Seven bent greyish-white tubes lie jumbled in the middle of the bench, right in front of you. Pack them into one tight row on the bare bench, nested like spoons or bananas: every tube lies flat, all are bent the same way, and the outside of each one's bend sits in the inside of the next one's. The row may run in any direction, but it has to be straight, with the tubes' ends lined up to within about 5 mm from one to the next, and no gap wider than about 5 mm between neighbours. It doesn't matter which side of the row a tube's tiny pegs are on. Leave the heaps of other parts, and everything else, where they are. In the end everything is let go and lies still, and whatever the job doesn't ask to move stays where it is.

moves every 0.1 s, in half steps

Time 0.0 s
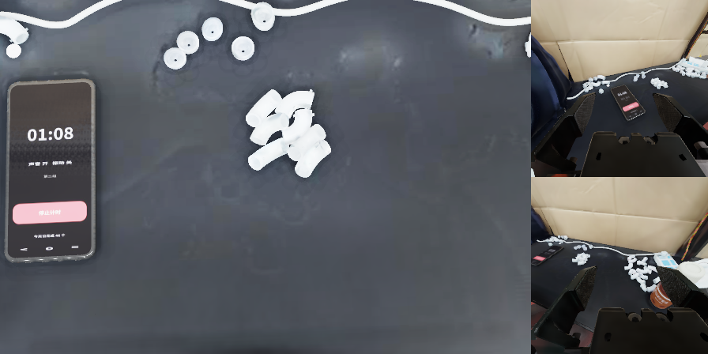C580 R571627254465526590593501536083e558631185 L433628254540525588591495460082e447637189

R479506522493494487500
R460512542487488477500
R459512541487488477500
R455516542485486475500
R450520546484484474500
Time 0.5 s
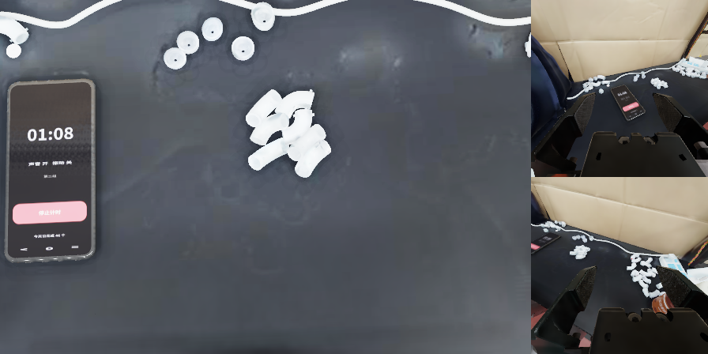C580 R564629262462539584589492544083e562629189 L433628254540525588591495460082e447637189

R456516541487484477500
R455524539487484477500
R453528544484482474500
R461520537487484477500
R458526534485484478500
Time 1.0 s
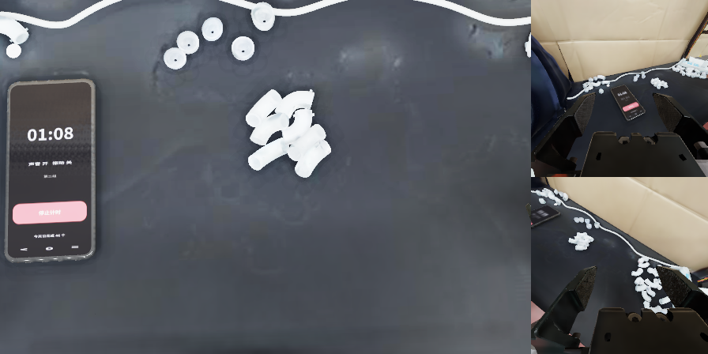C580 R554633270460553574580482557083e571626199 L433628254540525588591495460082e447637189

R453530538484480477500
R461522531487482480500e529470558
R461530528484482480500e523466563
R451534532481478480500
R462524527488482484500
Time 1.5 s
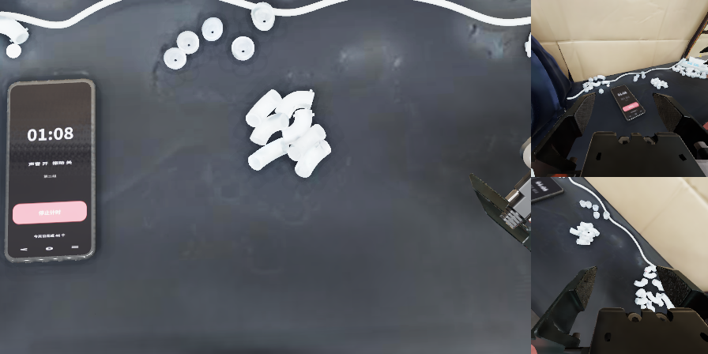C580 R543638279459568561565475572083e576620215 L433628254540525588591495460082e447637189

R462534521482480484500
R457536524482476481500
R442536532482466478500
R443548523478466477500
R446548521480464478500
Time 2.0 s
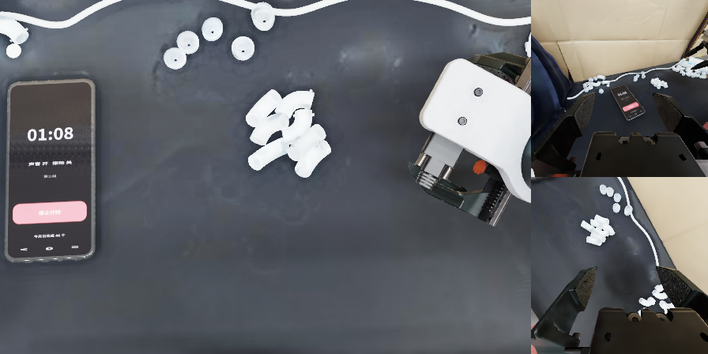C580 R531645284456580540543480588083e574615231 L433628254540525588591495460082e447637189

R444546519481462480500
R443546515481460482500
R443542515482460484500
R449538512485464487500
R456530514490468490500
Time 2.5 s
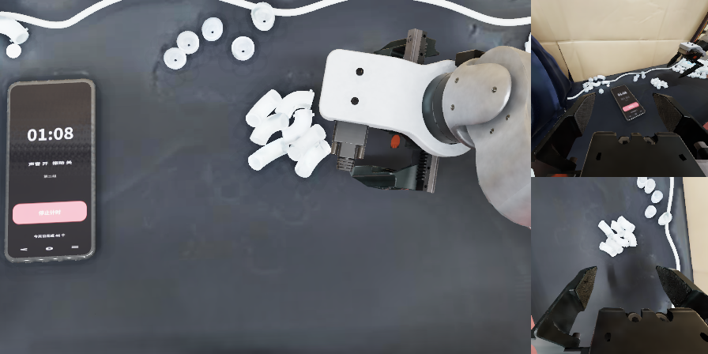C580 R518656285457589514514492599083e564613245 L433628254540525588591495460082e447637189

R464520514493472493500
R480504516499482496500
R482500516500486497500
R481496515501488499500
R475496518503486500500
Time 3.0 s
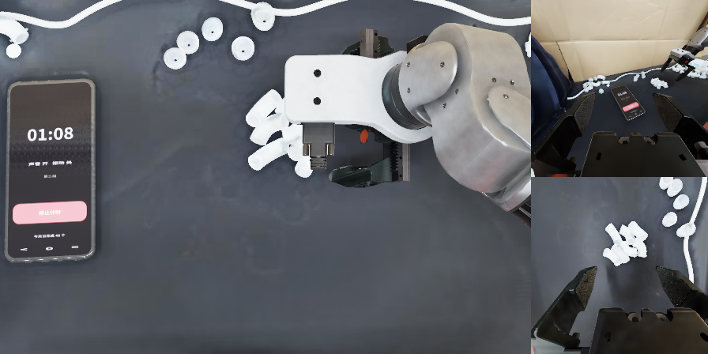C580 R513661285458591502500498600083e558613249 L433628254540525588591495460082e447637189

R481494518503488500500
R484492518503490500500
R484488518503492500500
R484488518504492502500
R482488516504492502500
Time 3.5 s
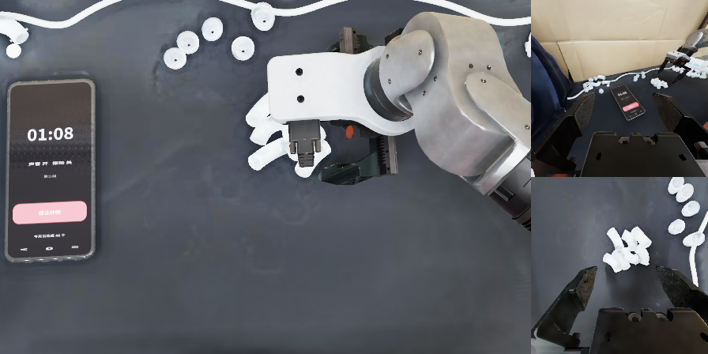C580 R510663285458591497494501600083e555614251 L433628254540525588591495460082e447637189

R485488516506492500500
R488484517506494500500
R494482517506496500500
R494482517507498502500
R492480515507498502500
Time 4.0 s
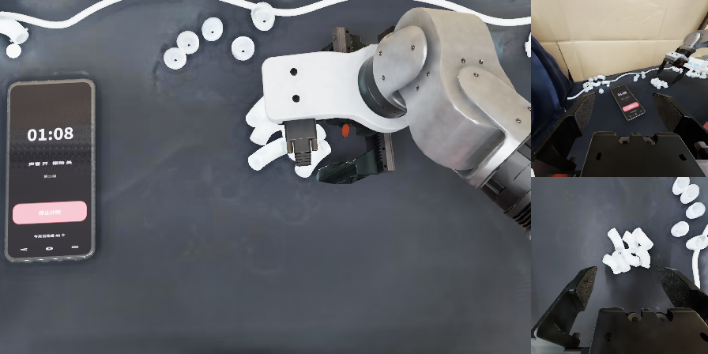C580 R510664285459591494492503600083e554614252 L433628254540525588591495460082e447637189

R491480517508498500500
R492484512507500502500
R497490508
R498494504
R501498504
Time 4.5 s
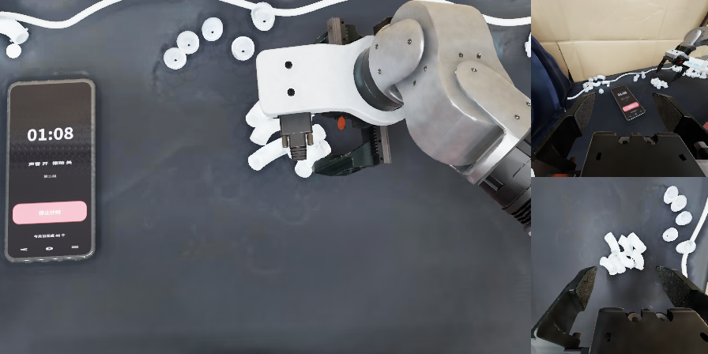C580 R509661286458591497491500600083e553613252 L433628254540525588591495460082e447637189

hold
hold
hold
R500496497496514493467
R502494493492530486467
R502496487488540481480
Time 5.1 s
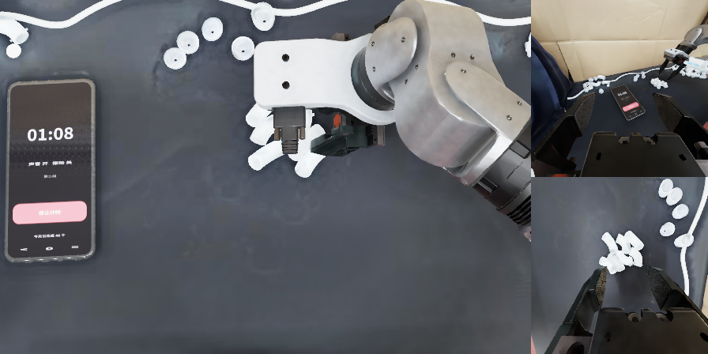C580 R509661287461592499498501600053e553612253 L433628254540525588591495460082e447637189

R502500482488544481500
R504504480488544481500
R505506479491546481500
R505506479491546481500
R506506480492544483500
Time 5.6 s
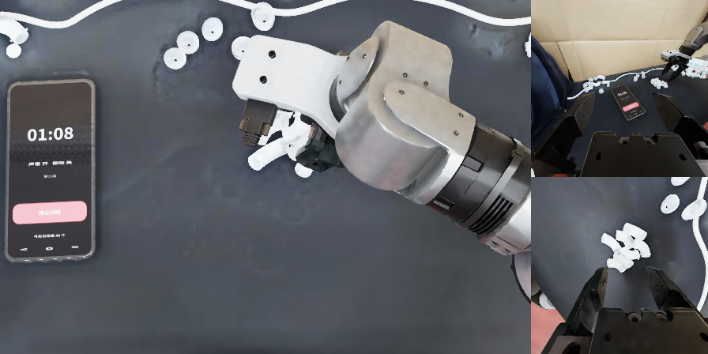C580 R509661283476597503534505594050e547613255 L433628254540525588591495460082e447637189

R505506485493530487500
R505506487498528489500
R506508489499530487500
R499508476493530490500
R496510466489534491500
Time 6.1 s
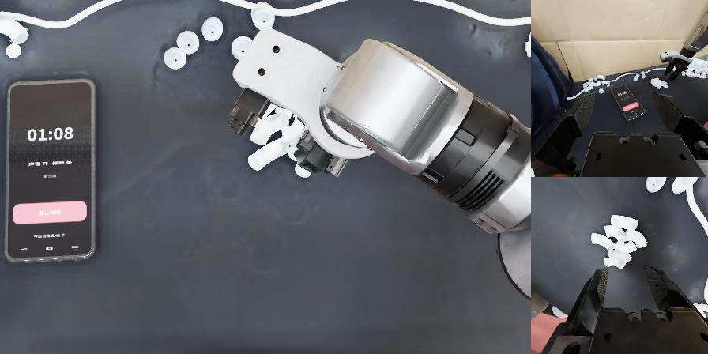C580 R511662283488599509554499584050e544610256 L433628254540525588591495460082e447637189

R495510469490540490500
R494506476492528494500
R491502481492512500500
R496504490
R497504491
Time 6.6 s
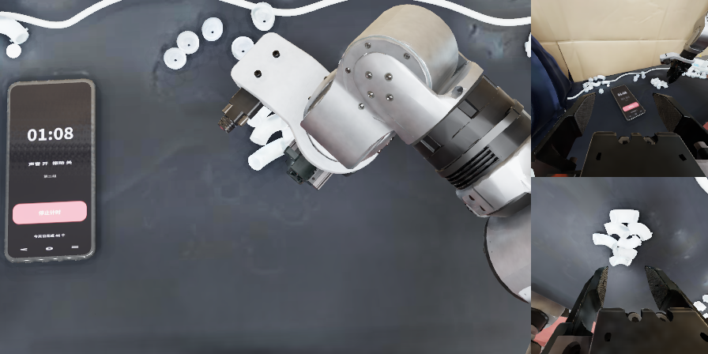C580 R511663280493599508566498575050e542610257 L433628254540525588591495460082e447637189

R499504493
R499504493
R499504493
R500504494
R500504494
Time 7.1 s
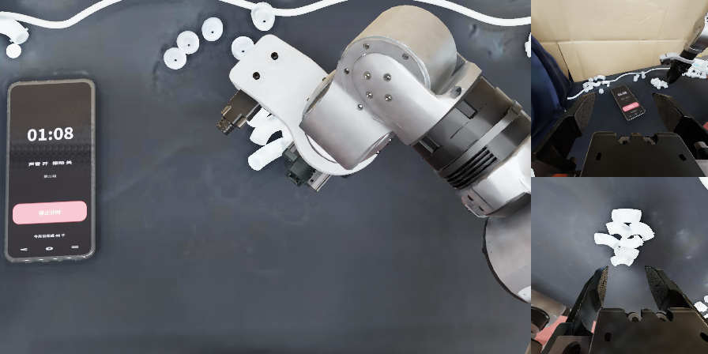C580 R510663280493599507566499575050e542610257 L433628254540525588591495460082e447637189

R500502497
hold
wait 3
R499508499501502501500
R496514496
R493530498
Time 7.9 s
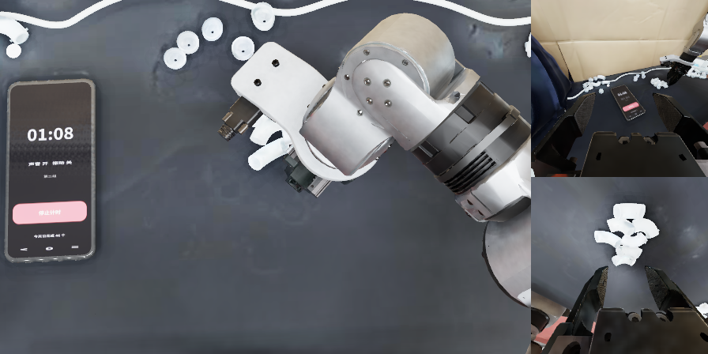C580 R511664279493600506566500575050e542611256 L433628254540525588591495460082e447637189

R491540503
R497536508e497494503
R503524509e501486504
R503512506500502500492
R499506501499502501492
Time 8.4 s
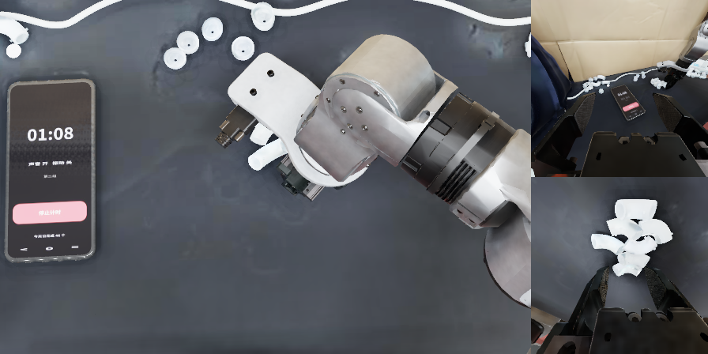C580 R509671279493600506566500575047e542611256 L433628254540525588591495460082e447637189

R501500504
R501500504
hold
hold
R500498503501500499487
R500500503501500499487
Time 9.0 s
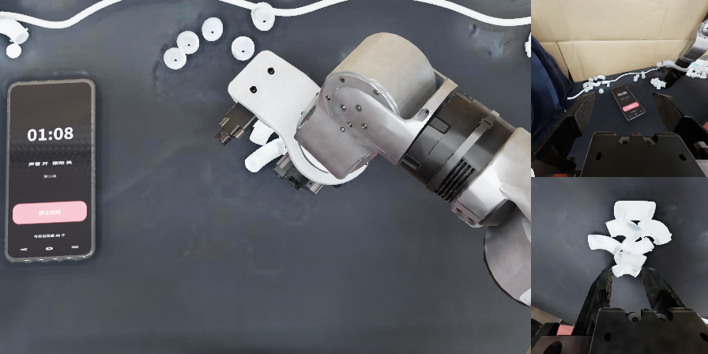C580 R509671279492600506567501575038e542611257 L433628254540525588591495460082e447637189

R501500501501500499492
hold
hold
hold
R500472500500500500506
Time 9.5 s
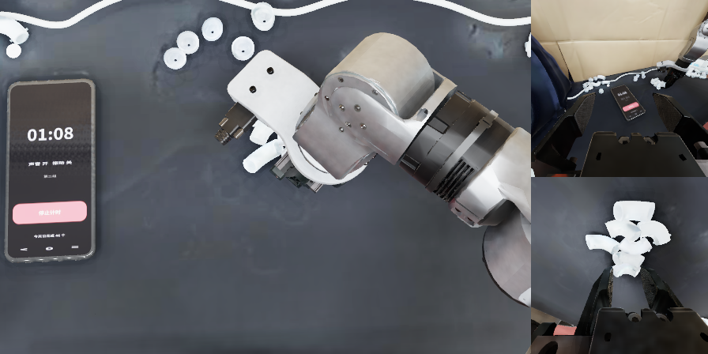C580 R509671279493600507567500575035e542611257 L433628254540525588591495460082e447637189

R500444500
R492444494495488515500
R486460491493474528500
R488478492497466532500
R488488492499464534500
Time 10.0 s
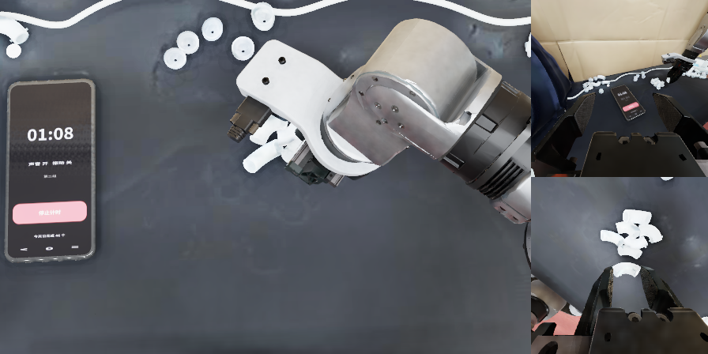C580 R509662278479598502557510582035e548607256 L433628254540525588591495460082e447637189

R481494488502462534500e544478489
R479494487503462535500e543484487
R474496481504462537500
R471496478506464538500
R468500472507466540500
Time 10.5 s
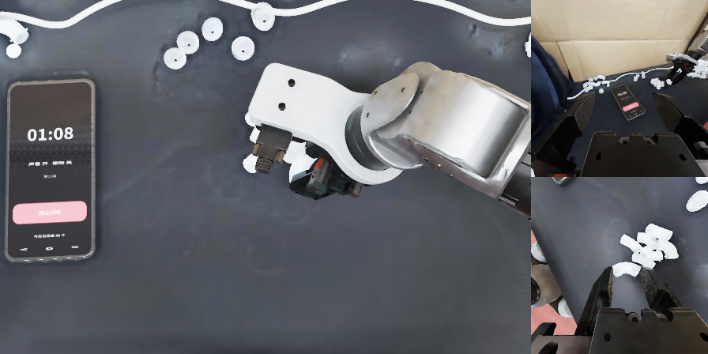C580 R506662275455589496531520593035e557605253 L433628254540525588591495460082e447637189

R467498471510468540500
R463498469511468541500
R462496468513468540500
R459496465514470542500
R460498463516472540500
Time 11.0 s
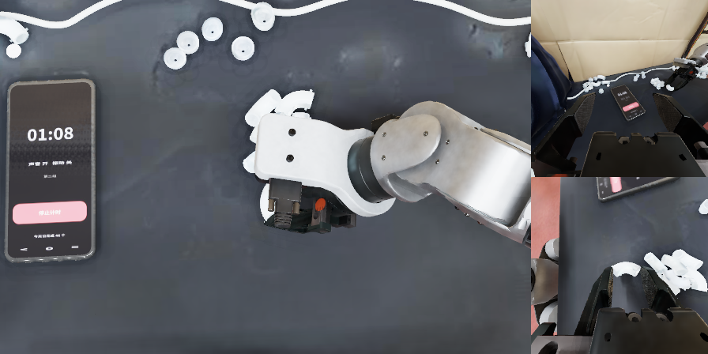C580 R500664269434575491507519598035e562610248 L433628254540525588591495460082e447637189

R471496475512480527500
R475494479512482524500
R477496478511486523500
R477500475509486524500
R482498481508488520500
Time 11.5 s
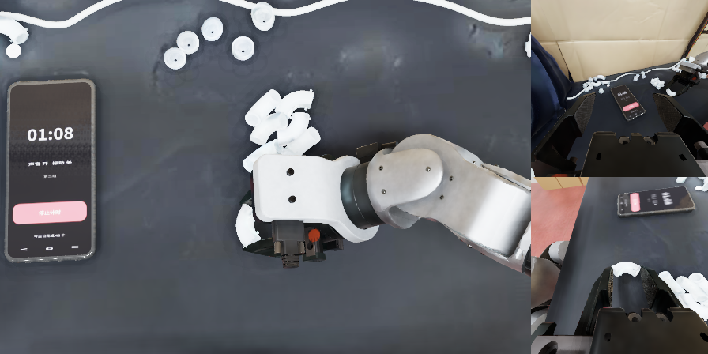C580 R494664263422561487492510599035e563615244 L433628254540525588591495460082e447637189

R485498484508490517500
R486500485507490516500
R486500485507490516500
R489500485505492514500
R491500487505492514500
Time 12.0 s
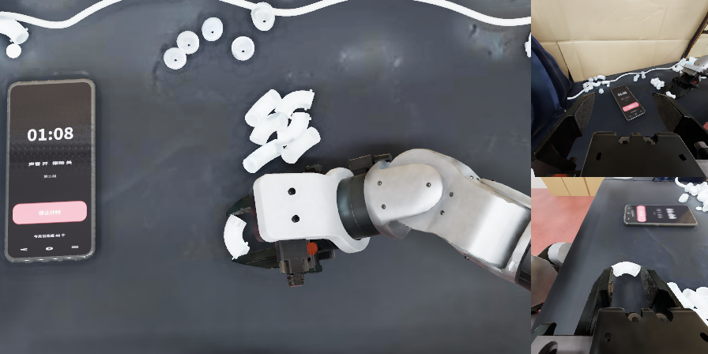C580 R491664261416553486486504599035e563619243 L433628254540525588591495460082e447637189

R489498485505492514500
R493498490504494510500
R497498494
R497498494
R497500494
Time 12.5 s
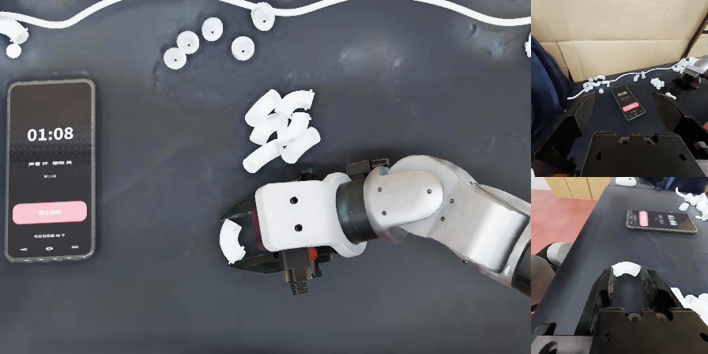C580 R491664260415550485483500599035e563620242 L433628254540525588591495460082e447637189

R499498493
R499498496
hold
hold
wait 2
R499510501
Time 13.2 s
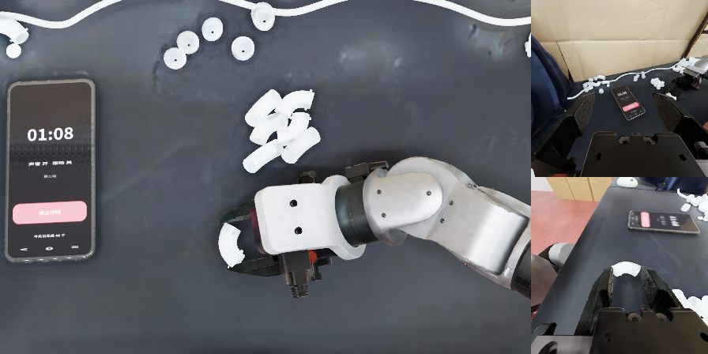C580 R490664259414549484482501598035e562621242 L433628254540525588591495460082e447637189

R497518500
R497522500
R500520500
R499520499
R500518497501500499500
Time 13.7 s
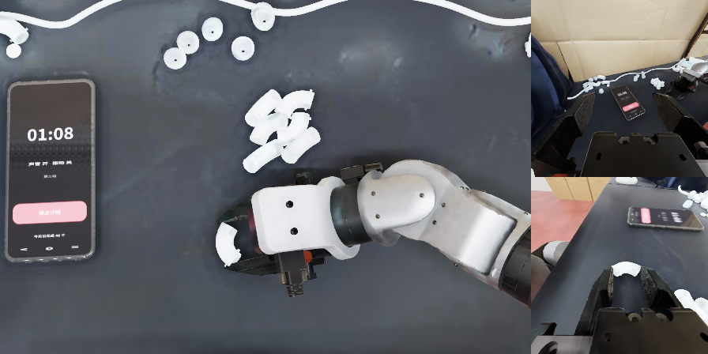C580 R490668260414549485483500599035e561623241 L433628254540525588591495460082e447637189

R500514497
R503514497
R500516497
R500514497
R500510497
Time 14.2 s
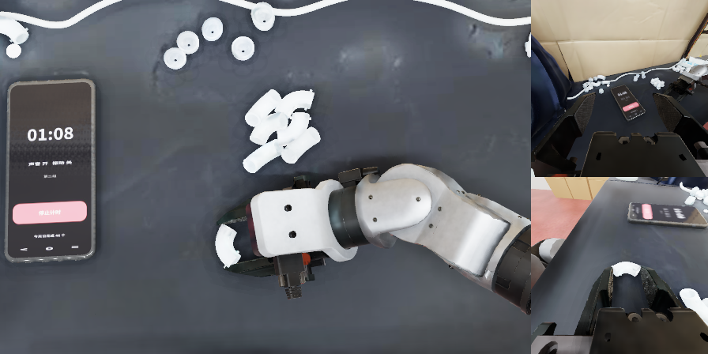C580 R489670260414549486483499599035e560624241 L433628254540525588591495460082e447637189

R503506497
R502504496
R502504496
R502504496
R502504496
hold
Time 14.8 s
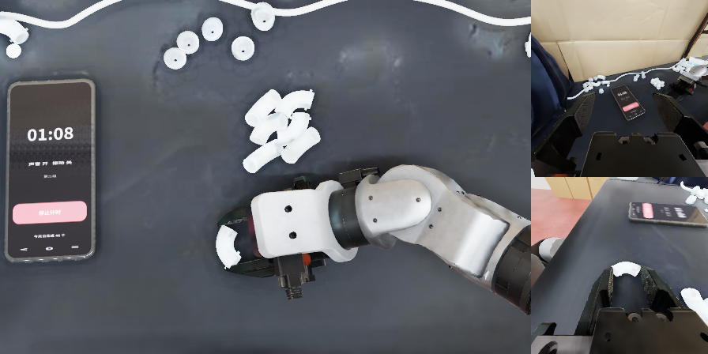C580 R489670259414549485483499598035e560624241 L433628254540525588591495460082e447637189

hold
hold
hold
R501502499499500499514
R501502499499500499511
R508476500499500499506
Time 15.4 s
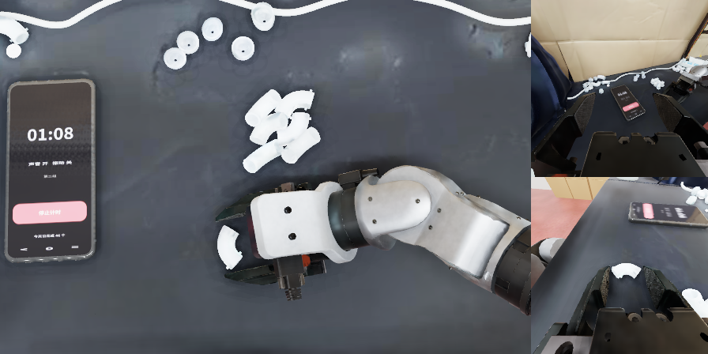C580 R490670259414549485483499598045e560623241 L433628254540525588591495460082e447637189

R515450502
R514448509495506488504
R501456516488512481500
R501472521484520471500
R509482524483522467500
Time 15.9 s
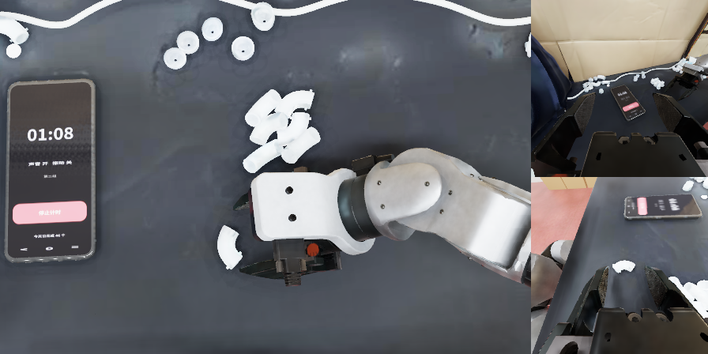C580 R494664261422561487490509599049e563616244 L433628254540525588591495460082e447637189

R512486527484524465500
R515488530486526467500
R516490532487528468500
R514490533487528468500
R514490536490528469500
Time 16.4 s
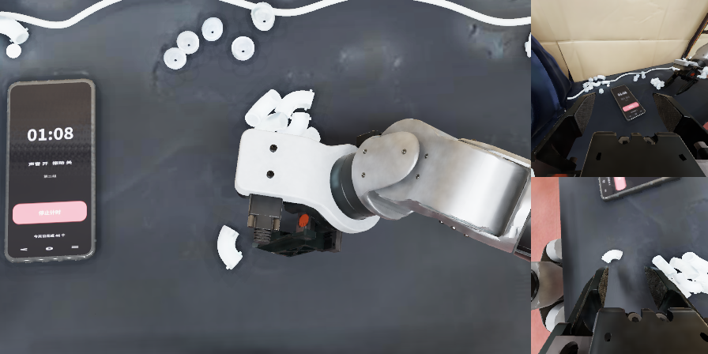C580 R498664266440579492512519597049e560610249 L433628254540525588591495460082e447637189

R517490539491530467500e469492523
R518492540493532469500e467496520
R518490543495534469500
R521488543498534469500
R518490540498534469500
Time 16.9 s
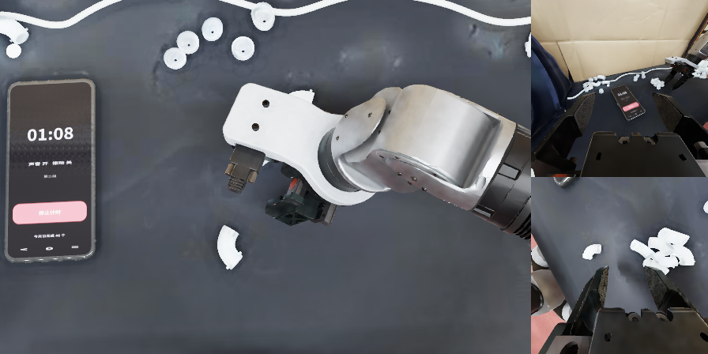C580 R503664273461592498539518591049e553609254 L433628254540525588591495460082e447637189

R517490539500534470500
R514490536501532475500
R509490527501524483500
R506490524503522486500
R503488524505522487500e480480511
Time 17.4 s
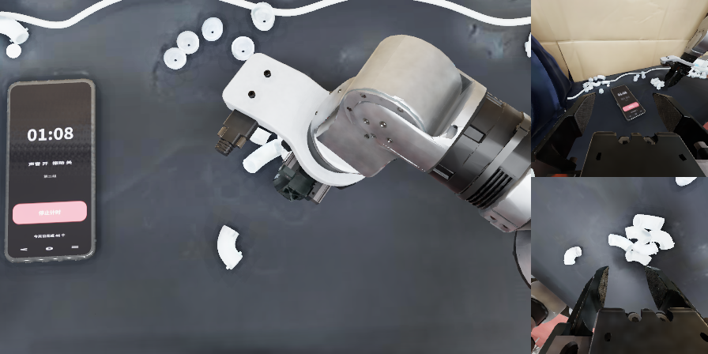C580 R506665277480598503557509581049e546609256 L433628254540525588591495460082e447637189

R501488521505522487500e480478511
R501492516502518490500
R501496513502518487500
R499494517506522486500
R499492517505522485500
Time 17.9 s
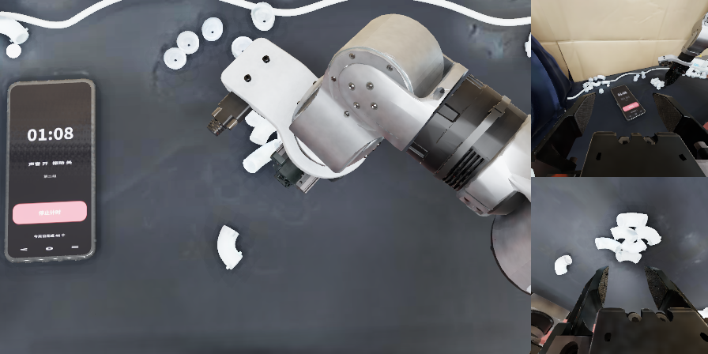C580 R508665280493599507569500573049e542608258 L433628254540525588591495460082e447637189

R498492513503516492500
R497490511503508497500
R495490510
R493490510
R493490510
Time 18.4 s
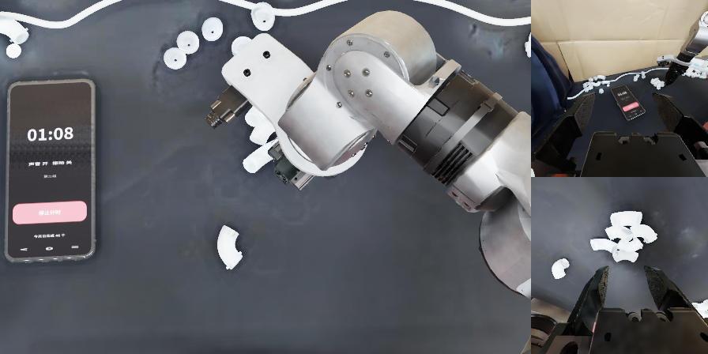C580 R509665280496600507572497570049e540608258 L433628254540525588591495460082e447637189

R493492510
R493492507
R496494504
R497496503
hold
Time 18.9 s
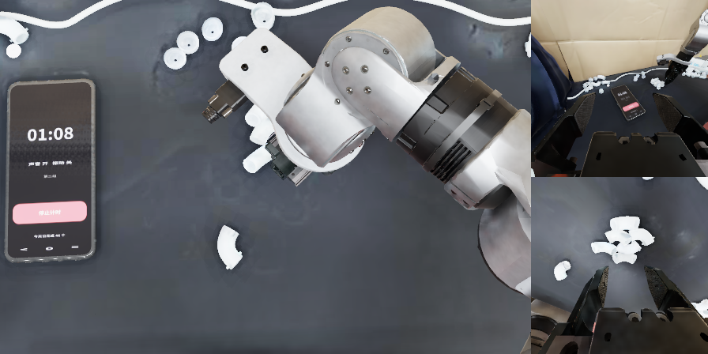C580 R508664281496600509572497569049e540607258 L433628254540525588591495460082e447637189

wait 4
R496504504500504500500
R493508507500506500500
R494526508
R500542508
R505540506
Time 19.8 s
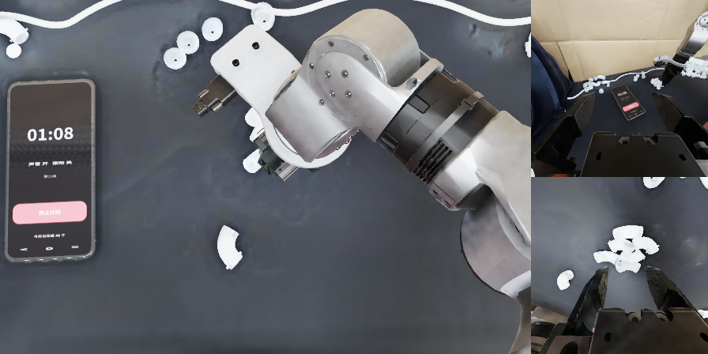C580 R505667282494599509574499567049e538608258 L433628254540525588591495460082e447637189

R508530503
R507516499500500497494
R506512497499500499494e499514496
R507508496
R506504497
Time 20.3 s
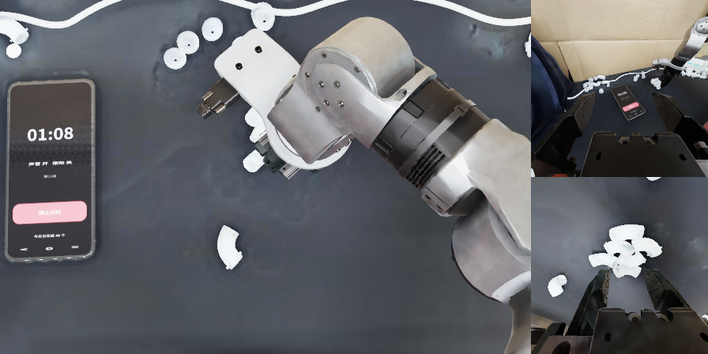C580 R506670283494599509574498567043e537610257 L433628254540525588591495460082e447637189

R504504499
R504506496
R504506496500500497486
R503504497500500497486
R501500499500500500492
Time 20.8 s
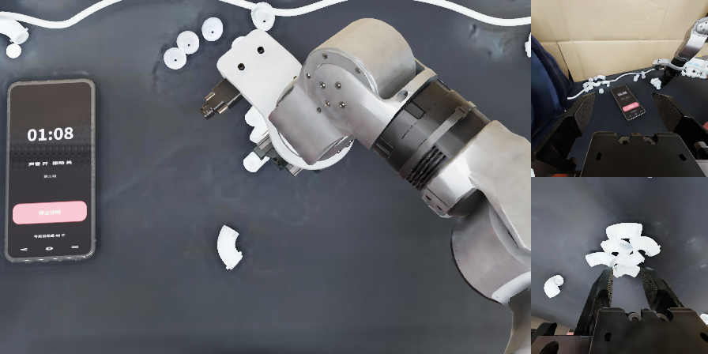C580 R507670283496599510574497567035e537610257 L433628254540525588591495460082e447637189

R499500499499500501495
R499500499499500501495
R500500500500500500495
R500472500500500500505
R500444500
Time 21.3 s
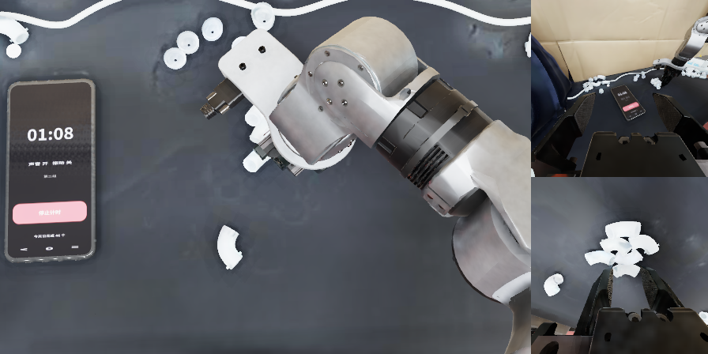C580 R507669283496599509574496567035e537610257 L433628254540525588591495460082e447637189

R493446496497488511500
R489460494496474523500
R493480496498466527500
R494486500500464527500
R490492495502464528500
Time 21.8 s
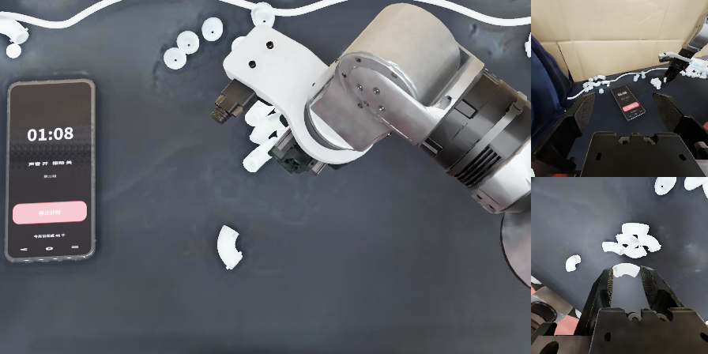C580 R506662281480598503563511577035e544607258 L433628254540525588591495460082e447637189

R489494494505464528500
R486494488506464530500
R485498484507464531500
R484500480507464531500
R481498480509464533500
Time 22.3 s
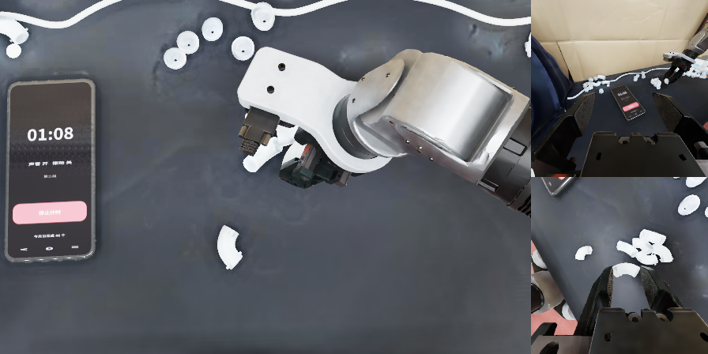C580 R504662277457590497536521591035e554606254 L433628254540525588591495460082e447637189

R478498477510466534500
R478500474513468534500
R476500468514468536500
R474498467516468535500
R474496467517470536500
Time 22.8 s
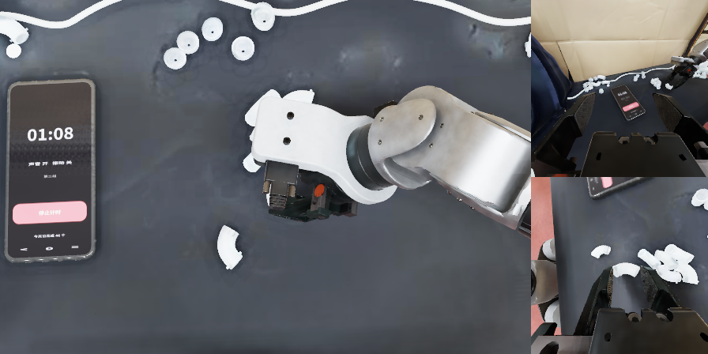C580 R500663270437577491510520597035e561609249 L433628254540525588591495460082e447637189

R474496467517472536500
R482496478513480526500
R485496481512484522500
R488498481512486519500
R489500480511486520500
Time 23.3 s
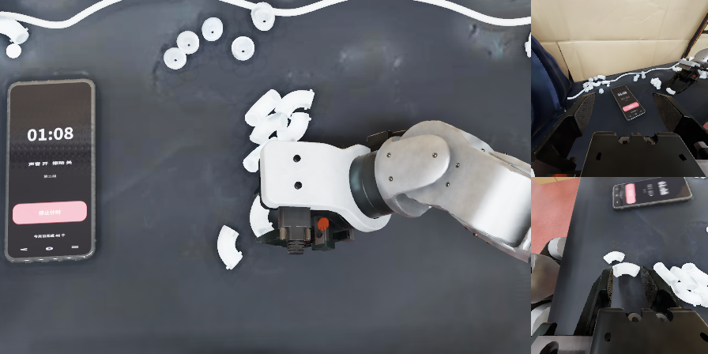C580 R497664265426566488494512599035e564614245 L433628254540525588591495460082e447637189

R491496484511488517500
R492496488509490516500
R493498490509492516500
R493500490509490516500
R492500488509490516500
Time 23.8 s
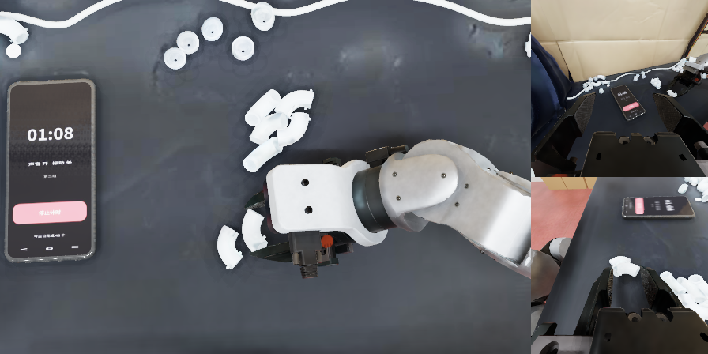C580 R495664262419558486487505599035e565616243 L433628254540525588591495460082e447637189

R492500488508490514500
R496500490505494509500
R497498494503496506500
R499498496
hold
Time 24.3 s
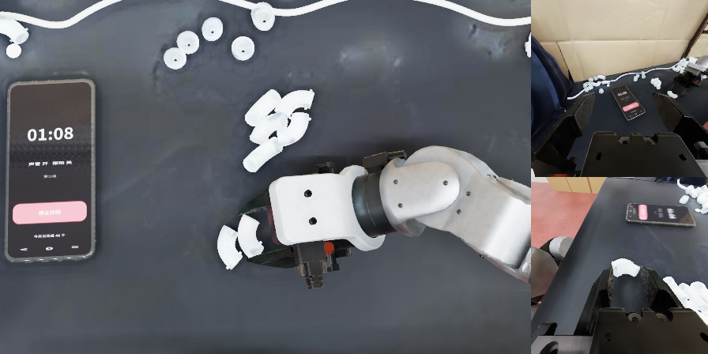C580 R495664261417554485483501599035e565618242 L433628254540525588591495460082e447637189

hold
hold
hold
hold
hold
R499510499503502500500
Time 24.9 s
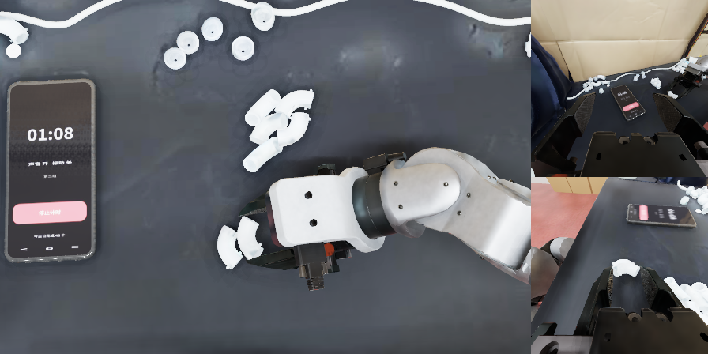C580 R495664261417554485483501598035e565618242 L433628254540525588591495460082e447637189

R499518499506502500500
R499522499507502499500
R499520499507500499500
R499516499
R499516499506502500500
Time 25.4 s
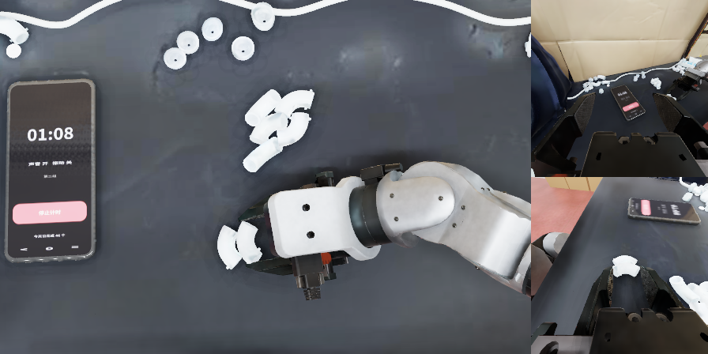C580 R494668260417554488483497599035e564620241 L433628254540525588591495460082e447637189

R500510500
R499510499
R496510498
R496510498
R497508500
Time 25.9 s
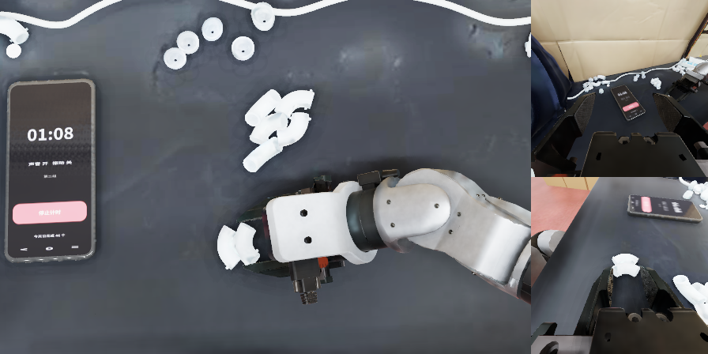C580 R494669260417554489484495599035e563621240 L433628254540525588591495460082e447637189

R500504500
hold
hold
hold
R501502499499500499514
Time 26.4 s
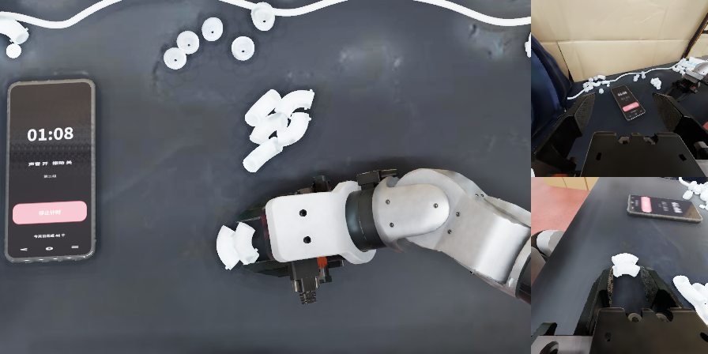C580 R494669260417554489484495599035e563621240 L433628254540525588591495460082e447637189

R501502499499500499511
R508476500499500499506
R513448502
R508446506493508490500
R496458507486516483500
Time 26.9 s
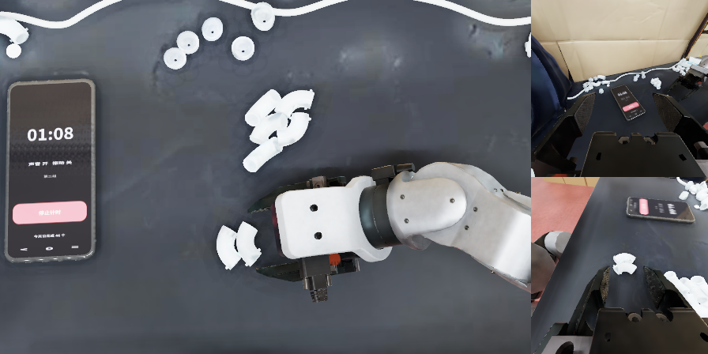C580 R496664260419558490486498599046e566616241 L433628254540525588591495460082e447637189

R495478510483522473500
R501488513483526470500
R502492517484528468500
R502494520485530470500
R501494524487530471500
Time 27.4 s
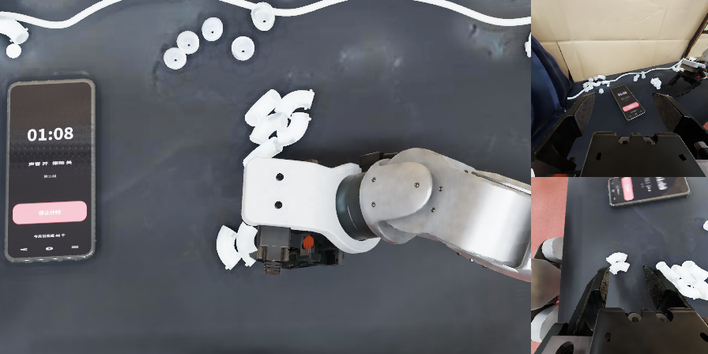C580 R496662263432573496504509600046e564611246 L433628254540525588591495460082e447637189

R505496528487530471500
R504496537488532473500e464502526
R508496544490534471500e460504524
R508494553491536473500
R511494558494536473500
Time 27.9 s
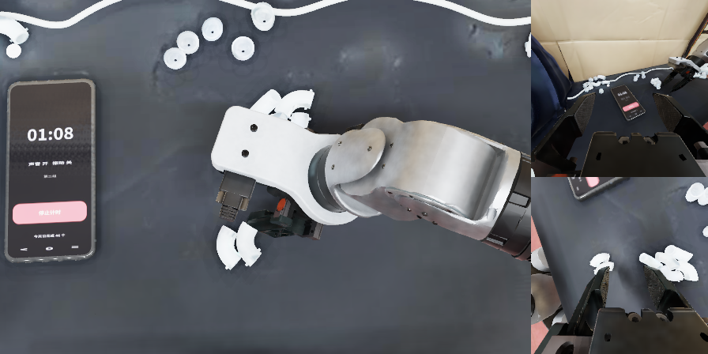C580 R497663271451587504531513594046e555611252 L433628254540525588591495460082e447637189

R509496563495538474500
R511496561497536476500
R508494544498526483500
R507494540499522487500
R504494537500520489500
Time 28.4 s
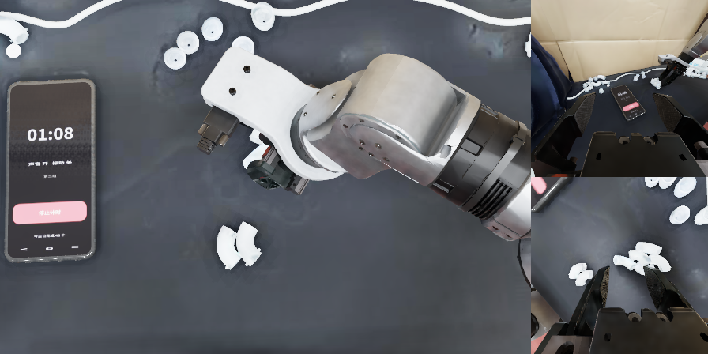C580 R499664281467594510552509585046e546610256 L433628254540525588591495460082e447637189

R500492538502520490500
R502492531502518490500
R500492527502516493500
R499490523502514493500
R498490521503512494500
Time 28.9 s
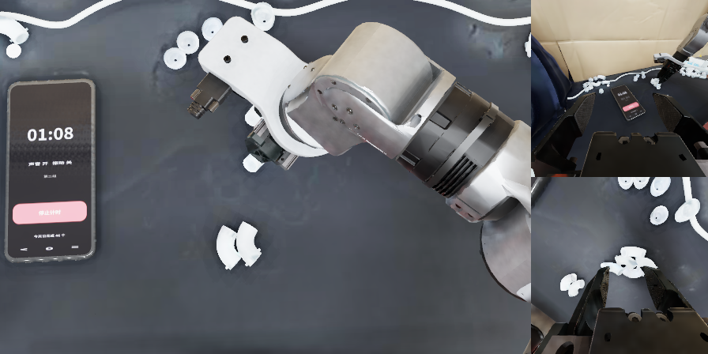C580 R500665286476596514562504578046e541609257 L433628254540525588591495460082e447637189

R496490520503512494500
R496490520503512494500e484478507
R496490520503512494500e483476508
R500494514502508496500
R500498506
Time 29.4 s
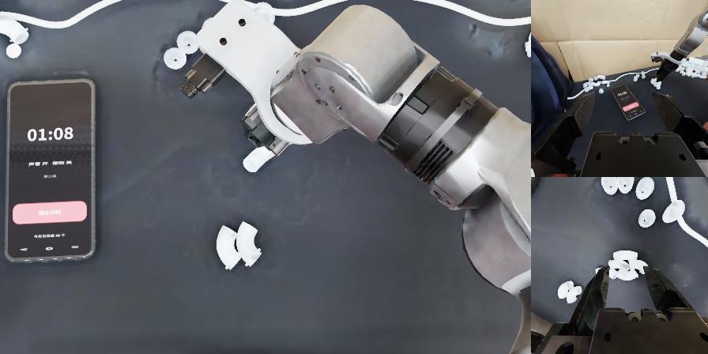C580 R501664289482597516568500573046e538607258 L433628254540525588591495460082e447637189

R497494506
R493490504
R494490505
R494490505
R496492504
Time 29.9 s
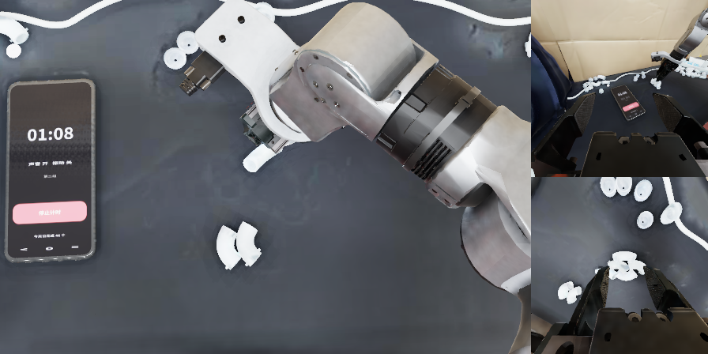C580 R500664289482597517568500573046e537606258 L433628254540525588591495460082e447637189

R497496503
hold
hold
hold
hold
R497506503501502501500
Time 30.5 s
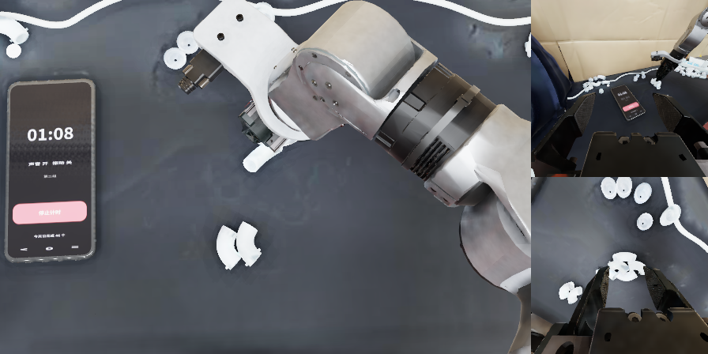C580 R500663289482597517568500573046e537606258 L433628254540525588591495460082e447637189

R493512504
R491530508
R494548508
R500542508
R505530506
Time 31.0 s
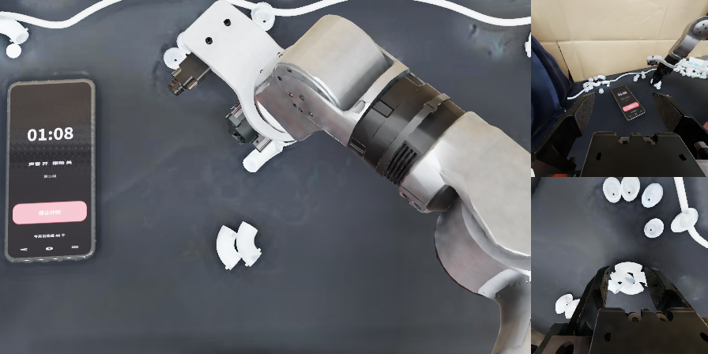C580 R497669290480596517568501573046e533608258 L433628254540525588591495460082e447637189

R508516503
R506510500
R504508499
R506508497
R504506499
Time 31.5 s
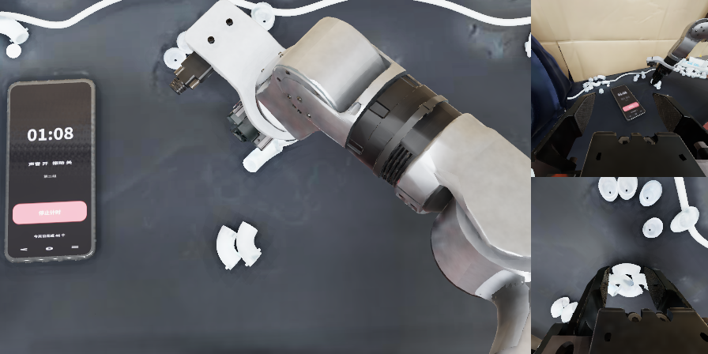C580 R497670291480596518569501573046e533608258 L433628254540525588591495460082e447637189

R504506499500502497484
R504504499500502497484
R503504497499502499491
R502502496
R503502497
hold
R501474499499500499506
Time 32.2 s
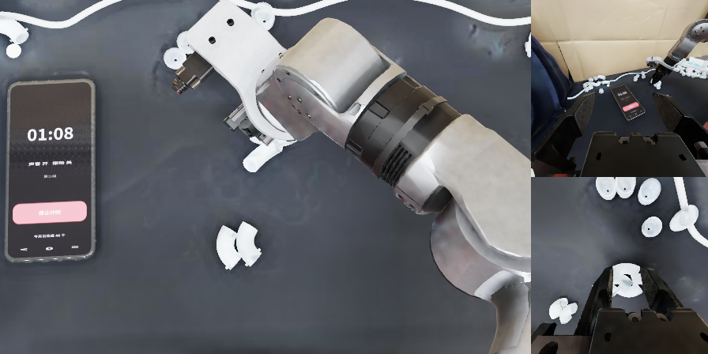C580 R498670291482597518569500572035e534608258 L433628254540525588591495460082e447637189

R501446499
R496444490502486511500
R488458484508474526500
R487476474512464533500
R481480468514460536500
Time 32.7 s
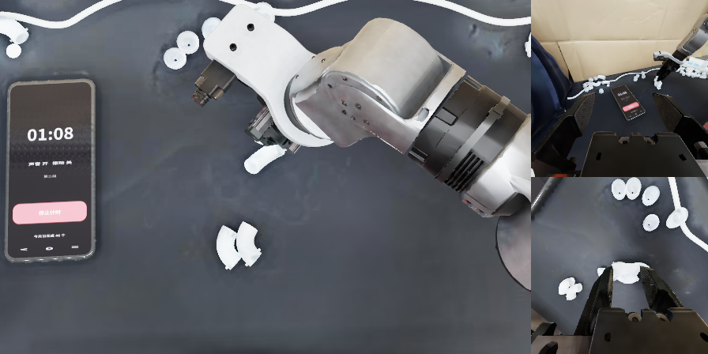C580 R500664287469594516560506580035e544607257 L433628254540525588591495460082e447637189

R483484467516460535500
R484486463516460535500
R482486460516460535500
R486486458517462533500
R483488456516462532500
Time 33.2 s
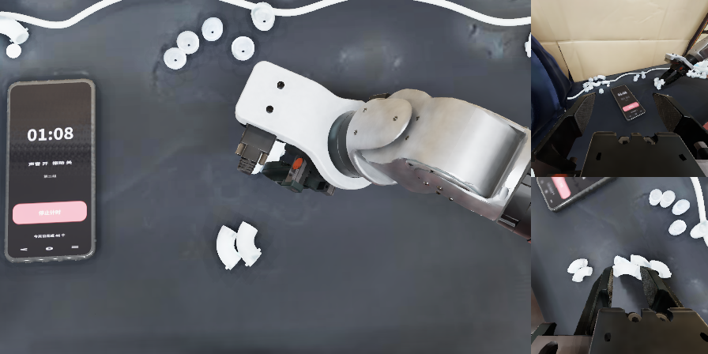C580 R500664279445583513536510593035e558610251 L433628254540525588591495460082e447637189

R486488456516462532500
R486490456513462532500
R489490456513462532500
R490492457512464530500
R493492463512466527500
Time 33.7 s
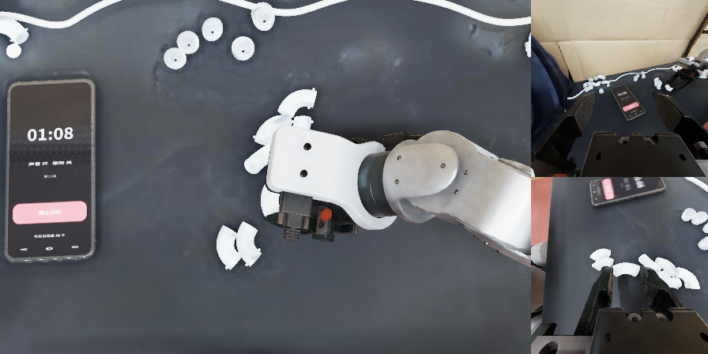C580 R499664269428569502510508599035e566612244 L433628254540525588591495460082e447637189

R492492474509476522500
R495492480509480519500
R496494481505482517500
R498494483505482517500
R499496487505484514500
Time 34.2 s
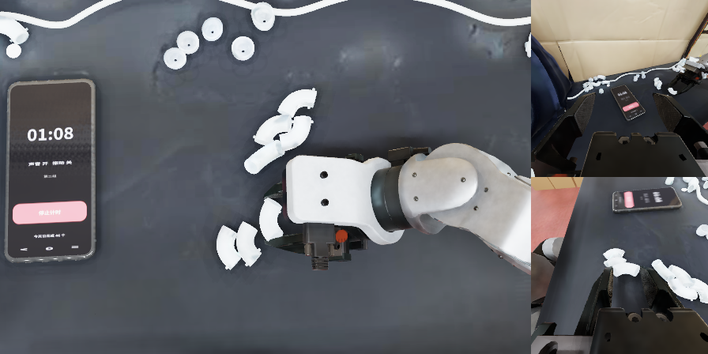C580 R499664265420560494496505600035e567615241 L433628254540525588591495460082e447637189

R498494486505484514500
R498496486505482517500
R496496484505482517500e495524488
R496496487505484517500
R497490497505490512500
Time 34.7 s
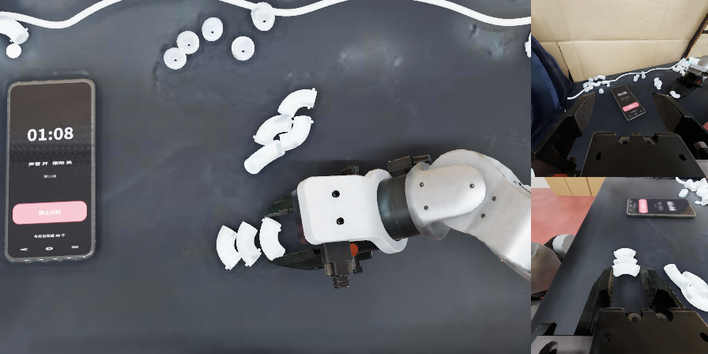C580 R499665261416552485484503599035e566618239 L433628254540525588591495460082e447637189

R496488504504496507500
R496490501
R496492501
R496492501
R496492501
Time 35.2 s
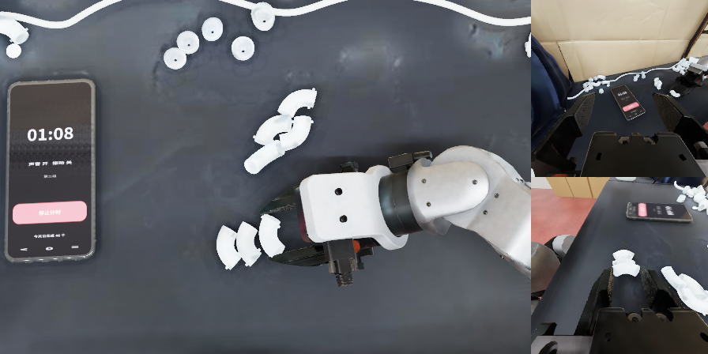C580 R499665261415551485483501599035e566619239 L433628254540525588591495460082e447637189

R497496500
R499496499
hold
hold
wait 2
R500510500503502500500
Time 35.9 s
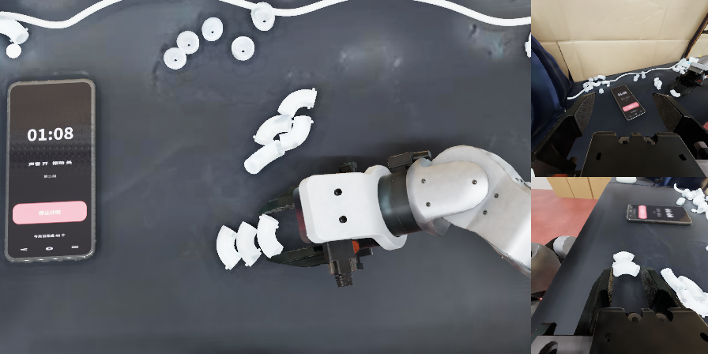C580 R499664261415550485483501598035e566619239 L433628254540525588591495460082e447637189

R500516500
R500522500506502500500
R500522500
R500520497504502499500
R500516497
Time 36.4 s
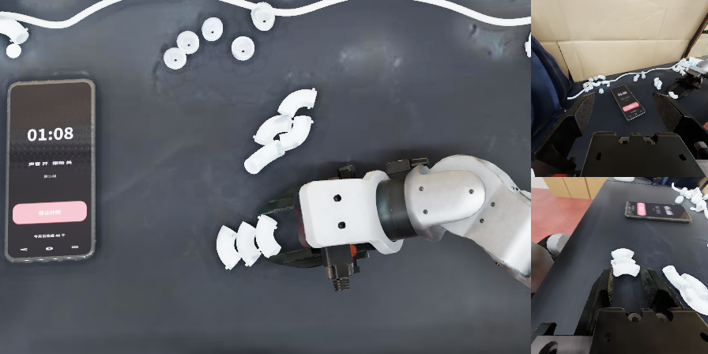C580 R498667261414550488485498599035e565621238 L433628254540525588591495460082e447637189

R499518496
R496518496
R499516496
R502512496
R502508496
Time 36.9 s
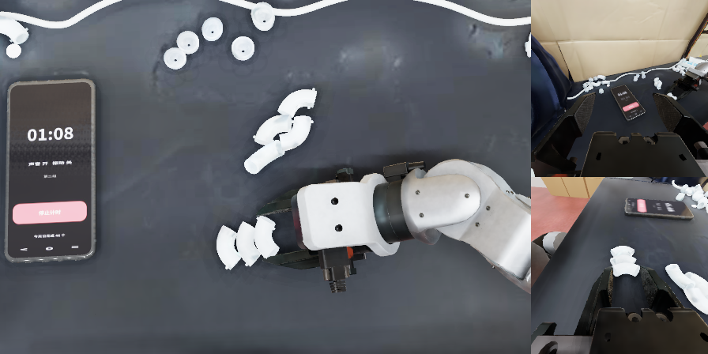C580 R498669261414550489485498599035e565622238 L433628254540525588591495460082e447637189

R500506494
R500506494
R500506494
R502506496
R500504497
hold
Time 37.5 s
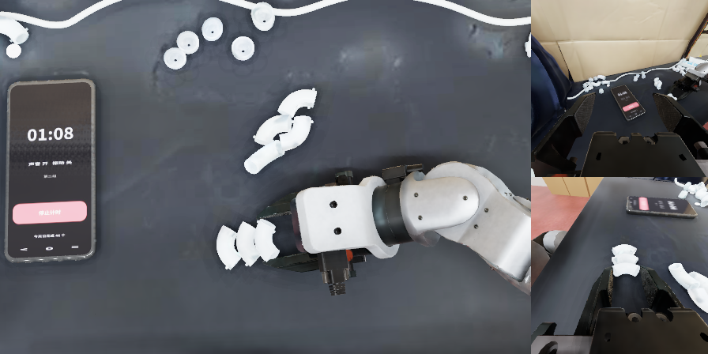C580 R498669261414550488485498599035e565622238 L433628254540525588591495460082e447637189

hold
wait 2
R500500500501500501514
R500500500501500501511
R507472502501500501506
R514446503
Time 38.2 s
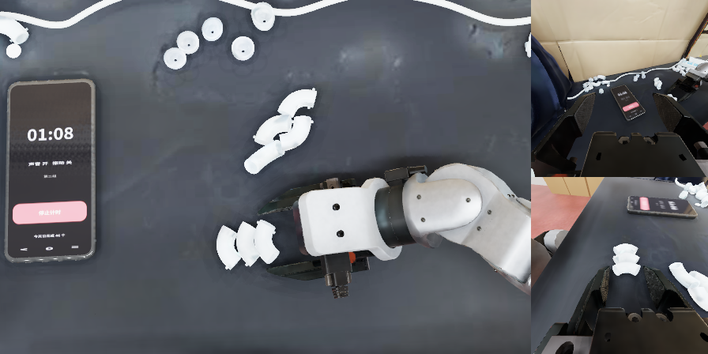C580 R499669260415550488484497599046e565622238 L433628254540525588591495460082e447637189

R515446519502502487478
R507458534504506475478
R510478548504508463487
R518490557503510459500
R522500564504510458500
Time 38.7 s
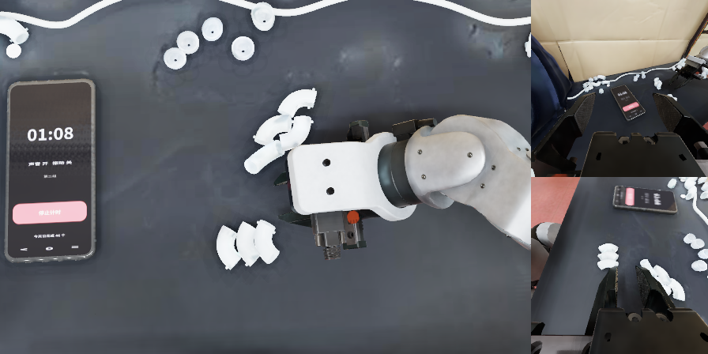C580 R502661270427568493487496599024e566612244 L433628254540525588591495460082e447637189

R525504567504512458500
R530508573506512456500
R530508570506512459500
R525506553505510470500e471494522
R524506546505510473500e474498516
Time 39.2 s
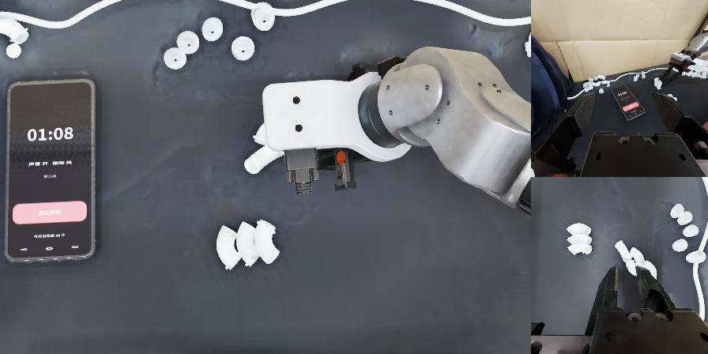C580 R506663281448585498491497600024e559607251 L433628254540525588591495460082e447637189

R518500546508508476500
R515496546509508478500
R517496542508508482500
R512496527505506487500
R509496524505504487500
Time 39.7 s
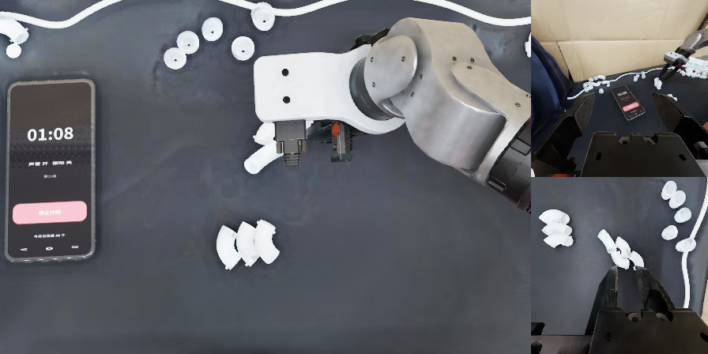C580 R508664287459591502495495600024e554607254 L433628254540525588591495460082e447637189

R508494523506504486500
R509496524506504486500
R509496524506506486500
R509496524506504486500
R509494524506504486500
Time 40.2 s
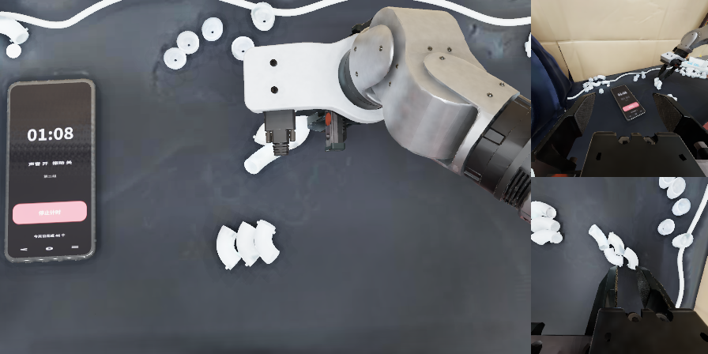C580 R509665290468595505496494600024e551606256 L433628254540525588591495460082e447637189

R509494522506504489500
R507492516506504495500
R504492513506502497500
R502490511
R502490511
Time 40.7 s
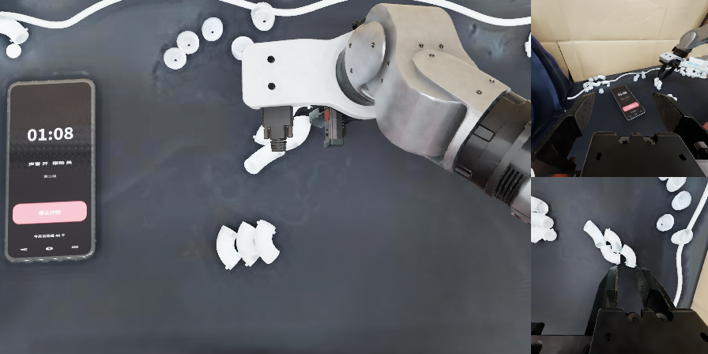C580 R510665291471596506496493600024e549606256 L433628254540525588591495460082e447637189

R502490511
R501492510
R501494507
R501496504
R500498503
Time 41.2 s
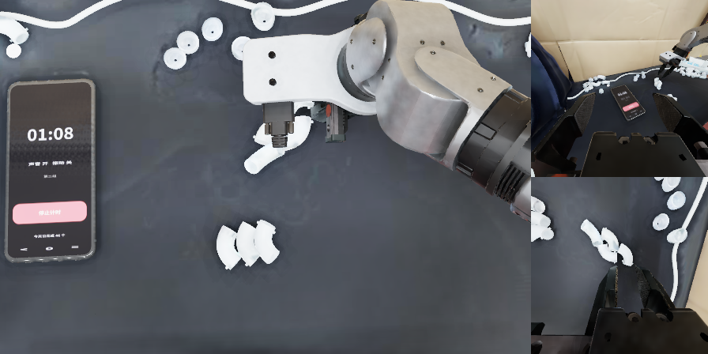C580 R510664292472596507497491600024e550605256 L433628254540525588591495460082e447637189

hold
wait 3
R491494473499498496526
R481488444499494490526
R473486421496492487516
R473494413496492487500
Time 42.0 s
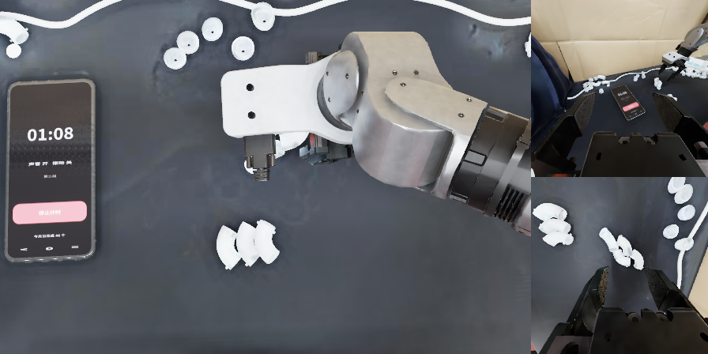C580 R507662284477597508493491599049e550604257 L433628254540525588591495460082e447637189

R476502413493494487500
R476504419495492488500
R486506442495496491500
R492508450496496493500
R492510453495498494500
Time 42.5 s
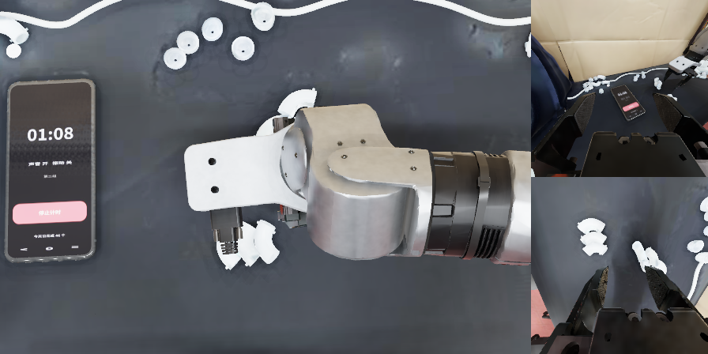C580 R503661273483598506488492599050e547605257 L433628254540525588591495460082e447637189

R489510453495496494500
R493510460495498494500
R496508466495498494500
R497508470496498496500
R498508474
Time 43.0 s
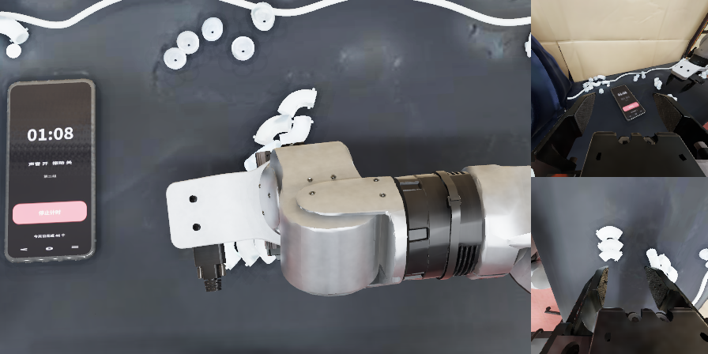C580 R501662266487599505486493599050e543608257 L433628254540525588591495460082e447637189

R498508474
R497508476494498497500
R497506476494498497500e490500501
R498508477494498497500e491496503
R502506482494498497500
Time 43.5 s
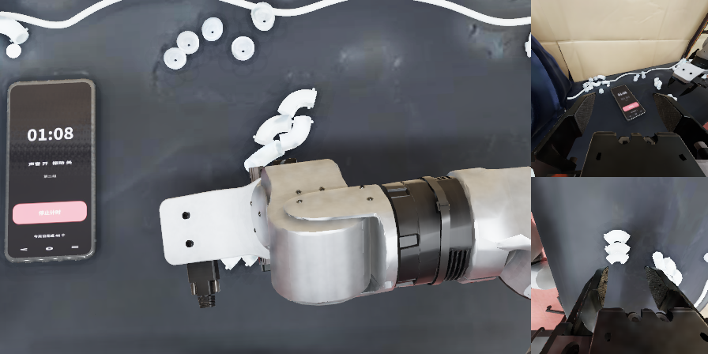C580 R500662263488599505486493599050e541609257 L433628254540525588591495460082e447637189

R502508485
R500506489
R502506490
R500506489
R500506489
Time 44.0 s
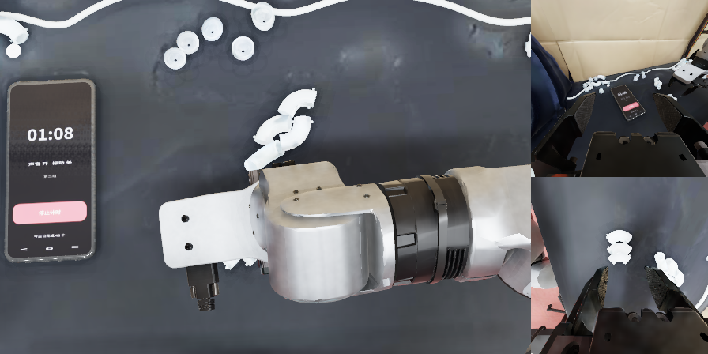C580 R500662263488599504485494599050e541608258 L433628254540525588591495460082e447637189

R500506492
R502504493
R500504494
hold
hold
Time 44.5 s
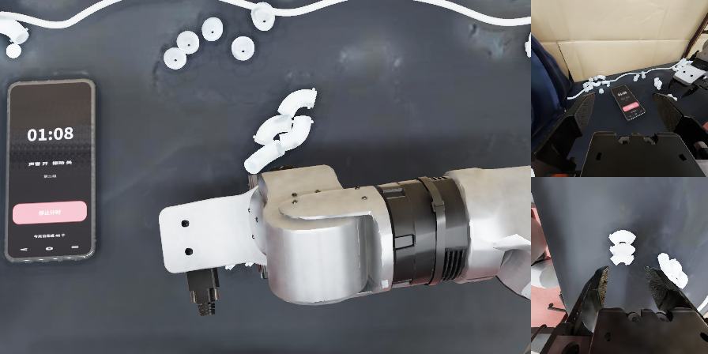C580 R500663262489599503484496599050e541609257 L433628254540525588591495460082e447637189

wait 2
R500508497497500500500
R500516494494500500500
R499524496
R496526498
R496524504
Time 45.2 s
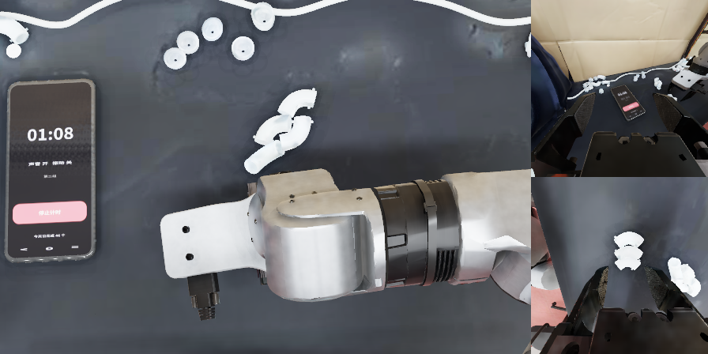C580 R500667260489599499484499599050e541610257 L433628254540525588591495460082e447637189

R497520506e496494501
R500512506e497490503
R500510500
R500508503
R500504506501500499493
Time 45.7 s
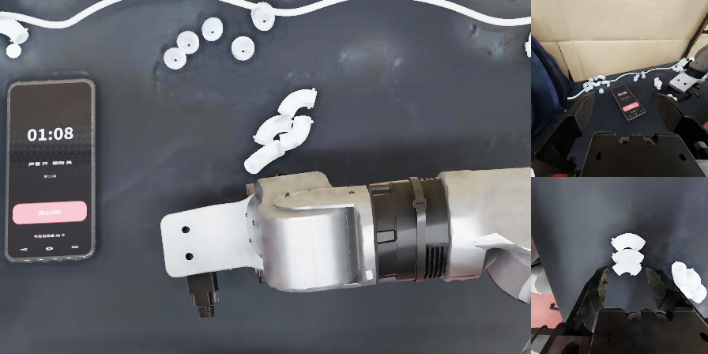C580 R499670260489599500484499599050e540610257 L433628254540525588591495460082e447637189

R500502503501500499493
hold
R501498504
R501498504
R500498503
R500498503501500501487
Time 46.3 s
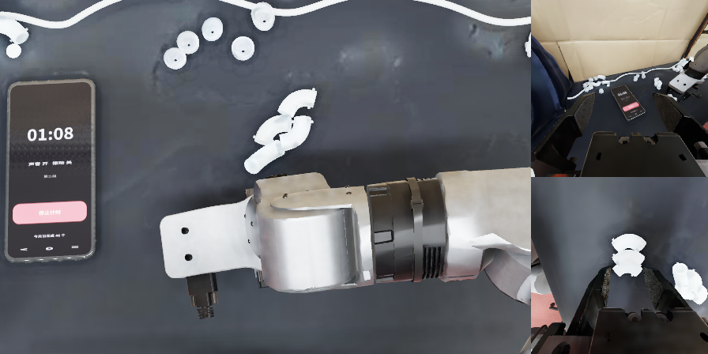C580 R499670260489599500484499599041e540610257 L433628254540525588591495460082e447637189

R500498503501500501487
R500498503501500501492
hold
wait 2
R499498501497500511506
R501496501495500524500
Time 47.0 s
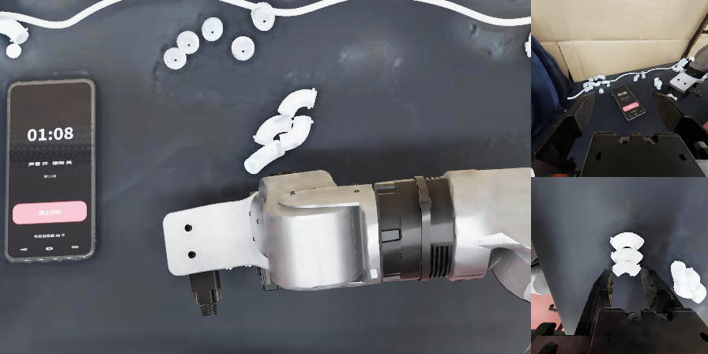C580 R500670261486599500485498599035e542610257 L433628254540525588591495460082e447637189

R501496499492498532500
R496498496492496535500
R490500495493494537500
R492502494492496535500
R490502495492496535500
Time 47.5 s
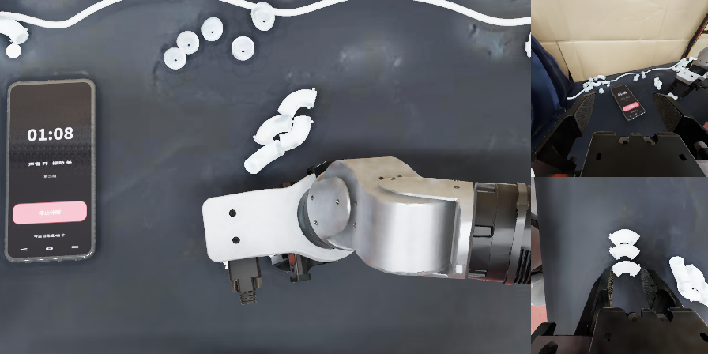C580 R500670261462592494485500599034e555610253 L433628254540525588591495460082e447637189

R490502495492496535500
R494502500496496523500
R494500500500498511500
R496500498
R500502497
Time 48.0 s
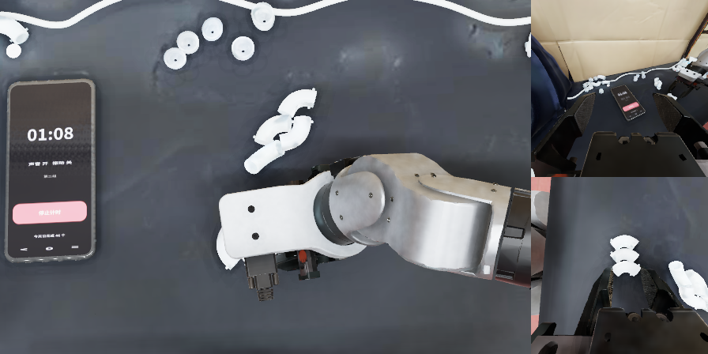C580 R499670261450586492484500599035e559611250 L433628254540525588591495460082e447637189

R502502496
R502502496
R500502497
hold
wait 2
R500502500500500500514
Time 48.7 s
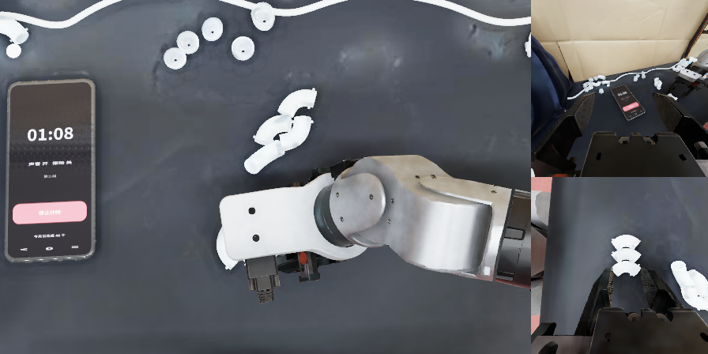C580 R499670261450586491484501599035e559611250 L433628254540525588591495460082e447637189

R500500500500498500511
R514476503500500500506
R528452504
R530450532503504494478
R518464554503506489478
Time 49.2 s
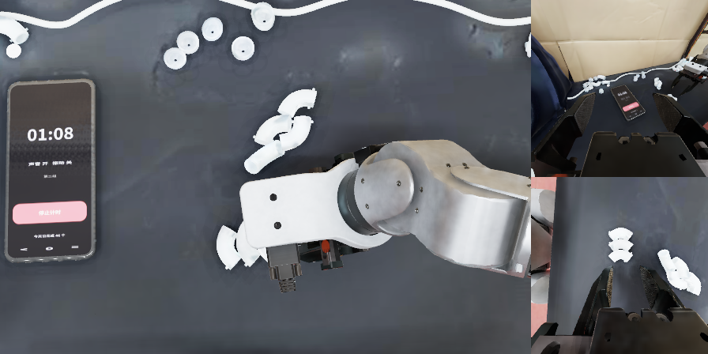C580 R504664264452588493485499599031e562607250 L433628254540525588591495460082e447637189

R515478571505510485488
R520490580506514483500
R523498583508516482500
R523502580508514482500
R519502556506510486500
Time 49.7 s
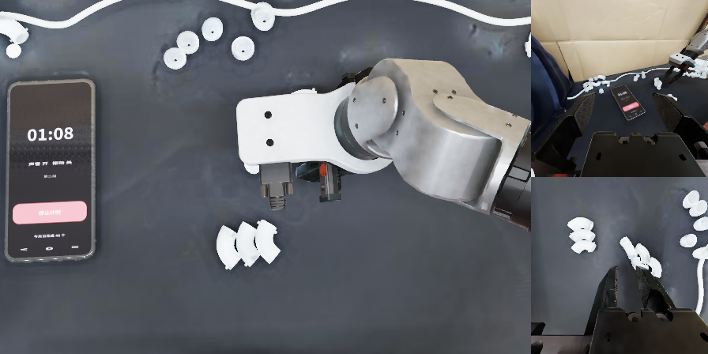C580 R506663280462593500493497600024e556604254 L433628254540525588591495460082e447637189

R517502547506508489500
R513500543506506492500
R511500544506506492500
R513500540506506492500
R510498534506506492500
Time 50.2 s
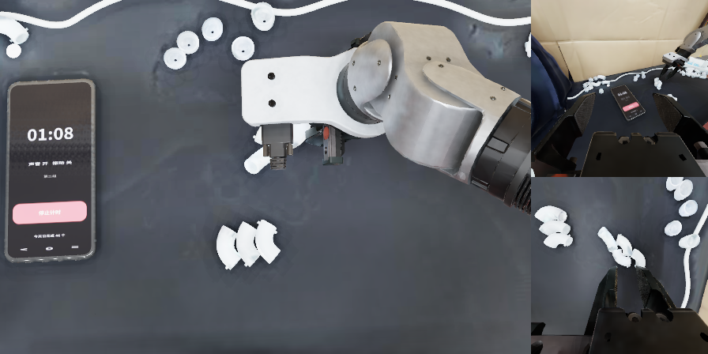C580 R509664287468595504497495600024e552604256 L433628254540525588591495460082e447637189

R508496529506504495500
R506496524504504496500e491506503
R508496523504502496500
R505494523504504496500
R506496521504504496500
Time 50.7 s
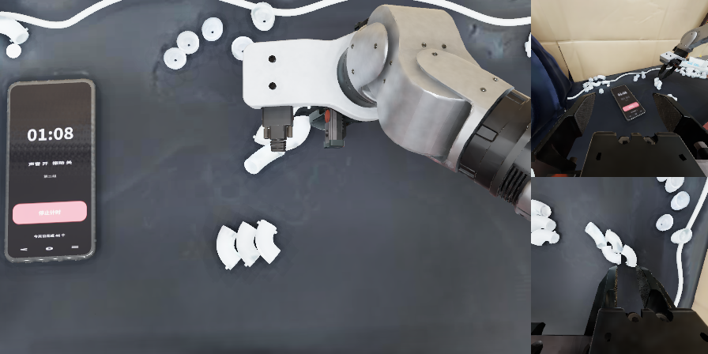C580 R510664290471595506498494600024e550604256 L433628254540525588591495460082e447637189

R505496520
R504494516
R502492511
R500492508
R500492508
R500492508
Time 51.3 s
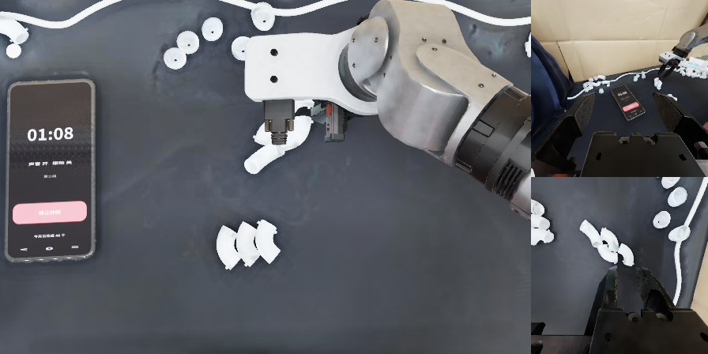C580 R510665292471596506499493600024e549605257 L433628254540525588591495460082e447637189

R498492507
R500494506
hold
hold
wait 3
R494522503
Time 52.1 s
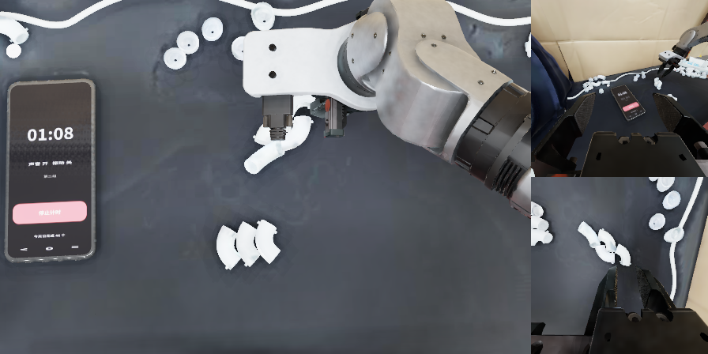C580 R510664293471596507499492600024e549605257 L433628254540525588591495460082e447637189

R490544507
R491542505
R501530504
R504514502501500499494
R501510499500500500494
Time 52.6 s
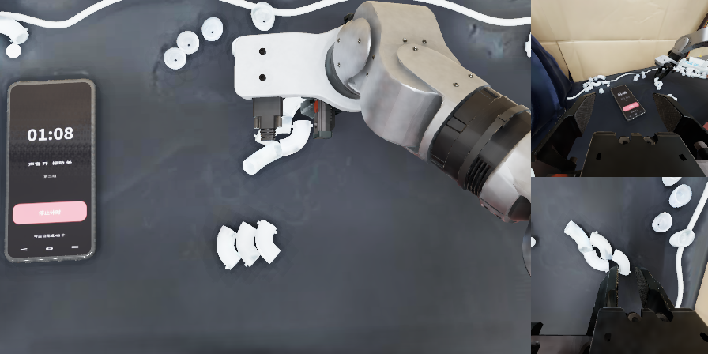C580 R508669294471595508499491600020e545608257 L433628254540525588591495460082e447637189

R502508496
R502508496
R502506496
R502506496
R502504496499500499490
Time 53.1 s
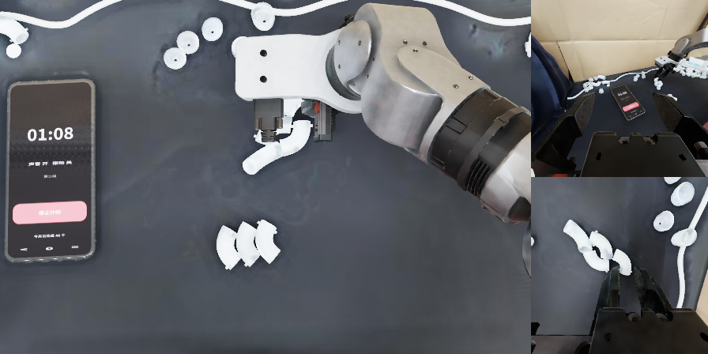C580 R508670294471595508499491600016e545608257 L433628254540525588591495460082e447637189

R501502499499500499490
R501502499500500500495
hold
hold
hold
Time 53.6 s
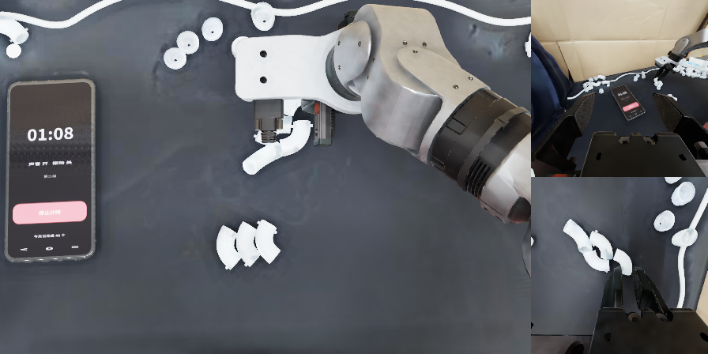C580 R508670294471595508499491600013e545608257 L433628254540525588591495460082e447637189

R501476499499500499505
R501450499
R499450490500484497500
R494464481500468497500
R491480473500456497500
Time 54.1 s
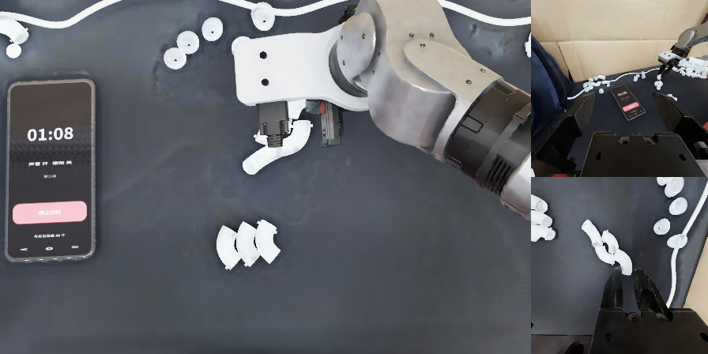C580 R509664291473596504489493599013e548604257 L433628254540525588591495460082e447637189

R494486473502452496500
R495488469502452496500
R496490466502450496500
R494492462503450497500
R494492459501450499500
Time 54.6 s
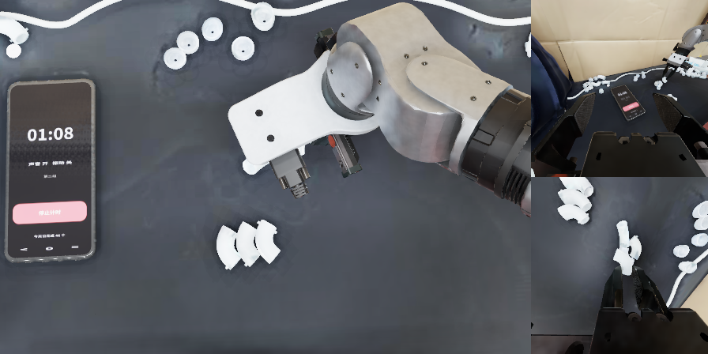C580 R508663283476597494455494589013e550602257 L433628254540525588591495460082e447637189

R493494457501450499500
R493494457500450500500e512504495
R494496459501452501500e512508495
R493496460501452504500
R493496463501452504500
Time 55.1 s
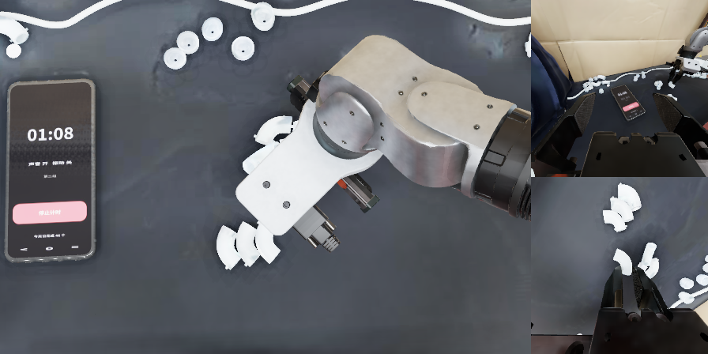C580 R508663274479597486426494568013e553602256 L433628254540525588591495460082e447637189

R493498463498454504500
R497502473497468503500
R498502477498472504500
R498502480498474504500
R498500480498474504500
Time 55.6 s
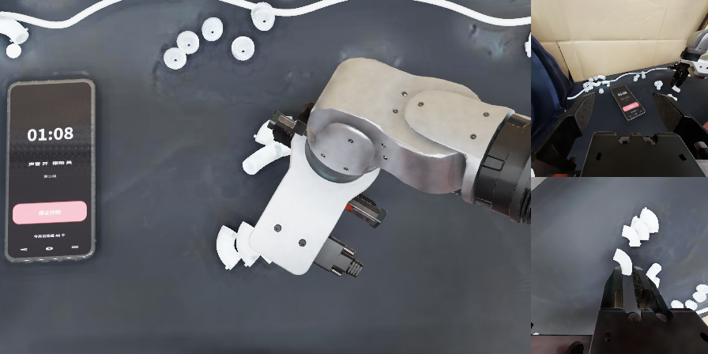C580 R507663269481596481413493549013e553602256 L433628254540525588591495460082e447637189

R498500483497480503500
R498500486497480503500
R498502486498476504500
R498502486498474504500
R498502489498476504500
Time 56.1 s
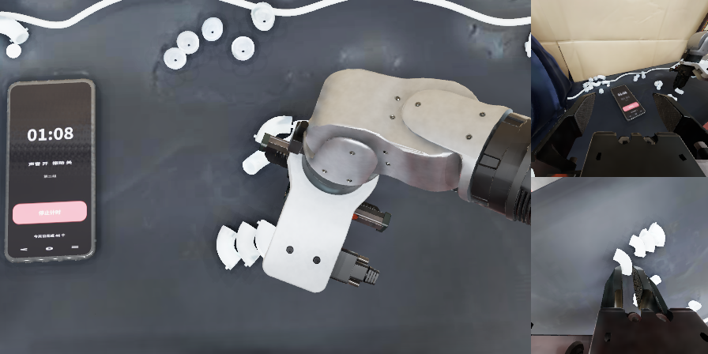C580 R507664265483596476406491532013e552603256 L433628254540525588591495460082e447637189

R496500493497486503500
R497498497499494501500
hold
hold
hold
R496508498497502503500
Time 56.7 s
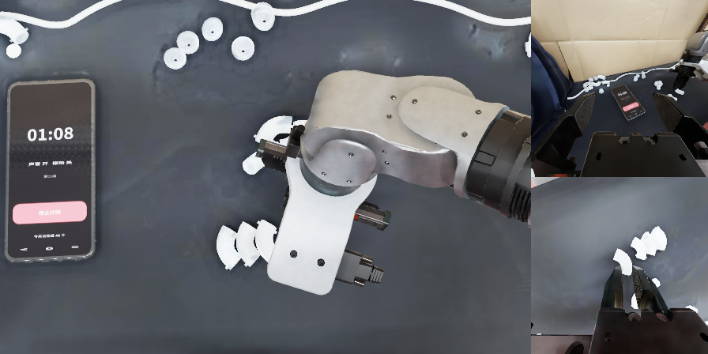C580 R507664265484596475404491528013e552603256 L433628254540525588591495460082e447637189

R494516497
R494518500498504504500
R496516501
R497514500
R497514500499502501500
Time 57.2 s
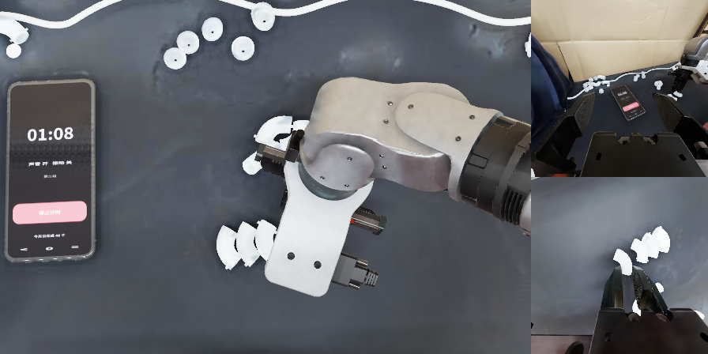C580 R506668264482595474405490530013e551605256 L433628254540525588591495460082e447637189

R497514500
R494514500
R496510501
R499506501
hold
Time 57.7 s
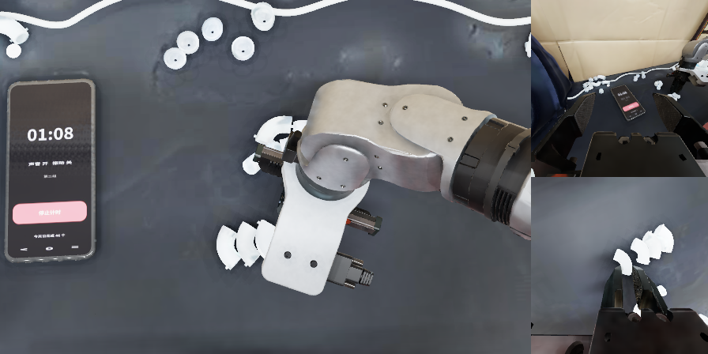C580 R506670264482595474405490531013e550607256 L433628254540525588591495460082e447637189

hold
hold
R499500499501502501514
R499500499501502501508
R504478504
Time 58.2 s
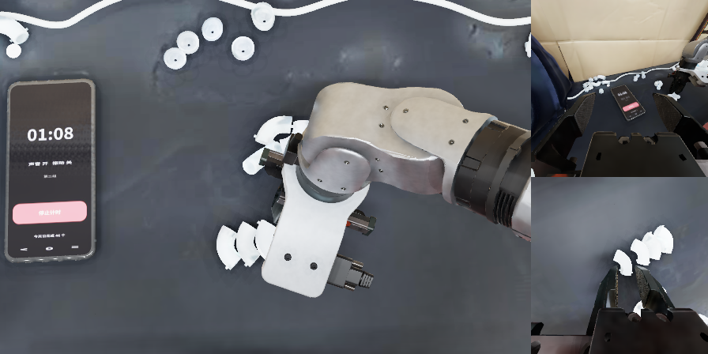C580 R506670264481595474405490531022e550607256 L433628254540525588591495460082e447637189

R508456512
R505454514507486504529
R495466513515472513529
R495480515521460513518
R498484521526460514500
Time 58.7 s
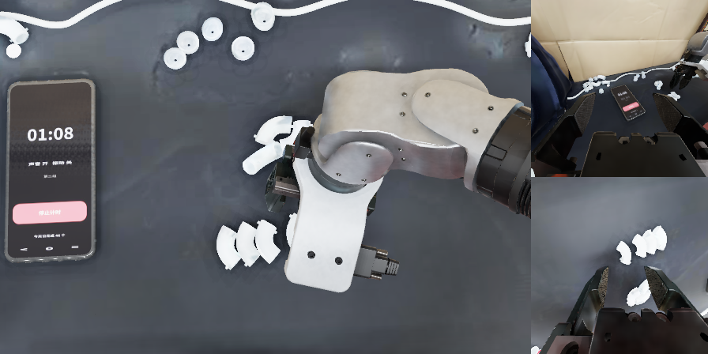C580 R508664266481596478403485519049e553603256 L433628254540525588591495460082e447637189

R496486525526458514500
R498490524525458512500
R499492528527458511500
R499492528527458511500
R498492530527458508500
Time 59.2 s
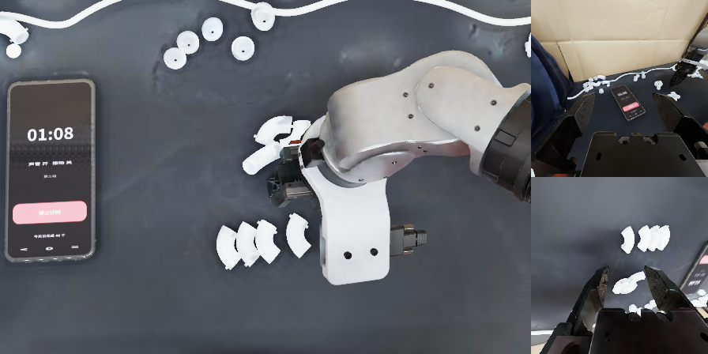C580 R507663271477597489404476485050e552601256 L433628254540525588591495460082e447637189

R499492531528460507500
R499494531528460507500e497506500
R500494533528460507500e500506500
R500496533528460504500
R500496533528458504500
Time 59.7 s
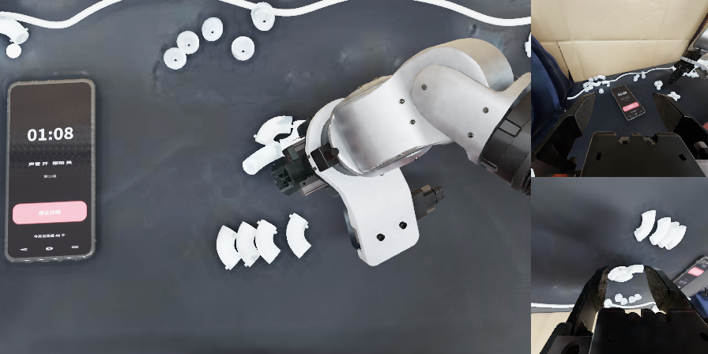C580 R508663277474597501416478450050e552602256 L433628254540525588591495460082e447637189

R500498530530460502500
R499498525527462502500
R499496520520472501500
R499498517520476501500
R501496518521474499500
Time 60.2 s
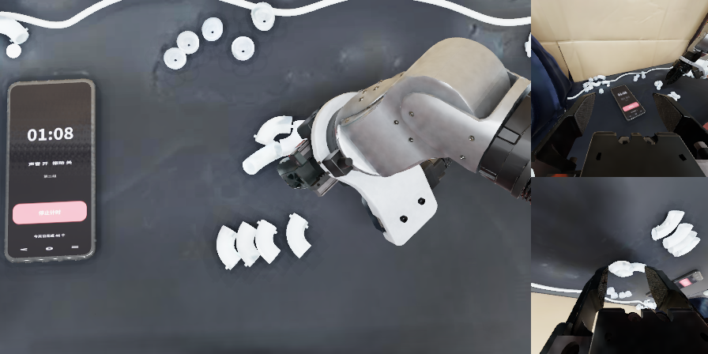C580 R508663280472596508431486429050e553602256 L433628254540525588591495460082e447637189

R498496518520474501500
R499500517523470498500
R499500520528466498500
R499496517521474499500
R498496510511486500500
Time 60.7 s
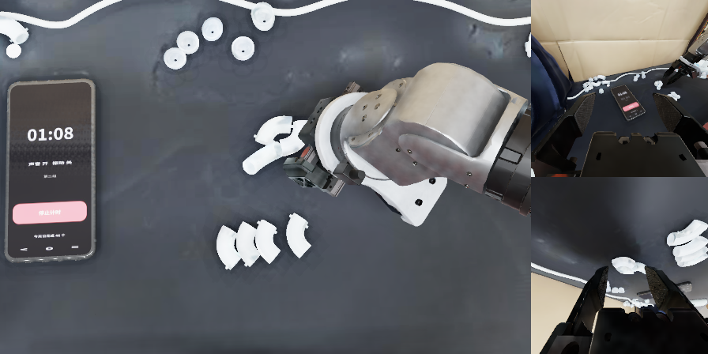C580 R508664282470594516446497416050e554601255 L433628254540525588591495460082e447637189

R500496506
R498494507
R498494507
R498494507
R500496506
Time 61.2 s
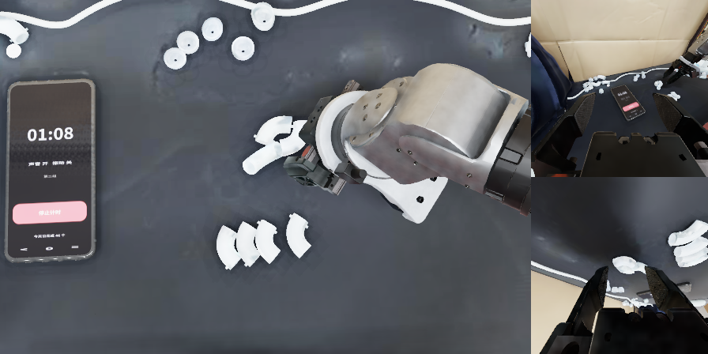C580 R508664283470594516448498415050e554601255 L433628254540525588591495460082e447637189

R500496503
hold
hold
hold
hold
R496506501500508500500
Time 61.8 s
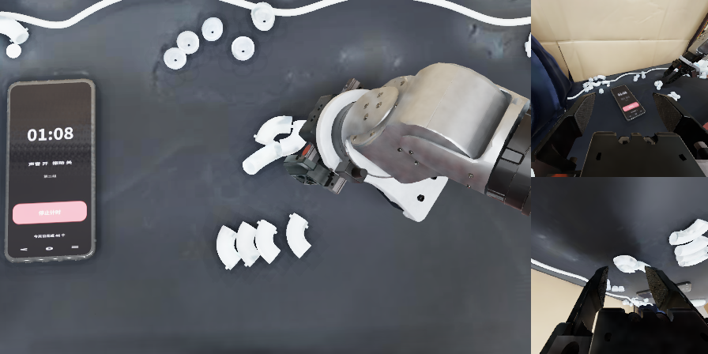C580 R508664283470594517448499415050e554601255 L433628254540525588591495460082e447637189

R493512501500516500500
R487528504500516500500
R483540505499510501500
R487534507
R497524506
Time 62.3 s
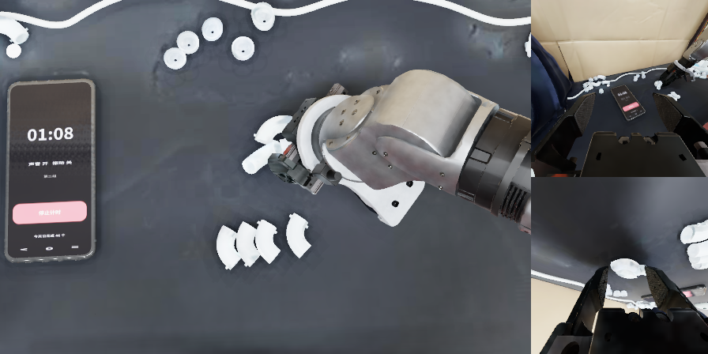C580 R505669285471594520442499419050e551605256 L433628254540525588591495460082e447637189

R501514501499500499493
R500510497497500500493
R502508496
R502506496
R502506496
R502506496
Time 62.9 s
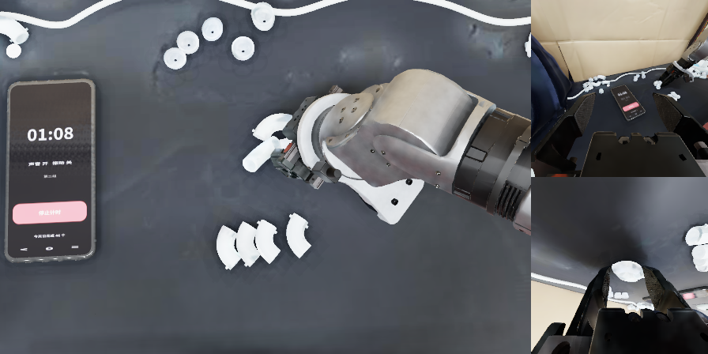C580 R505670285471594519442499419043e550605256 L433628254540525588591495460082e447637189

R501504499500500500487
R501502499500500500487
R500502500500500500492
R500502497500500500495
R501502499500500500495
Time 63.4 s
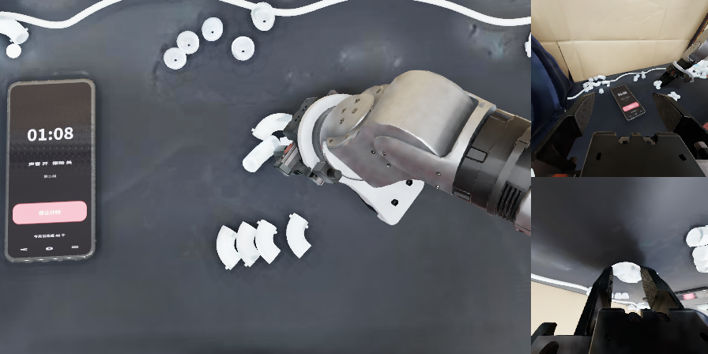C580 R505670285471594520441499419035e550605256 L433628254540525588591495460082e447637189

R500502497500500500495
R500476497499500499505
R501450499
R499450496490514501500
R495464494483526502500
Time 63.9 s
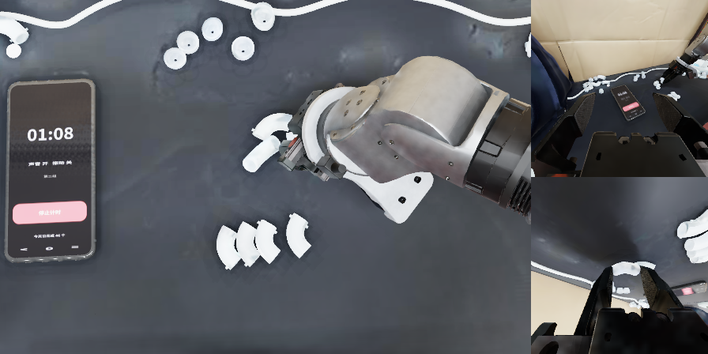C580 R507665284474595518438498421035e551602256 L433628254540525588591495460082e447637189

R493482490477536502500
R496482493476540501500
R495484491477542502500
R496484490476542501500
R495486488479542501500
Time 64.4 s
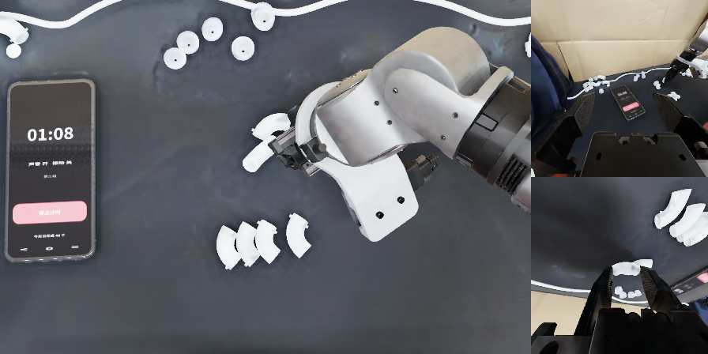C580 R507664282480597510420489441035e549603257 L433628254540525588591495460082e447637189

R493488487477542499500
R495488488480544499500
R495492486480544496500
R496492484480544496500
R498494483480544496500
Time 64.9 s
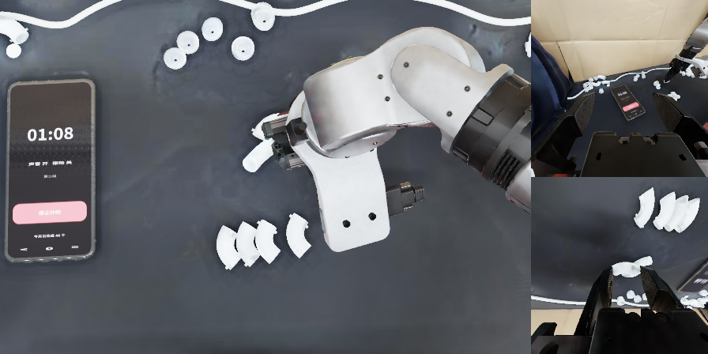C580 R508662280486599501404487474035e548604257 L433628254540525588591495460082e447637189

R498494480482544495500
R499494482485544495500
R499496482485544495500e510516493
R499496482486544494500e507516493
R496492484487544495500
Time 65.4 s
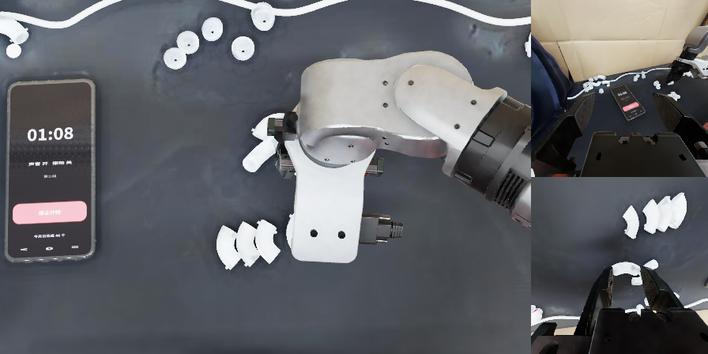C580 R509663276492599494401492506035e550606256 L433628254540525588591495460082e447637189

R493490487490544495500
R496492484490546495500
R498494483492546494500
R498494483492546494500
R499494484492544494500e500488503
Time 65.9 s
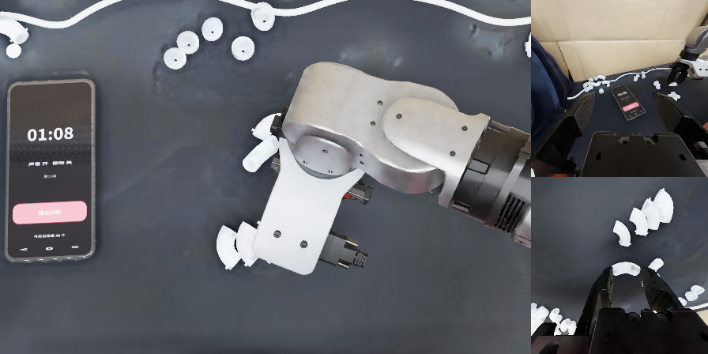C580 R509663272495599490408499538035e551608255 L433628254540525588591495460082e447637189

R498494486493544493500e498484504
R501498483495544491500
R499500482496544493500
R501498483496544493500
R501498483496544493500
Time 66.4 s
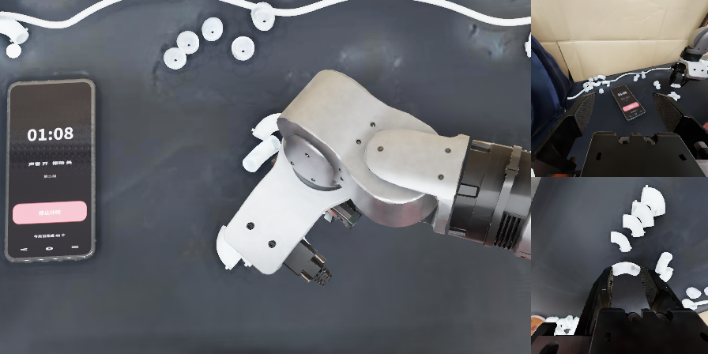C580 R510663270498599489423505563035e551607255 L433628254540525588591495460082e447637189

R501498483497544491500e490490507
R499498484499544493500e488488508
R502500485499544493500
R500502486499544493500
R500500489502544493500
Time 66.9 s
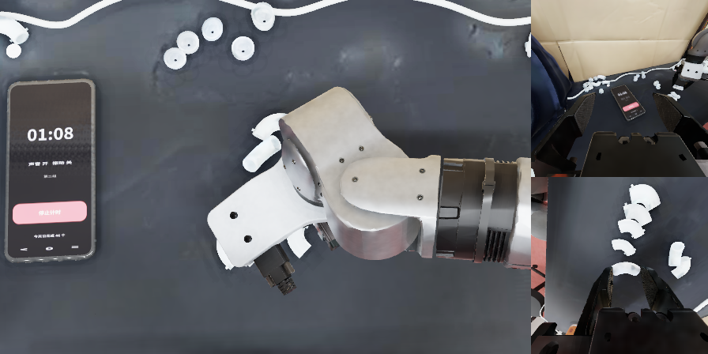C580 R510663266501599488450511586035e548606256 L433628254540525588591495460082e447637189

R499498490502544493500
R500498492503544494500
R499498493503544494500
R500498492503544494500
R499498496502530496500
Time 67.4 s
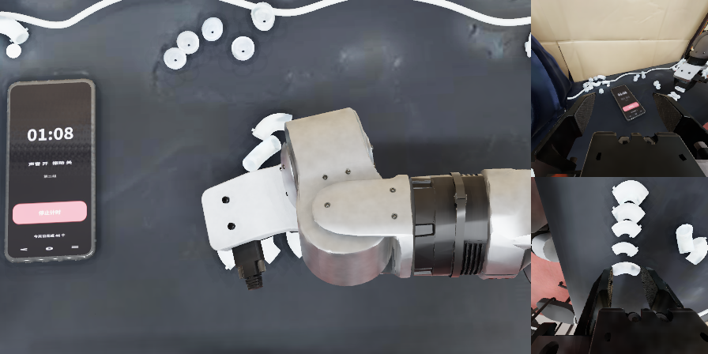C580 R511664264503599489477511597035e545609257 L433628254540525588591495460082e447637189

R499496499501516499500
R497496500
R496498501
R494498500
R494498500
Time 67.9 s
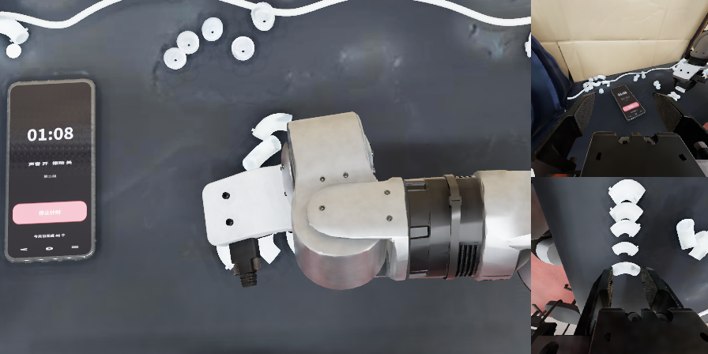C580 R511663264503599489484511598035e545610256 L433628254540525588591495460082e447637189

hold
hold
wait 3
R501516499507498502500
R503528497513496505500
R501532499517496506500
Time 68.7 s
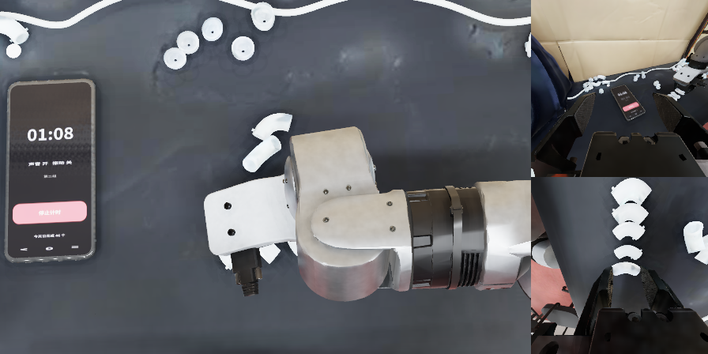C580 R511667262501600492483508598035e545612255 L433628254540525588591495460082e447637189

R501520504517496503500
R498514507513498502500
R497512506506498500500
R493510501
R490506501
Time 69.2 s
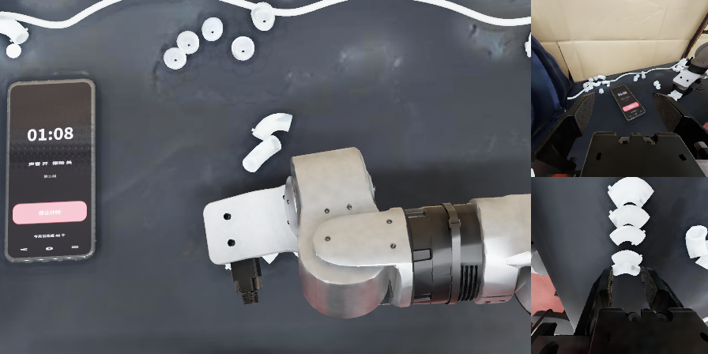C580 R509669262499600497482503598035e546615254 L433628254540525588591495460082e447637189

R492502500
R493502501
R491500503
R491500503
R497500503
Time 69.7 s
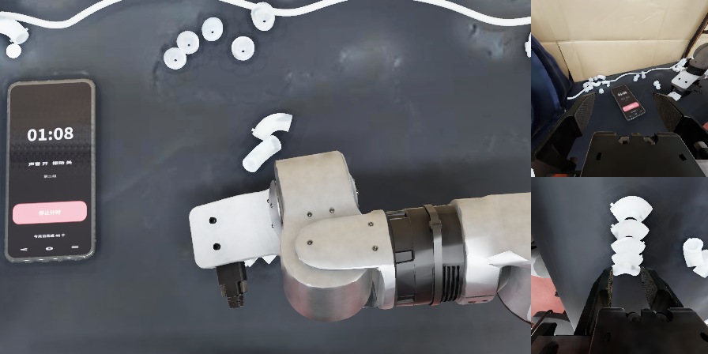C580 R507670262499600496482503598035e543616254 L433628254540525588591495460082e447637189

R501500504
R501500504
R501500504
R501500504
hold
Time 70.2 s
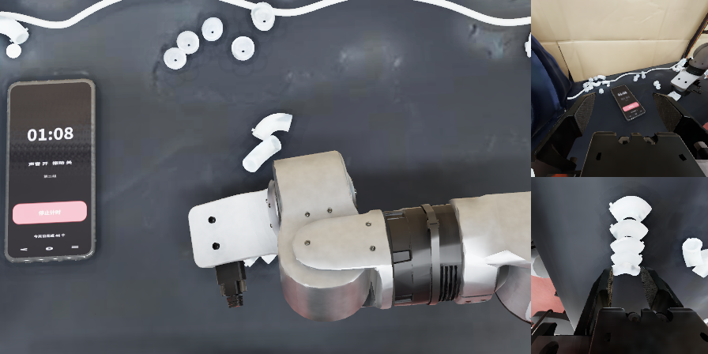C580 R507670262499600497482503598035e543616254 L433628254540525588591495460082e447637189

hold
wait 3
R504500502
R508500500
R508500500500500500514
R504500499500500500511
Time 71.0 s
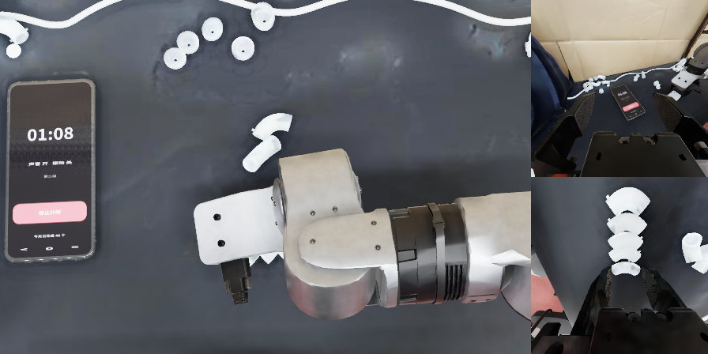C580 R508669263500600498482502598042e544615254 L433628254540525588591495460082e447637189

R500502497500500500506
hold
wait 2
R500480497
R499458499
R497456503492512497500
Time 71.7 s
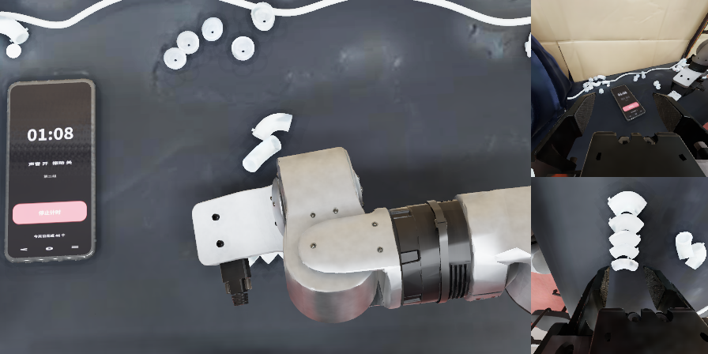C580 R508666263500600499482502598046e543613255 L433628254540525588591495460082e447637189

R496470504483524494500
R494486511479534489500
R492490515481536488500
R492492518483536488500
R494492520485538487500
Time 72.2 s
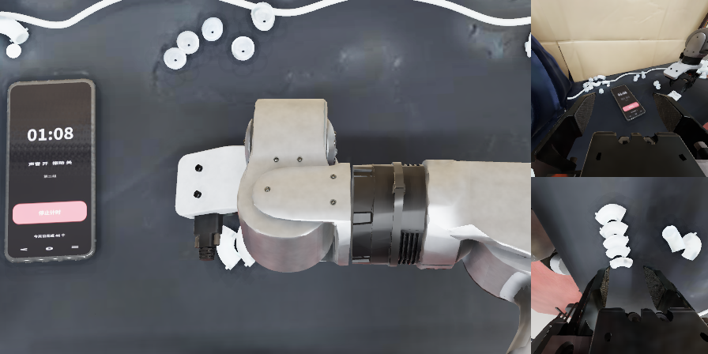C580 R506663265506599486504514599046e536609258 L433628254540525588591495460082e447637189

R492494521489538488500
R492496524492536488500
R493498525496536490500
R492498527500536492500
R492498527506536495500
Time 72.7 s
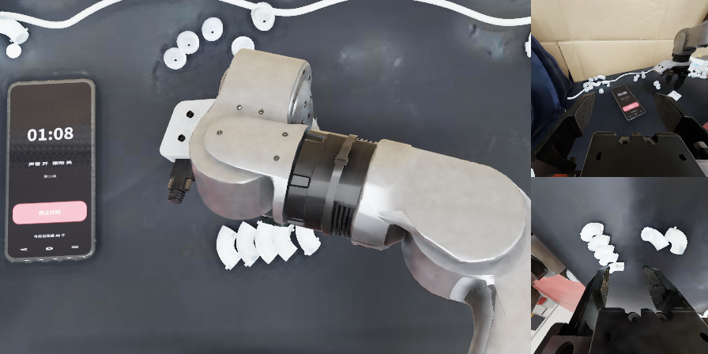C580 R504663270510598480529516594046e527607257 L433628254540525588591495460082e447637189

R491498528509536497500e469488496
R490496531513538499500e470480498
R486498526514538503500
R487500521517538506500
R485500514517534509500
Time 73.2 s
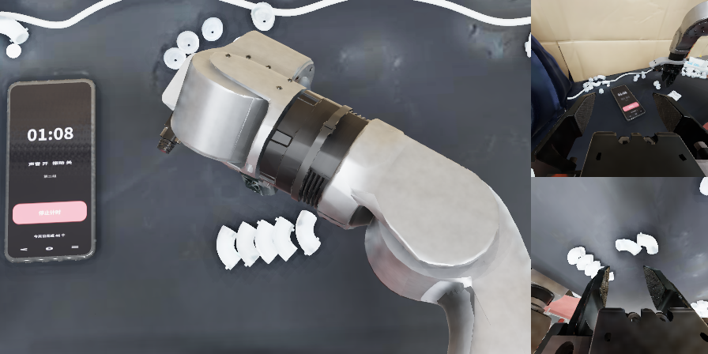C580 R502663277508599491550504586046e522604257 L433628254540525588591495460082e447637189

R484498504510524510500
R486496505510520510500
R490498507512522510500
R488498508514524512500
R483496508516526518500
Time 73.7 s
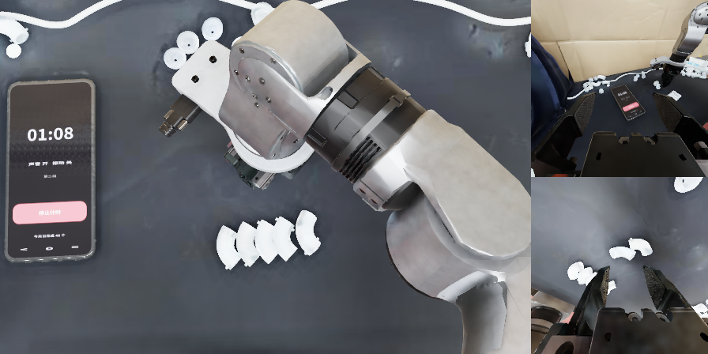C580 R501664279502600501565498576046e527606258 L433628254540525588591495460082e447637189

R481494512521526519500
R481490509516522518500
R483484508511512512500
R487486504504504507500
R492492500
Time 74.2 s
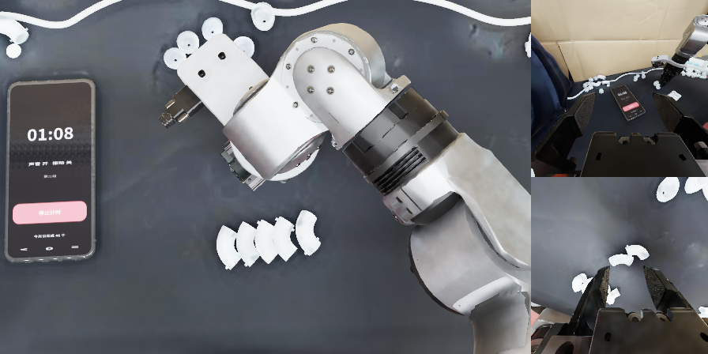C580 R500664280496599511574495567046e532614256 L433628254540525588591495460082e447637189

R493496498
R493496498
R496496498
R497496500
hold
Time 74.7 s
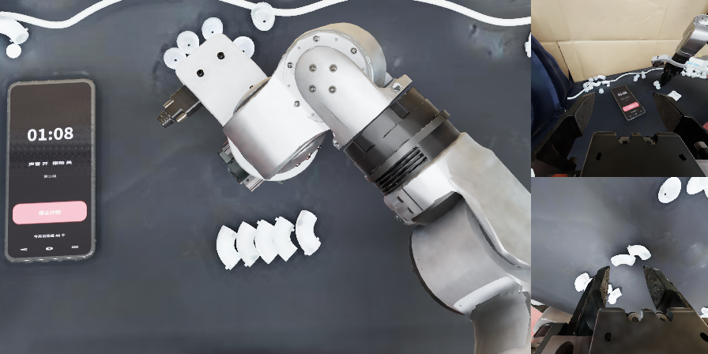C580 R499664280494599511574497567046e532614256 L433628254540525588591495460082e447637189

hold
hold
R499504501499498501500
R496512501
R498528504
R498540504
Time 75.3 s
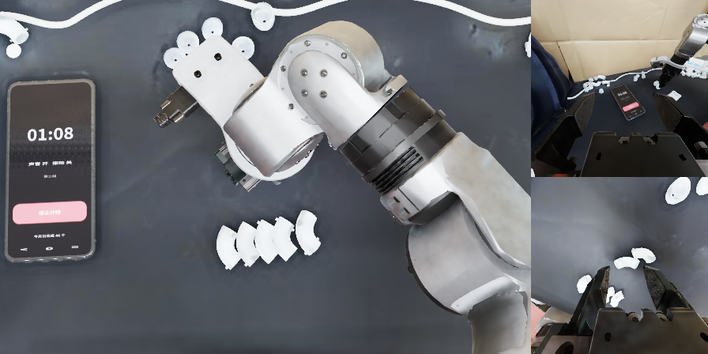C580 R498666280492599509574500567046e531613256 L433628254540525588591495460082e447637189

R501536504
R506528503
R504518499
R504512499
R503508497
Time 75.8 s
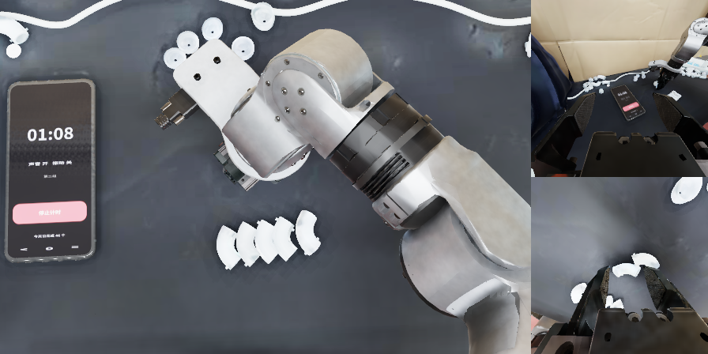C580 R497670281492599510574499567046e530614256 L433628254540525588591495460082e447637189

R503506497
R503506497
R504506499499500499484
R503506497499500499484
R503504497500500500491
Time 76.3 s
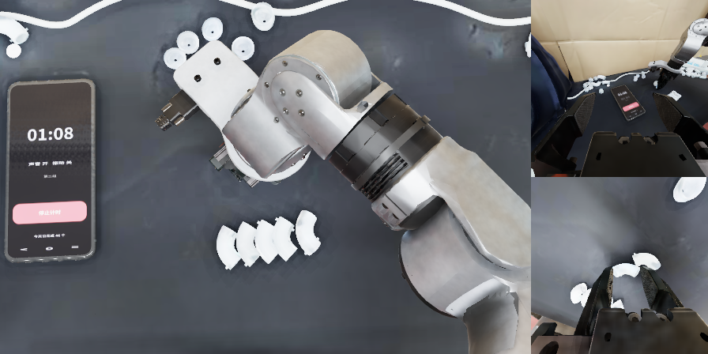C580 R498670281492599509574499568035e530614256 L433628254540525588591495460082e447637189

R503502500500500500495
R501502499500500500495
R504504499499500499495
R501476499499500499505
R503450500
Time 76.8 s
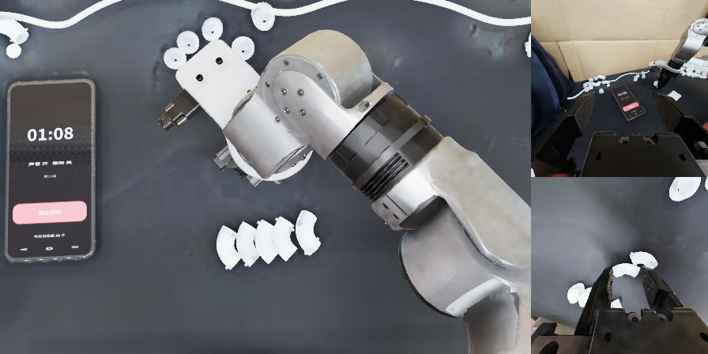C580 R499669281495599510574497567035e531614256 L433628254540525588591495460082e447637189

R500448492495488513500
R496460490495476527500
R505476487499466531500
R506486483500462530500e572480501
R509490481503462530500e578474498
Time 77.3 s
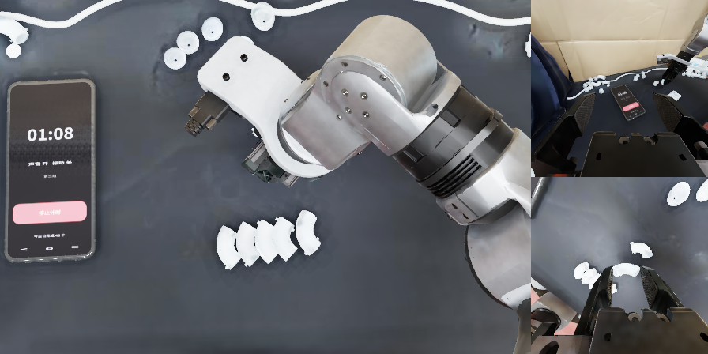C580 R501663279479598505563510577035e540612256 L433628254540525588591495460082e447637189

R507494475502462531500
R498494472504460534500
R505496473504462534500
R509496475507464534500
R508494476510464537500
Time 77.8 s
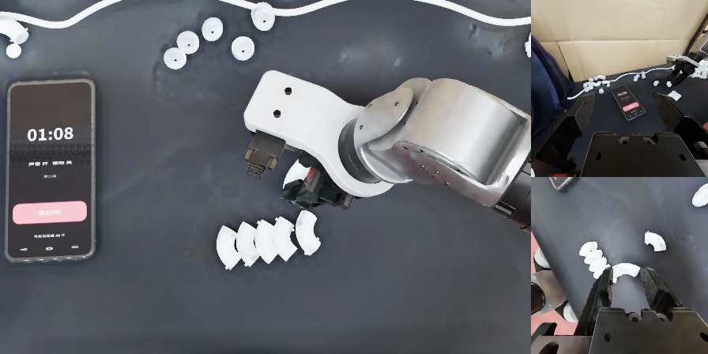C580 R505663273454589497536522591035e557609252 L433628254540525588591495460082e447637189

R508494476513466537500
R506494478513466537500
R508492479516468537500
R508492482519470537500
R509492483520472539500
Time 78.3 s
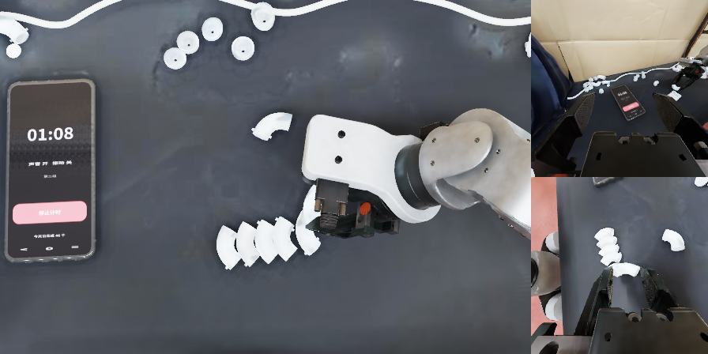C580 R509664267434574491510521597035e568610243 L433628254540525588591495460082e447637189

R508492488520474536500
R507492496515482525500
R507490499515486522500
R507492499512488522500
R509494497513488523500
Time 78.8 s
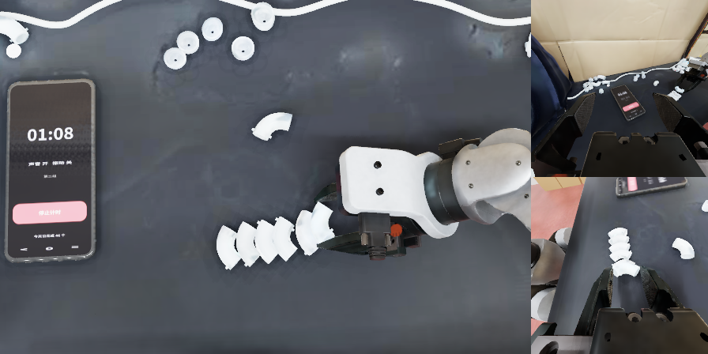C580 R510665264423563487495514599035e570613238 L433628254540525588591495460082e447637189

R506492503512490519500
R504492502513490520500
R506492500515488525500
R507494499516490526500
R506492503514494517500
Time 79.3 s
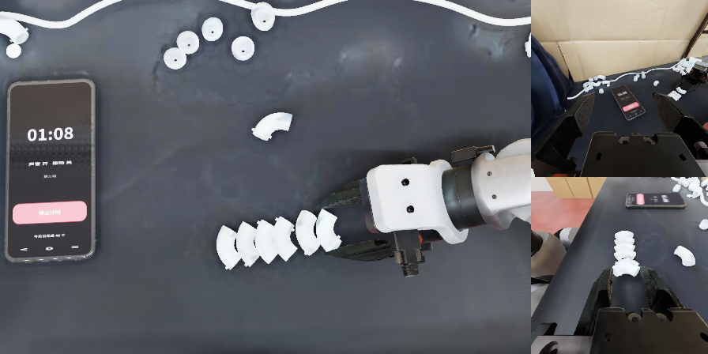C580 R512665263415550485485503599035e570618236 L433628254540525588591495460082e447637189

R504492507508498509500
R501492507
R500494506
R500492506
R500492506
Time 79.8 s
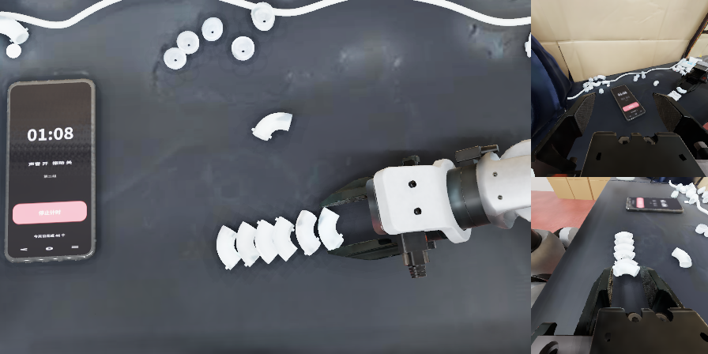C580 R512665263414549485484501599035e570618235 L433628254540525588591495460082e447637189

R500494503
hold
hold
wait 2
R500510500503502500500
R500520500
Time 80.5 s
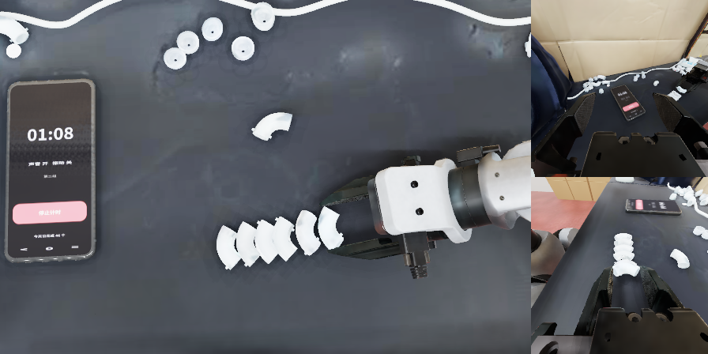C580 R512665263413548486484500599035e570619235 L433628254540525588591495460082e447637189

R501524501506502500500
R501524501
R503518500
R499516499
R497516497
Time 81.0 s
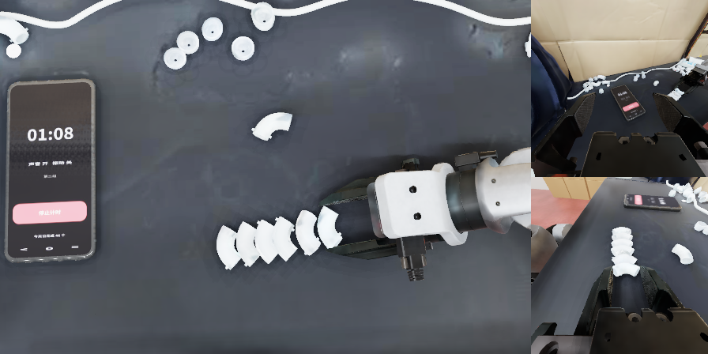C580 R512668264413548488485498599035e568621235 L433628254540525588591495460082e447637189

R494514497
R493508496
R492506494
R493504493
R497506494
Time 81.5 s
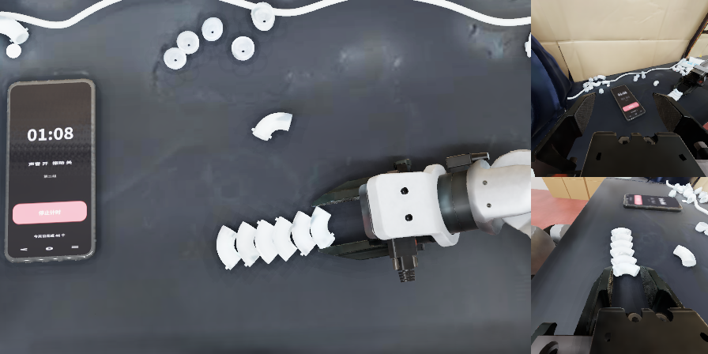C580 R510668264413548489486497599035e567622235 L433628254540525588591495460082e447637189

R499506496
R500506494
R500506494
R499506496
R500504497
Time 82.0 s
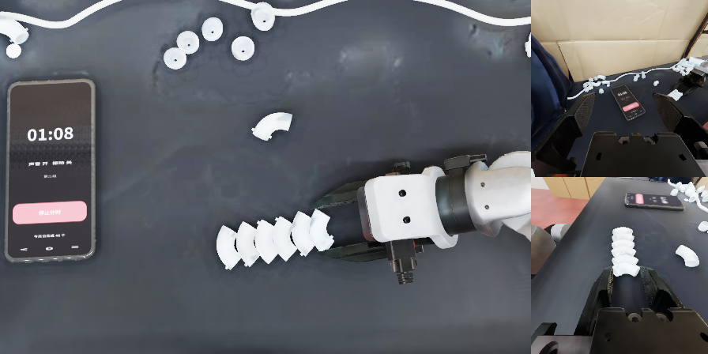C580 R510669263413548488485498599035e568622235 L433628254540525588591495460082e447637189

hold
hold
hold
hold
R499498501503500500514
R499498501503500500511
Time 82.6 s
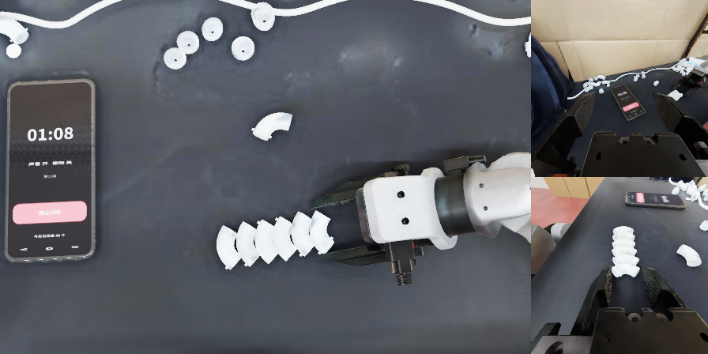C580 R510669263413549488485498599039e567622235 L433628254540525588591495460082e447637189

R507474502501500501506
R517448503
R508450512495512491504
R489462521488522481500
R478482529482530475500
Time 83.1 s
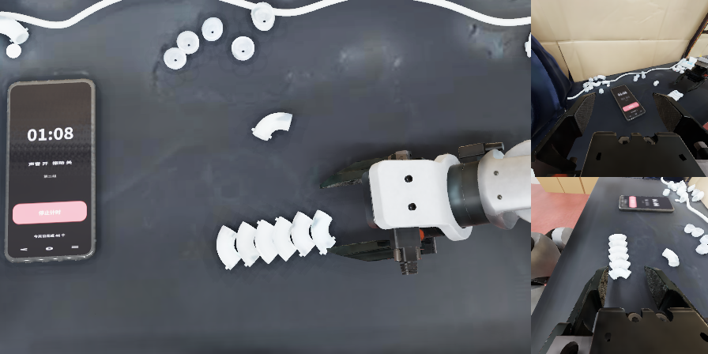C580 R511662266417555493492500600049e572614235 L433628254540525588591495460082e447637189

R479494530480534472500
R482500531481538474500
R483502532481540474500
R483502532482540475500
R483500532487540477500
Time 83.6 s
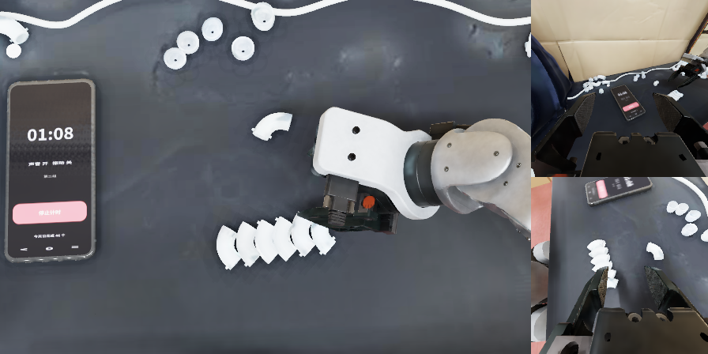C580 R507662273429571507520511597049e569611241 L433628254540525588591495460082e447637189

R488500534488542478500
R488500531489542480500e471518522
R488500531491544481500e468524519
R490496531495544483500
R499498520498530489500
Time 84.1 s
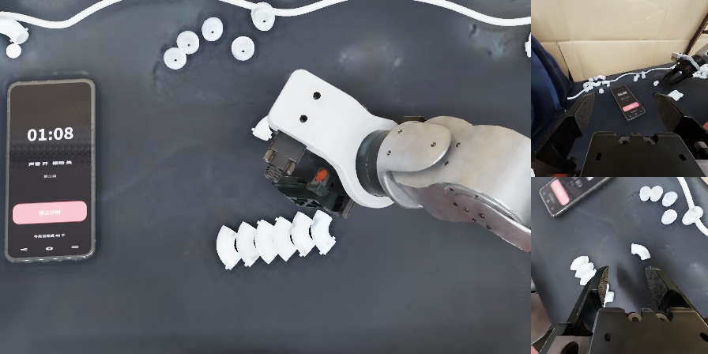C580 R504663278445581520549512586049e563614246 L433628254540525588591495460082e447637189

R498496518499532490500
R498496521499534490500
R492496512497528494500
R501500513499532493500
R498500513502538493500
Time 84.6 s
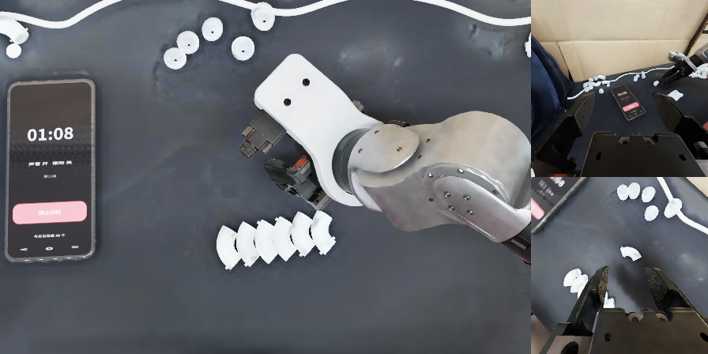C580 R503663281458585532568506573049e558618247 L433628254540525588591495460082e447637189

R494500508500528497500
R498498510502532496500
R501500513503538494500
R494500508504546496500
R500500511507548496500e463548477
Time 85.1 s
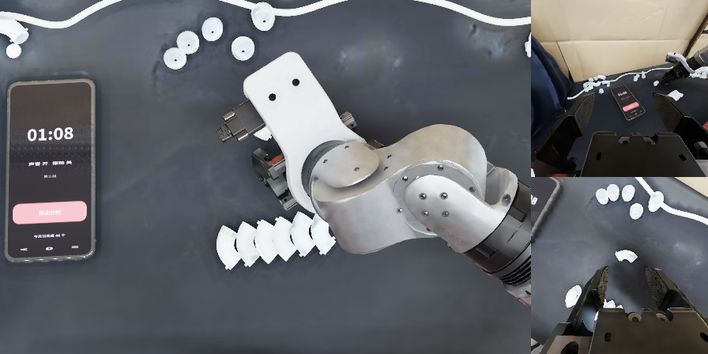C580 R503664283473586543585500553049e553624246 L433628254540525588591495460082e447637189

R500498506506532500500e474538481
R501494507504516502500
R508492512504506499500
R501496504
R500496503
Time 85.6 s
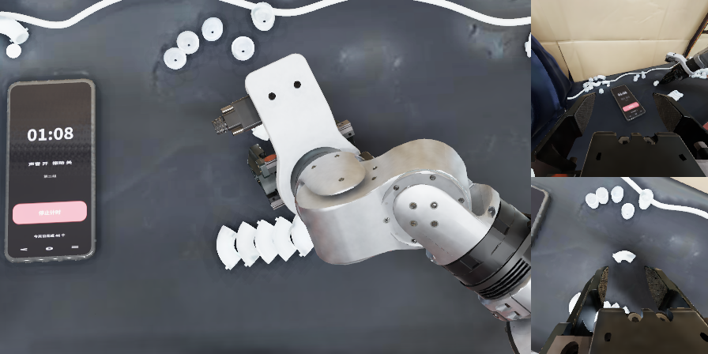C580 R503664283477585547590500544049e550628244 L433628254540525588591495460082e447637189

R499496501
hold
hold
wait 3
R491524514
R483548529500498500500
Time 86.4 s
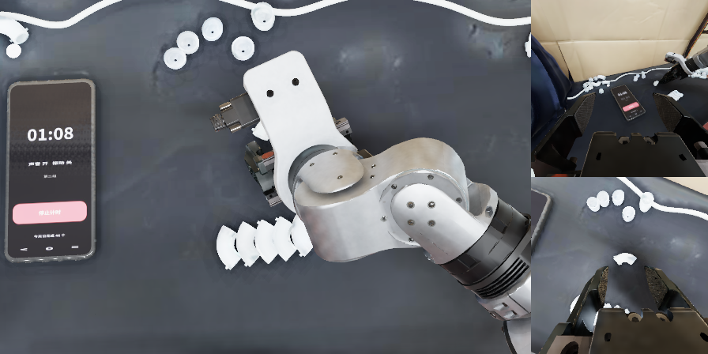C580 R502664284476585547590501544049e550628244 L433628254540525588591495460082e447637189

R491548528
R499530520
R501512507502500496493
R498504504501500499493
hold
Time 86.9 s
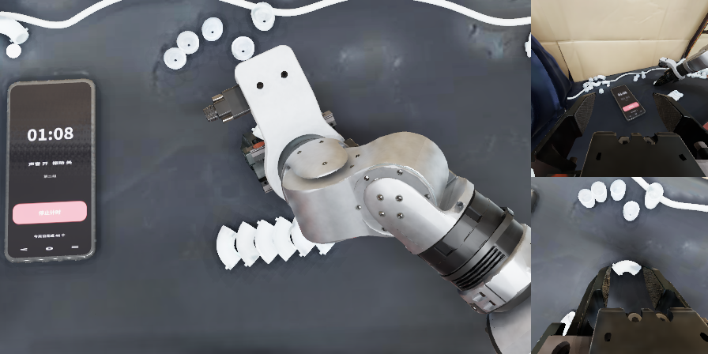C580 R500670287477585547590501544043e547628244 L433628254540525588591495460082e447637189

hold
hold
hold
R501500501501498499487
R501500501501498499487
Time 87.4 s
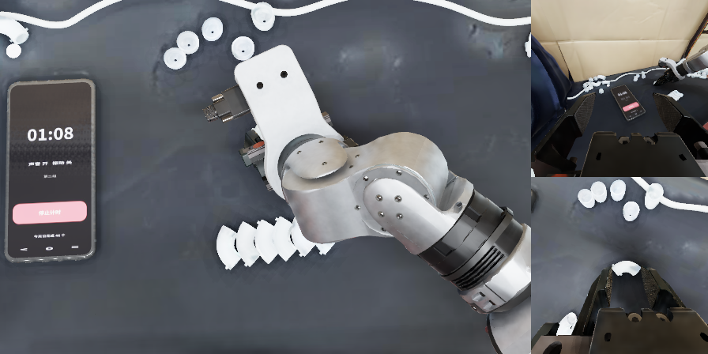C580 R500670287477585547590500544036e547628244 L433628254540525588591495460082e447637189

R501500501501500499493
R500500500500500500495
R500498500500500500495
R500498500500500500495
R500474500500500500506
R500448500
R502448490496484498500
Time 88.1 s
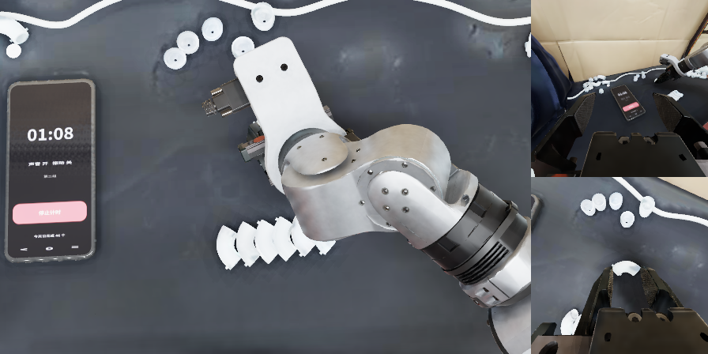C580 R501665288478585548589498545035e548627246 L433628254540525588591495460082e447637189

R505466482490468495500
R514486474489456491500e515476513
R514494468488452492500e519478509
R520498465490454493500
R527496470493454493500
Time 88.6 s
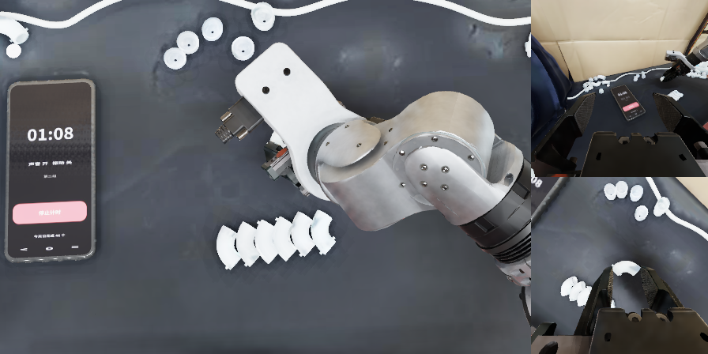C580 R504662283469589534571499570035e552621248 L433628254540525588591495460082e447637189

R523500463493452496500
R525504463494452497500
R524504461496452498500e548454496
R523504463497452500500e546454493
R520506460497452503500
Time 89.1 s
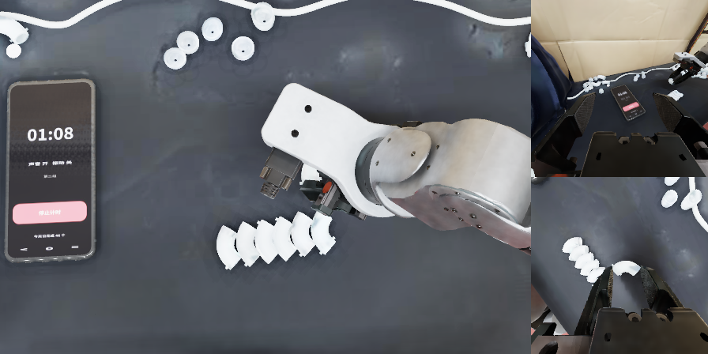C580 R510662275461590518543501590035e561612248 L433628254540525588591495460082e447637189

R518508458497450506500
R520506465500452506500
R518504469501454507500
R511504479503468506500
R510504485503472506500
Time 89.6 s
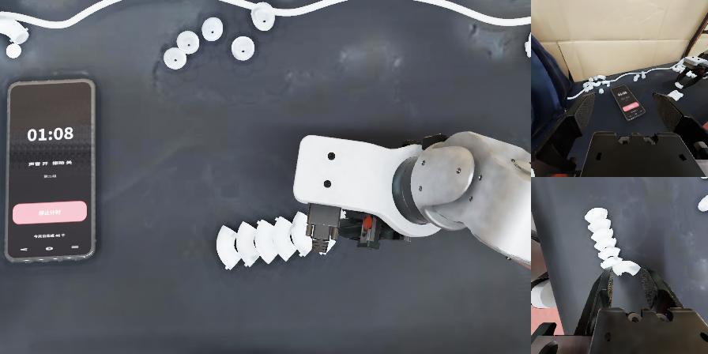C580 R514663268454589505515502599035e568607244 L433628254540525588591495460082e447637189

R508504485501474507500
R513504488501476507500
R510504490501482504500
R512506492501482504500
R512506492500480506500
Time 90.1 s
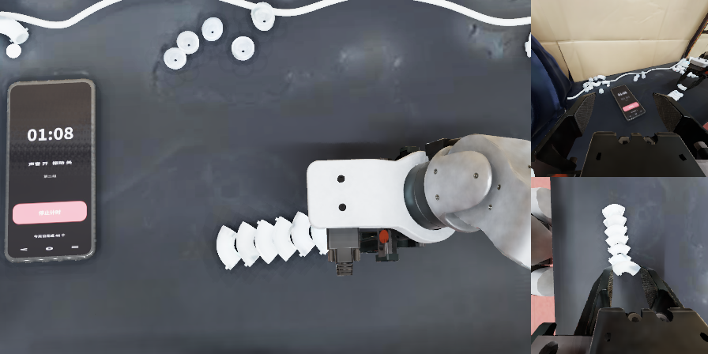C580 R515663265450586496495502600035e570605242 L433628254540525588591495460082e447637189

R513506493501478507500
R512506495503480506500
R509504497501488504500
R507504499
R507504502
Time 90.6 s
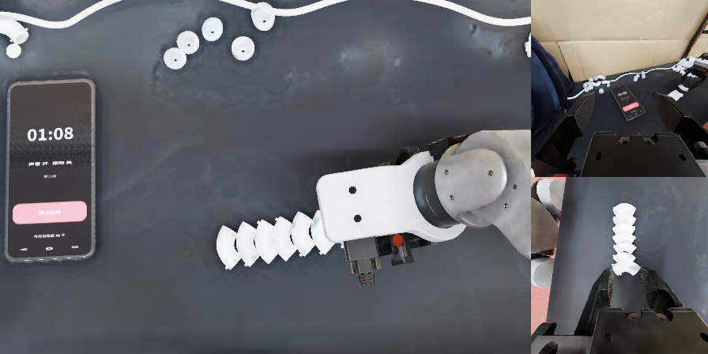C580 R515663264447584491483500599035e571605241 L433628254540525588591495460082e447637189

R507504502
R506504503
R507502502
R506502503
hold
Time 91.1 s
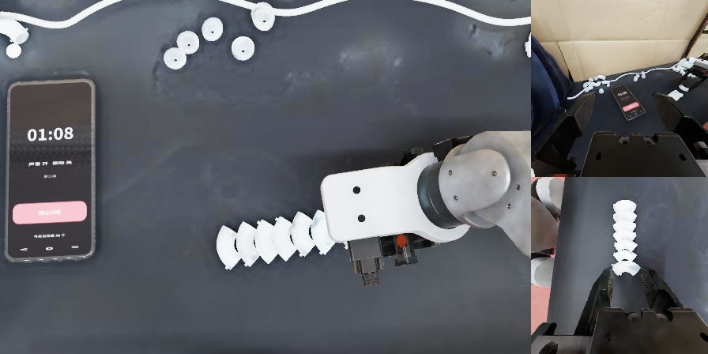C580 R517664264447584491484501599035e571605241 L433628254540525588591495460082e447637189

hold
hold
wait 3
R499510499
R499520499
R497524500
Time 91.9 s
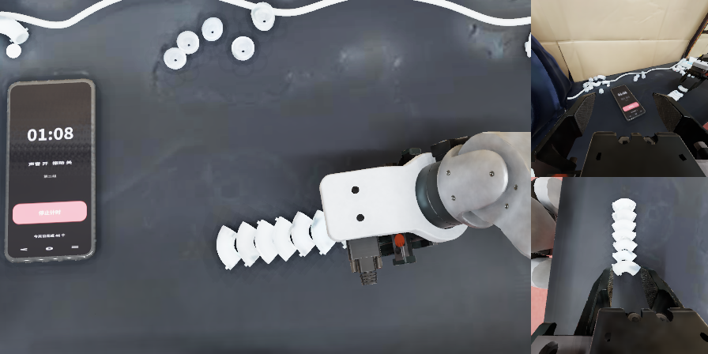C580 R516665264447584491484501599035e571607241 L433628254540525588591495460082e447637189

R500522500
R501520499
R503514497
R499512496
R496512496
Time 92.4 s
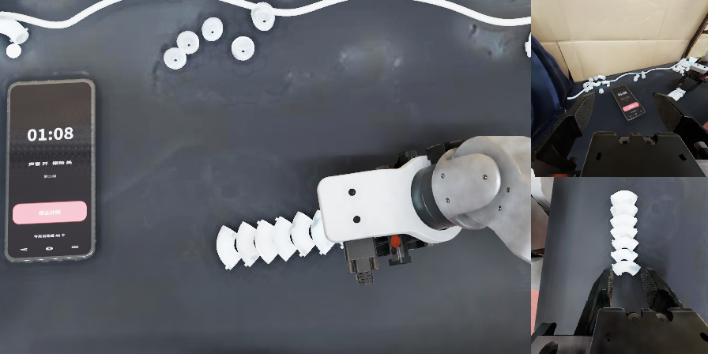C580 R516668264447584491484500599035e570608241 L433628254540525588591495460082e447637189

R496512496
R497508497
R496506498
R497504497
R500504497
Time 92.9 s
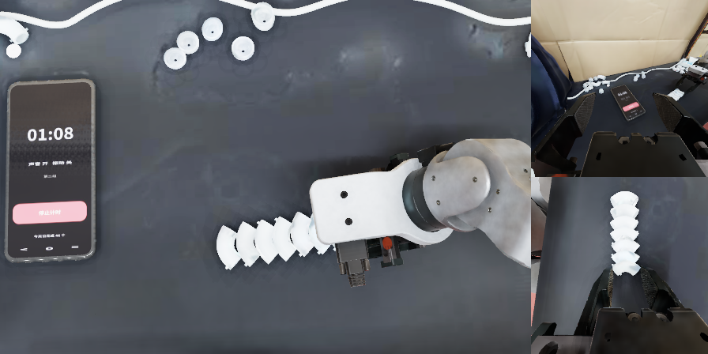C580 R514670264446584491484501599035e569609241 L433628254540525588591495460082e447637189

hold
hold
hold
hold
hold
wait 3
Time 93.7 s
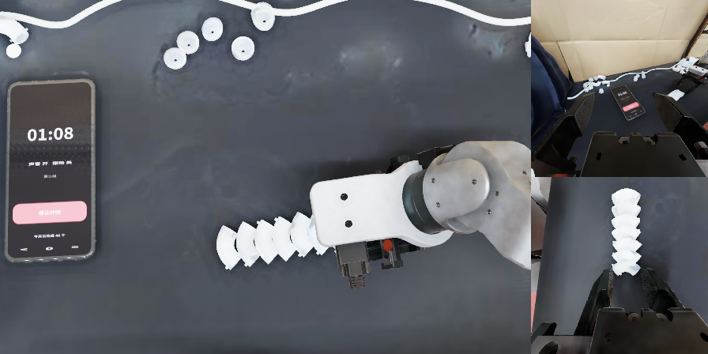C580 R515670263447584490484501599035e570609241 L433628254540525588591495460082e447637189

R499498501499500499514
R500500500499502499511
R515478502499500499506
R527454502
R501418504499500501529
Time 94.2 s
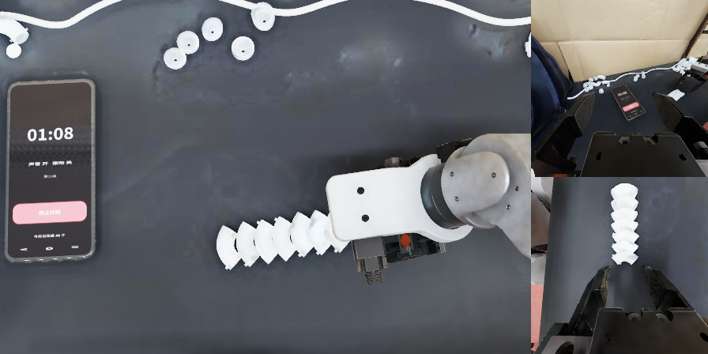C580 R518665264449586491485501599051e571606241 L433628254540525588591495460082e447637189

R460396504500500506529
R460428499498500504518
R483468494
R497494497
R499496501
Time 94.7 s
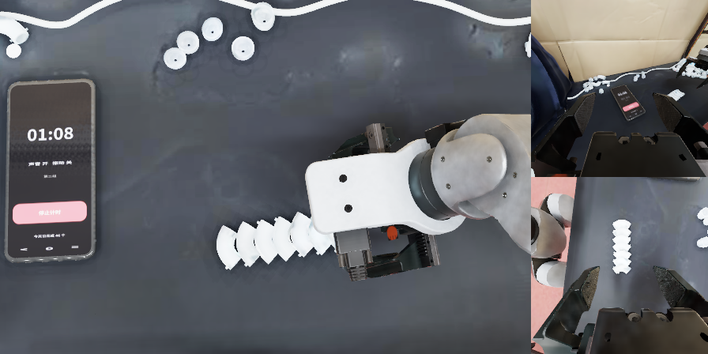C580 R514655264448585491484501599075e571601243 L433628254540525588591495460082e447637189

R500496503
R500496503
hold
hold
hold
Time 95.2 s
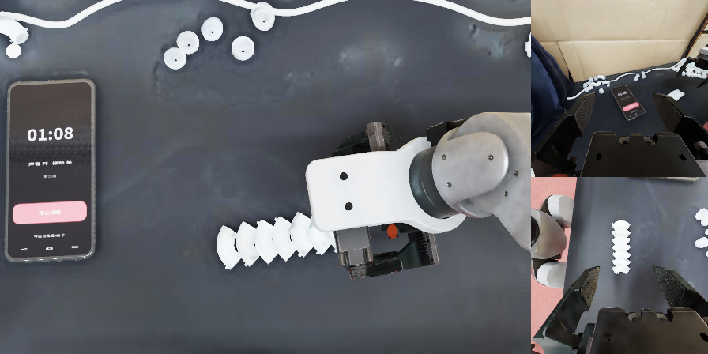C580 R513654265447585491484501599075e571601242 L433628254540525588591495460082e447637189

hold
hold
hold
hold
hold
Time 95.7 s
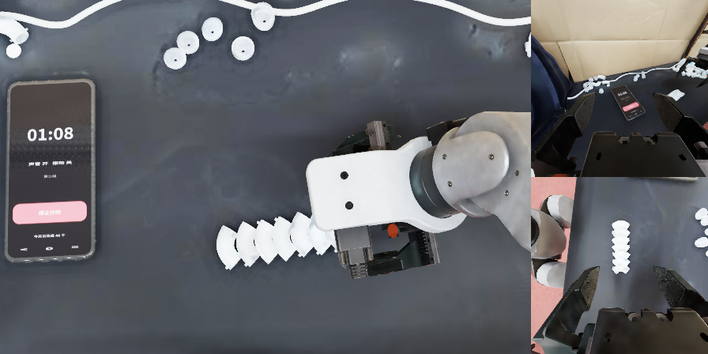C580 R513654265447585491484501599075e571601242 L433628254540525588591495460082e447637189

hold
hold
hold
hold
hold
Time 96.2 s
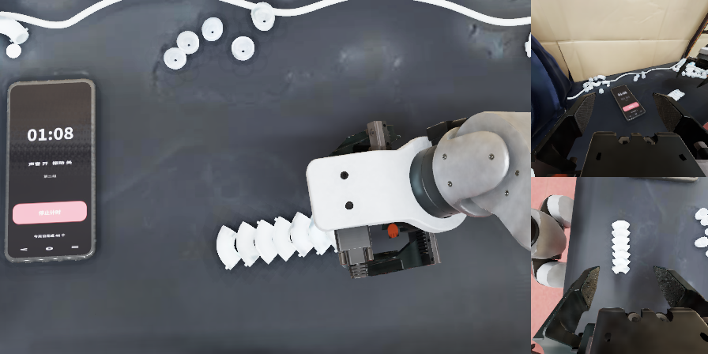C580 R513654265447585491484501599075e571601242 L433628254540525588591495460082e447637189

done
